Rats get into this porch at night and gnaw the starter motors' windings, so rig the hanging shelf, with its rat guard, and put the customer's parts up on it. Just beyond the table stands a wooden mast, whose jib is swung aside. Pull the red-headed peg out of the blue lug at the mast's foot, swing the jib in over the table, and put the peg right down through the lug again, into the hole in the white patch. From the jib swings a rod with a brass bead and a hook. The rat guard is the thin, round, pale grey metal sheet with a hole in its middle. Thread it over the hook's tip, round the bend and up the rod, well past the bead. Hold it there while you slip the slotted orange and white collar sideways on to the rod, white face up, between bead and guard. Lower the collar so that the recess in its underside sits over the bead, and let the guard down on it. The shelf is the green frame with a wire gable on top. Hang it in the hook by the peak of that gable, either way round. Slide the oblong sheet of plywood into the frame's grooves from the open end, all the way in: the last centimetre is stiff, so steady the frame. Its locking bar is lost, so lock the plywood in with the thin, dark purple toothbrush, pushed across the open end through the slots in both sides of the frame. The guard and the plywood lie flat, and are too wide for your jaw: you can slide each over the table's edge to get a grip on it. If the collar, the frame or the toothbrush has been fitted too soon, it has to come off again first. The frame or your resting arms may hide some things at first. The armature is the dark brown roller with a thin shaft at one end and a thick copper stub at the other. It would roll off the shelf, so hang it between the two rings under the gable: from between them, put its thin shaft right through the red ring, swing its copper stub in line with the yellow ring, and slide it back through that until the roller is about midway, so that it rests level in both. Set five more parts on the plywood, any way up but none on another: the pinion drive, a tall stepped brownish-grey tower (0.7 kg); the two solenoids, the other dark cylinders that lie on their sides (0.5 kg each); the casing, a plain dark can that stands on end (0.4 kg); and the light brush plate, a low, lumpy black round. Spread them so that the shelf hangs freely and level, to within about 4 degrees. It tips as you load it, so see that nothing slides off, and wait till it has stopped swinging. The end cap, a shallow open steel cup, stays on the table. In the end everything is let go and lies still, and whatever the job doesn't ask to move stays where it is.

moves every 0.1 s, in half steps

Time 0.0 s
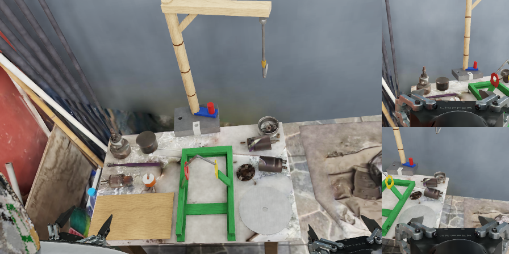C550 R543677323492557582599498511103e511640179 L409677341529526592595501470104e370623190

R497482525502492502460 L514508524494500501460
R495464547505486503460 L527518551488498504460
R501452561507482503460e604512538 L538508567490498503460e463586566
R503472538504490501460e579490517 L527498545496500501463e449552556
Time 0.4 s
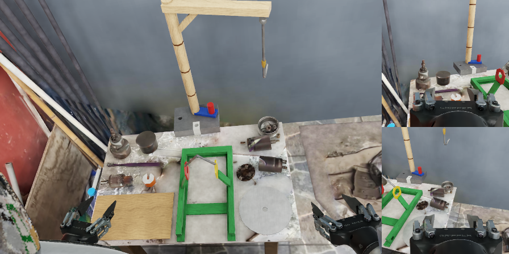C550 R542670332483554582598500520058e525643185 L413681349526534590596501472058e367636198

R507476535502490502460 L532500542496504501475
R496468545505486505460 L532514552488500502486
R498456559507482503463 L538510565488498502500e500590583
R501474536502490502476e576476526 L527500545e484554561
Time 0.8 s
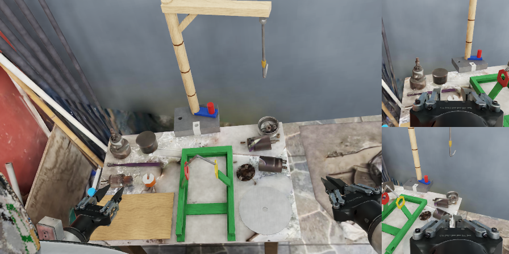C550 R541663341474551582596501530004e540643193 L419683359525541588596500472039e366649210

R501474538504490501491e582462525 L530502542496502501500
R496472545503484504500 L535516550490500501500
R500460559505482503500 L541510563492498501500
R503474538503490504500e563466533 L530502542e494542570
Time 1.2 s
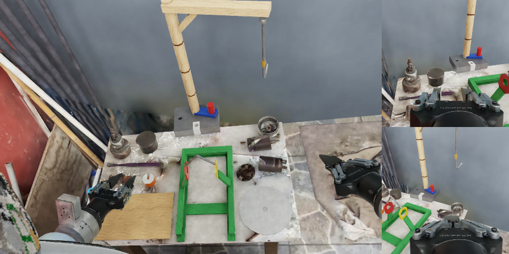C550 R540655350464548580592502539000e556638201 L425686368524546585596500473039e369660223

R501476536503490504500e565452531 L532504540496500501500e486534573
R498472545503486504500 L541512547492502503500
R500460559507484503500 L551506559494500501500
R501476538504490501500e552454539 L532502538e504526568
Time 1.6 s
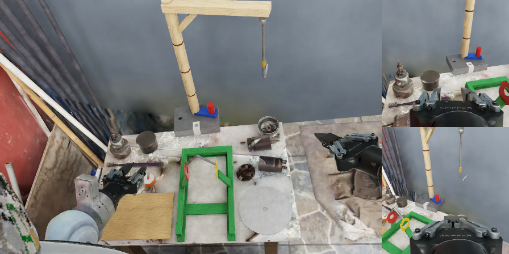C550 R539648359456544578588503548000e568630211 L432687377523550583596499473039e370668238

R503476538502490502500e556440539 L533504536496500501500e465514592
R499472547503486504500 L541508545495502505500
R502458558505484503500 L555502559496502503500
R505476536502490502500 L536502537
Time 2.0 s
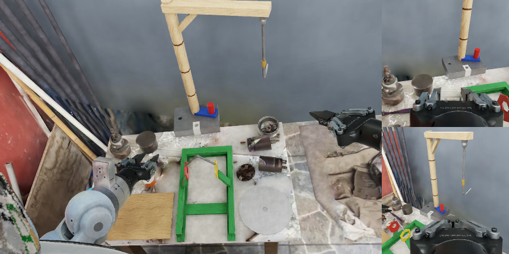C550 R538641368447541575582503557000e579618222 L439689385523554581596499474039e365670258

R505476538504490501500e537438547 L535504535498502502500e493502580
R497470549505486505500e545408564 L542510542494500503500e500500599
R504460560504484501500 L551504559
R509480537500490500500 L536500539
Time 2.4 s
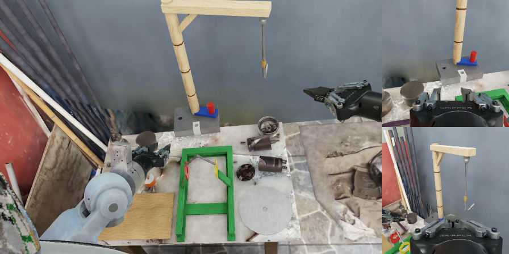C550 R537634377438536570576504565000e586603234 L447690393522556580596499474039e367671274

R520486527500494498500 L533506534496500503500e512494569
R503490524500494502500e490592530 L521506523e491486564
R500466544507488503500e484628557 L530498538498500502500
R493446562509484509500 L541508545494500503500
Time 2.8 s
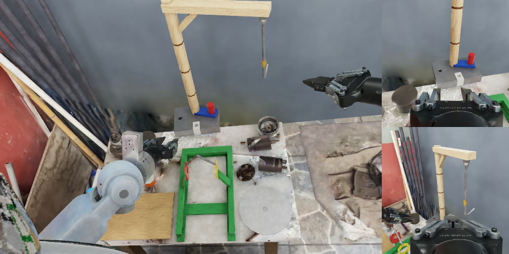C550 R537631383433535565570504571000e586612243 L453691399521558578597499474039e369670285

R506458546507492503500 L533504534e517490560
R504462546505492505500 L531504536e511484563
R499464551505486505500 L539508547496500503500
R499452565507484507500 L552508555494500503500
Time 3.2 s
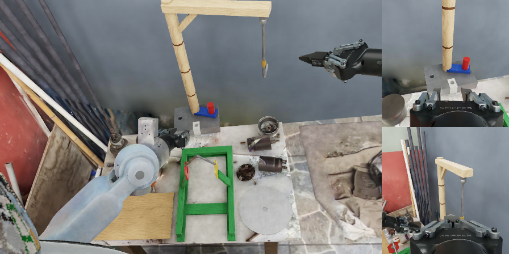C550 R536623392425530559563503578000e583620259 L461692407521561577597499474039e375668296

R506468542505492503500 L531504536e518480558
R506468544503492504500 L531506534496500503500e511472563
R501464550503486504500 L537508547496500503500
R497452563507484505500 L551504557494500501500
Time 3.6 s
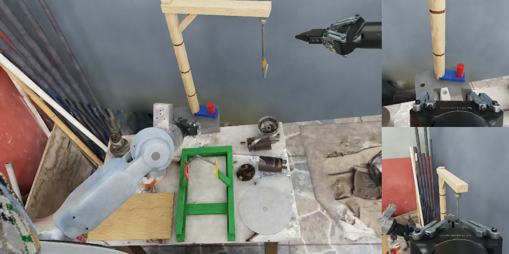C550 R535616401419527553555501584000e579620276 L469694415521563575597499474039e382664308

R506468542505492503500 L531506536e522472553
R504472544503494504500 L530506538496498503500e518466558
R499470553503490504500e475460580 L535508550
R491460566505486505500e464444600 L550506555496500503500
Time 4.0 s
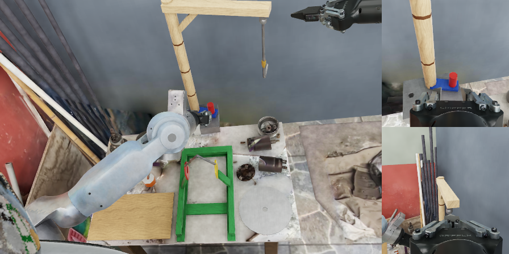C550 R534610409415524548549500587000e575616289 L475695422520565573597499475039e388659317

R504478542503494504500 L529506534e525464547
R499494547500504502500 L508502515e495466539
R488506558500506500500 L495500507
R475502564500504502500
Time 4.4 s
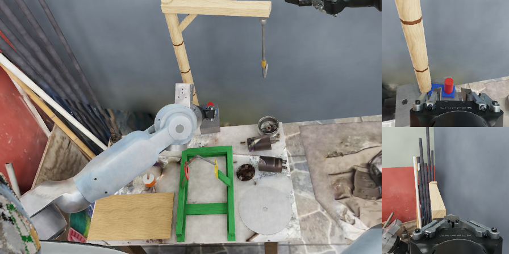C550 R532607421415522547548499588000e569611301 L479695427519567572597499475039e390654324

R488502542 Le485476522
R488506528e495488511 Le480468529
R477508523500504498500e499492504 L495496505
R473512520
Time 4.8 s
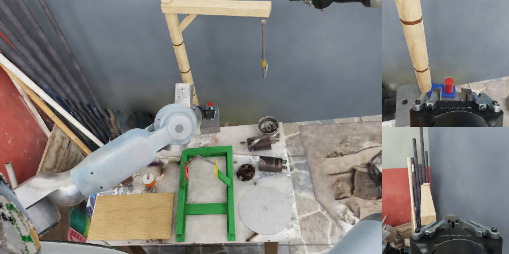C550 R529608427416521550551499586000e567609305 L479696427519567572597499475039e387650328

R474508514 Le489476520
R480510513 Le486468526
R485508510 L499494504
R489506510
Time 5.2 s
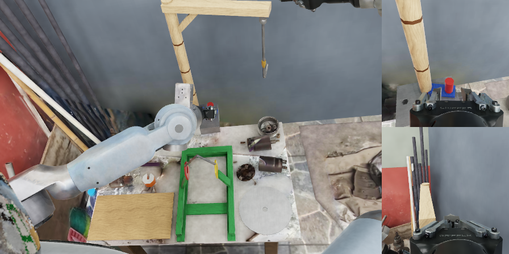C550 R525609429416522549550499586000e565609307 L479696427519567572597499475039e385646331

R489504510
R489504510e502490502 Le492476517
R489504508e504490499 Le491472521
R495508507 L497496505
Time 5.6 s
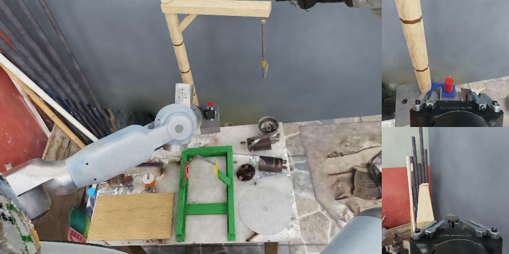C550 R523609431416522549550499586000e565608307 L479696427519567572597499475039e384643333

R498504502
hold
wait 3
L502512514
L506522525
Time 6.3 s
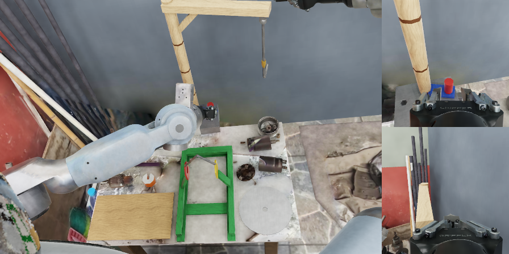C550 R523610431416522549550499586000e565608308 L480697428520567572597499475039e385643334

L504526528
L502516516
L502512512e508486513
L504512514e508482515
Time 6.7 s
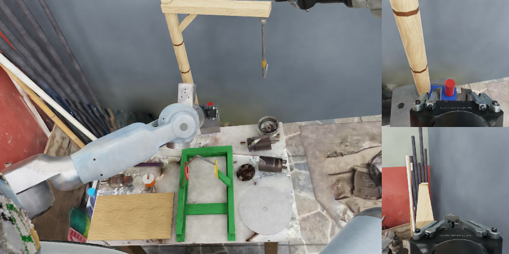C550 R523610431416522549550499586000e565608308 L480701432519567572597499475039e387642335

L504510516
L504512512
L503510510
L502510512
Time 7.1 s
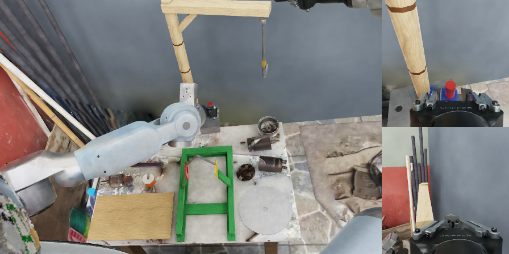C550 R523610431416522549550499586000e565608308 L480703434519567572597499475039e389640336

L504510512
L503506508
L502502502500500500461
L502500502500500500461e501492506
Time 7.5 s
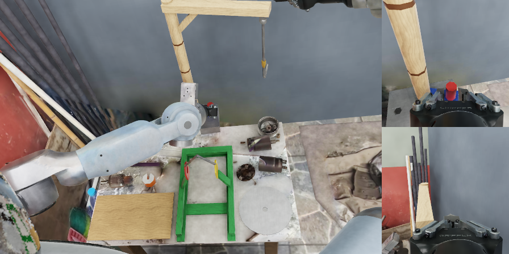C550 R523610431416522549550499586000e565608308 L481704435519567572597499475024e390640336

L502500500500500500472e501492506
L502500500500500500480
L502500500500500500480
L502500500500500500480
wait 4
L502476500
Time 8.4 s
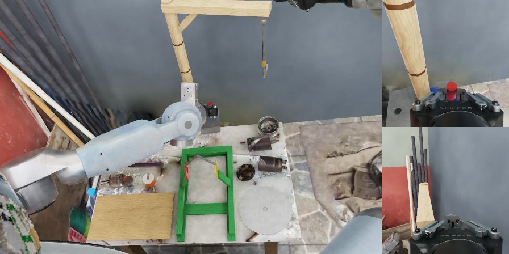C550 R523610431416522549550499586000e565608308 L481704435519567572597499475020e390639337

L502454500
L502438500500502500490
L502440500500504500490
R490500473500502500500 L495462495502516498490
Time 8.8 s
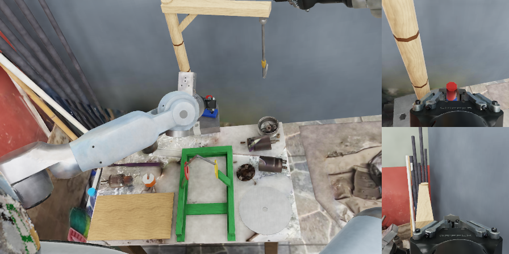C550 R522610431416522550551500586000e566609306 L481694435521567571596499472020e387636339

R480500444 L488482490502524498490
R479500436502500500500 L477500491500522502490
R471496437502502500500 L486496488500524502490e449464507
R464496432500504500500 L486494486502528500490e443456508
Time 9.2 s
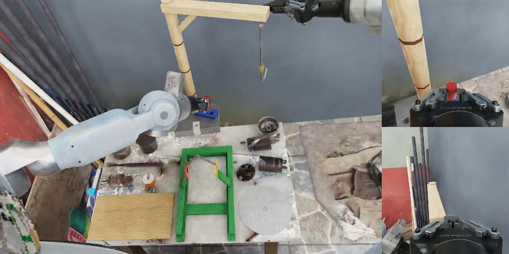C550 R519610420418521553555501584000e574615292 L479693432534567566590499456020e376631339

R465496436 L481496493502522502490
R461496439502500500500 L480500491500522502490
R457496437502504500500 L488498484500528500490
R459498441 L479498491500522502490
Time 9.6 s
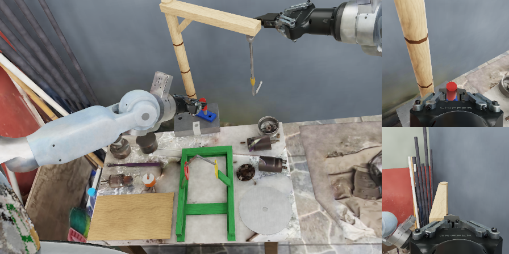C550 R513610409420521556557500582000e579617279 L475693430544567560581499441020e367625339

R453498442502502498500 L480500491500522502490e466460503
R452498444502506500500 L486498486500526500490e466456505
R452498446 L477498493502522502490
R446498449500500498500 L479500493502522502490
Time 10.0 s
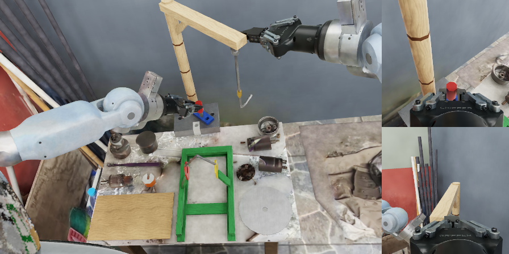C550 R504610399422521559560500580000e582618269 L473693428554567551569499428020e361618339

R445498453500504498500 L480500489500526500490
R447496455 L477500495500520502490
R441498458502502500500e510486472 L475500497502520502490
R440496462500506500500e509486475 L482500488500526500490
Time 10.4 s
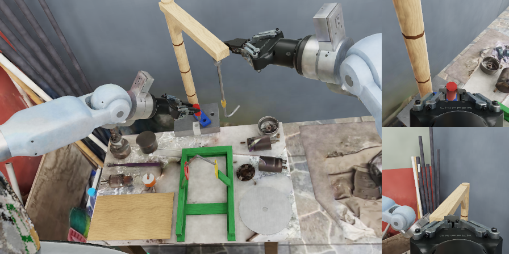C550 R495610393425521562564500577000e584616264 L471693424563566540555499416020e358614339

R440500462 L475502495500520502490e492474503
R436500463500502500500 L482500505502508502490
R433498469502506500500 L494500503
R435496469
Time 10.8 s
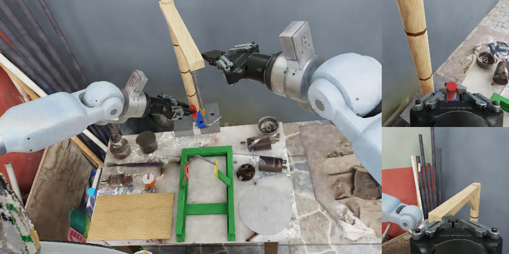C550 R483610387428522566567500574000e584617262 L468693425565567537549500413020e357611339

R438496473500500500500
R441498482500504500500e495506521
R439498482e493504525
R445496486502500500500
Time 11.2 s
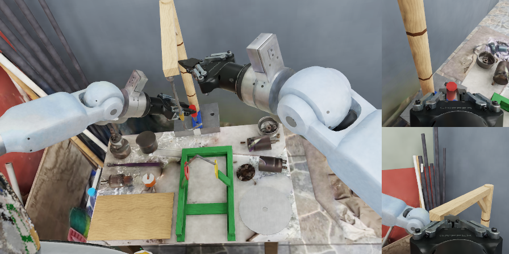C550 R473610384429522568569500572000e583619265 L468693425565567537549500413020e357611339

R469496492
R485496494
R521498477498502502500
R542500458497504505500
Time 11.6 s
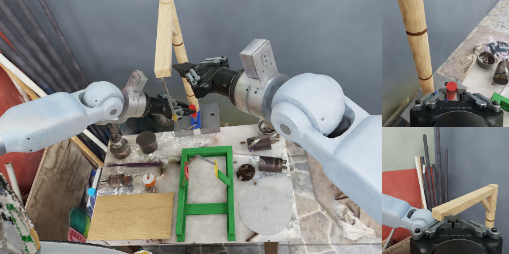C550 R472610381430521568570502572000e583618263 L468693425565567537549500413020e357611339

R546500457496506503500
R531526465491512507500e519450435
R526548470484520514500e514456439
R514552474486514512500
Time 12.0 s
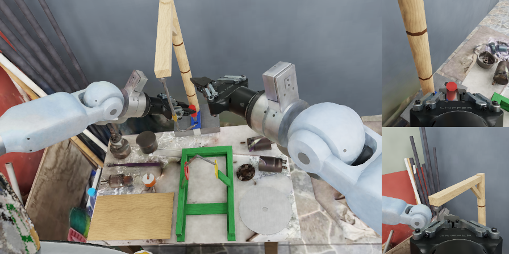C550 R479615374435521573576512564000e587608250 L468693425565567537550500413020e357611339

R512550472486514512540 Le503490504
R520558473482520515540 Le503488504
R512550474485514510540
R512550474486514512540
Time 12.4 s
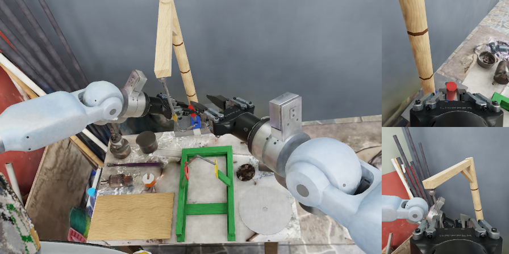C550 R483625370442523578581526553044e588603244 L468693425565567537550500413020e357610340

R521556475484520516540
R515552476486516512540
R512550474486516512534
R520554473482520515521
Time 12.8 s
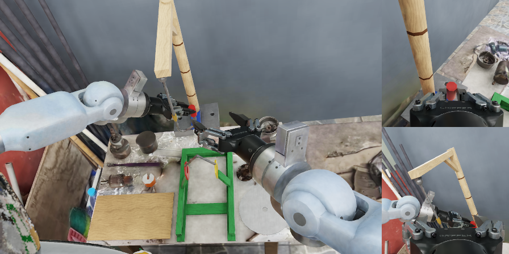C550 R486635366450526583584539538093e588599240 L468693425565567537550500413020e357610340

R514550474484514512510
R515548476486514512500
R521556475484520514500
R515548478486516512500
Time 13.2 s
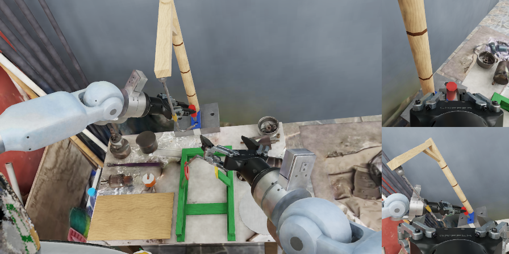C550 R490644362457530585583550525099e588597239 L468693425565567537550500413020e357610340

R515548476486516514500
R520556473484520516500
R515550476486516512500
R513548478486516512500
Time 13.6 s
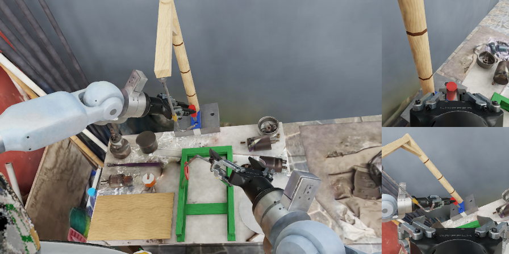C550 R493654357464535586580559509099e588598238 L468693425565567537550500413020e357610340

R519554475482520517500
R515548476486514514500
R515546478488516512500
R523558475482522515500e494526487
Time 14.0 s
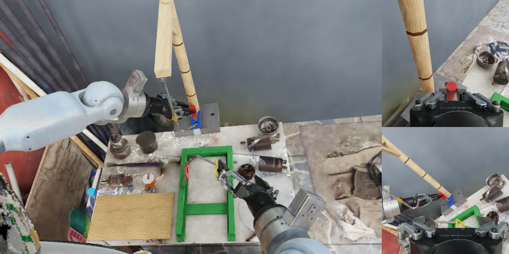C550 R497665351472542586572568490099e587601238 L468693425565567537550500413020e357610340

R517550477486516512500e494522485
R522546481488516512500
R525556478484520516500
R520546483488516512500
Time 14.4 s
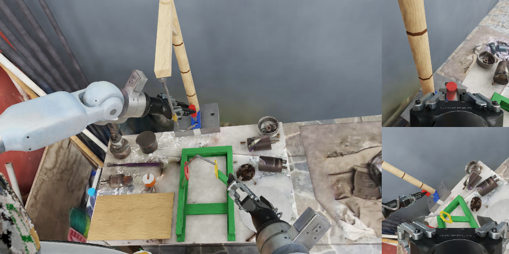C550 R500675347477548585564573476099e587605236 L468693425565567537550500413020e357610340

R522548481486516512500
R525558474482522515500
R519548479487516510500e491524481
R517548479488516512500e491524477
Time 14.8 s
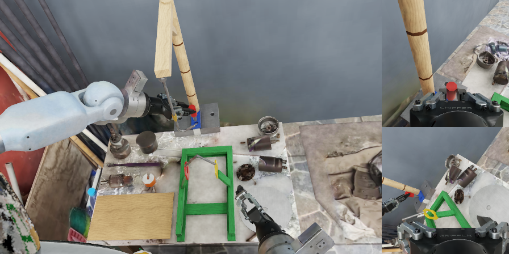C550 R503685342482555582553575461099e585608234 L468693425565567537550500413020e357610340

R527556478484522516500
R524546482488518512500
R524544482487516510500
R525554478484520514500
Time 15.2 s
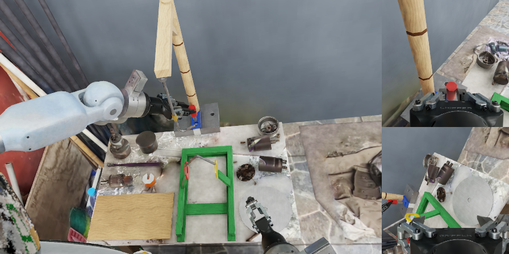C550 R507696337487563576537575445099e584612230 L468693425565567537549500413020e357610340

R522546485488516512500e486524470
R524546484488518512500e481528462
R529556476484522514500
R523546480487516510500
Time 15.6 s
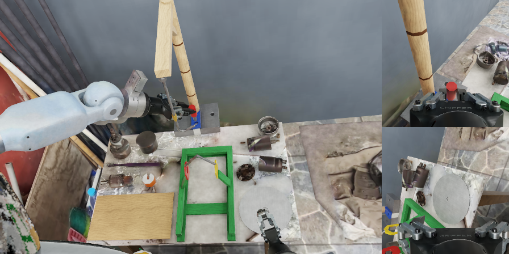C550 R510705333489569571523572434099e581616225 L468693425565567537549500413020e357610340

R525548490489516508500
R523554493488518512500e473540465
R523548493491514509500e473536463
R521540505496508503500
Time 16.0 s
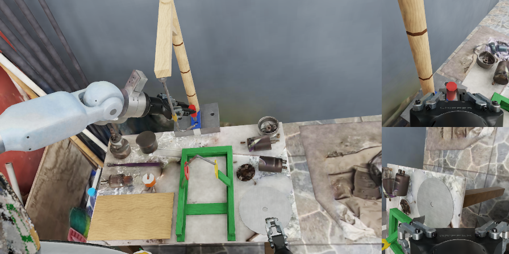C550 R513716330491574566510567427099e577622220 L468693425565567537550500413020e357610340

R514536516
R511532521
R510526517e478534489
R508522513498502500500e478530487
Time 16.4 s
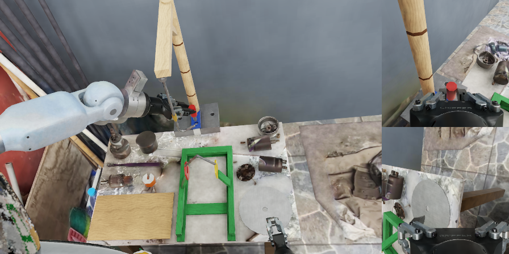C550 R514721333491575566510567426099e573628219 L468693425565567537550500413020e357610340

R510516511
R512512510
R510512511 Le503490504
R507512509 Le503490504
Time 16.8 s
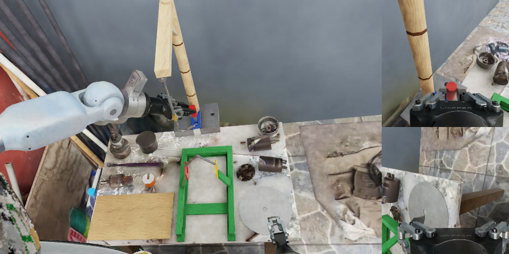C550 R515724334491575566509566426099e571631218 L468693425565567537550500413020e357609340

R505512509e485518492
R505510509e484518490
R509506505
R508502503
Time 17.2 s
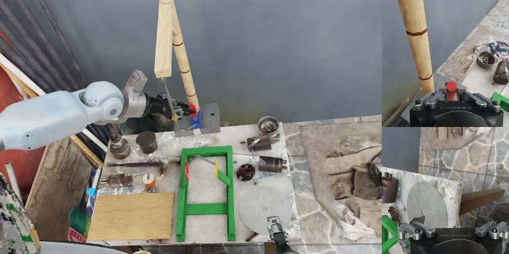C550 R515726335491575566509566426099e569634217 L468693425565567537549500413020e357609340

R507500503
R507500503
R507500503
R507500503
R505500503
R505500503
R505498503
R505498503
R505498503
R504498501
R502498502
R502500502
hold
R501518510 L498508500
R501536518 L498516502
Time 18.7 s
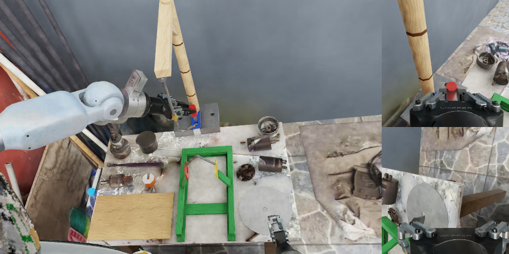C550 R515727337491575566509566426099e569635217 L468693425565566537549500413020e358609340

R502538512 L496522501
R503528504 L496524499
R502514498 L498524500
R501508494 L498526500
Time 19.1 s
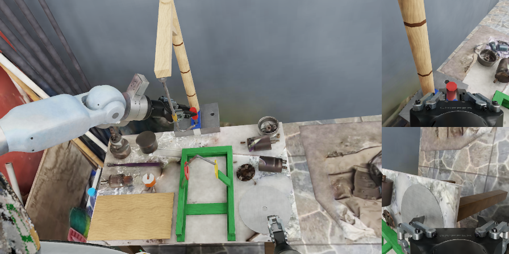C550 R515731338491574566509567426100e567638218 L468697425565566537549500413020e359611340

R502506484 L496530499
R501506476 L498532498
R500506472e495492479 L500532498
R500506472e495492479 L498530498
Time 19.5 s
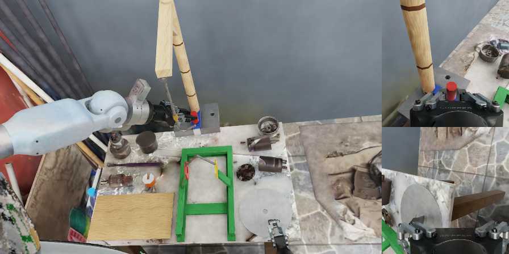C550 R515731336491574567509567426100e566637216 L468701425565566537550500413020e360612341

R500506470 L500520498
R500506470 L500510498
R500506472 L500504498
R500506472 L500504498
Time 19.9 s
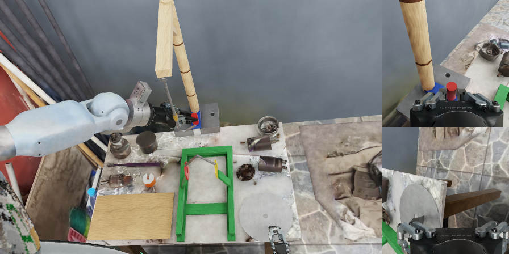C550 R515731331491574567509567426100e567635213 L468703425565567537550500413020e361613341

R500506472 L500504498
R502506471 L500504498
R502506473 L500504498
R503506475e494492483 L500504498
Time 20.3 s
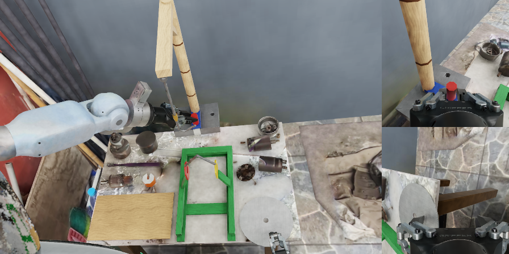C550 R515731327491574567509567427100e567632211 L468704425565567537550500413020e361614341

R501504478e494494483
R499506480
R499506482
R501506482
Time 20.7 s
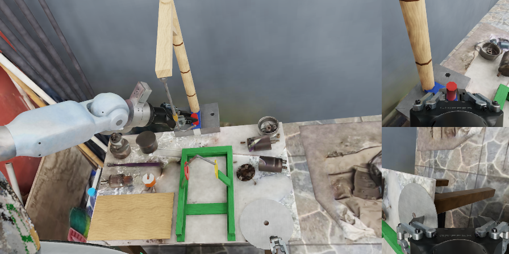C550 R515731324491574567509567426100e566631209 L468704425565567537550500413020e361614341

R502504484
R502504488
R501506492
R501506494
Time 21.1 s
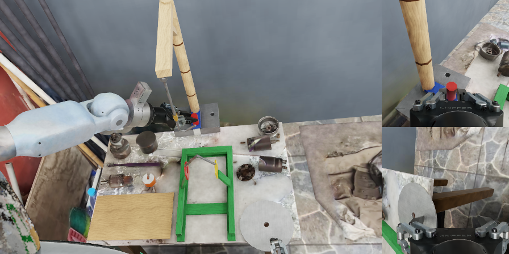C550 R515731323491574566509567426100e567630208 L468704425565567537550500413020e361614341

R501506494
R501504494
R501504494
R501504494
R501504494
R501504494
R501504496
R501504496
R501504496
R501504496
R502504498
R502504498
R502504498
R502504498
R502504498
R502504498
R500482498 L500500500498500500518
R500458498 L500500500498500500518
R497456507516500502500 L500500500500500500516
R491462521535500505500e474496459 L497494507502500500506
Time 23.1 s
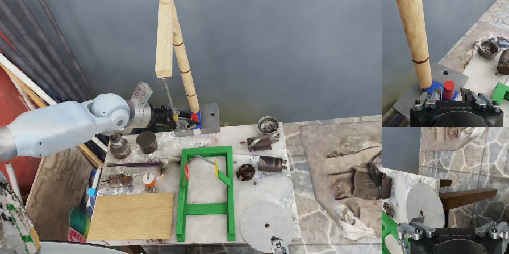C550 R515726323491570571509571430100e567627206 L468705424565567535549499413036e360613340

R495486509535500505460e461510453 L477474497
R501490510535502503460 L458452486
R503492510524502501460 L463454493
R499492508525500503462 L471468478506488497500
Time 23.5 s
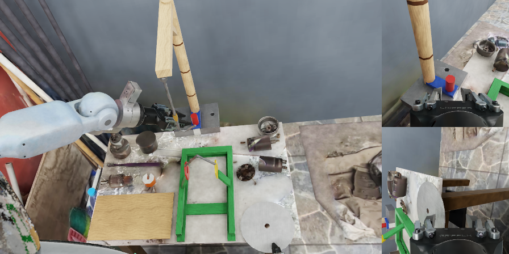C550 R514725324489554584507584446054e560630199 L461700421564567537551500414037e353611337

R496482515535500503474 L466480462505480495500
R499492508535502503485 L461498441505474495500
R497494507535500505500 L469504438507468495500
R499492510525500503500 L487504449503480495500e466528460
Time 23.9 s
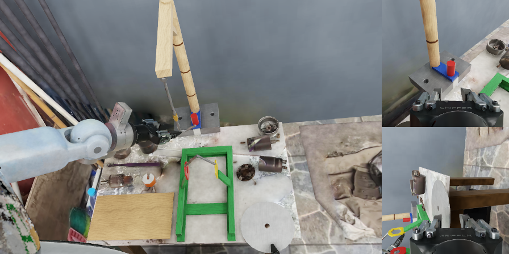C550 R513723325488534593504594467034e553635197 L454701411556565551566502425037e343613328

R501494508522500501500 L485504452503480493520e470530462
R496482515533500503500 L468502458507470493520
R499492510525500503500e462534499 L479510454503480495515
R499494508522500501500 L483508454503480495500
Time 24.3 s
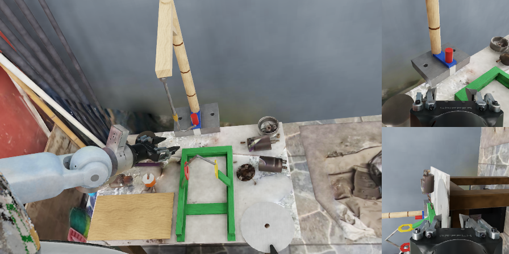C550 R513722325487517598502598483034e547642197 L449703403549561562578502437057e338619322

R502482514533502501500 L468504456508470497500
R502490512525502503500 L478510457502478498500
R500498512514500502500 L481510454503478495500e494532473
R498488516514500500500 L466508456507468495500e495542466
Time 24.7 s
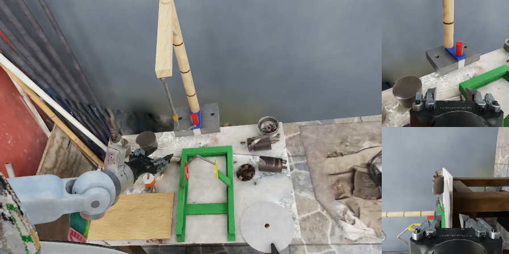C550 R513722327488504599501600496034e542648199 L442705395536558573588504453057e337624317

R496486517510500501500 L479514452501480496500
R494490517506500501480 L482510458503480495500
R495488521504500501480 L466504460507468495500
R495486519504500501485 L482512456503478495500
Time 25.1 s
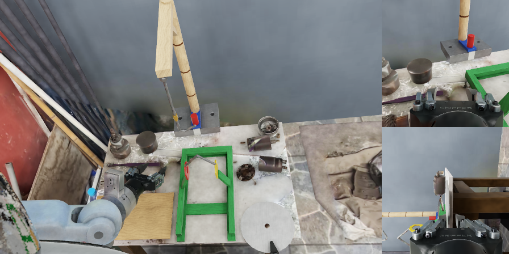C550 R513722329488502599501600498016e540650200 L437708385524555580595502470057e338631313

R495484511504498499481 L482512458504482497500
R497484508504498499485 L471508466506476497500
R497488507502500500492 L478516457501478496500
R497494505 L488508475502488498500e505526479
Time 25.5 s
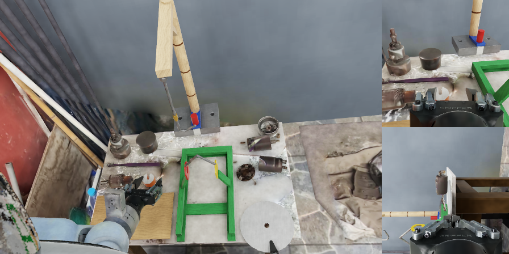C550 R513721330488501599501600499003e541650201 L433711378514553584598501482057e340637311

R499494504 L488504484502490498500e503524477
R499494504 L482500486504486497500
R499494504 L486502484504486497500
R499494504 L490502487502490498500
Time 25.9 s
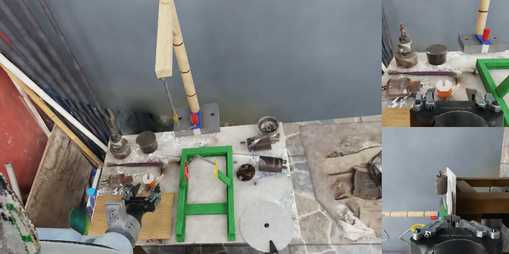C550 R513721330488501599501600499003e541650201 L431712374509551585599500490057e341641307

R499494504 L489500493502492500500
R498496502 L487498496502492500500e501518480
R498496502 L491500495502492498500e502520473
R500496502 L487502496502492498500
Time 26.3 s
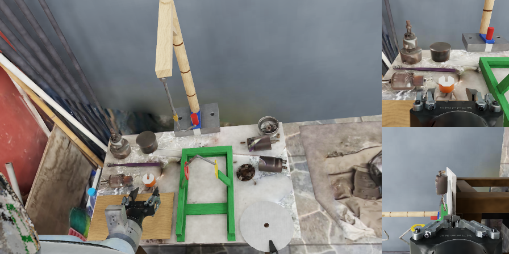C550 R512721330488501599501600499003e541650201 L430713372505551586600500494057e342645303

R500496502 L490500497502492500500
R500496502 L490498501502494500500
R500496502 L495496505e500510484
R500496502 L493496507e498508484
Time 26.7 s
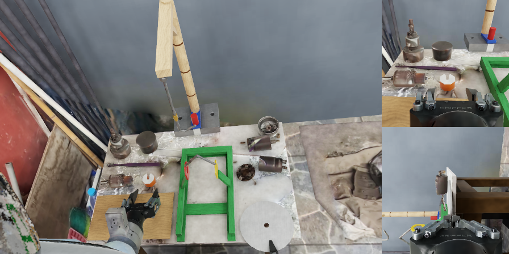C550 R512721330488501599501600499003e541650201 L429713370503550586600499497057e342647301

R500496502 L491498505
R500496502 L493494507
L493494509
L493494509
L493494509
L495494509
L495494509
L495496507
L495496507
L495496507
L495496507
L497496507
L497496507
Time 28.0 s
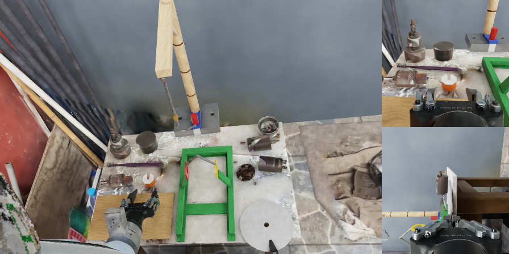C550 R512720330488501599501600499003e541650200 L428713371503550586600499497057e342647300

L499498504
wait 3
R498470498 L500504512
R497440494502500498497 L499510522500502500500
R497424494 L500514528
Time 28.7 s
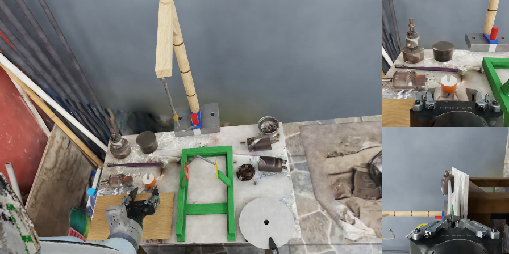C550 R512713329488500599502600500003e543646198 L428714373503550586600499497057e342647301

R487428508502498484497 L497516533500504502500e497504490
R481430523504496469497 L497520537500506500500e496504488
R487454520503498481497e505488491 L493516523
R487458522503498479497e501492494 L491516523500502502500
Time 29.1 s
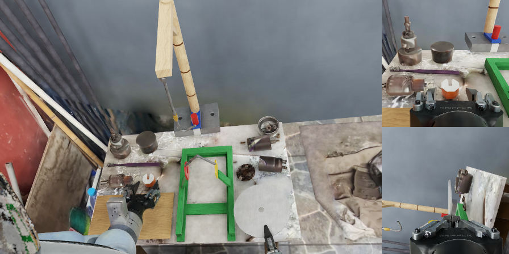C550 R509702333486501599518598501003e547641196 L428717379506550586600499493057e342647300

R482454527501498467497 L498520531500504500500
R479432535505498463497 L495514525
R477430536505498463497 L497504510
R475434536505496463497 L502500500500500500460
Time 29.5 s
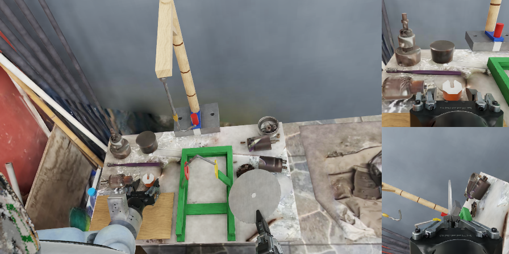C550 R506691339485503599544590504003e551639197 L428720383507550586600499492052e342646301

R473434536505496463497e498500500 L502500500500500500460
R475436536505496463497e487508494 L502500500500500500460
R481438535505498465497 L502500500500500500465
R481442537507498463497 L502500500500500500465
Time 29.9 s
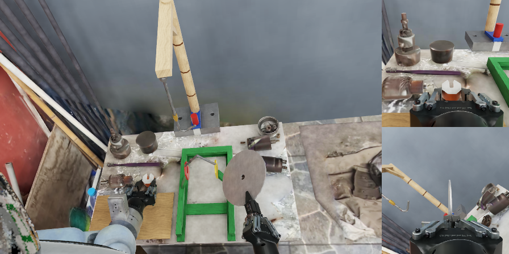C550 R501680347483505598567574507003e551640198 L428720383507550586600499492036e342646301

R477442538507498463497 L500500500500500500465
R476452532504498469497e495516511 L500470498500502500490
R480458527504496473497e493516509 L500440498500504500490
R487466524503498477497 L504428499
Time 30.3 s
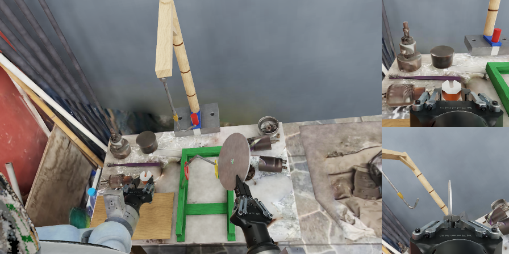C550 R497672353482507598582556511003e551643202 L427713383508550586600500491036e339643301

R488462528504500471497 L508428489502518498490e457462482
R480456533505498465497 L509430477504530497490e437440471
R475454536505496463497 L500432470504534497490
R477458536505496463497 L508434469502536498490
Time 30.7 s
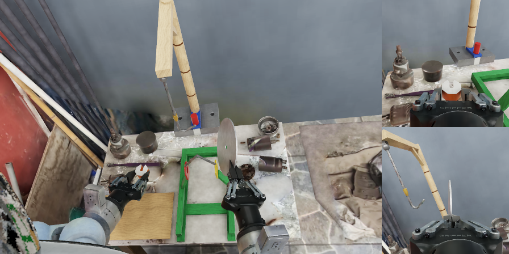C550 R493665359483509598594532514003e552647207 L429700379526548583596499470036e328631296

R477460536505496463497 L506432469504536497490
R475462536505498463497e491532540 L506432469504536497490
R475460536507498463497e490534544 L504434469502536500490
R475460534505496465497 L504434471504536499490
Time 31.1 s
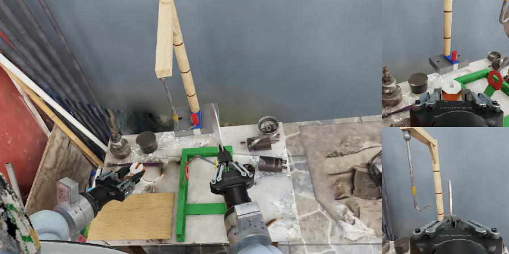C550 R489658366483512598599504516003e551653216 L430687372548547574584498446036e318613290

R477462534505496465497 L504430473504536497490
R475462534507498465497 L502432473504536497490
R465482523505498477497 L501434478504532497490
R459500512503498492497 L499446482504526499490
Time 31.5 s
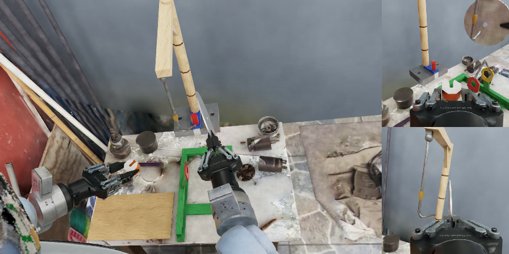C550 R483653372484512598597483518003e551658226 L431675367566544561568498427036e313598283

R464516505e469524512 L500456486504520499490
R480512503e478516503 L501474492502512500490
R492506501 L501478494502510500490
L503478492502512500490
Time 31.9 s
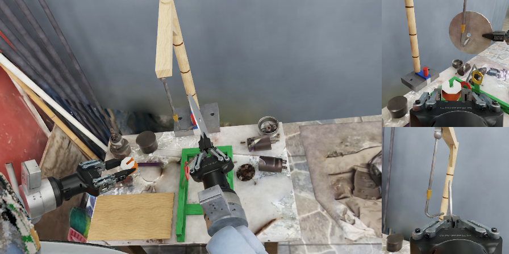C550 R480654372484512598597483518003e547660227 L432669364572543554560499420036e312592280

L499478494502510500490
L497482496502508500490
L497486496500506500490
L500488498500506500490
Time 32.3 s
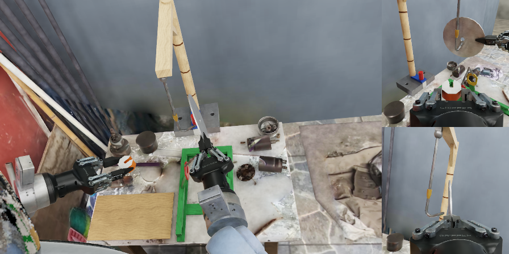C550 R479655372484512598597483518003e547660227 L432666363575543550556499417036e312590278

L499488496502506500490
L497486496502506500490
L498490498
L498494502
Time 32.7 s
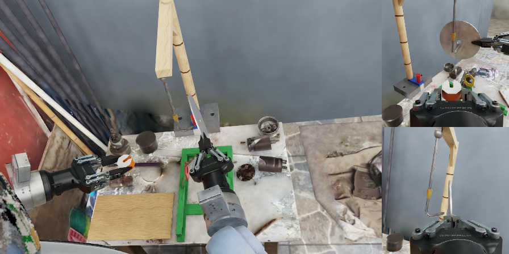C550 R479655372484512598597483518003e547660227 L432664363577542548553500415036e312589278

hold
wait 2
R497500492
R494500487502502502497
R484506488499502508497
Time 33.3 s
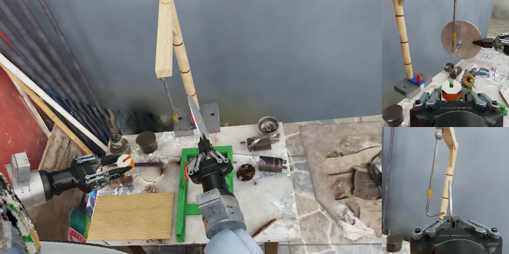C550 R479655371485511598597484517003e546661226 L432664363577542548553500415036e312589277

R479512495494500515497
R480514499492500517497
R480514501494500517497
R480512505493500521497
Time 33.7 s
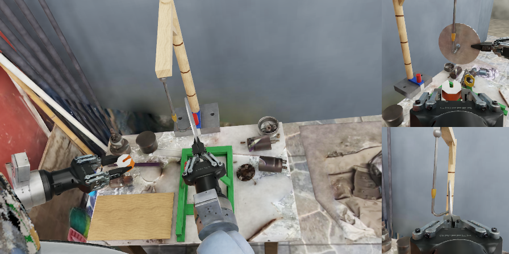C550 R474657371483513598598497517003e542663225 L432664363577542548553500415036e312589277

R481514509490498526497
R485512508494494517497
R487512506499492508497
R486514500497488510497e507494495
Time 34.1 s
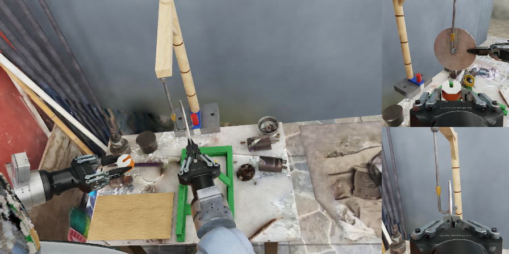C550 R471659372478514597597508521003e539665226 L432664363577542548553500415036e312589277

R488512498496486517497
R497508496496490513497
R497506496494494515497
R492502497491494523497
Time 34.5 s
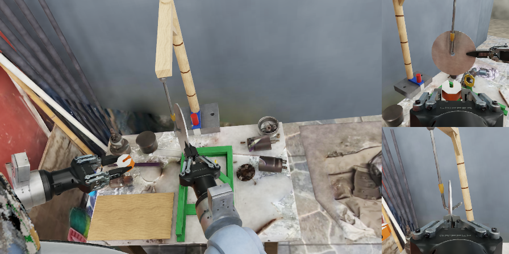C550 R468660371468514594593523529003e540664224 L432664363577542548553500415036e312589277

R493500497493496523497
R496498501491498525497
R494496499486498532497
R498496500491498520497
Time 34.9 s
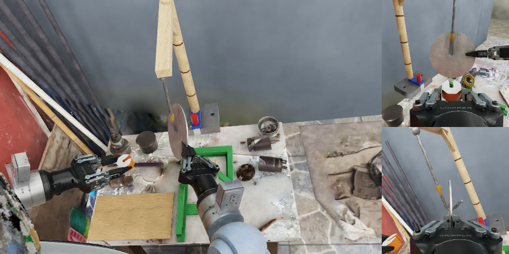C550 R466660371463514592586542528003e537665223 L432664363577542548553500415036e312589277

hold
Re491502495
Re491502495
hold
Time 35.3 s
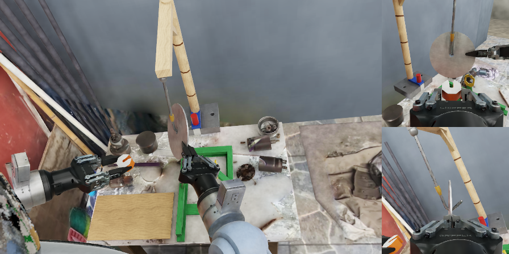C550 R466660371463515592586543528003e536665222 L432664363577542548553500415036e312589277

hold
hold
R498498498494500515497
R496498501488498530497
R498498500487498536497
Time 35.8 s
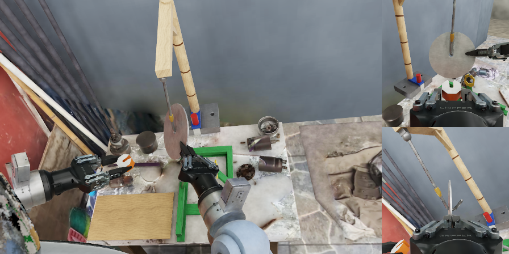C550 R465659371460514591578556526003e533666221 L432664363577542548553500415036e312589277

R502500502487500534497
R504502501485500534497
R505498503485498534497
R507498503485498534497
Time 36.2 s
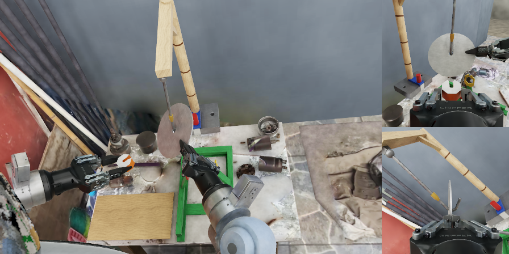C550 R465658371456513589563575521003e529667220 L432664363577542548553500415036e312589277

R507498503487498536497
R506498501487498536497
R506502501485498534497
R508498503485498534497
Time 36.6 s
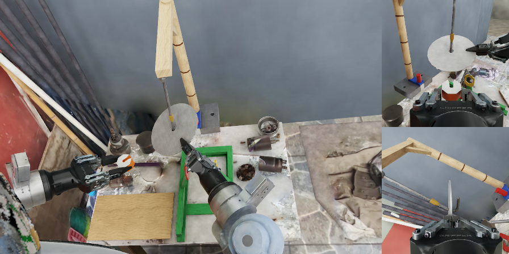C550 R466657371451508587538592513003e524668218 L432664363577542548553500415036e312589277

R510498503487498534497e506498501
R512498502487500536497e519496503
R512498502487498534497
R514492502487496534497
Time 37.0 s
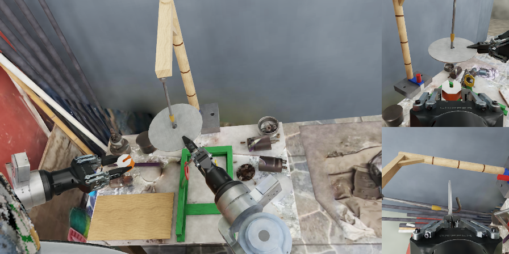C550 R467655371448504585515599505003e525668218 L432664363577542548553500415036e312589277

R521490503487498534497
R515494504493500519497e517496504
R507502503e523494503
R498504500
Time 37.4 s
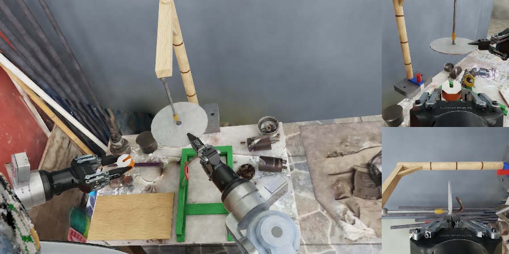C550 R470654372447501585501600499003e526667219 L432664363577542548553500415036e312589277

R496502499
hold
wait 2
R498494500502500500497
R498486500
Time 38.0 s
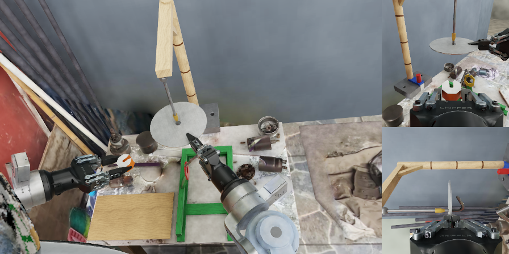C550 R470654372447501585500600500003e526667219 L432664363577542548553500415036e312589277

R498478500502500498497
R498472500e519496507
R500470500e520496509
R498472498
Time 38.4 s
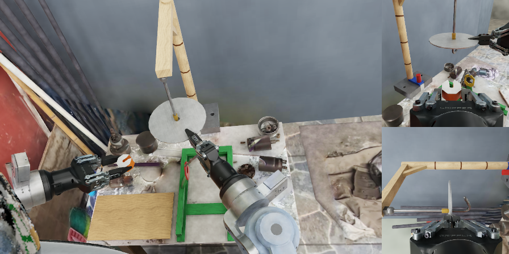C550 R470650372447501585501600500003e529667220 L432664363577542548553500415036e312589277

R498470498
R500470498
R502452500 L531470516498502502490
R502434500 L563442531497502505490
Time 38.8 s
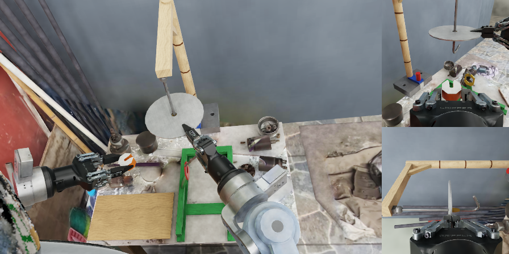C550 R470643372447502585501600499003e529668222 L435662364576545547553498415036e312591280

R502416500 L585412542501502504490
R502416500 L585414541501502506490
R502414500 L583412543501502504490
R502414498 L583412543501502504490
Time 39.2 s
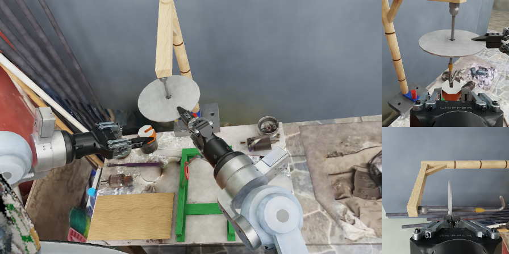C550 R470628372447502585501600499003e530669229 L451647372574550545552499415036e316602293

R502444498 L549444531
R502474500 L518474516
R502498502 L497500507
hold
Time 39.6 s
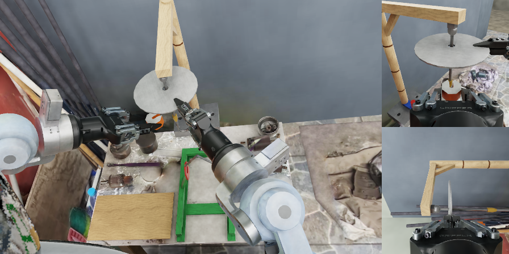C550 R470623372447500585501600500003e531670232 L455642375574550545552500415036e320606300

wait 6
L521500509
L541500518496500503490
L532500514
L522496515
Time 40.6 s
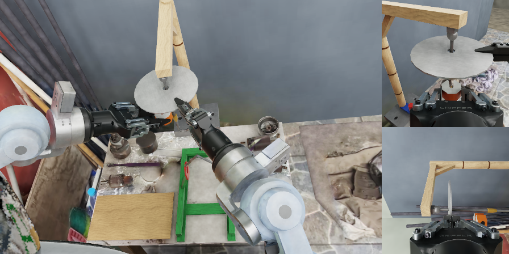C550 R470623372447500585501600500003e531670232 L461642377573551544552499415036e324610307

L523500517e516492530
L531500516e519488538
L525502517
L518502510
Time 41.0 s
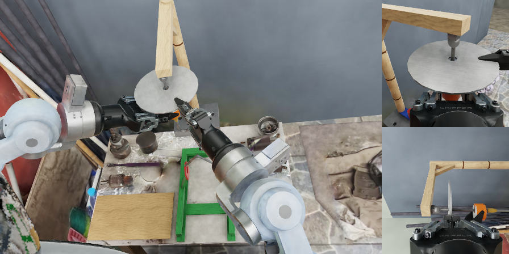C550 R470623372447500585501600500003e531670232 L466642381573551544552499415036e327609312

L507510503
L500516500e497480505
L500520498e496476503
L496520499
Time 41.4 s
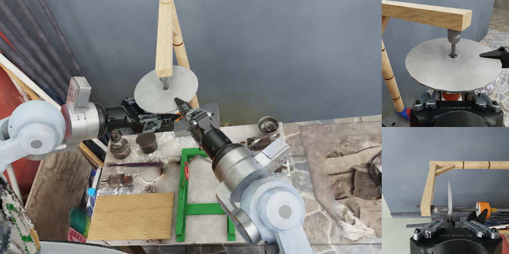C550 R470623372447500585501600500003e531670232 L466644381574551544552499415036e327607313

L498518498
L498518500
L498514498
L498508498e498486502
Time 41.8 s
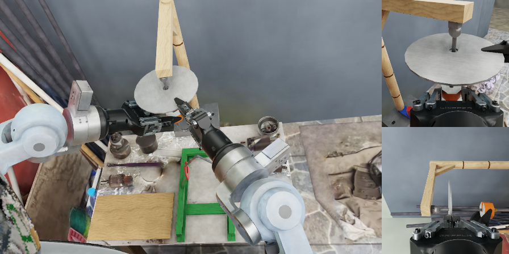C550 R470623372447500585501600500003e531670232 L466646381573551544552499415036e327607313

L500504498e498486502
hold
hold
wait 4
L500502500500500500522
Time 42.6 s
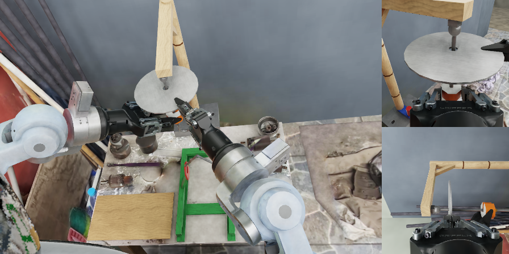C550 R470623372447500585501600500003e531670232 L466647381573551544552499415036e327605314

L500500500500500500522
L500500500500500500520
L500500500500500500507
hold
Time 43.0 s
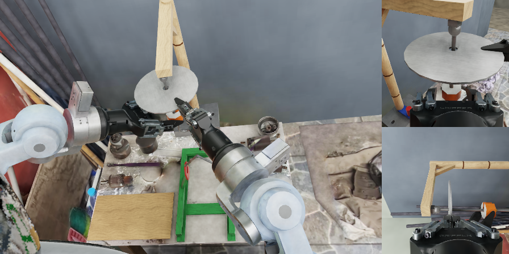C550 R470623372447500585501600500003e531670232 L466647381573551544552499415057e326605313

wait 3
L473500484
L449500469
L447502465
L450502461
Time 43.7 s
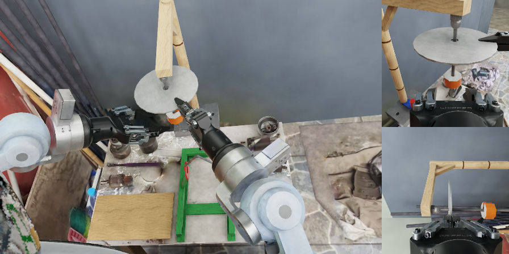C550 R470623372447500585501600500003e531670232 L457646376573551545552499415057e320601303

L443504458
L448504461
R500530498 L450510463500502502500
R500558498 L446514459503502504500
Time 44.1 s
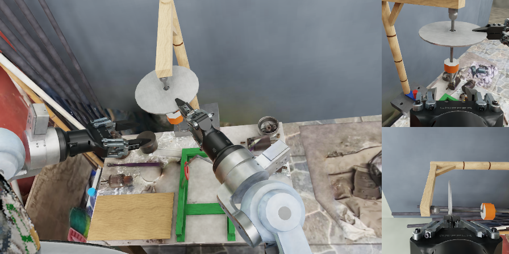C550 R470625372447499585501600502003e531670230 L446647369573551545552501415057e315595290

R498562498 L455514468503502504500
R497560496494498501497 L466534477510506513500
R497566496 L467556482517510522500
R498556498 L479548483510506515500
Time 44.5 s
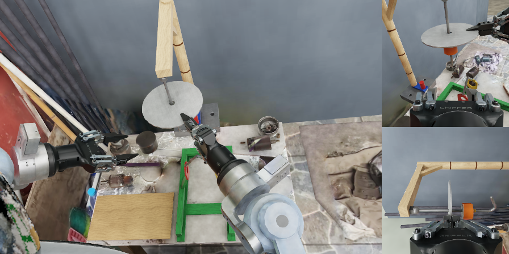C550 R470637372447501585501600500003e530668224 L438654366570554547548513413057e312592282

R496538499 L480548485510506515540
R495520497 L474558486517510522540
R495518497 L480550485513508518533
R495510497498500498517 L480550485512508516514
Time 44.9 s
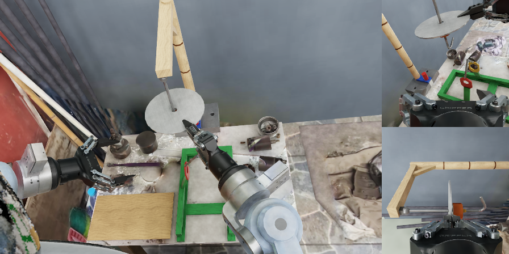C550 R470641372447502585501600499004e529668222 L433663364565557550540529413097e312591280

R495504497500500498517 L474558488517510522500
R495500497500498500514 L476552487510506517500
R509502477500498500505 L476552485511506519500
R522504458 L471560484518510524500
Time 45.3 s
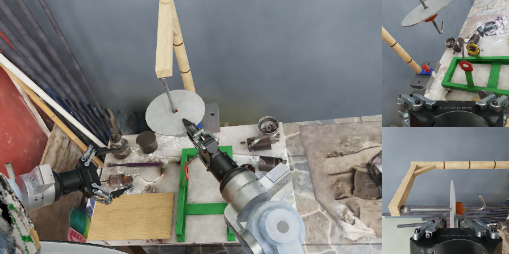C550 R472641369447501585501600499019e530666220 L428672363560560553530545416099e312591280

R519504463 L477552481510508517500
R520502467 L477552477508508517500
R525502464502496498500 L468556476513510522500
R522506469 L472554474509506519500
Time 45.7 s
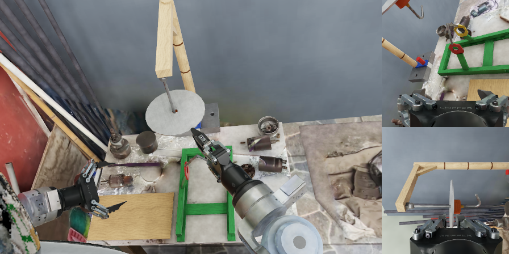C550 R476641362446501584502600500019e535661212 L423682359554563556517556419099e312591280

R527516488507492489500 L472552472507506519500
R530522500512486484500e573468514 L469556466509510523500
R538530509510488482500e584464522 L471554464507508521500
R534532509510486482526 L468554460505508521500
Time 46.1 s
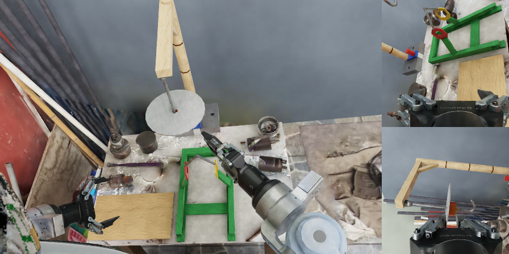C550 R482644362439499579510599509022e546655213 L417692354548567557504564423099e312592280

R532530510512484482526 L468554458507508523500
R538534513512486482519e575456534 L467554454505508523500
R532532514512488484506e582450539 L469554452503508524500
R524540513512486482500 L467554452505508523500
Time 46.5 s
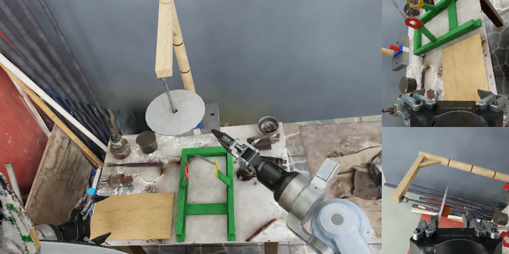C550 R488648364431499572520596521045e559648220 L410701346539571559488568427099e312593281

R518538512510484482500 L469556450505510523500
R516538516512484482500e552466551 L467560452503508524500
R513538518514484482500e555462559 L468562458503508522500
R510544517510486482500 L473556463503508520500
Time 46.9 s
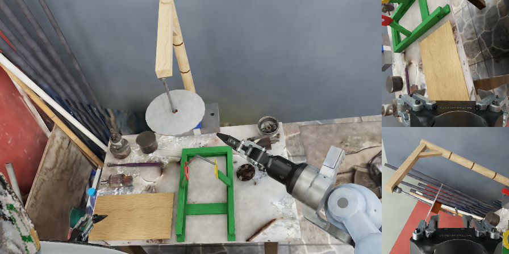C550 R490654367423501564528590533045e568643230 L403712339531574560472567432099e313598284

R505540518510486484500 L482562488502504512500e507544507
R499538518512486484500e526484557 L497568510e510558511
R499538522512486484500e529478561 L497572523501500504500
R497548525513482478500 L496544515
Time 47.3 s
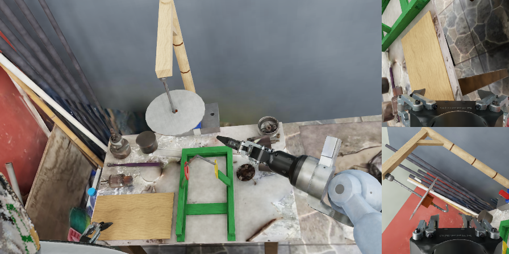C550 R489659370418503557533584543045e571641239 L402723340529574560469567432099e315606286

R496552529517480477500 L497516507
R497552533519478477500
R497556535517478475500e502496583
R499554536519480475500e500492583
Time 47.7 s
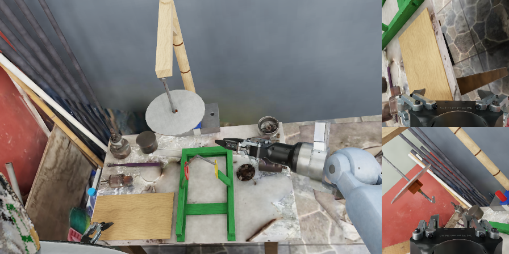C550 R487670376410512542538569562045e570643256 L402725340528575560468567432099e315607287

R499554533519478475500
R497556533517478477500
R497552537519480477500
R499554535519480477500
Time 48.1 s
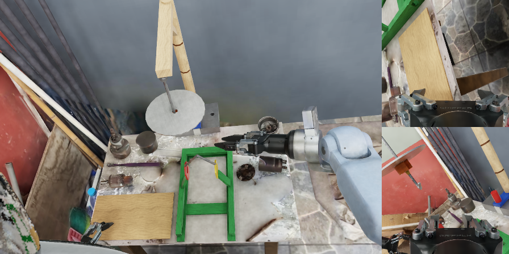C550 R486679381407521531537554576045e568643270 L402725340528575560468567432099e315608287

R499554533519478475500
R499554533519480475500
R499550533519480475500
R498554531519478475500
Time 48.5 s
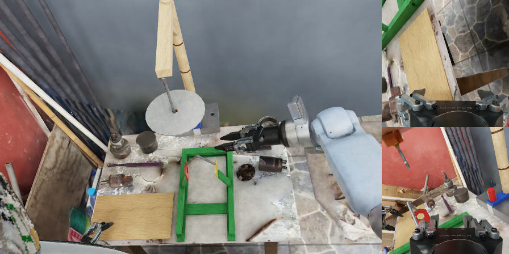C550 R484690388408534519530533589045e562641287 L402725340528575560468567432099e315608286

R499552533519478477500
R499554533517480477500
R501554532517480475500 Le498502488
R500548530517480477500 Le498504488
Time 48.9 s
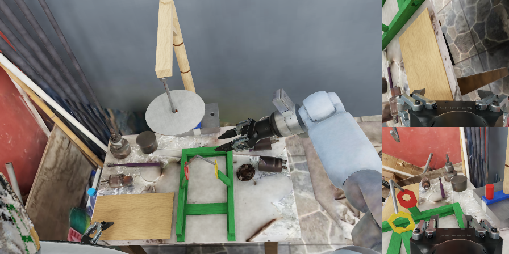C550 R483698393412546511521518596045e555639299 L402725341528574560468567433099e315608286

R500540526515484480500
R503538518512488484500
R503524510505494491500
R505520505503494492500e491484520
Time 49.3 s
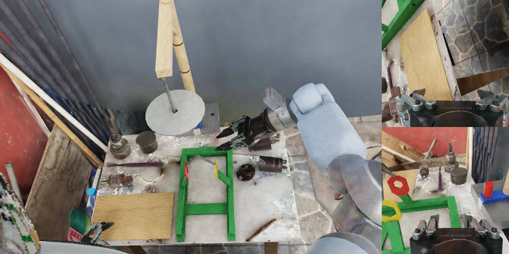C550 R482704398416554507512507599045e548636307 L402725340528575560468567433099e315608285

R505520507505494491500e493482521
R501520510505494491500
R503520506505494491500
R503518504505494493500
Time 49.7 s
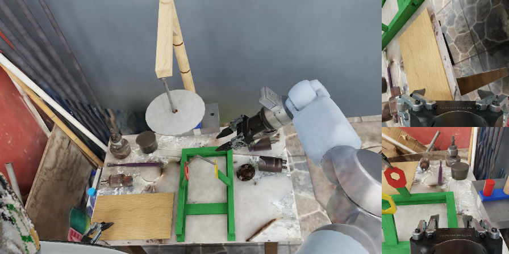C550 R482707399418558505508502600045e546634311 L402725340528575560468567432099e315608285

R503516506503496493500
R503516506503496493500
R503514504503496493500
R504510501
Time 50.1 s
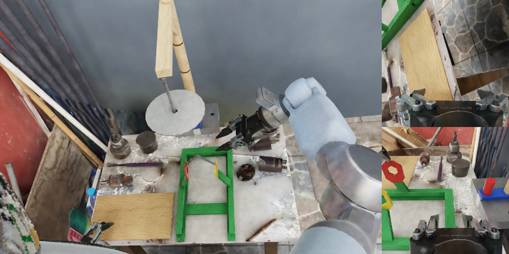C550 R482709401420560505505499600045e544633313 L402725340528575560468567432099e315608285

R504506499
R504506497
R504506497
R504506497
R504506497
R504506497
R504506497
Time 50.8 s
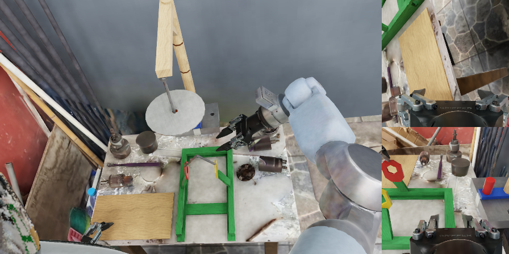C550 R482709401421561505505499600045e544633313 L402725340528575560468567432099e315608285

R502504498
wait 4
L499520508
L498538516
R480516499 L498538512
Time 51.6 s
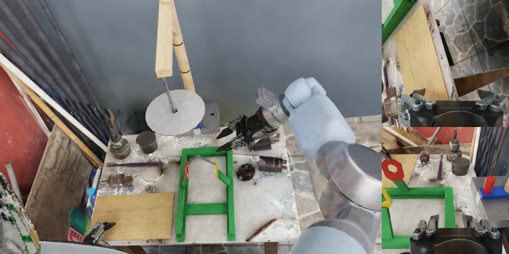C550 R482710401421561505505499600045e543633313 L402730342529575560468567433099e316611286

R460532500 L497526505
R445540498 L500512498
R449540499 L499508494
R474524502 L498508484
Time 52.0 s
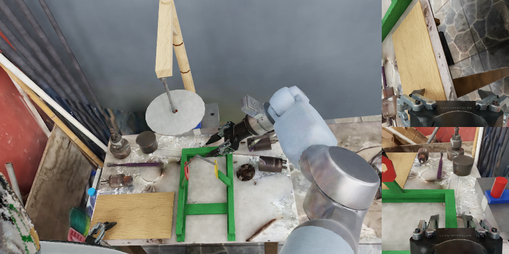C550 R472717401421561504505499600045e538636315 L402731343529574561468568433101e316613286

R494510499 L499508476
R506502501498500500460 L498508470
R504500501500500500460 L499506466
R501500504500502502465 L499506464e495500482
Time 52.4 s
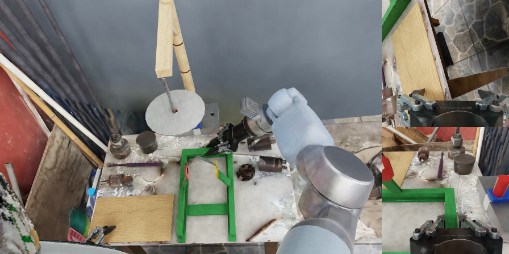C550 R472718401421561504504500600022e536636315 L402731339529573561468568434101e316613286

R500498502500500502478 L499508464e495500482
R500498502500500500478e505490505 L497508466
R500498502500502500478e507490505 L497506468
L497506466
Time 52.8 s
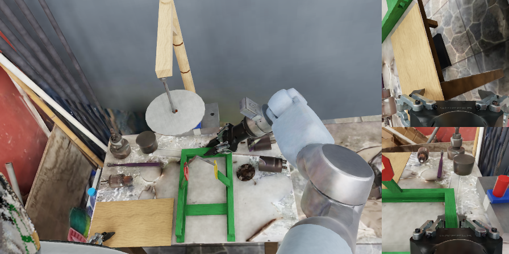C550 R472718401421561504505500600022e537635316 L402731335529573561469568434101e316613283

L497506466
L497506468
L498506472
L498506474
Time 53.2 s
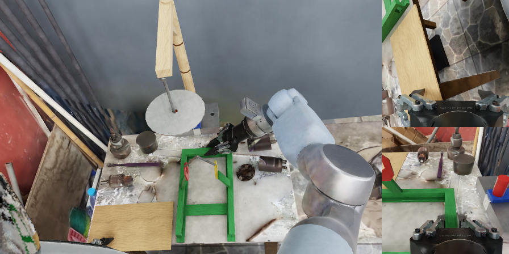C550 R472718401421561504505500600022e537635316 L402731332529574561469568434101e316613283

L499506476
L499506476
L499506476e498502484
L499506478e498502484
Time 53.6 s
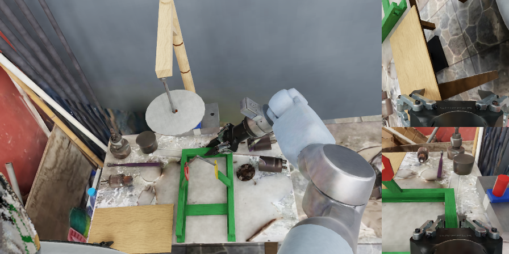C550 R472718401421561504505500600022e537635316 L402731329529574561468568434101e315613281

L498508484
L498506488
L499506490
L499506490
L499506490
L499506490
L499506490
L499506490
L499506492
L497506492
L497506492
L499506492
L499506494
L497506494
L497506494
L497506494
L497506494
L497506494
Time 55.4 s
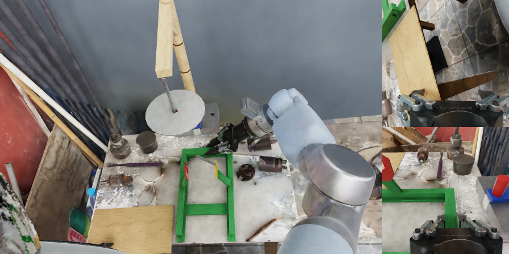C550 R472718401421561504505500600022e538635315 L402731328529574561468568433101e315612280

R500470498 L499482494
R499442496 L499460494
R515436494502510500490 L505458503513506490500
R527446490502520502490 L512470514528510482500
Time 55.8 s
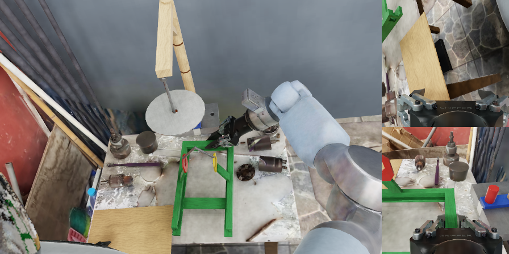C550 R474709401421561508510500600022e546633312 L402725327532572562470570435101e314609280

R545462477500526502490 L499494506530510484460
R547470475500532502490 L501498506530510482460
R547470477502534502490 L501496508530512482460
R545468475502534500490 L501496508532512483462
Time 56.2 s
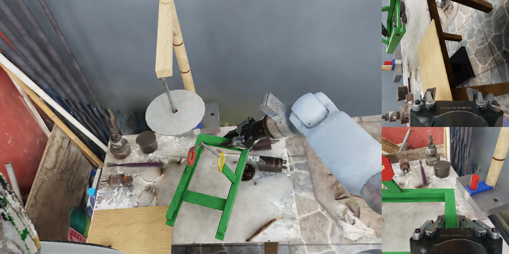C550 R488703398427561530537500593022e565632292 L404723329547549573477587456055e315614278

R543470476500534500490 L501496508532512481474e511546478
R541470476500534502490e542502413 L501498508532512481485e515552476
R541476474502534502490e534504414 L496496513532508483500
R539476474502534502490 L500496514532510481500
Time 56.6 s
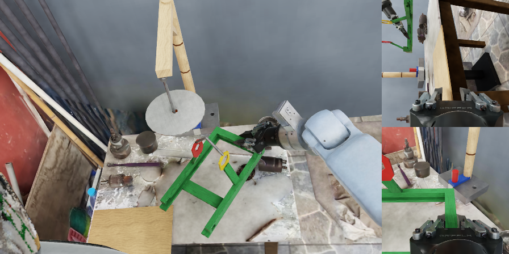C550 R499698395437561548561499579022e574631275 L405722329559525577488597478034e319624274

R535478473500534502490 L502494512532510481500
R531478475500534502490 L498494514534510483500
R529484474502534500490 L504494516526508486500
R527486474502534500490 L503498522517506492500
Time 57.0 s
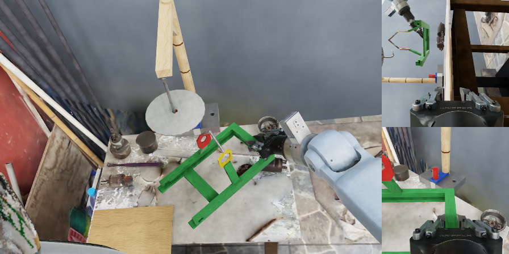C550 R508695391453561564580499560022e579629262 L406721330565504576499600496034e324635273

R524486470500534502490 L507494523510502497479
R524484472500536502490 L512494525506500499479e504510487
R527486474500536500490 L510492517504500499471e502506484
R522486473502534500490 L503490510504498497482
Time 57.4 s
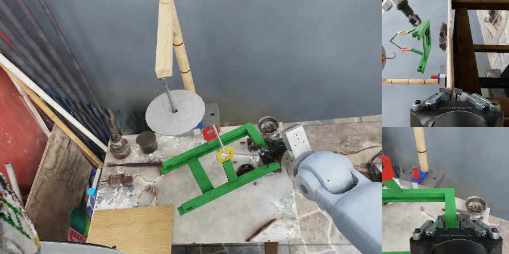C550 R515693387472561574593499536022e580629253 L407721333566501575500600499005e325637271

R523486477502532500490 L501492506502500500492
R517486479500526502490 L501498504
R514486486502520502490
R505490493502512500490
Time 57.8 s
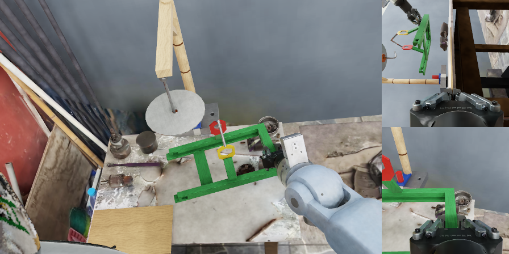C550 R519692383486561578598499519022e580629249 L407721333566501575500600499003e325637271

R505494493502510500490 Le500502486
R505492495502512502490e502496502 Le502504484
R507492495502512502490e502494502
R507492495502510500490
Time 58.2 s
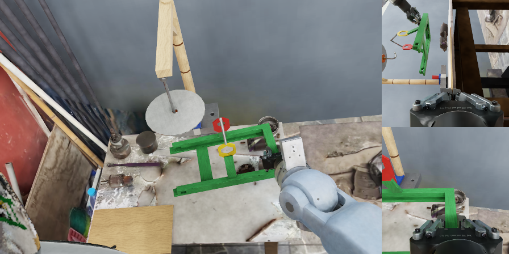C550 R521691382492561579599499510022e579629249 L407721333566501575499600499003e325637269

R507494493500510500490
R505494493500510500490
R502492498502508500490
R498494500
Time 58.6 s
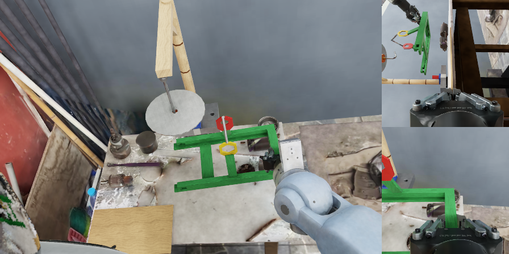C550 R523691380497561579600499504022e579630248 L407721333566501575499600499003e325637269

R496494501 Le503504490
R498494502 Le503504490
R498496502
R500496502
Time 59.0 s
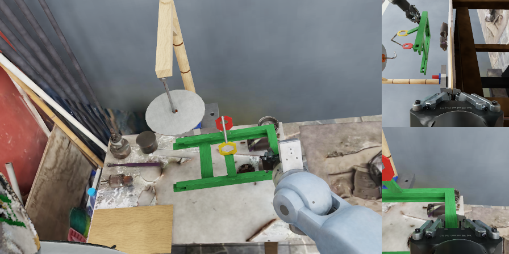C550 R523690380497561579600499504022e579630248 L407721333566501575499600499003e324636268

R500496502
R500496502
R499496504
R499496504
R500496502
R500496502
R500496502
hold
L498454498
L497408496
L502394528502498498497
L510406559501496494497
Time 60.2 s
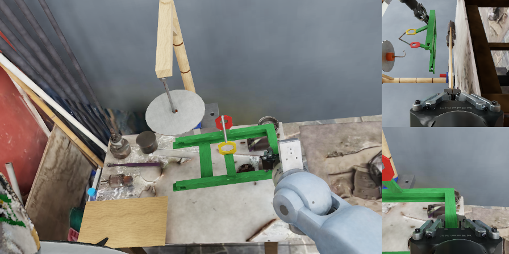C550 R523690381497561579600499504022e579631248 L406707336565502576499600498003e319626270

L509416590501496496497
L504422600502496498497
L505422606502496498497e488466512
L507422604501496496497e491472509
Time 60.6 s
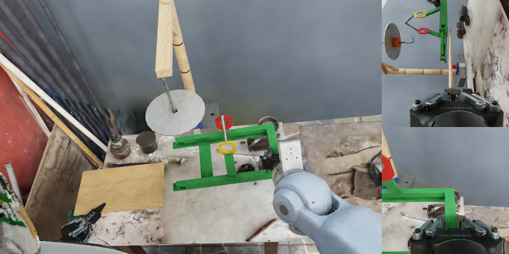C550 R523690381497561579600499504022e579631248 L407694356563502578499600497003e316618274

L514444573504496497497
L524470539
L525488521
L522492513
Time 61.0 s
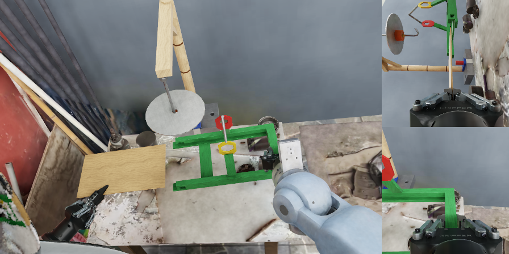C550 R523690381497561579600499504022e579631248 L410689364562502579500600498003e316618275

L521494507
L520498501
L518498501
L518500501
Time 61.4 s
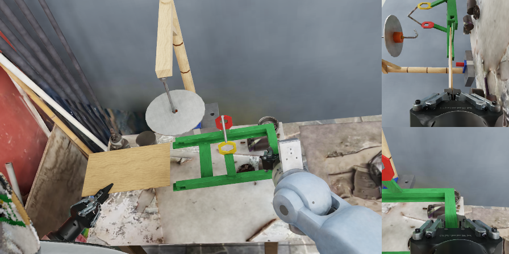C550 R523690381497561579600499504022e579631248 L413689364561501579500600499003e317620275

L518500501
L512500500
L506498499
hold
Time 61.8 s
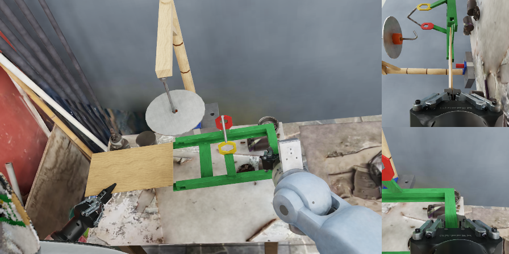C550 R523690381497561579600499504022e579631248 L415690364562501579500600499003e318622275

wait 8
L502506500
L506514501
L504518501
L500516502
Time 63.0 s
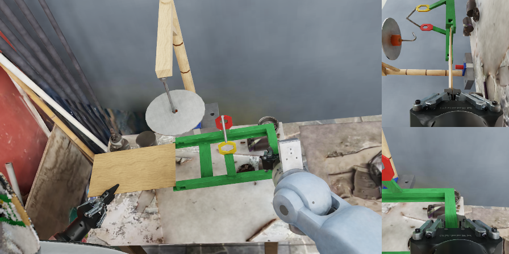C550 R523690381497561579600499504022e579631248 L416691364562500579501600499003e318624274

L506510501
L512506500
L518502501
L520502501
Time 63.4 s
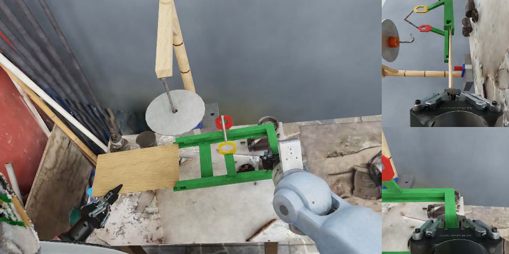C550 R523690381497561579600499504022e579631248 L419692364562501579500600499003e319626275

L520500501
L518500499
L516500500
L514500500
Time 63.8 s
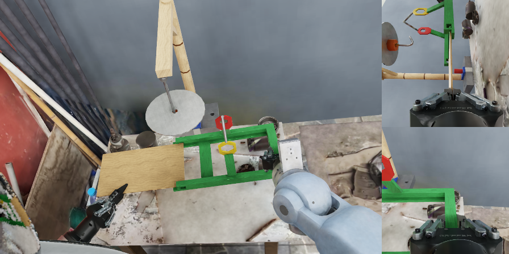C550 R523690381497561579600499504022e579631248 L422692364562501579500600499003e320628275

L514500502
L516500500
L510500501
L504500499
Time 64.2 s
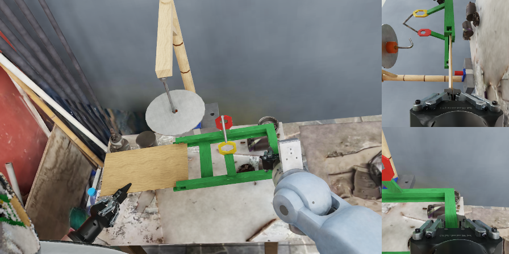C550 R523690381497561579600499504022e579631248 L425692365562501579500600499003e321630275

hold
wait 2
L526502500
L553502503500498500497
L569498502
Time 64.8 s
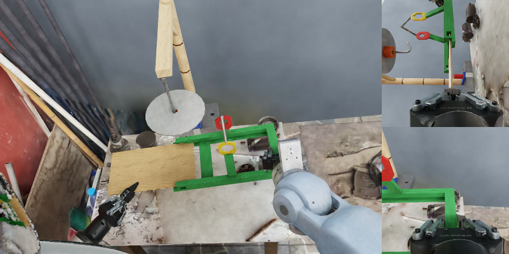C550 R523690381497561579600499504022e579631248 L431692365561501579500600499003e324634275

L567498503
L567496503
L567496503
L567496503
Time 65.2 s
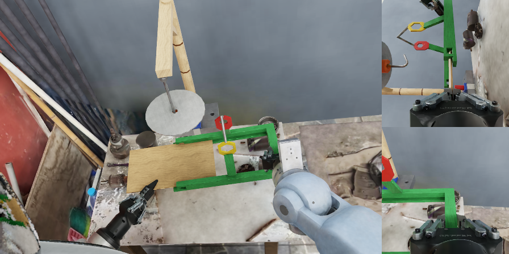C550 R523690381497561579600499504022e579631248 L445692365561501579500600499003e329642276

L567498503e539548492
L541498502e525532488
L508500503
L496502503502500500514
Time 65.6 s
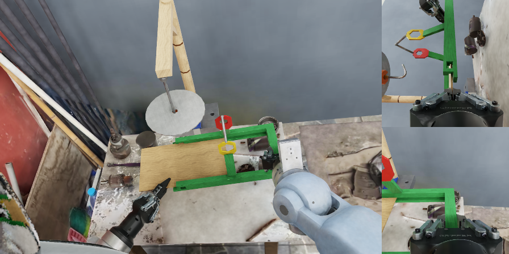C550 R523690381497561579600499504022e579631248 L452692365561500579501600499003e333648275

L496502503502500500514
L496502503500500500512
hold
L496502501
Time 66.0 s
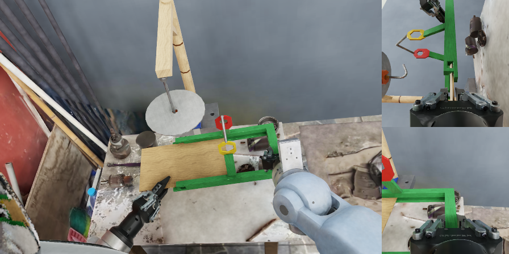C550 R523690381497561579600499504022e579631248 L452691365561500579501600500016e333648275

L496502501
L498502502
L485504506498514500500
L469504510500530500500
L453506523503534504500
L455508525501534504500
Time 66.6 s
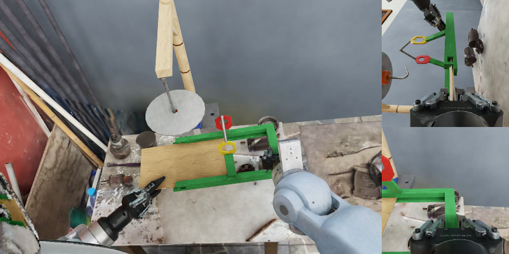C550 R523690381497561579600499504022e579631248 L448692366575499566502600499016e328640279

L459504526500534502500
L462506530502534502500
L468508533502530502500
L472508532503524504500
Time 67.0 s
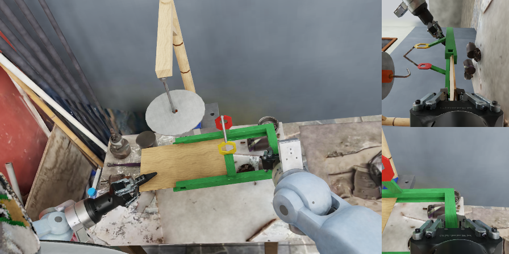C550 R523690381497561579600499504022e579631248 L442692370590499543502600499016e327635287

L480506527500520502500
L488506518500510502500
L490506516500508502496
L491504509500512500500
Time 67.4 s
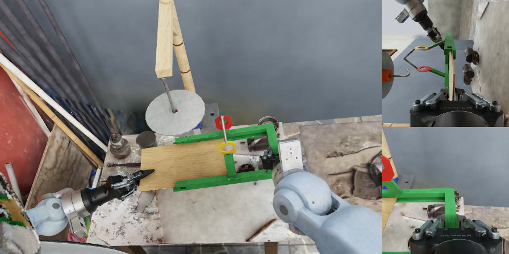C550 R523690381497561579600499504022e579631248 L441692372594499534501600499014e328635291

L486502518500514500500
L487506520500514502500
L489504520500512502500
L492504513500506502487
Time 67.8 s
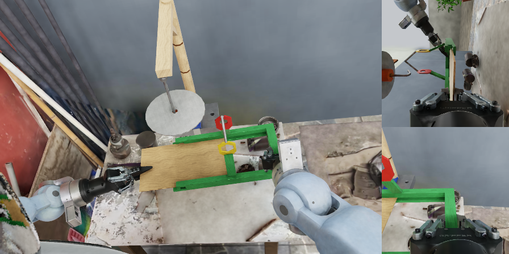C550 R523690381497561579600499504022e579631248 L439692375597499525501600499010e331636296

L495504507500500502487
L498504500500500500493
hold
hold
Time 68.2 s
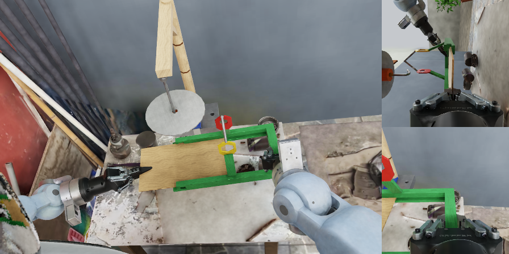C550 R523690381497561579600499504022e579631248 L439692375597499524501600500003e331637296

hold
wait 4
L529500502
L557500504
L575496501
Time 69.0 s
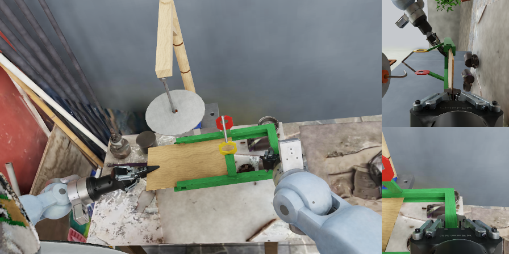C550 R523690381498561579600499504022e579631248 L446693376597500525500600499003e333639297

L573494502
L573494502
L571494502
L545496502
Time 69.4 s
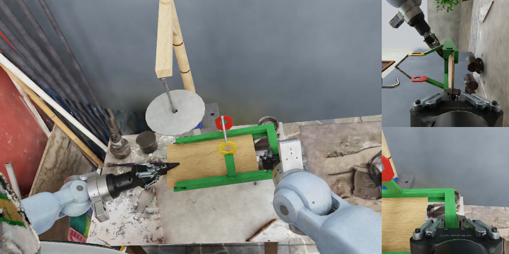C550 R523690381497561579600499504022e579631248 L459692376597500524501600499003e338643300

L536496501e510502517
L537498503e513500518
L540496500
L528498500
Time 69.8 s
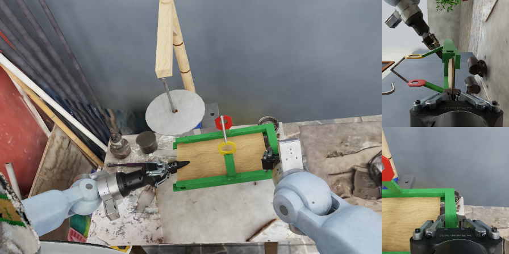C550 R523690381497561579600499504022e579631248 L465692377597500524501600499003e341644302

L520498501
L518498501
L510498501
L510498501
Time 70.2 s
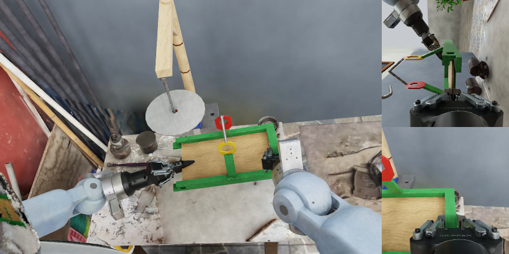C550 R523690381497561579600499504022e579631248 L469692377597500524501600499003e343645303

L512498500
L514498500
L516498500
L518498501
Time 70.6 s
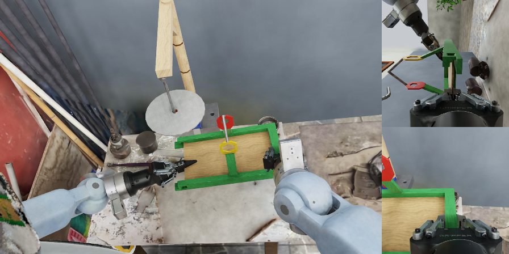C550 R524690381498561579600499503022e579630248 L471692377597500525501600499003e343646304

R494500499 L516498500
R494500499 L510498499
L504498499
L504498499e499494506
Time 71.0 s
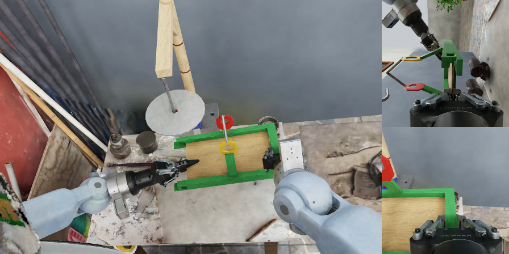C550 R523690381498561579600499504022e579630248 L472692377597499524501600499003e344646304

L504498499
R496502499
R496502499
hold
hold
R496502499
R496502499
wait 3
L502498500500500500519
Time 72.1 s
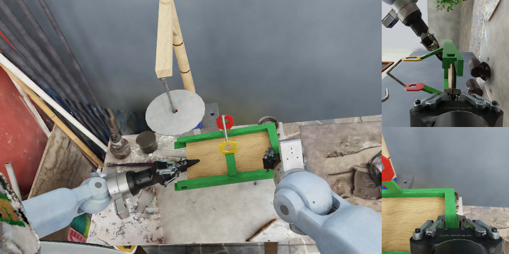C550 R523690381498561580600499503022e579630248 L472692377597500524501600499003e344646305

L502498500500500500519
L500498500500500500516
R505496503 L498504500500500500505
R502496502 L498506500
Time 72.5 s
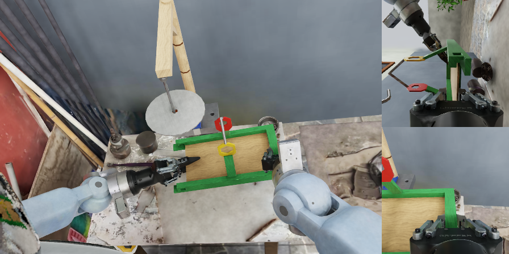C550 R522691380497561579600499504022e579631248 L473691377597499524501600500020e344646305

R502496502 L498506500
R502496502 L498506500
R502496502 L469506492
R502496502 L439506484
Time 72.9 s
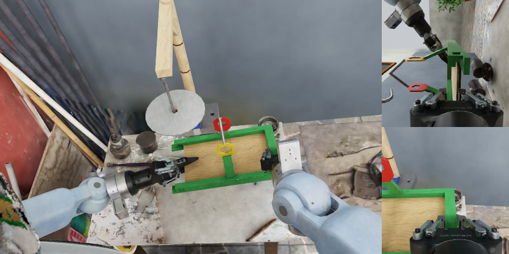C550 R520690380495561579600501505022e579631248 L470690376597498524502600500020e343645304

R508498503 L446510488
R525500507 L440514490
R507500503 L439500482498500500500
L450504489
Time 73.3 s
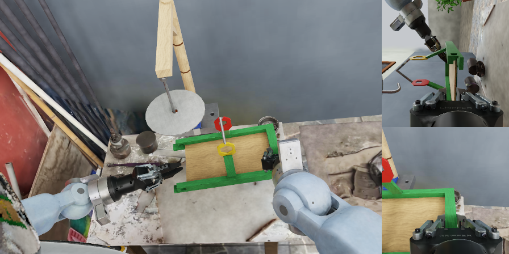C550 R522690381497561579600499504022e579631248 L458692374597500525500600499020e336640301

Re507488503 L461504497490496503500
Re507488505 L460500502480496505500
L453502511473494510500
L462496519469492510500
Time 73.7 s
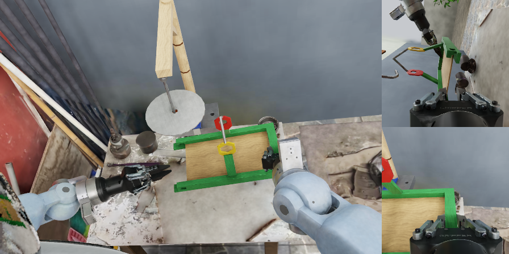C550 R523690381497561580600499504022e579629249 L450694375596509528496598483020e331635298

L469492521467492511509
L469492521467494511509
L469492521467494511507
L467494523467492511500
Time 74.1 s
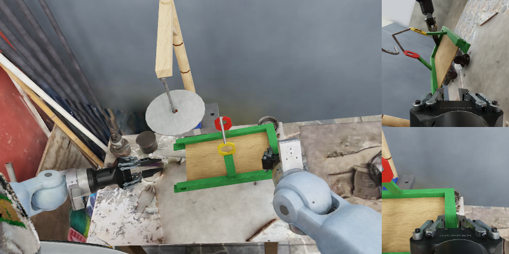C550 R523690381497561579600499504022e579630249 L444694379593524529490590458029e327628298

R497506490500510500490 L465496521467492511500
R493512481500520502490 L460500520467494513500
R476518473499520504490 L455504525467494513500
R476518473498520502490 L449506527467492513500
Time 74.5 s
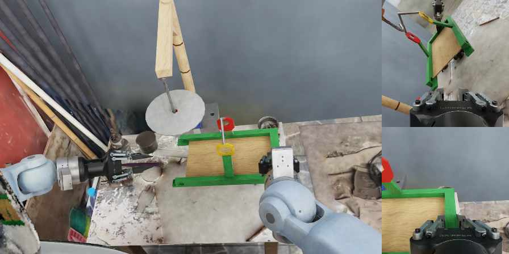C550 R523692377509561579599499490022e576636249 L436695383589539525485575436029e324622299

R480516477500522502490 L440514531467490513500
R480514477500522502490 L434516532467492513500
R480514477500522502490 L430520532467492513500
R480514477500522502490 L426520535469490512500
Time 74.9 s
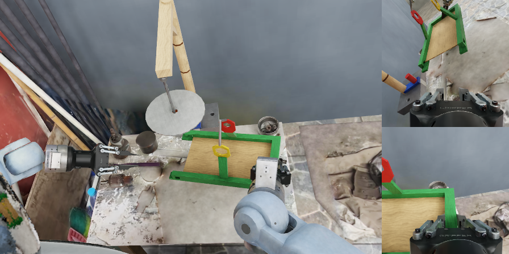C550 R521695373522561576596499473022e569646250 L424699387584552518483556419029e324618302

R484510484500512502490 L451514525481492507500
R486510486500512500490 L451516523483494506500
R492510485500516500490e455544494 L442524520475494510500
R484514484498514502490e454544490 L441518529479492509500
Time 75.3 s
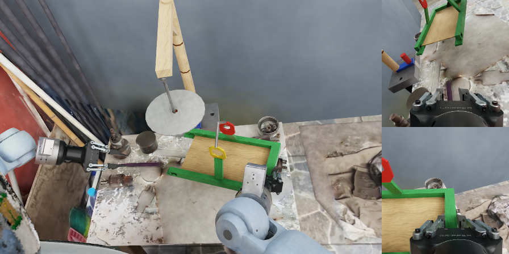C550 R519698370530561574593500463022e561653251 L414703391580559512483541410029e326618305

R494512483500516500490 L441516529479492507500
R494510485502518500490 L435524525475494510500
R488512486500514502490 L439522527479492509500e521518521
R491508491e461528481 L439518529479492509500e525520523
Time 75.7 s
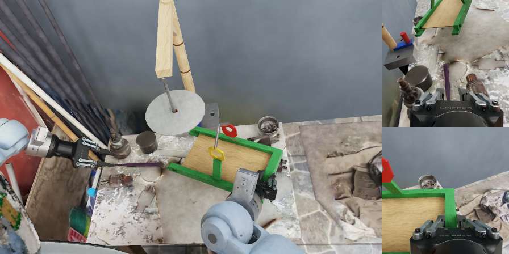C550 R518699367537561570589500454022e555659250 L404707394576564505484526405029e329620309

Re468522474 L441518527477492507500
L442516531481492507500
L463508523490494503500
L468508517490494503500
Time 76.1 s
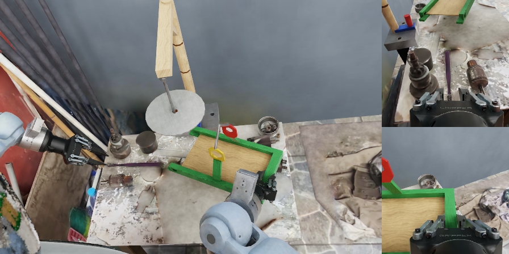C550 R518700367537561570588500453022e551662247 L395710398573568498487512402029e335623316

Re473516480 L469510510488496504500
Re468520476 L470508514490496503500
R500504498 L474506514492496503500
L479506511494496503500
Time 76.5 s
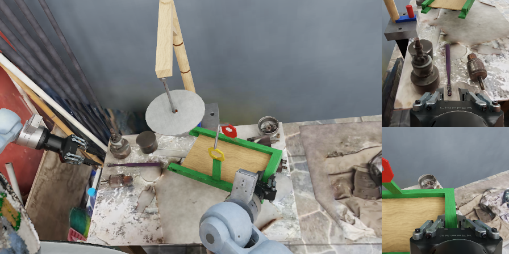C550 R518700367537561570588500453022e547664244 L390712399572569495488505401029e339624319

L483504508494496503500
Re475512483 L485504506494498503500
Re471514480 L485504506e510488517
R499502496 L485504506496498501500e510488517
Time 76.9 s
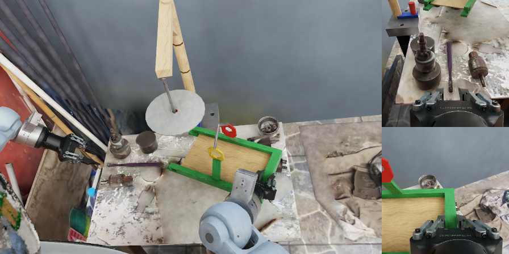C550 R518700367537561570588500453022e544666242 L388713400571570493489501401029e341623323

L480506505494498503500
L489502506
Re491504495 L495500505
Re491504495 L496500501
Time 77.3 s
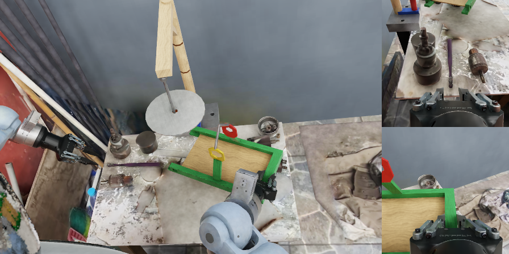C550 R518700367537561570588500453022e543666241 L386713401571570492489499401029e343623325

hold
hold
hold
L510512499500498500494
L520524499500498500494
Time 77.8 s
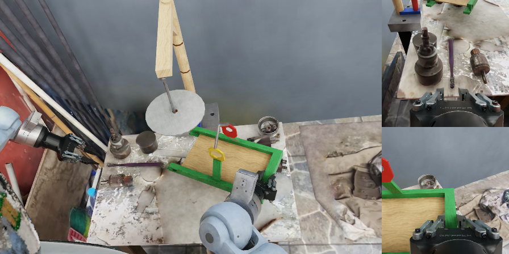C550 R518700367537561570588500453022e543666241 L387714401571570493491500400027e343623324

L521524493
L518522495
L514518496
L514518496
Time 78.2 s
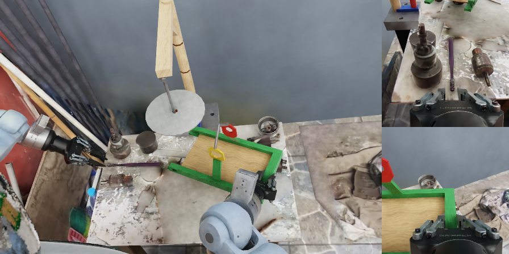C550 R518699367537561570588500453022e543666241 L391718401571570493490499400024e345625325

L511516494
L510514497e501494504
L508512497e501494504
L508512499
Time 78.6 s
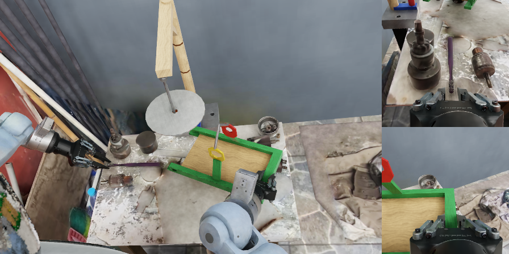C550 R518699367537561570588500453022e543666241 L393721400571570493490499400024e345625326

L508510501
L504508499500500502476
L498506498500500502476
L497504496500500502485
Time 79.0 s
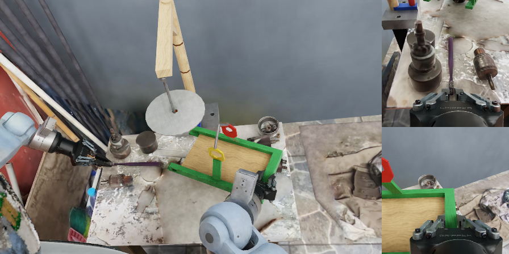C550 R518699367537561570588500453022e543666241 L394721401571570493490500400011e346625326

L495504497500500500489
L495504497498500500489
L495504497498500500489
L498504498
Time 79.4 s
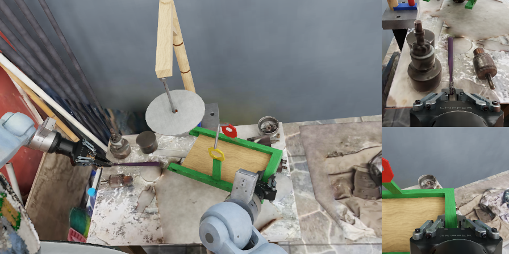C550 R518699367537561570588500453022e543666241 L394721400571570493490500400011e346625326

L498504498
L498504498
L498504498
L498504498
L498504498
L498504498
L498504498
L498504498
L498504498
L498504498
L498504498
L498504498
L497468494
L497434490
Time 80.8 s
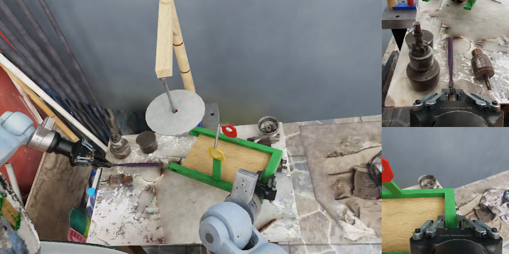C550 R518699367537561570588500453022e543666241 L393718399570571492491498400011e343623324

L503418479502494500490
L515424466504490497490
L524452438502486498490
L528474425500482498490
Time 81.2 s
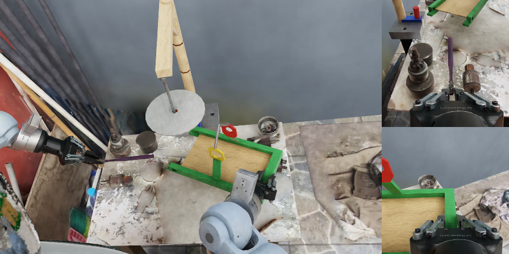C550 R518699367537561570588500453022e543666241 L394707393570571501502500400011e328614311

L530486413498482498490
L524488438500490498490
L524488440500488498490
L521488436500480498490
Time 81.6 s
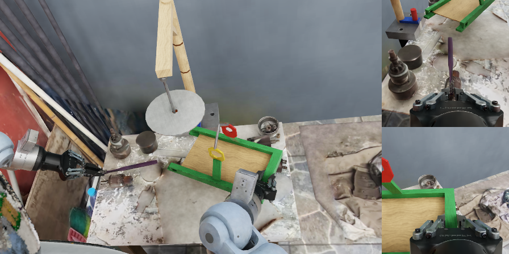C550 R518699367537561570588500453022e543666241 L397705381570571511515500401011e319607298

L520488416498480498490
L521492436498488498490
L526492440500486498490
L527490438500478498490
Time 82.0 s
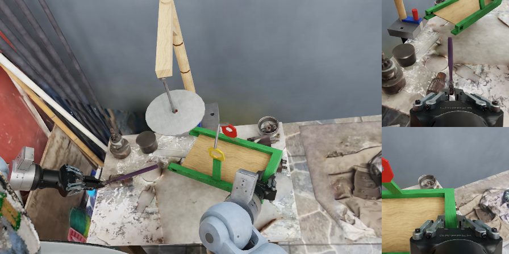C550 R518699367537561570588500453022e543666241 L400703370568571521529501404011e314599288

L529492423498478498490
L540492426498476498490
L544494425498472498490
L539494436495480497490
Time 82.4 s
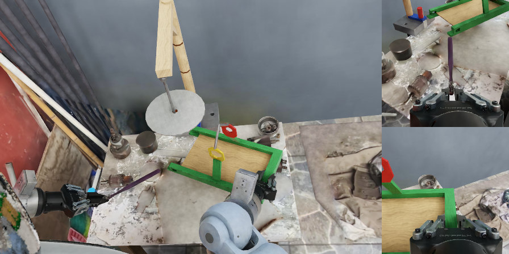C550 R518699367537561570588500453022e543666241 L406702358563571533547500412011e312592280

L546496441495476497490
L550498451500466498490
L547498447495480497490
L549498449495480497490
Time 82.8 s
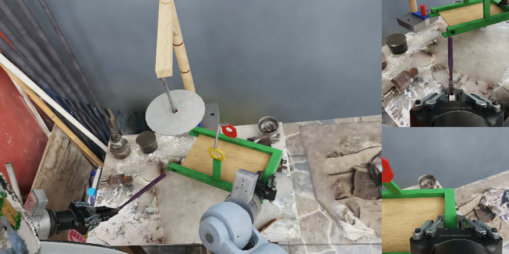C550 R518699367537561570588500453022e543666241 L412702350555571545563500422011e312592280

L547498459500468498490
L550498453495482495490
L548498455495480495490
L541500464500470498490
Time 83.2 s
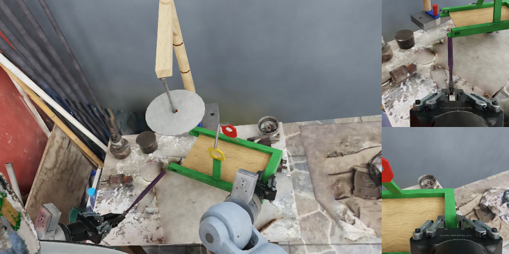C550 R518699367537561570588500453022e543666241 L419703344546570555577500436011e313599283

L552498452495480495490
L539498462495484497490e513562506
L531498475500482498490e516568502
L535498473497484496490
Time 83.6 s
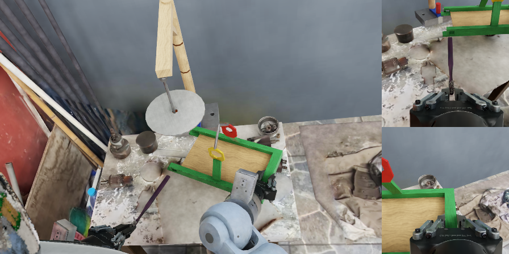C550 R518699367537561570588500453022e543666241 L426703338540570559584498446011e316610286

L527498480498486498490
L519496489500492498490
L516498498
L507500507
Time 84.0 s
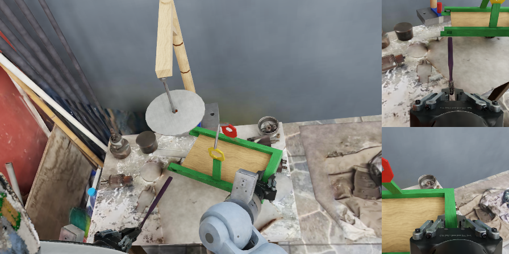C550 R518699367537561570588500453022e543666241 L430703336537570561587496452011e319618287

L508498513
L507496519
L509496519500498500490
L506498515
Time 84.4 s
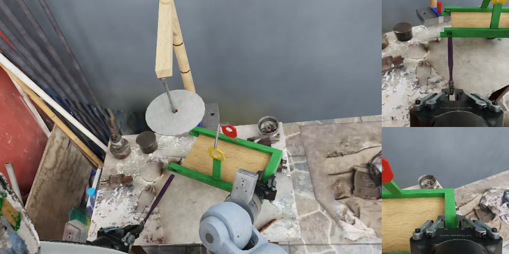C550 R518699367537561570588500453022e543666241 L431703338536571561588496452011e319620289

L503496510
L499498506
L499498504
L499496504
L501496504
L501496504
L501496504
L501496504
L501496504
hold
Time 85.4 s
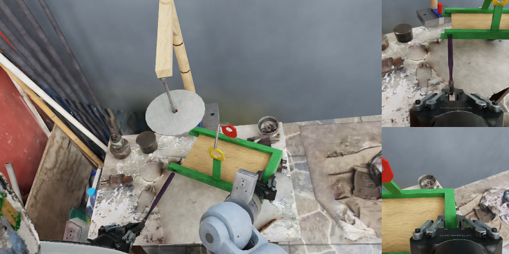C550 R518699367537561570588500453022e543666241 L431703339536571561588496452012e320620289

hold
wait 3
L501500504
L501498506
L501498510
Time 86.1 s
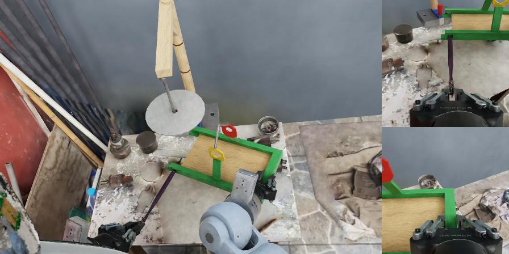C550 R518699367537561570588500453022e543666241 L432702340536571561588496452012e320620289

L503500510
L506502511
L505502509
L503502508
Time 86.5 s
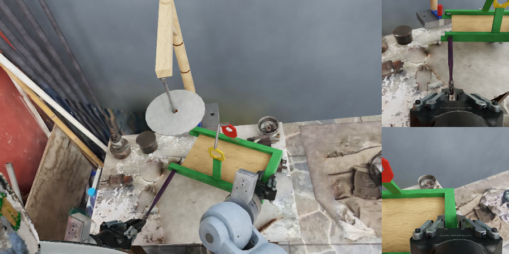C550 R518699367537561570588500453022e543666241 L432702341536571561588496452012e320621290

L501500504
hold
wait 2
L508504515
L516504530502498500490
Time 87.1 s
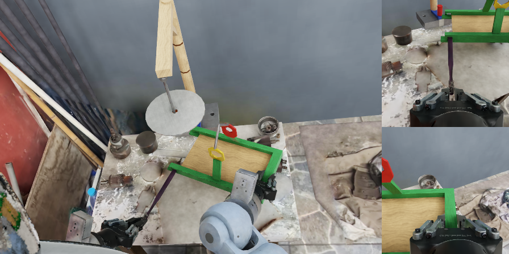C550 R518699367537561570588500453022e543666241 L433702342536571561588496452012e321622290

L527502551
L531502558
L532498568
L532498570
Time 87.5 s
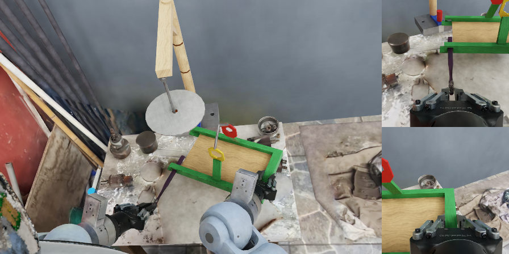C550 R518699367537561570588500453022e543666241 L439703352536570561588496453012e326628296

L532498568
L527498559e527530516
L521498546e522526511
L512500525
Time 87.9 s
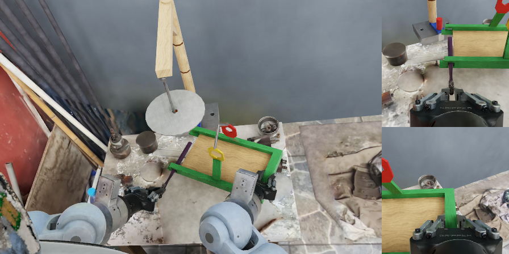C550 R518699367537561570588500453022e543666241 L444703363536570562588497453012e331633300

L509500521
L511500521
L511500523
L509500519
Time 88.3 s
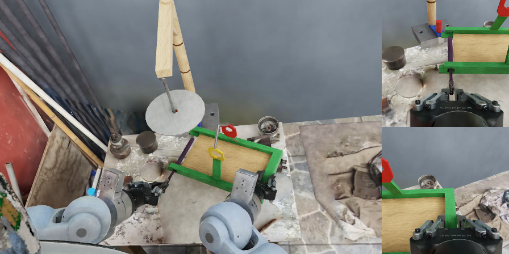C550 R518699367537561570588500453022e543666241 L446703368536570562588497453012e333635302

L506500517
L508500515
L508502515
L508502515
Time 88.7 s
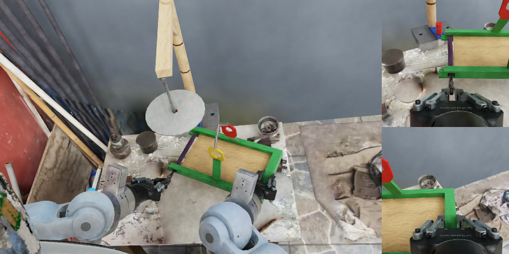C550 R518699367537561570588500453022e543666241 L448703370536570562588497453012e335636304

L503500510
L503500504
hold
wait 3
L500500502498502500490
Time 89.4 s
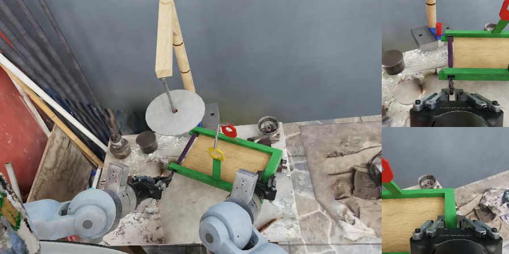C550 R518699367537561570588500453022e543666241 L448703371536570562588496453012e335636304

hold
L501498508
L503500510
L506500511
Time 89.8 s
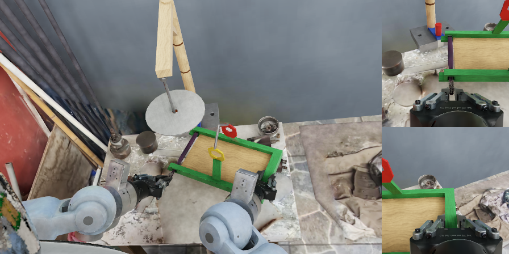C550 R518699367537561570588500453022e543666241 L449703372536571561588496452012e336636305

L506500511
L503500508
L501500504
hold
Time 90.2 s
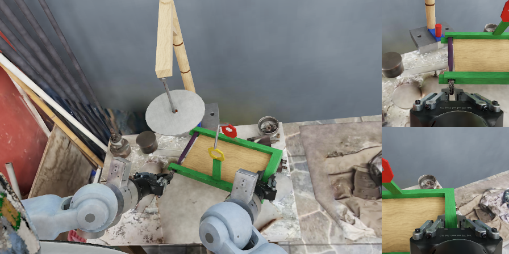C550 R518699367537561570588500453022e543666241 L449703373536570561588496452012e336636306

hold
L503500506
L506500511
L506500513
L506500513
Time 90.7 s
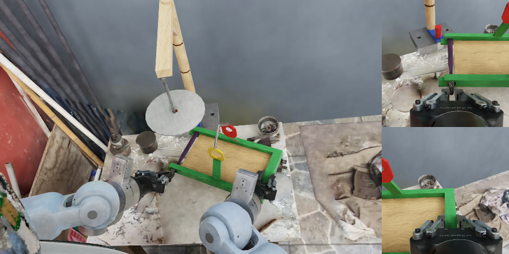C550 R518699367537561570588500453022e543666241 L450703375536570561588496452012e337637307

L506500513
L506500513
L503500508
hold
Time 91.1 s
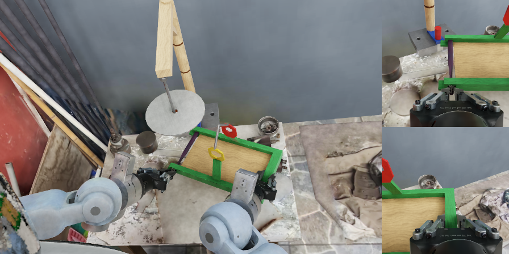C550 R518699367537561570588500453022e543666241 L451703377536570561588496452012e338638308

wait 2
L500500502500500502514
L500500502500500502507
L500498502500500500505
L498498502
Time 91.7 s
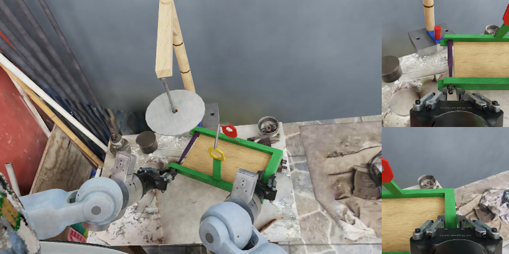C550 R518699367537561570588500453022e543666241 L452703377536571561588497452018e339638308

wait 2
L485492478
L473484453
L470488444496506503500
L469494452495512507500
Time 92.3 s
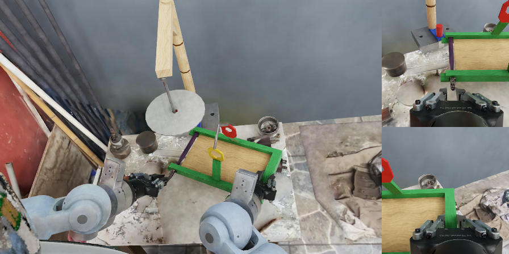C550 R518700367537561570588500453022e543666241 L447700371536571561587497451018e334634304

Re484508490 L463498479492520513500
Re482508488 L461502497488528518500
R498494512500490502490 L454498517491528520540
R498486527500478500490 L451500523491528521540
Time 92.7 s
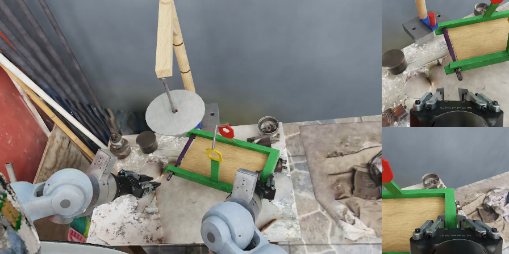C550 R516700368533562572591500458022e543666240 L438701369537580546575503434038e328622305

R503478532502474500490 L453502523491528521535e488438526
R501478532502474502490 L453502523491528521516e493404548
R501478532502476502490 L449504521491530521506
R501478534502476500490e568450527 L445502524491530523500
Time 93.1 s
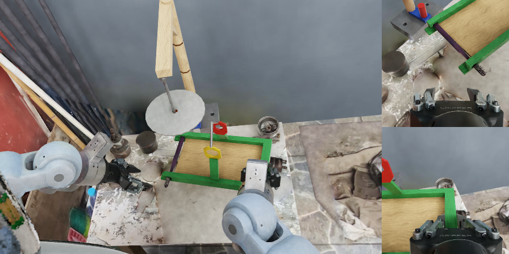C550 R515697374519562576597502474022e552660241 L432701372536587533560506420063e327608312

R501478534502474500490e575442532 L443504524491530523500
R501478534502474500490 L447502526491530523500
R498484531500476502490 L445504524491528523500e537408547
R500484530500476502490 L445504524491530523500
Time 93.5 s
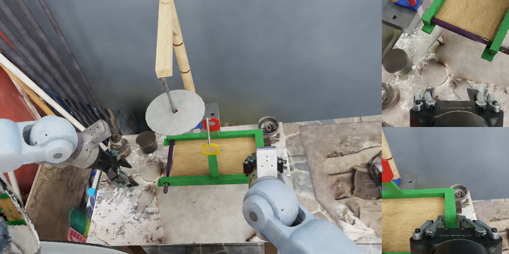C550 R513693380501561579600504496022e565650246 L422701376527595518537507407063e333586323

R493488523502486500490e534464529 L445506524491530523500
R480492513502494498490e519480532 L447506522491528523500
R476500503 L452506519491526521500e554436539
R492498501 L458504516492522517500e558434536
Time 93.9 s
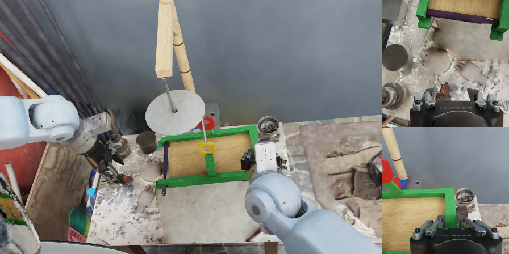C550 R510692382498561579600503501022e569646251 L413702379516598507517504401063e341576330

L460504516494518515500
Re516480514 L473504508495510511500
Re519476518 L480504505497508508500e535468517
R502496502 L482504503497510507500e541462518
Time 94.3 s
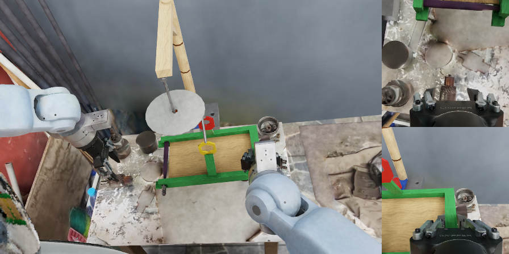C550 R510692382498561579600503501022e571643252 L409702381510599503507503400063e349568334

L477504505497510508500
L476504503495508509500
Re510486511 L482504503495508507500
Re512484512 L482504505497508507500e536476513
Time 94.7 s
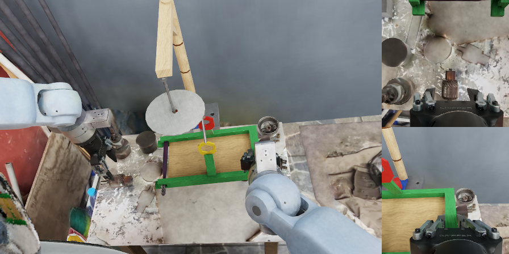C550 R510692382498561579600503500022e571642253 L406702382506600500501500400063e354565336

L484504504499506506500e538474513
L484502502499504506500
L490504499
L495504497
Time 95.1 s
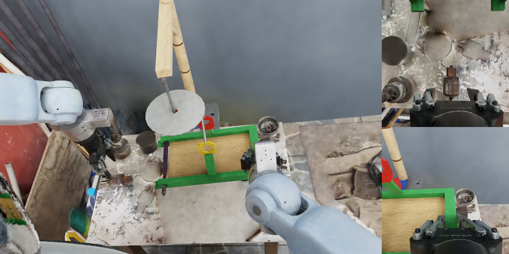C550 R510692382498561579600503501022e572641254 L405702383504600500499500400063e358562338

L495504497
L495504497
L495504497
L495504497
L495504495
L497504496
L499502496
L499502496
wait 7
R488502500 L500524500
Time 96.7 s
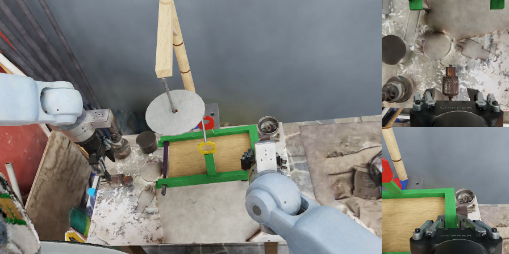C550 R510692382498561579600503500022e572641254 L404703382503600499499499400063e359562338

R478504499 L500544500
R466504501 L500556498500498500500
R466504501 L502554502
R468506501 L502554502
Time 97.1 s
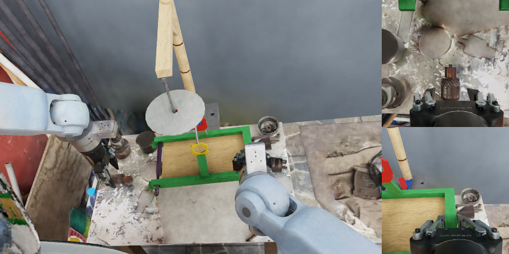C550 R505692383498561579600503500022e569645256 L404714382503600499499499400063e361568341

R472512500e492508517 L503548504500498498500e523528517
R482510501e500498516 L503530504e522512513
R486516500 L497512505
R484520500 L499502504
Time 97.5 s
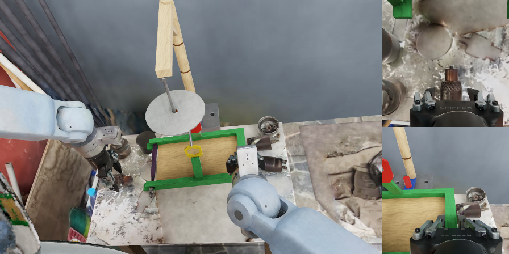C550 R501694383498560580600503501022e568646259 L404719382504600499500499400063e363571343

R488518500
R490516499 L500500502500498500460
R490516499 L500500502500498500460
R486518498 L500500502500500500460e515490504
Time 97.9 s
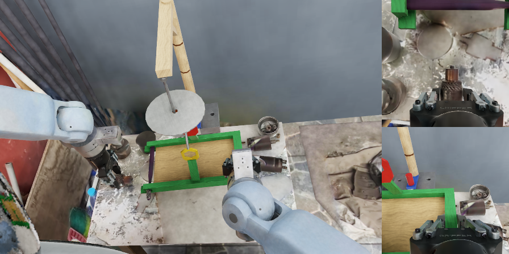C550 R498697383498561580600503501022e566648259 L404719382504600499501499400042e364571343

R494512499 L500498502500500500460e517488504
R494510499 L498498502500502500460
R492510499e499500508 L498500502500500500460
R492510499e501498508
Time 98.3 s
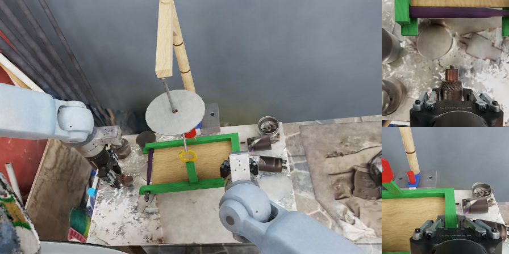C550 R497698382498561579600503501022e566648260 L404719382504600499500499400042e366570344

R494508501
R494510501
R494508499
R496506499 Le510492503
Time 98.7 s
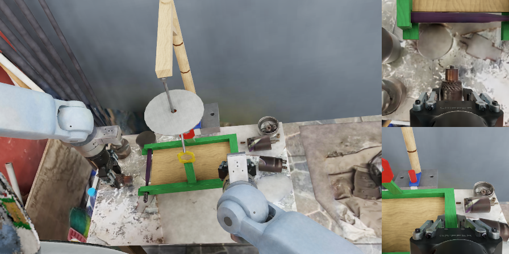C550 R496699382498561579600503501022e565649261 L404719382504600499501499400042e366570344

R500504500 Le510492503
hold
hold
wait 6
R500502500498500502524 L502470500502502500490
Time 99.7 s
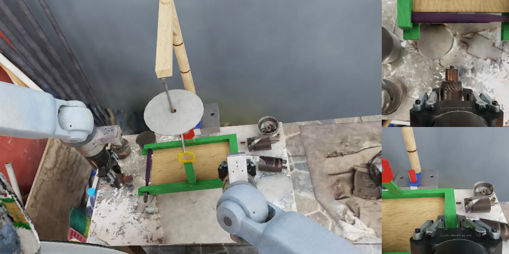C550 R496700382497561579600503501023e565649261 L404719382503600499500499400042e367568344

R500502500498500502524 L502440500504506497490
R502500500500500500521 L507444503504504497490
R504502497500500498507 L507450505507514493490
R502502498 L508450499513526490490
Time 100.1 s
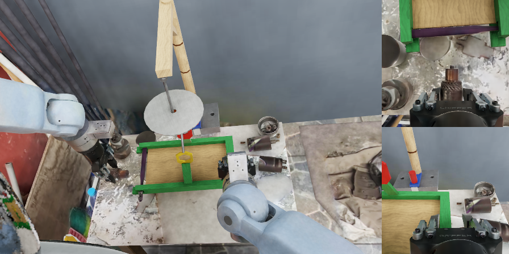C550 R496699383497561580600504501045e565648261 L404709382506600503492504400042e363561340

R502482486 L508440501516532488490
R502460473 L512440498516534486490
R512456472500494500500 L510440499516532486490
R523464475498486498500 L508442499516532486490e447474451
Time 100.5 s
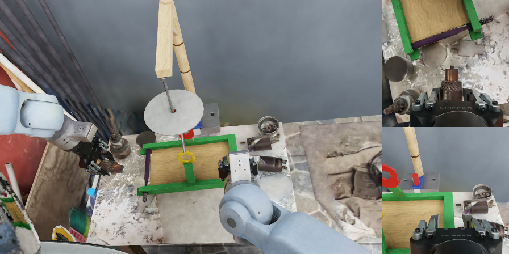C550 R497693378495561579600504504045e569644258 L405698382517598512469517406042e355553332

R552488482495476495500 L512444498516532488490e449480453
R567500490497466492500 L514448500516530488490
R558506498497480492500 L514466500509518491490
R550510499497480492525 L512472500509518491490
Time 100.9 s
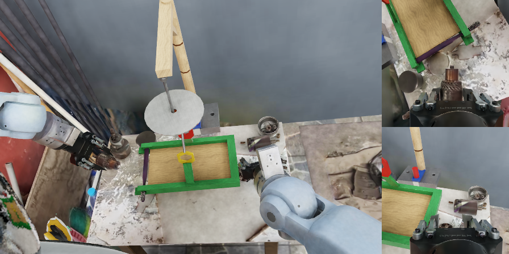C550 R505692376482563576597501523048e580628253 L407691382526595516454527416042e348550325

R538510495495468495525 L516468500514528488490
R557518500494466489518 L522466501516532486490
R537520503495466491505 L524472501516532488490
R521520505493466491500 L528478500516532488490
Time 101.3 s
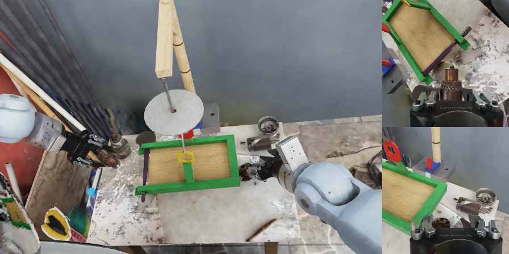C550 R510694376466566567588498548069e584619252 L411686382538590519439540432042e343551321

R517520506493464491500 L530482498516532486490e471520484
R511518508495464493500 L532488497516532486490e472526488
R511520508495466493500 L534492499516532486490
R509518509495466493500 L538494501518532485490
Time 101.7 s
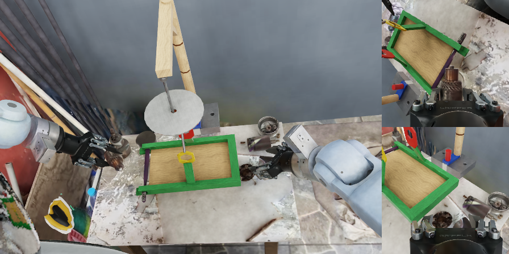C550 R510698376452571552571496570069e584619258 L416685380551584518429553454042e339555319

R510516511495466493500 L536494501518532485490
R510518511495466493500 L536496499516532486490
R510518511495464493500 L535494501516532486490
R510518511495464493500 L535494501516532486490
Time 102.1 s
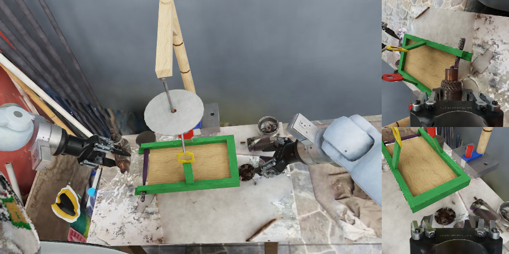C550 R510701377443574535548495588069e581620268 L423685379562577514426564479042e338560321

R510516513495466493500 L535494503516532488490
R510516511495466493500 L535494503516530488490
R510516511495466493500 L537494503516532486490e503532518
R510516511495466493500 L536494501516532486490e507532519
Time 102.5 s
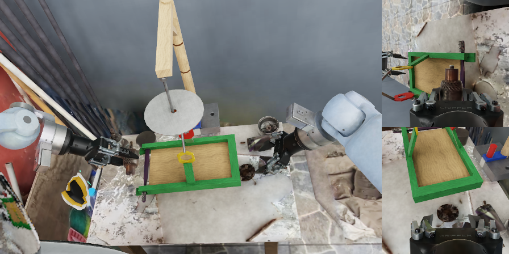C550 R510703378440578519526496597069e578621279 L428685377570571507429570501042e339565324

R510516511495466493500 L537494505516530486490
R510516511495466493500 L537492505518532485490
R510518511495466493500 L537492503518532485490
R510512511497482494500 L535494505516530486490
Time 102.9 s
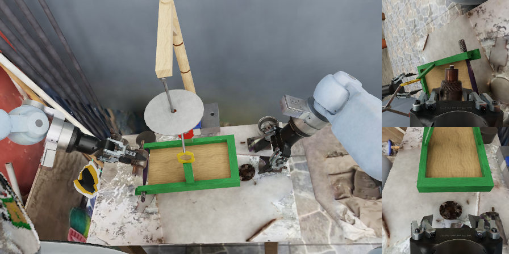C550 R510706379441581499497499600069e570622293 L435685376578563496441575528042e343570330

R509506509 L537494503516532486490
R510504501 L535494505518532485490
R506502499 L535494505518532485490
R506502499 L537494505516530488490
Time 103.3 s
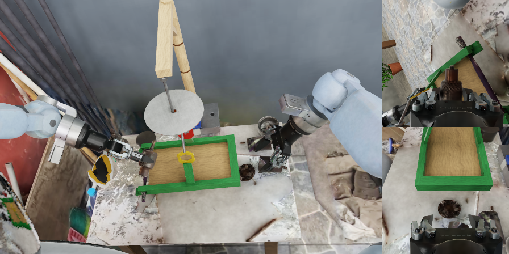C550 R511707379442581499497499600069e569622295 L441685375580557483457575550042e349575336

L541494506514528488490
Re503484506 L546492508511516490490
Re503482508 L544494510505506495490
L539490507503504495490
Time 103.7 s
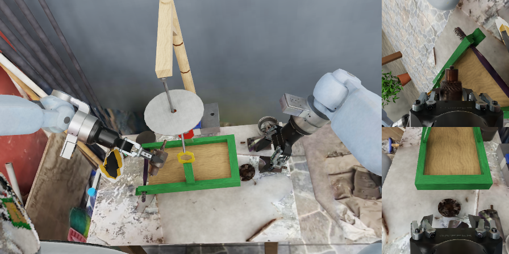C550 R511707379442581499497500600069e570620295 L448685375580555478466574558042e355578340

L535490507
L529490508
L527490506
L523490507
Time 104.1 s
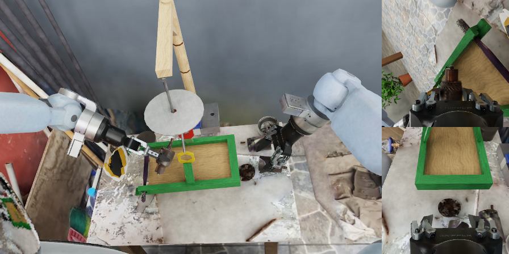C550 R511707379442581499497500600069e570619296 L452685375581555477467574559042e358578342

Re503486506 L521490505
Re503484506 L521490505
L521490507
L521490505
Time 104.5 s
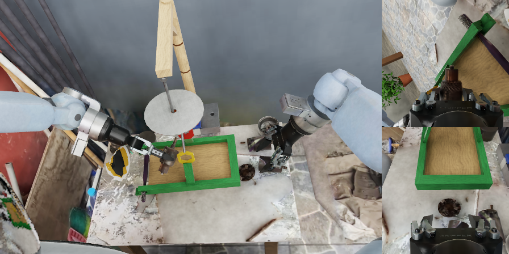C550 R511707379442581499497500600069e571618296 L455685375581555477467574559042e359579343

L515490506e496506499
L511490505e492504497
L507490505
L507490505
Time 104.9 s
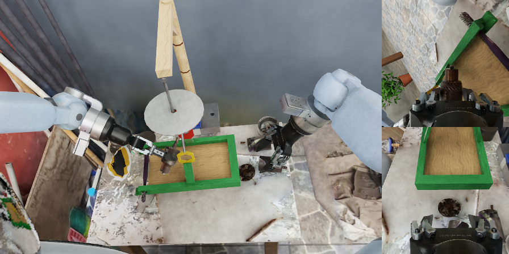C550 R511707379442581499497500600069e571618296 L456685375581555477467574559042e359579343

L507490505
L507490505
L505492503
L502496502
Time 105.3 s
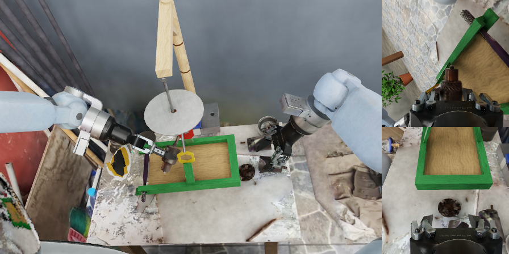C550 R511707379442581499497500600069e570618296 L456684376581554477467574559042e359579343

L502496502
L502496502
L502496502
L502496502
L502496502
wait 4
R488514500 L510500503501500504490
R478528499 L519500505501498506490
R471540494 L525496505499500506490
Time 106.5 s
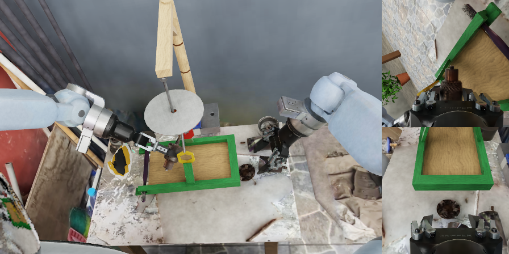C550 R509710380442581499498499600069e569619297 L459684377580556478465573559042e360578343

R471540494 L523496503495500507490
R473538496 L520492509490496503490
R471538496 L516486516486494500490
R471540496 L512486516482492499490
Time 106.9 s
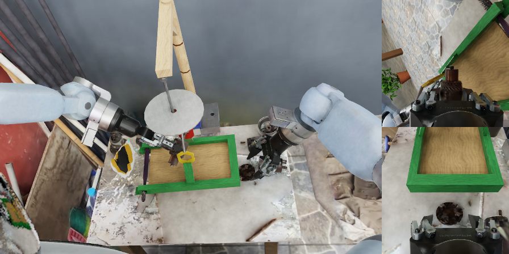C550 R503717379442581499498499600069e567622298 L462681379580555476462577551042e363578344

R471540496 L510490515480490501490
R483524496 L505496507488492500490
R493510495 L505496505488494502490
L505496505480492503490e525492509
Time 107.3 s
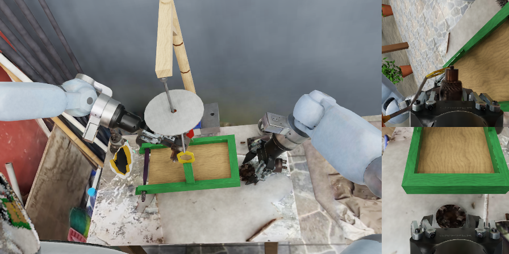C550 R501721379442581499497499600069e565624299 L464679380582552474460583539042e365579345

R500502498500498500460 L505494507479490505490e532486512
R500502498500498500460 L499498504479490507490
R500502498500500500460 L497498505479490507490
R498502498500500500460 L497498505479490507490
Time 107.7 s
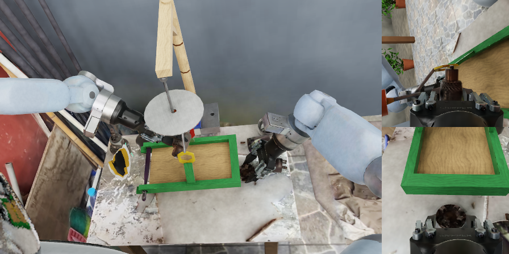C550 R501721379442581499497499600056e565624299 L465677381582550472455586522042e369577347

R498502498500500500460 L499500506482490503490e532488510
R500502498498500500460 L499502506484488498490e534490509
L499506506491486493490
L499506506496484488490
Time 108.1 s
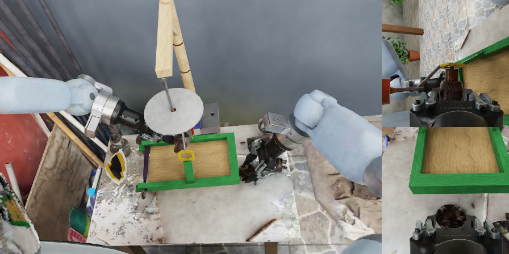C550 R501721379441581499497500600056e565624299 L466676384587544477457590510042e372577348

L502506500496482484490
L505506495496480484490e490510497
L509508493496480484490e492508497
L507510491496482488490
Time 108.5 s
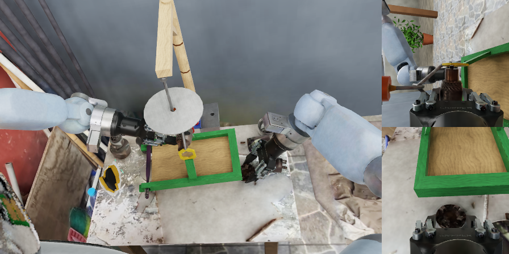C550 R501721379441581499497500600056e565624300 L468676385594534489467594504042e369579347

L506508487496484488490
L508506483498486488490
L510506482498488488490
L504504487497494494490
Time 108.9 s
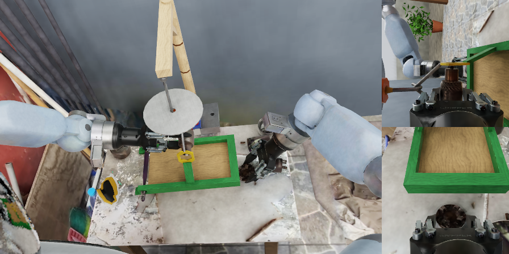C550 R501721379441581499497500600056e565624300 L469677384596527498473596501042e365582346

L501504492
hold
hold
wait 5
R501482494 L499502494500498498490
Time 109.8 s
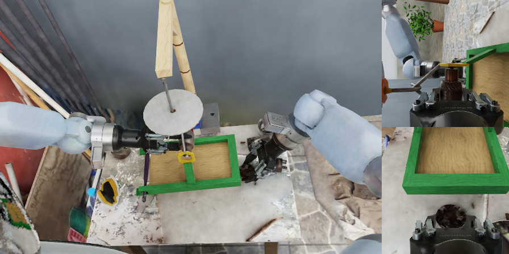C550 R501721379442581498497500600056e565624299 L469677383597526499474597500042e365582346

R501462490 L499502490497496496490
R516444486 L498502484
R524434486 L499502482
R529428490 L500502486
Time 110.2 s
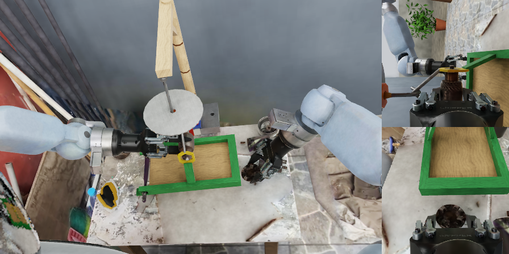C550 R505713374442582497497501600056e570620295 L469677380597525500476597498042e363583345

R521424493 L499504490
R510436501 L497506494
R503444504 L497506496
R497448505 L498504498
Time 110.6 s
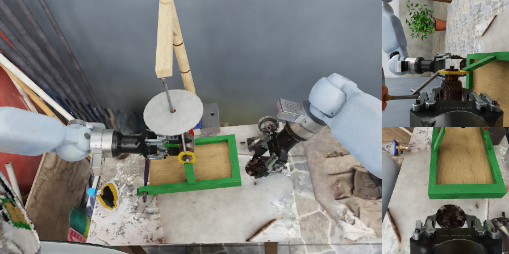C550 R507703373442582497497501600056e574616292 L469677379597524500476597498042e363583345

R497448507 L497504496
R499456506 L497504496
R499464504 L498504498
R499468506 L498504500
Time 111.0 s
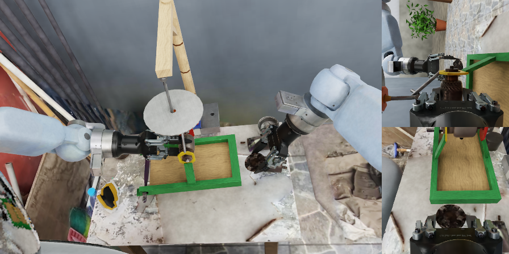C550 R507697373442582497497501600056e575614291 L469677379597524500476597498042e363583345

R499472506 L498504500
R499472506 L498504500
R499474506 L498504500
R499474506 L498504500
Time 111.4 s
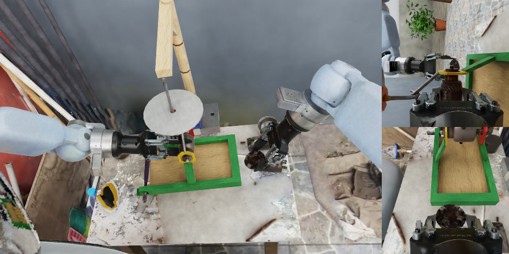C550 R507695373442582498497501600056e576613290 L469677379597524500476597498042e363583345

R499474506
R499478506e506482501
R499484506e504482501
R501490504
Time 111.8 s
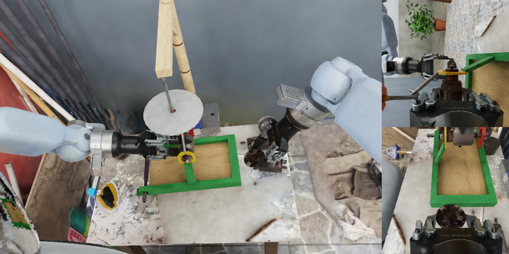C550 R507693373442581498497501600056e576611291 L469678379597525500475597498042e363583345

R499490504
R499488504
R499490504
R499490504
R501490504
R501490504
R501490504
R499490504
R499490504
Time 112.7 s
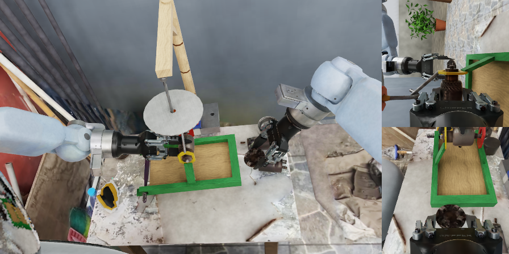C550 R507693373442581498497501600056e576610291 L469678379597525500475597498042e363583345

R499492504
R499492504
R498492502
R498492502
R500494502
R501494504
R501494504
R501494504
R501494504
R501494504
R500494502
hold
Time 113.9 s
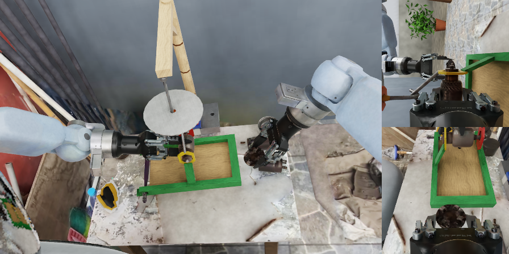C550 R507692373442581498497500600056e576610291 L469678379597525500475597498042e363583345

hold
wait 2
L500500500500500500514
L500500500500500500513
L500500500500500500512
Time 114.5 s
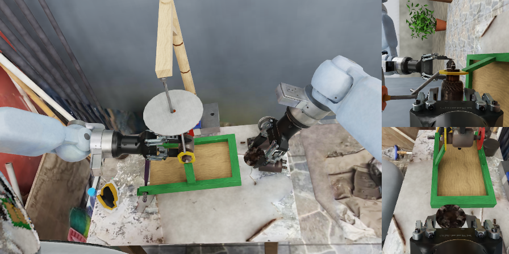C550 R507692373442581498497500600056e576610290 L469677379597524500476597498052e363583345

hold
hold
hold
hold
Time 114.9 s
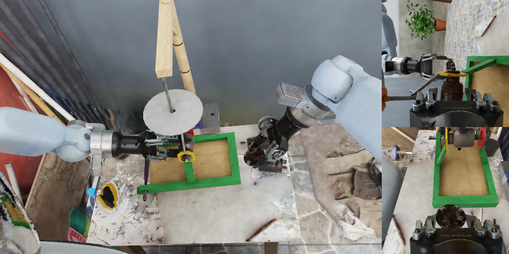C550 R507692373442581498497500600056e576610290 L469678379597524500476597498054e363583345

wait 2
L486498500
L472494500
R470502504 L447488499
R440502506 L433486497498498500500
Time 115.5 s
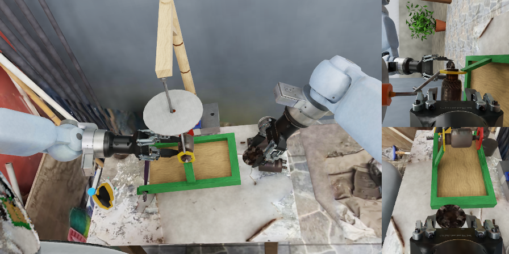C550 R504692374442581499498500600056e576610291 L462676379597525500475597498054e359581343

R444502502 L451490499
R445502500500498502490 L470500490488492498500
R438506503 L481504480477486495500
R443504498 L481510482481488497500
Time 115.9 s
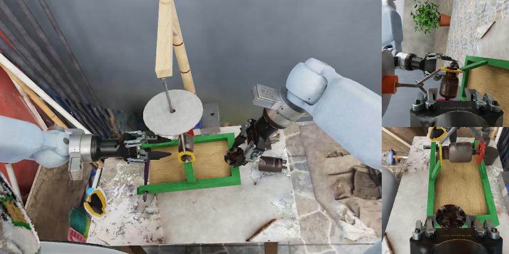C550 R493692375441581499498499600056e573612295 L455676378597523505477597488054e354581340

R443504498499498504490 L487512478479486495460e474512486
R438506505 L487514478473480494460
R448504501 L490512475479486495460
R457506498 L492510475479486495475
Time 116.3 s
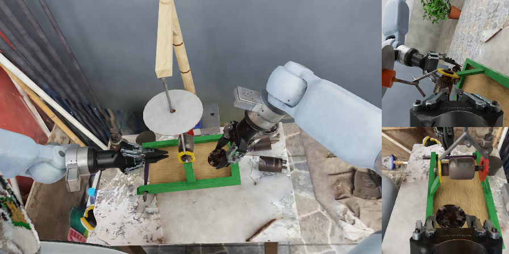C550 R483692375440580498497500600056e570614299 L453678375597521511482595474012e350582338

R460512500 L487514478471480496488
R445514494 L481520466467478495500
R449514493 L483518466467478493500
R471512494 L483520466467478493500
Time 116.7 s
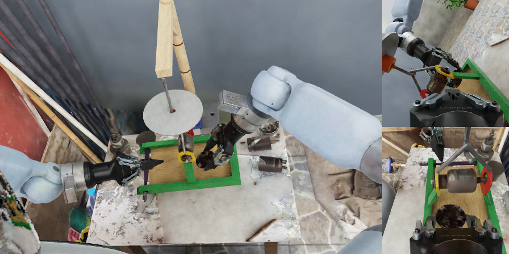C550 R475693376440580499498500600056e567616301 L450680372595521522492588453000e346584335

R489508493e494514499 L485518466467478493500
R499506496e497512496 L485518466467476493500e468514474
R495502497 L485518466467478493500e466514473
R496502499 L485514468467478493500
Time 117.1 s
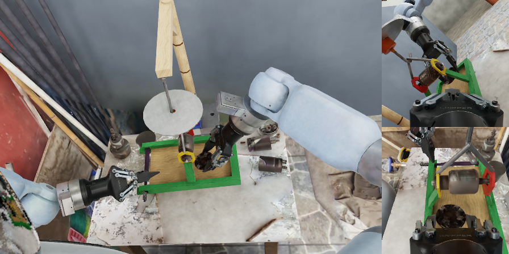C550 R474694376440580499498500600056e567617301 L446685367591523533505575434000e340586331

R498502498 L488512471467476493500
L487514467467476493500
L487516465467478493500
L485518468467478493500e472512472
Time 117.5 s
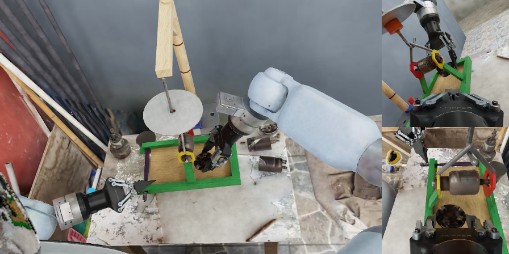C550 R473694375440580499498500600056e567618301 L443687362586527543521557421000e337587328

L485516468467478493500e469514468
L486514470469476492500
L488512471469476492500
L488514469467476493500
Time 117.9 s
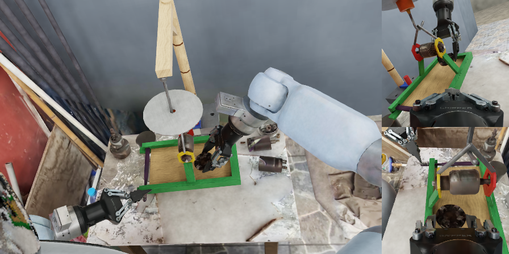C550 R473694375440580498498500600056e567618301 L439692357578535551540534415000e332589322

L487514467467478493500e473508469
L487514467469478492500e471510466
L486512472469476492500
L490512471469478492500
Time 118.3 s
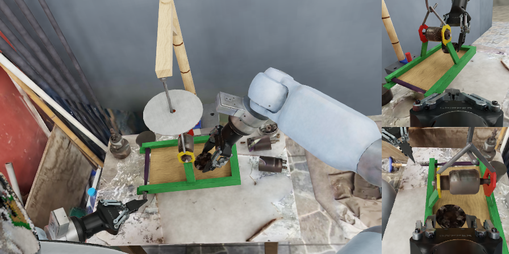C550 R473694375440580498498500600056e567618301 L436695352571544554555513418000e328591317

L490510475473480494500
L493506481481486497500e485506478
L498510488490494497500e488510484
L500510500495496497500
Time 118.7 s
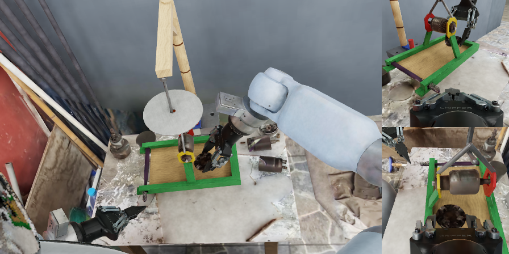C550 R473694375440580498498500600056e567618301 L435697349568549555562502421000e326591315

L497512505
L497512505498498500500
L499512506496498501500
L501510506496498499500
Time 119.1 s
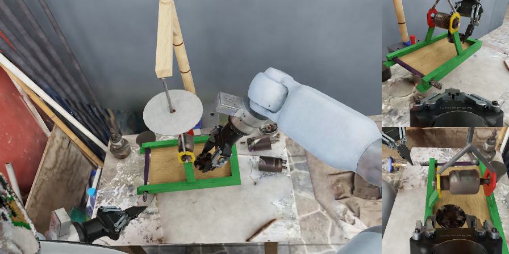C550 R473694375440580498498500600056e567618301 L434700350567550555563500422000e327593316

L499508504e495510493
L498504502e492510489
hold
hold
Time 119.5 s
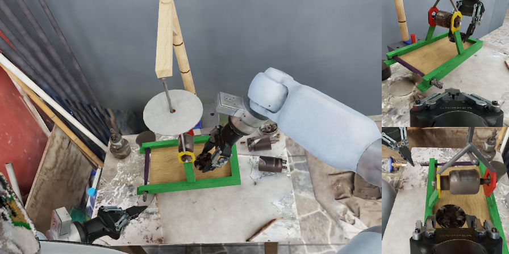C550 R473694375440580498498500600056e566618302 L434700350567550554563499423000e326594315

hold
hold
R492508501502500500490
R484516502
R480520501504500501490
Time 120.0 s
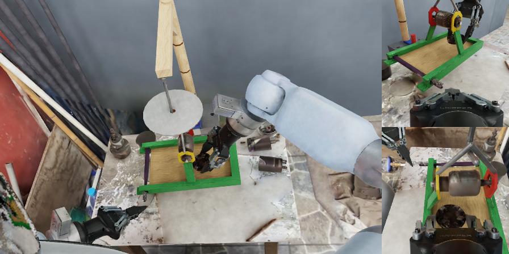C550 R471696376440580500498499600056e566619302 L434700350567550555563499423000e326594315

R484520502
R490516499
R492512499
R496512501
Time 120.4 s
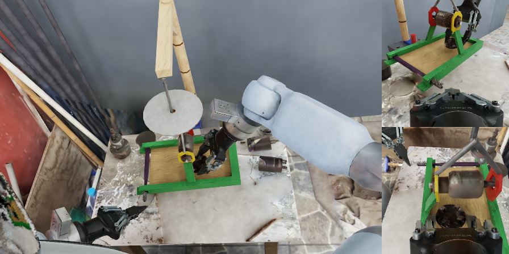C550 R469699376439579501498497600056e565620302 L434700350567550555563499423000e326594315

R496514499
R496512501
R500512500
R500512500
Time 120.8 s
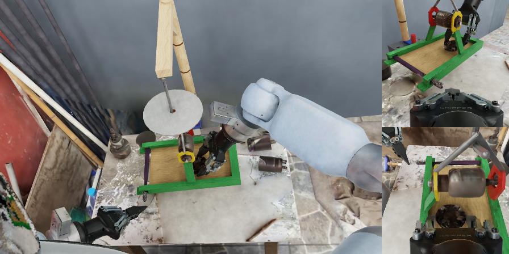C550 R469701376439579501498497600056e564621303 L434700350567550555563499423000e326594315

R500510500
R502506498
R504506497
R504506497
R504506497
R504506497
R504506497
R504506497
R504504497
R504504497
R504504497
R502504498
R502504498
R502504498 L495506509
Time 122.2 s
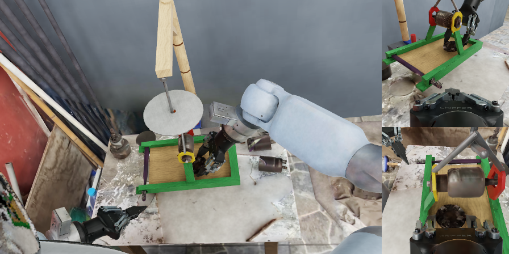C550 R468701377439579501498497600056e564621303 L434701350567550554563499423000e326594315

R502504498 L491510520
R502504498 L490508518
R502504498 L496502517
R502504498 L499498518
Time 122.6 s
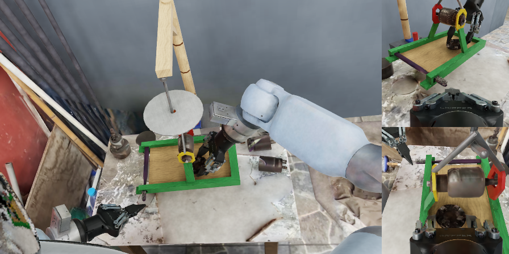C550 R468701377439579501498497600056e564621303 L433702353567550554563499423000e326594315

R502504498 L499498518e495504491
R502504498 L500498516e492506489
R502504498 L498500514
R502504498 L498500514
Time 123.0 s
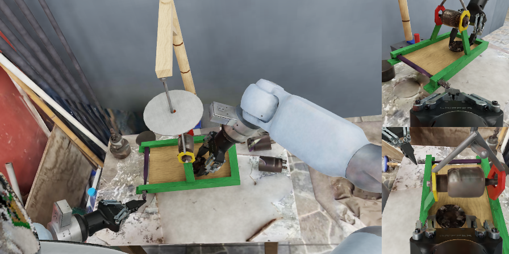C550 R468701377439579501498497600056e564621303 L433702355568550554563499422000e325594314

R502504498 L498500514
R502504498 L499498518
R502504498 L500498516
R502504498 L500498512
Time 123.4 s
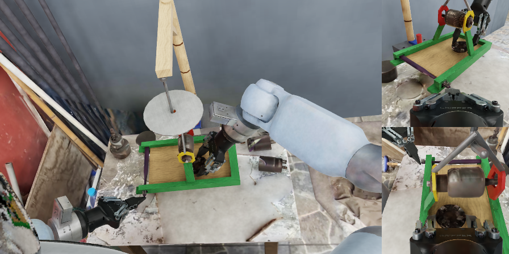C550 R468701377439579501498497600056e564621303 L433702358567550554563499423000e326594314

R502504498 L501498506
R502504498 L501498504
R502504498
R502504498
R502504498
R502504498
R502504498
R502504498
R502504498
R502504498
R502504498
R502504498
R502504498502500498514 L496500488
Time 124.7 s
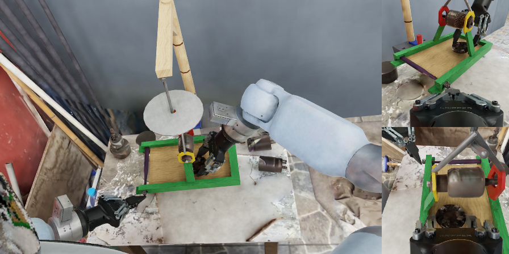C550 R468701377439579501498497600056e564621303 L433701358567550555563499423000e325593313

R502504498502500498509 L491502477
R501504496500500500507 L462502475
L437502483
L429500496
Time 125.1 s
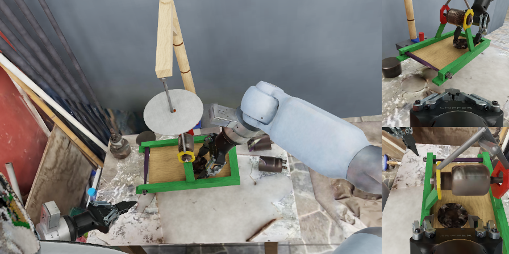C550 R468702376440580501498497600064e564621302 L425701355568550554563499422000e321592306

R506490501 L439498523500504502500e466488430
R512482502 L448496546500510502500e476490445
R510478503 L454492559502508502500
R515464504 L458494562503510504500
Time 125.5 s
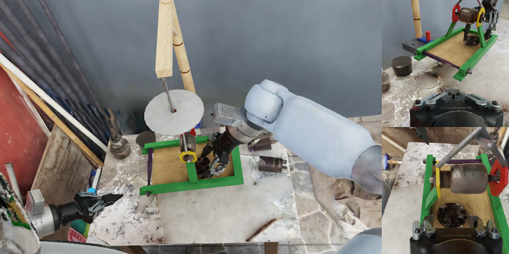C550 R471701375440580501498498600064e566620301 L416701362571551549557499418000e317590297

R521452503 L463496564501514504500
R525448509 L462496574501514504500
R534460515501500494500 L462496574501514504540
R548472522500500488500 L462498574501514504540
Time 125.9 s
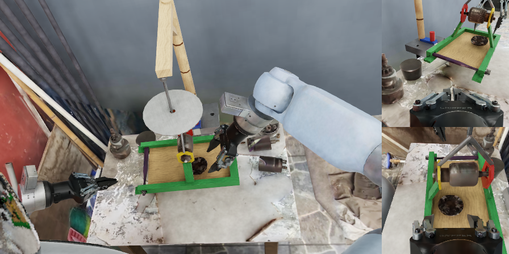C550 R478694376442582500498498600064e568616300 L409700374575553540548498412017e319588302

R554478527500502486500 L462498574501514504540
R561488532500502484500 L462496572503514504535e517508534
R562494536500502484500 L460496572503514504522e519512534
R560498538500502484500e490488518 L460500570501514504512
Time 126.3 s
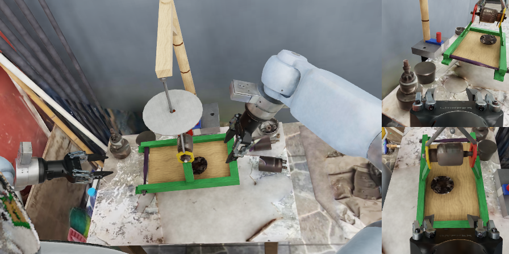C550 R490693381451587500499499600064e568612302 L404699386578554533539499408058e322589308

R556504539501500490493e488494516 L461502570501514504500
R553506543501500496493 L460502572501514504500
R557510546501502494495 L459504568499514506500
R557514544 L458502571499514506500
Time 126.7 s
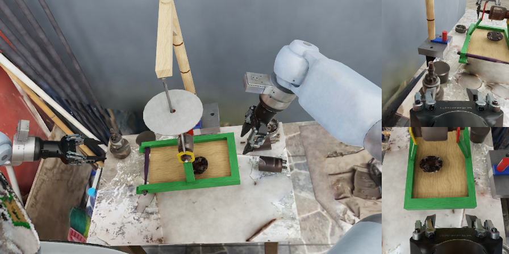C550 R502696388457590500499500600058e566611305 L398699399580555523529499404060e329591319

R553512545 L460502570501514504500e543544544
R553514543500502498500 L461504566501512504500e542552540
R533506532 L470504545501506504500
R524502527 L483504521
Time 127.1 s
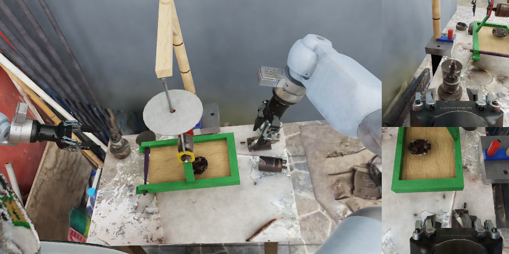C550 R512700395458591500499500600058e562611309 L392698411580557516520499402060e338599328

R522502525 L492504503
R523504523502500498500e487484520 L499504496
R519502520e488482518 L499504496
R515498518 L499504496
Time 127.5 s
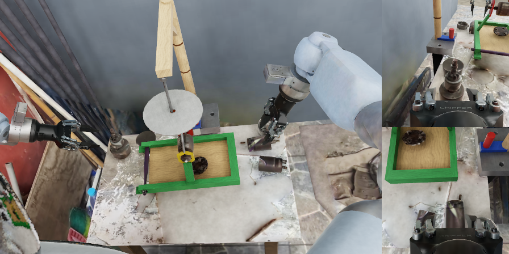C550 R517702398460592500499500600058e560610312 L391698411580557516520499402060e338599328

R508498515 L499504496
R506496513
R504496512
R504496512
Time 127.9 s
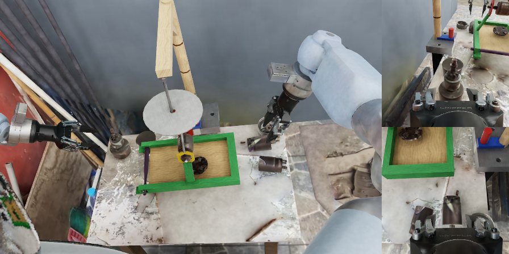C550 R519702400460592500499500600058e558610314 L391699411580558516520499402060e338599328

R504496512e490486514
R502496512e490484514
R501494510
R497494507
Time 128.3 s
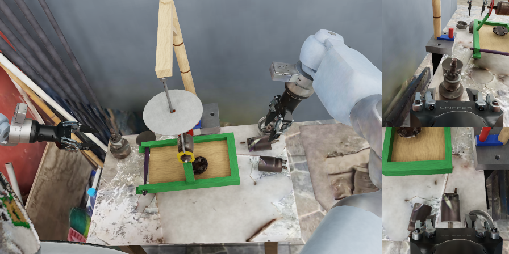C550 R521703401460592500499500600058e557608315 L391699411580558516520499402060e338599328

R493492505
R493492505
R493492505
R493492505
R493492505
R495494505
R494496503
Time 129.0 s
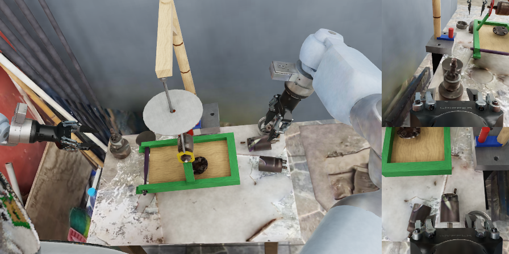C550 R520702401460591500499500600058e557608315 L391699411580557516520499402060e338599328

R496498503
R496498503
R496498503
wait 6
R492518499 L519512503
R482540499 L539526507503500504500
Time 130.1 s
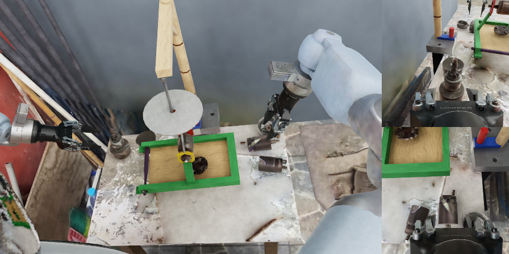C550 R519703402459591501499499600058e557608315 L392699411580558516520499402060e338600328

R477550495498500498500 L549530505
R485544494 L542526498501502504500
R491536495 L528522500
R499524494 L516514498499500504500
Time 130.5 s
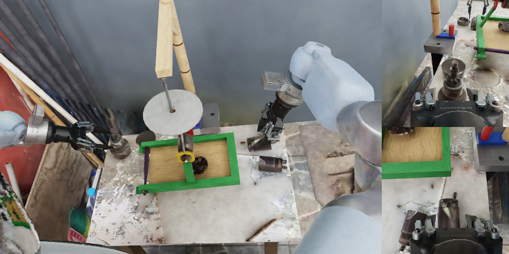C550 R515711402459591500499499600058e553612317 L400704413579559517520502402060e341601331

R497520494 L514512498
R495518497 L514512500e500508498
R495522495 L516512500e502510500
R497520494 L514508502
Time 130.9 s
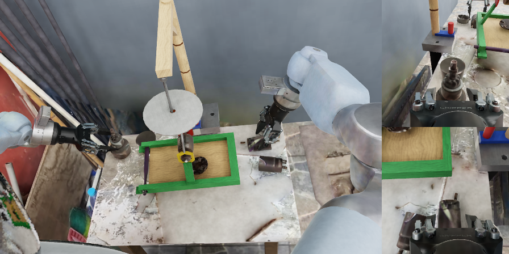C550 R513714402459591500499499600058e552614317 L403707413578560517520501402060e342602331

R499516496 L510506503500500502500
R499516496 L510508503
R497516496 L512508500
R499516494 L510508499500500502500
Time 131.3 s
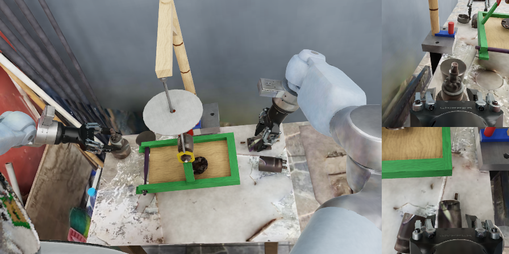C550 R513716402460591500500499600058e551615318 L405707413578561517520502402060e343602332

R501510494500500500460 L504506499500500502460
R503506495500500498460 L502502498500500502460
R503504495498500498460 L500500500500500502460
R503504495498500498460 L500500500500500500460
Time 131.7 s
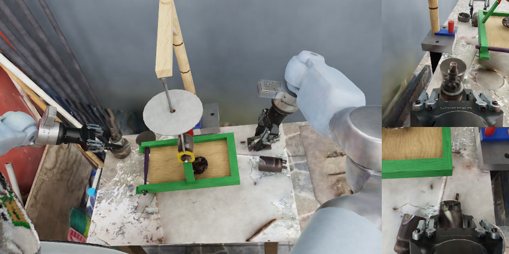C550 R512717402460591501500499600046e551615318 L406708413577561517520502402041e343602332

R503504495500500500460 L498502498500500500460
R503504495500500500460 L498502498500500500460
R503504495
R503504495
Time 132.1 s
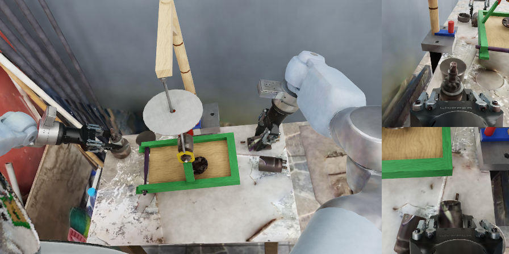C550 R512717402459591501500499600046e552615317 L406708413577561517520502402041e342601331

R503504495
R503504495
R503504495
R503504495
R501504496
R502504498
R502504498
R502504498
R502504498
R502504498
R502504498
R502504498
R502504498
R502504498
R500476498 L501472490
R500450498 L503442479500496502490
R499424494 L516416455504490499490
R493410495505498503490 L536396438507486495490
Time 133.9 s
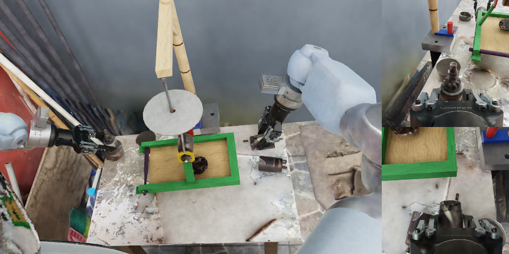C550 R515709398461592499500501600046e557611314 L403701406573565522527503404041e333593323

R497408468507496505490 L549400416505488493490
R503408449507496507490 L556406413505488495490e425476387
R489420453507496507490 L565416434505490495490e447494409
R467434470507494505490 L572424451507494493490
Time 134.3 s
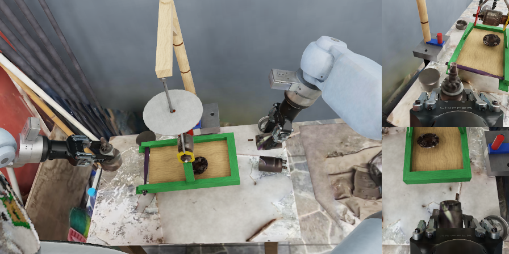C550 R517697388459591501500499600046e569605304 L409689390570565530536504407041e320587304

R459446482507494505490 L566436468507496493490
R451456495505498505490 L565448475505496495490
R438466505505500503490 L574456477505498495490
R426468506505496503490 L580456479505500495490
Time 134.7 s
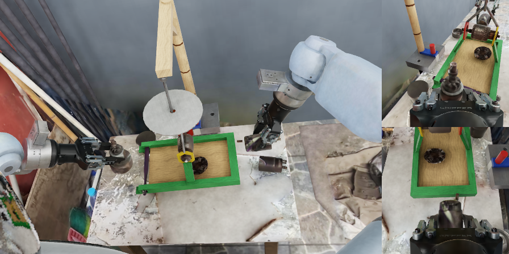C550 R508692386458591501499498600046e570603303 L420684384569564534540505408041e318587300

R421470509505496503490 L580464483
R423474515505498503490 L585466486503500495490
R419474516505498503490 L589468485e514510530
R441476512 L563474489e509512519
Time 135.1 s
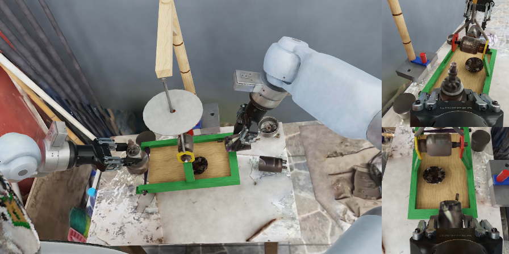C550 R495691386458591501498498600046e567604307 L433681380569564534541505409041e320587305

R443476512 L563476491503500495490
R439478515 L566476495
R431476512505498503490 L575474485
R441476510505498503490 L563476489504502497490
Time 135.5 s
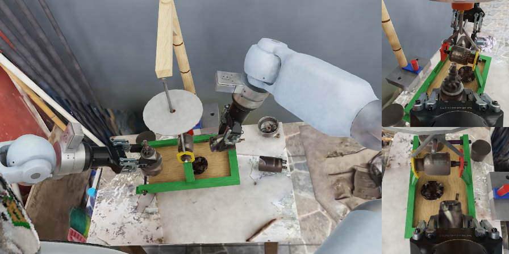C550 R485690387458591502498497600046e564604310 L443681377568564536542506409041e323589310

R465478511 L540478500
R469486510 L535484501
R471490510 L531492506e510514515
R469492508 L531494506e510514517
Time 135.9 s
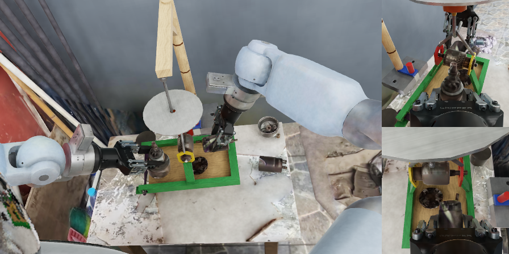C550 R481691387458591502498497600046e562605312 L448682376568564536542506409041e326590314

R475492508 L527490508
R479490507 L523488509
R481490509 L524486511
R479490509 L524486511
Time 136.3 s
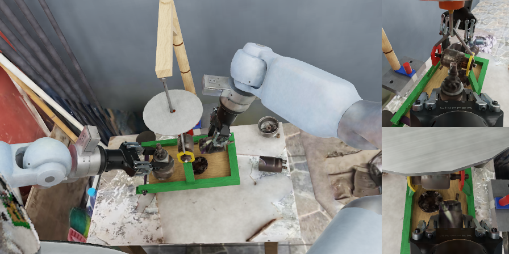C550 R478692387458591502498497600046e561606313 L451683376568564536542506409041e327591316

R479490509 L524486511
R481490509 L521486509
R487488508 L518484510
R489486508 L514480510
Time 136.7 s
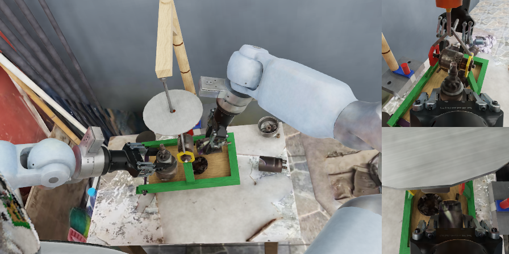C550 R477693388458590502498497600046e560607313 L452684376568564536542506409041e328592318

R491484507 L512480510503500495490
R491484507 L512480510503500495490
R491484507 L512480510
R491484507 L512480510
R491484507 L512480510
R493486507 L509484507
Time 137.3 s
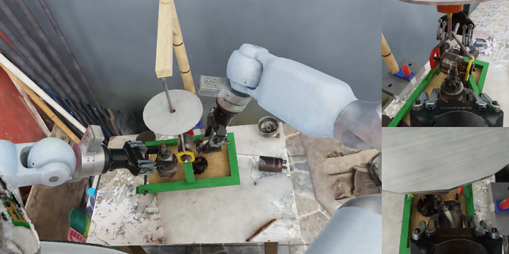C550 R476692388457590503498496600046e560606313 L453683376569563536542506409041e328592318

R495490505 L505490505
R496496503 L503492504
R496496501 L502494502
R496496503 L502494502
R498496502 L502494502
R498496502 L502494502
R498496502 L502496502
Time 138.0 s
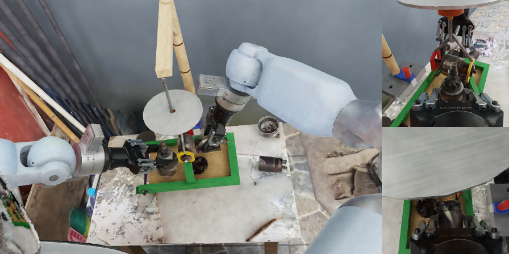C550 R476691388457590503498496600046e560606313 L453682377569563536542507409041e328592318

R498496502
R498496502
hold
hold
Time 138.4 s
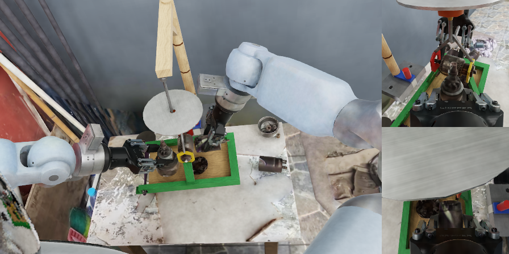C550 R476691388457590503498496600046e559606313 L453682377569563536542507409041e329592318

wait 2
R498510502 L508512501
R496520503 L512520500
R498520500 L508520497
R500518500 L506520497
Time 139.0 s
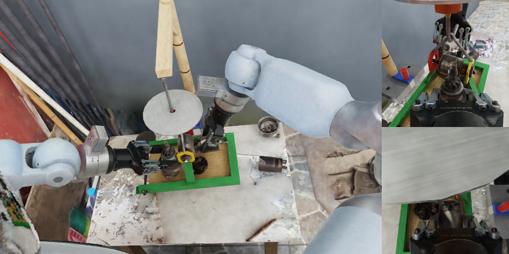C550 R475693389456590503498495600046e559607314 L455684377569562537542507409041e330593320

R500518502 L506520497500498500490
R500520500 L507520495
R500518500 L505518493
R502514500 L503514495
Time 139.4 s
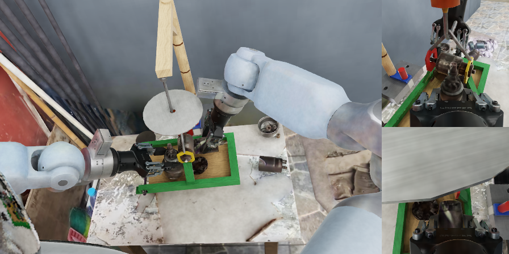C550 R474695390456590503498495600046e558608315 L457686377569562537542507410041e332594322

R502514500 L499516496
R504516497 L499518496
R502516498 L499518494
R502512498 L499512494
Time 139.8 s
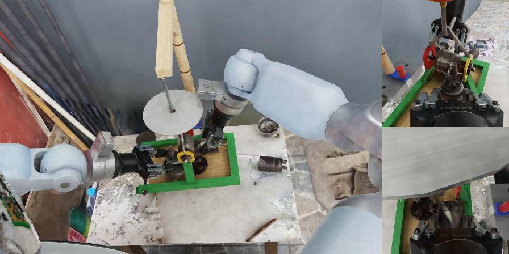C550 R474696390456590503498495600046e557609315 L458688376569562537543507410041e332595322

R504508497 L497508496
R504508497 L498508498
R504508497 L498508498
R504508497 L498506498
R504508497 L497506496
R504508497 L497506496
R503508495 L497506496
R503508495 L497506496
R503508495 L497506496
R503508495 L497506496
R503508495 L497506496
R503506495 L498504498
R503506495 L500504498
R504506497500500500514 L500504498498500500514
R504506497500500500513 L498504498498500500513
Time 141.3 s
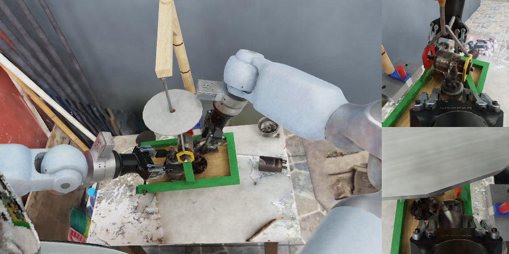C550 R474697390456590504497495600050e557609315 L458688376569562537542507410045e332595323

R504506497500500500512 L498504498498500500511
R504502497 L498504500
R504502497 L496504501
R504502497 L496504501
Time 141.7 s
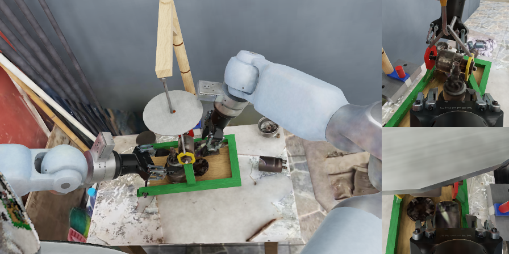C550 R474697390456590504497495600058e557609315 L458688376570562537542506410052e332595323

L496504501
R508492499 L487496496
R514480498 L479488491
R526456498 L463470483
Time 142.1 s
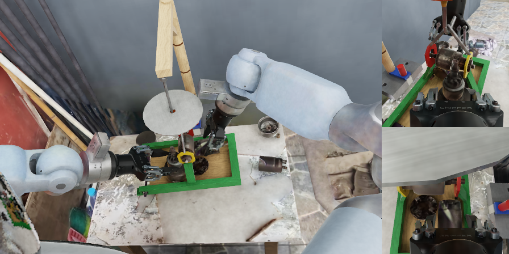C550 R476694389456590503497495600058e559608313 L455686375569562537543506410052e330594319

R532438499 L452456475
R548456497500508500500 L440472492502504498500
R561486489498512502500 L437494511501510494500
R558504484496512503500 L435510525499506496500
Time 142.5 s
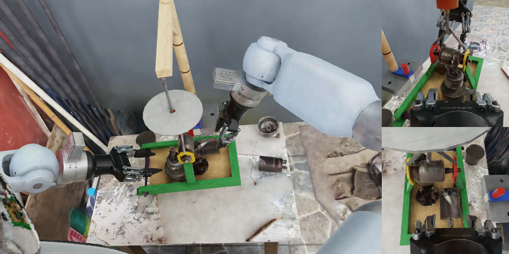C550 R486688388456590505503496600058e565605308 L444682373573560533538505408052e322591309

R557510486496512503500 L434516536499504496500
R561514485498512502500 L439518537499508494500e489512479
R570520482498514502500 L430524544499506496500e492516485
R568522482496514503519 L437528551499504496535
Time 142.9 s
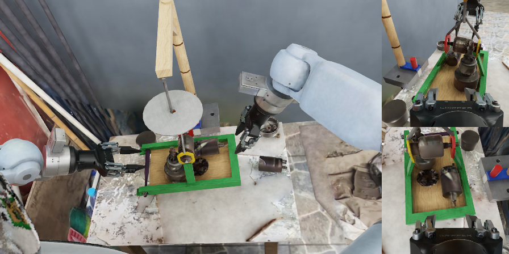C550 R497691386455589508511497599058e571605301 L434685378577557528533503406052e320593305

R564522483496512503519e524518458 L447532556499506496535
R567524486498512500514e522520458 L452536559499506496526
R569528488498510500500 L456538563500504498508
R567530488498506502500 L461542564500502500500
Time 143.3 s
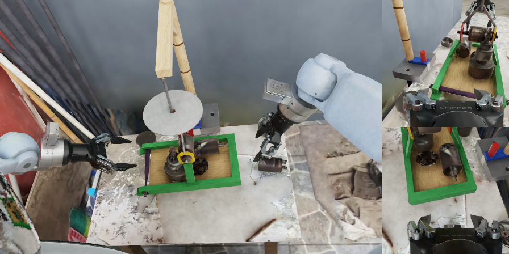C550 R510695383455589509518499598077e575608293 L426691388581554524528501404087e324595311

R569532490498506502500 L465542566500504498500
R571534488498508500500 L465542566500504498500
R569534488498508500500 L461544568500502498500
R565532489 L466538561500502498500e537546533
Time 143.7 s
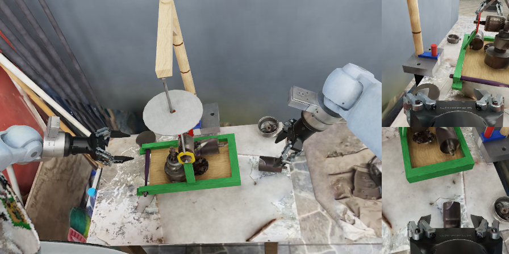C550 R524702380454588511521499598077e578609288 L420699401584551520523500403087e332601321

R545524492 L474528544e523536519
R521512495e501510492 L479522537500500500500
R506504497e499510496 L484518533
L482518533500502500500
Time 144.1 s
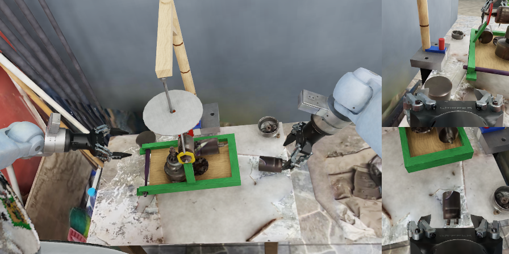C550 R528704380455588511522500597077e578610287 L417704407584551518521499402087e337607325

L484514529
L487514524502500498500
L491510520
L490510516
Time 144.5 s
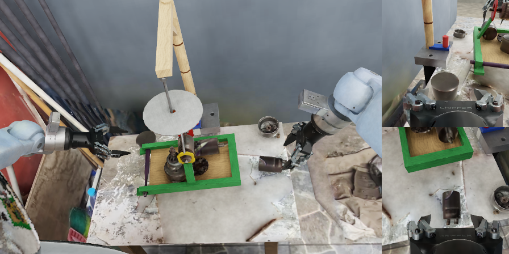C550 R528704380455588511522500597077e578610287 L415706410585550517520500402087e341611327

L492506515
L494506513
L496506513
L496504513500500500500
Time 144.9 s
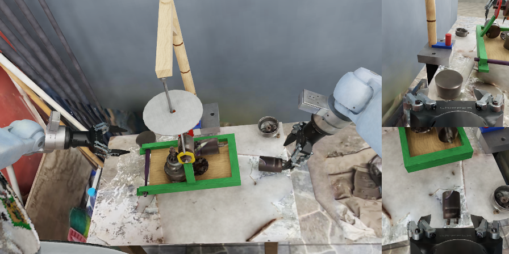C550 R528704380455588511523500597077e578610287 L414707412585550517520500402087e342613329

L497502508
L499500506
hold
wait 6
R490520501 L517510504
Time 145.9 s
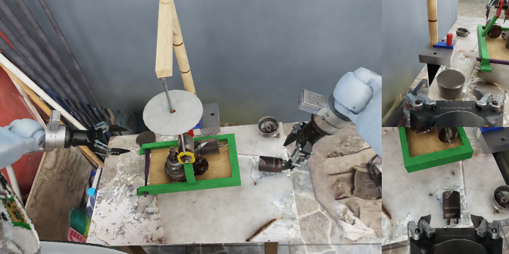C550 R528705380455588511523500597077e578611287 L414708414585550518520500402087e344614329

R480538505 L535522507
R476546501 L545526506
R482540501 L535524505
R488534500 L523518507
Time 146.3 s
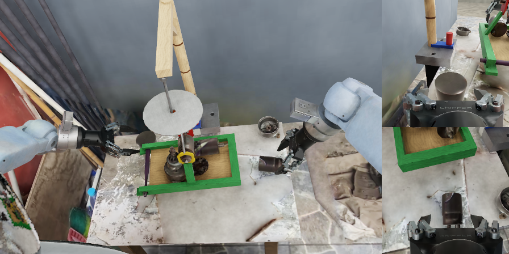C550 R524712381455588511523500597077e576614289 L421712415585550517520500402087e348617332

R492520499 L513512504
R496516499 L511510505
R494516501 L511510505
R492518499 L515508504
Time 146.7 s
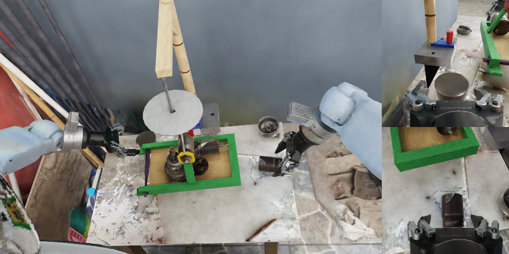C550 R522715381455588511523500597077e575616290 L424714415585550517520500402087e351618333

R494516499 L510508503
R496514501 L508508503
R496514501 L508508503
R496514499 L510506503
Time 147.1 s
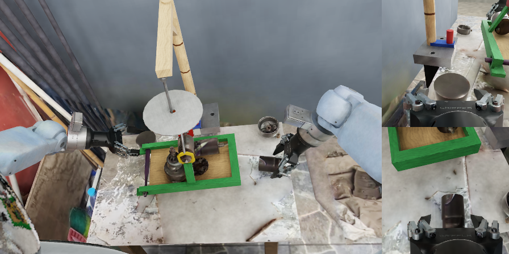C550 R521718381455588511523500597077e574617291 L426715416585550517520500402087e352620334

R498512498 L508506503
R498506498500498500460 L502504502500500500460e504512497
R500504498500498500460 L500502502500500500460
R500502498500500500460 L498500502500500498460
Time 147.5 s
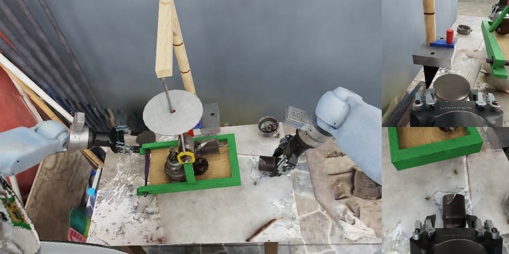C550 R521719381454588511522500598059e573617292 L427716416585550517520500402061e353621333

R502502500500500498460 L496500501500500500460
R502502500500500498460 L496500501500500500460
R502502498500500500460 L498500500500500500460
hold
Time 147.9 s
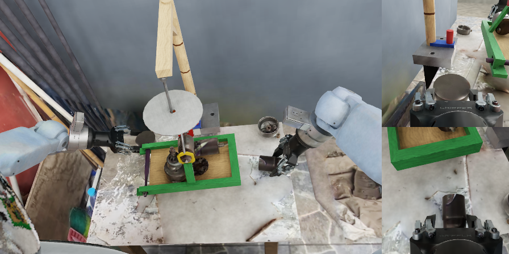C550 R521719381455588511522500598059e574617291 L427716416585550517520499402061e353621333

hold
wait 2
R500478498512488496490
R500454498521478495490
R492448501528472496490
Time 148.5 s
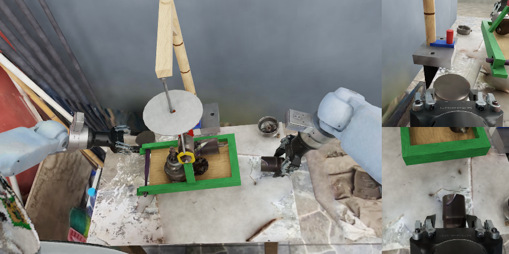C550 R522715380456589514512490599059e576615288 L427716416585549517520499402061e353621333

R483454506532470497490
R480466501530470498490
R484468498530472496490
R484468500530472496490
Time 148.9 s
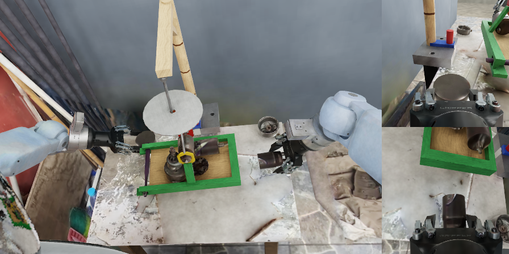C550 R520710380455586524492470595059e580612282 L427716416585549517520499402061e353621333

R484468498528470498490
R484470498528470498490
R488470500530472496490e512500470
R486468500530472496490e510500468
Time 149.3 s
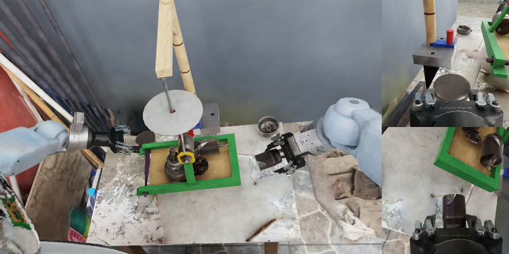C550 R519706379453583530471453583059e582610277 L427716416585549517520499402061e353621333

R482464503530470498490
R482464505532470497490
R484466502530472498490
R482466501530472498490
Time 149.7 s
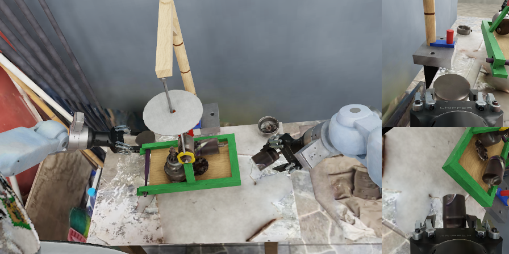C550 R517701378448577536453439564059e584609272 L427716416585549517520499402061e353621333

R482466503530472498490
R482466503530472498490
R482466503530472498490
R480466503530472498490
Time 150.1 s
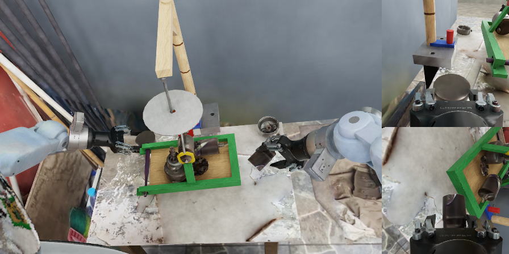C550 R515698378444572540441431542059e585608269 L427716416585549517520499402061e353621333

R480468503530472498490
R480468503530472498490
R480468503530472498490
R478468503530472498490
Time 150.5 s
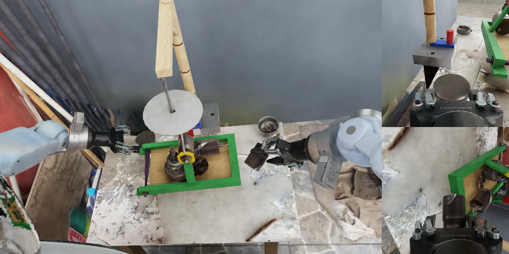C550 R511694377436565541432427510059e585608267 L427716416585549517520499402061e353621333

R478470503530472498490
R480472505530474498490
R483472506530474498490
R480472505530474498490
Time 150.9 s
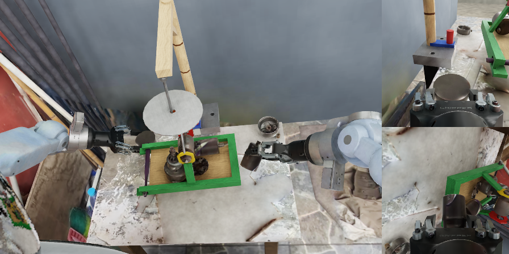C550 R508690376430559540431430482059e585608267 L427716416585549517520499402061e353621333

R479472505530472498490
R476474503530472498490e498490516
R477472507530472498490e499490518
R479474505530472496490 L499472504
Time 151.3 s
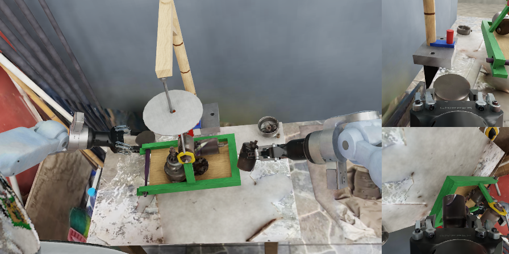C550 R504687375424554536435439454059e585608269 L427716416585550517520499402061e353620334

R477474505530472498490 L497446508
R479478505528476498490 L509422523502504500490
R481480507524480499490 L525420531502506500490
R482482505520482499490 L531426530502508498490
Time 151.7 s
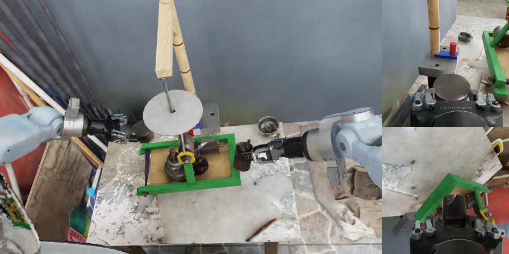C550 R500685374419550532443450434059e584608272 L428704420585551515518499402061e351614334

R479482505522480499490 L534428513502510498490e499478506
R477484505524478499490 L535424503504510499490e486474498
R479486507520482499490 L532428497504508497490
R481488507518484497490 L535436479504508497490
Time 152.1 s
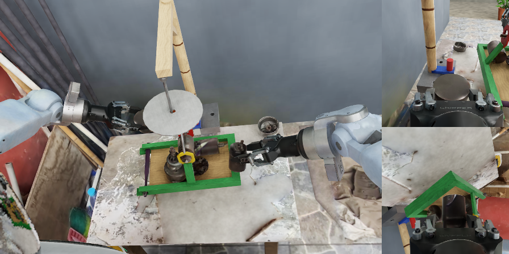C550 R497685374416547527452461421059e583610275 L433693420585551511513500401061e349610335

R481488507520482497490 L535444459502510498490
R477486507522480499490 L537442448502512498490
R475488508522480499490 L536452440502512498490
R475492506522478499490 L533462433502512498490
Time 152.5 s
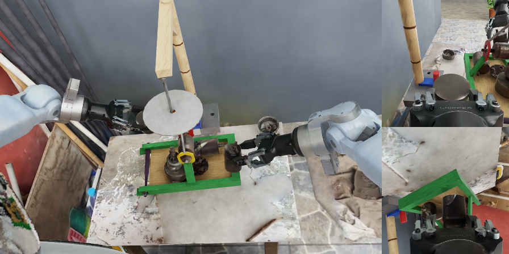C550 R493685374414546522464474410059e582611279 L438685410586551506506500400061e343604331

R477490505520482499490 L525474436500510500490
R479492507520484497490 L521486434500508500490
R481492507520484497490 L515496437502508498490e469504470
R479490507516484500490 L511504438500508498490e474510471
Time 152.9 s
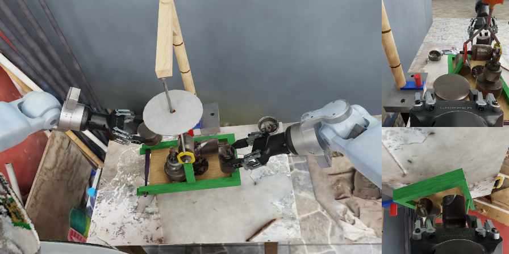C550 R489685373413546517475486404059e580612282 L440684398585552501501500400061e337603327

R483490506514488500490 L511500452
R491490507508494501490 L510492472
R489494508508492501490 L511498480
R485496506512490500490 L512506482
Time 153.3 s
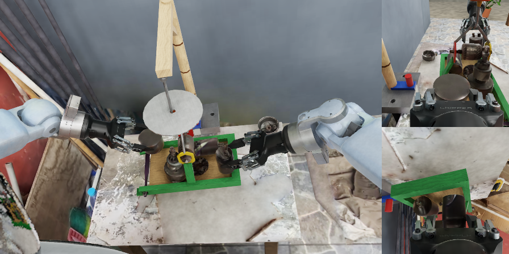C550 R487686373412545514481492402059e579613284 L442685392586552501501500400061e335603324

R483496506512490500490e491514509 L511508480
R487496506508494501490 L510506482
R487494510508496501490 L510504486
R489492510508494501490 L508502487
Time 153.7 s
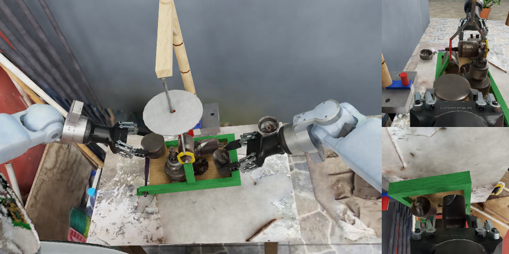C550 R485688373412546512485497401059e577615286 L443688390586552500500500400061e334604323

R489490508508494501490 L508502487502504500490
R489492508508494501490 L508502487
R491490509508496501490 L508502489
R491490507 L509498491
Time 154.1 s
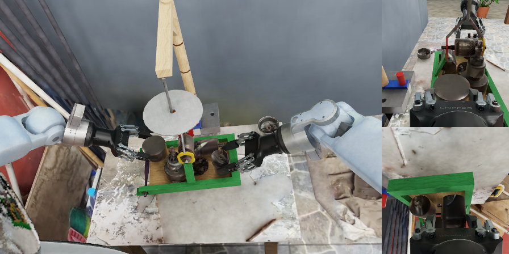C550 R484688373412546510489500401059e577616287 L443689388585552500499501400061e334604323

R495488507 L505496495
R495488507 L506494497
R495488505 L506494497
R495488505 L506494497
R495488507 L506494497
R495488507 L504494499
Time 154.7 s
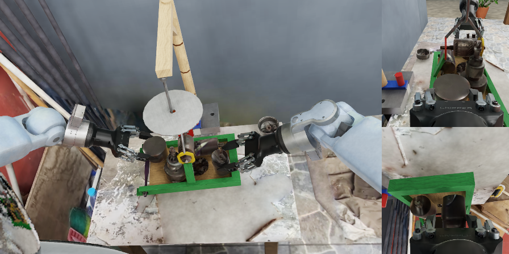C550 R484689373412546510489501401059e577616287 L444689388586552500499501400061e334604323

R495488505 L502496500
R495488505
R495488505
R495488505
R495488505
R495488505
R497490505
R497494505
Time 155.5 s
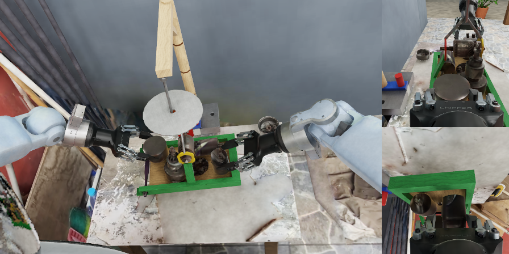C550 R484688374412546510489502401059e577616287 L444689388586552499499501400061e334604323

R499496504
R499496504
R499496504
R499496504
R499496504
R500496502
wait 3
R498510502 L502510498
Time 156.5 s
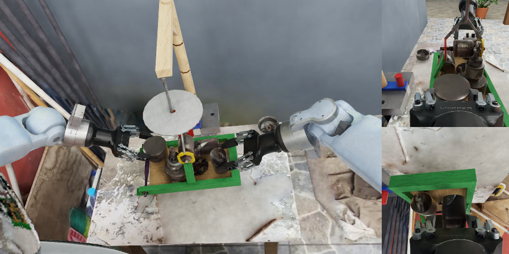C550 R484687374411545511489502401059e576616287 L444689388586551500499501400061e334604323

R499520504 L505518495
R498520502 L503522495
R500520498 L499522496
R500520498498500500490 L498520500
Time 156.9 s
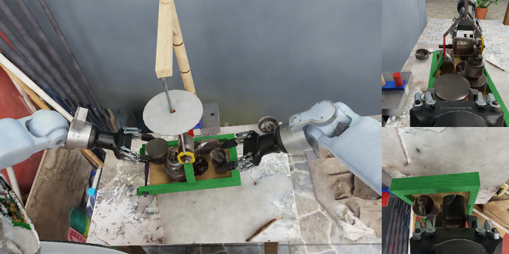C550 R483689375411545511489502401059e575617288 L445691387586551499499501400061e335606324

R499524496 L498520498
R499522496 L498520498
R499514496 L498516498
R499514496 L498516500
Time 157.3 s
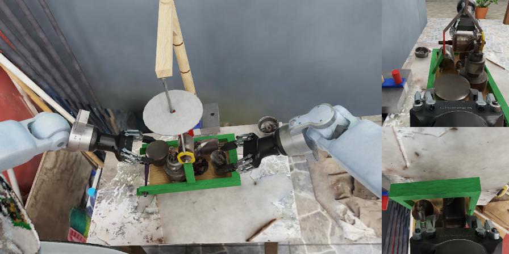C550 R483692375411544511489502401059e575618289 L445693387586551499499501400061e336606324

R501518496 L498518500
R501518494 L498516500
R501512494 L498512498
R499508496 L498508498
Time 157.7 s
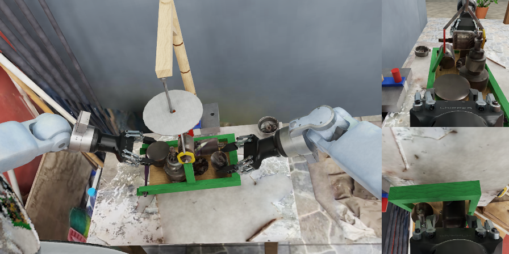C550 R483693375411544511489502401059e574619289 L445695387586551500499501400061e336607325

R499506496 L498506498
R499506496 L498506498
R499506496 L498506498
R499506496 L498506498
R499506496 L498506498
R499506496 L498506500
R499504496
R502504498
R502504498
R502504498
R502504498
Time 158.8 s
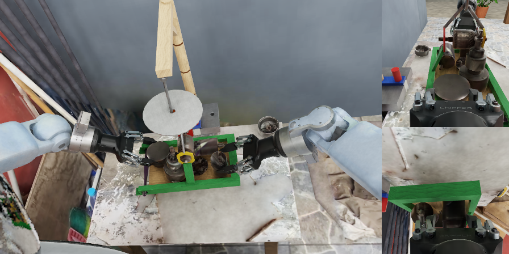C550 R483693375411544511489502401059e574619289 L445695387586551500499501400061e336607325

R502504498500500500514 L500502498500500500514
R502504498500500500509 L500502498500500500513
R502504498500500500507 L500500498500500500511
hold
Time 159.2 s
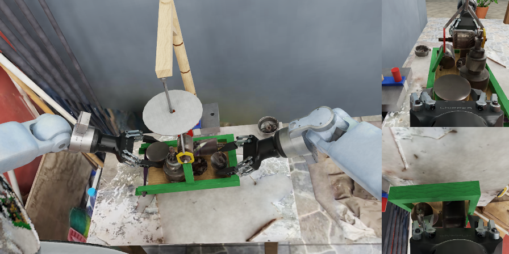C550 R483693375411544511489502401067e574619289 L445695387586551500499501400072e336607324

hold
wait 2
R514496498 L486496500
R526490496 L476488499
R548478495 L456474502
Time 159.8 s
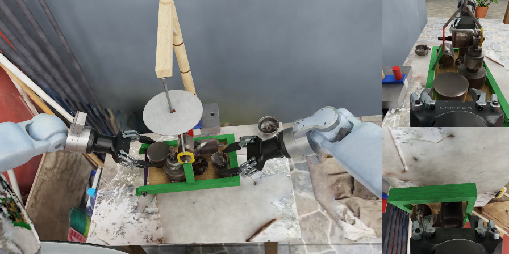C550 R486693373411544510489501401067e575618288 L441694387586551499499501400072e335606323

R560466496 L444462502
R549472501 L456472504
R543476490 L459474494
R546474471 L449474479
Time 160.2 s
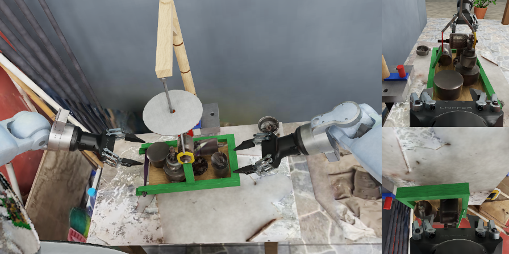C550 R496688371411544510489501401067e579615283 L432688385586551499499501400072e330603318

R556470468 L439472482
R530478482 L464482489
R520480485 L474486490e484500476
R522480481 L472486486e484502474
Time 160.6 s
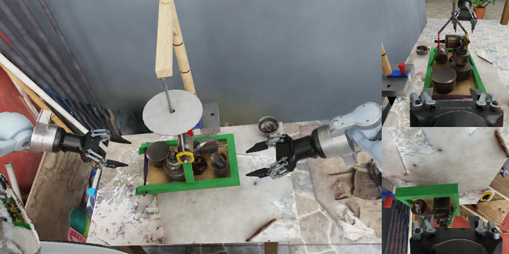C550 R503685366411544510489501401066e582611277 L423684383586551499499501400072e325601312

R528482482 L468488488
R520484485 L476490489
R512486488 L482492490
R513488492 L485492494
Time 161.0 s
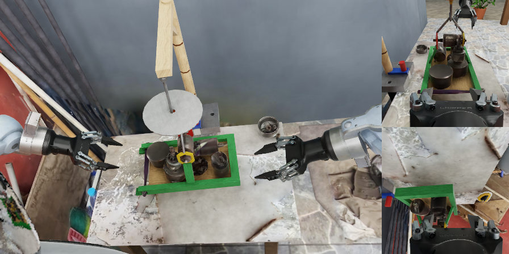C550 R507683363411545511489502401066e584609273 L419683381586551500499501400072e323600308

R509488495 L487492496
R509490495 L490494497
R507490495 L490494497
R509490495 L489494495
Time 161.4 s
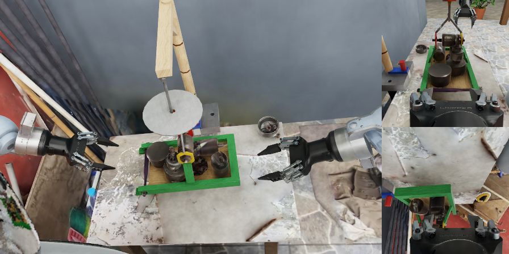C550 R509682362411545511489502401066e584608272 L417682380586551500499501400072e322599307

R507490495 L490494497
R504492497 L496494499
R500492500 L498496500
R500494502
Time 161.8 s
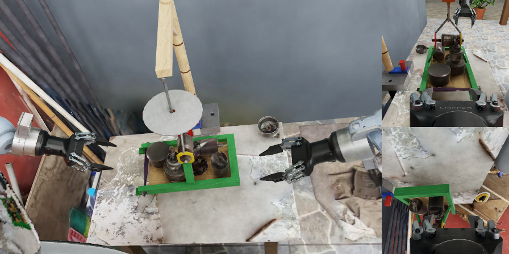C550 R510681361411544511489502401066e585608271 L415681380586551500499501400072e321599306

R500494502
R500494502
R500494502
R500494502
R500494502
R500496502
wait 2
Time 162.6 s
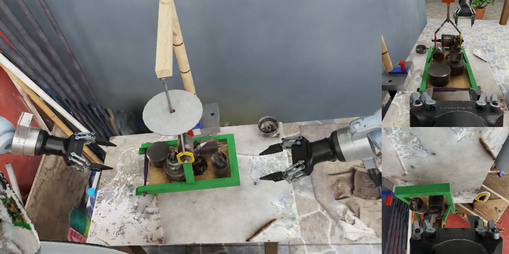C550 R510681361411544511489502401066e585608271 L415681380586551500499501400072e321599306

hold
hold
hold
hold
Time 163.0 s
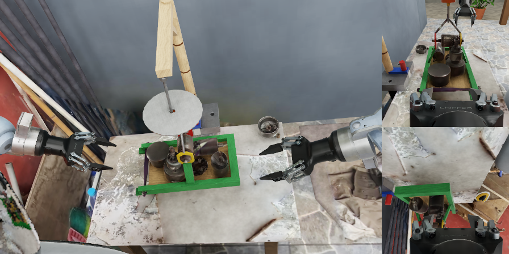C550 R510681361411544511489502401066e585608271 L415681380586551500499501400072e321599306

hold
hold
hold
hold
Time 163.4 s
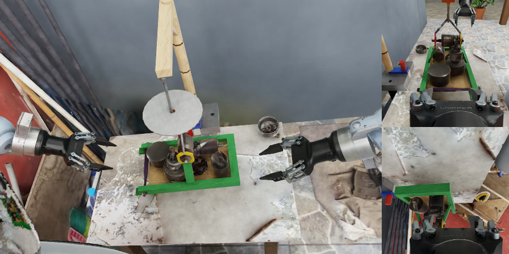C550 R510681361411544511489502401066e585608271 L415681380586551500499501400072e321599306

hold
hold
hold
hold
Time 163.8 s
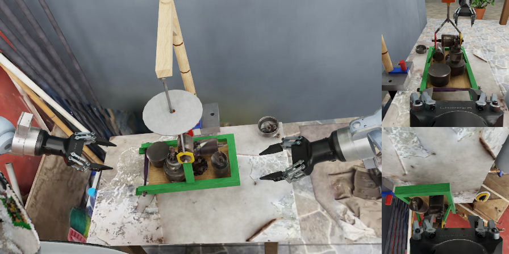C550 R510681361411544511489502401066e585608271 L415681380586551500499501400072e321599306

done
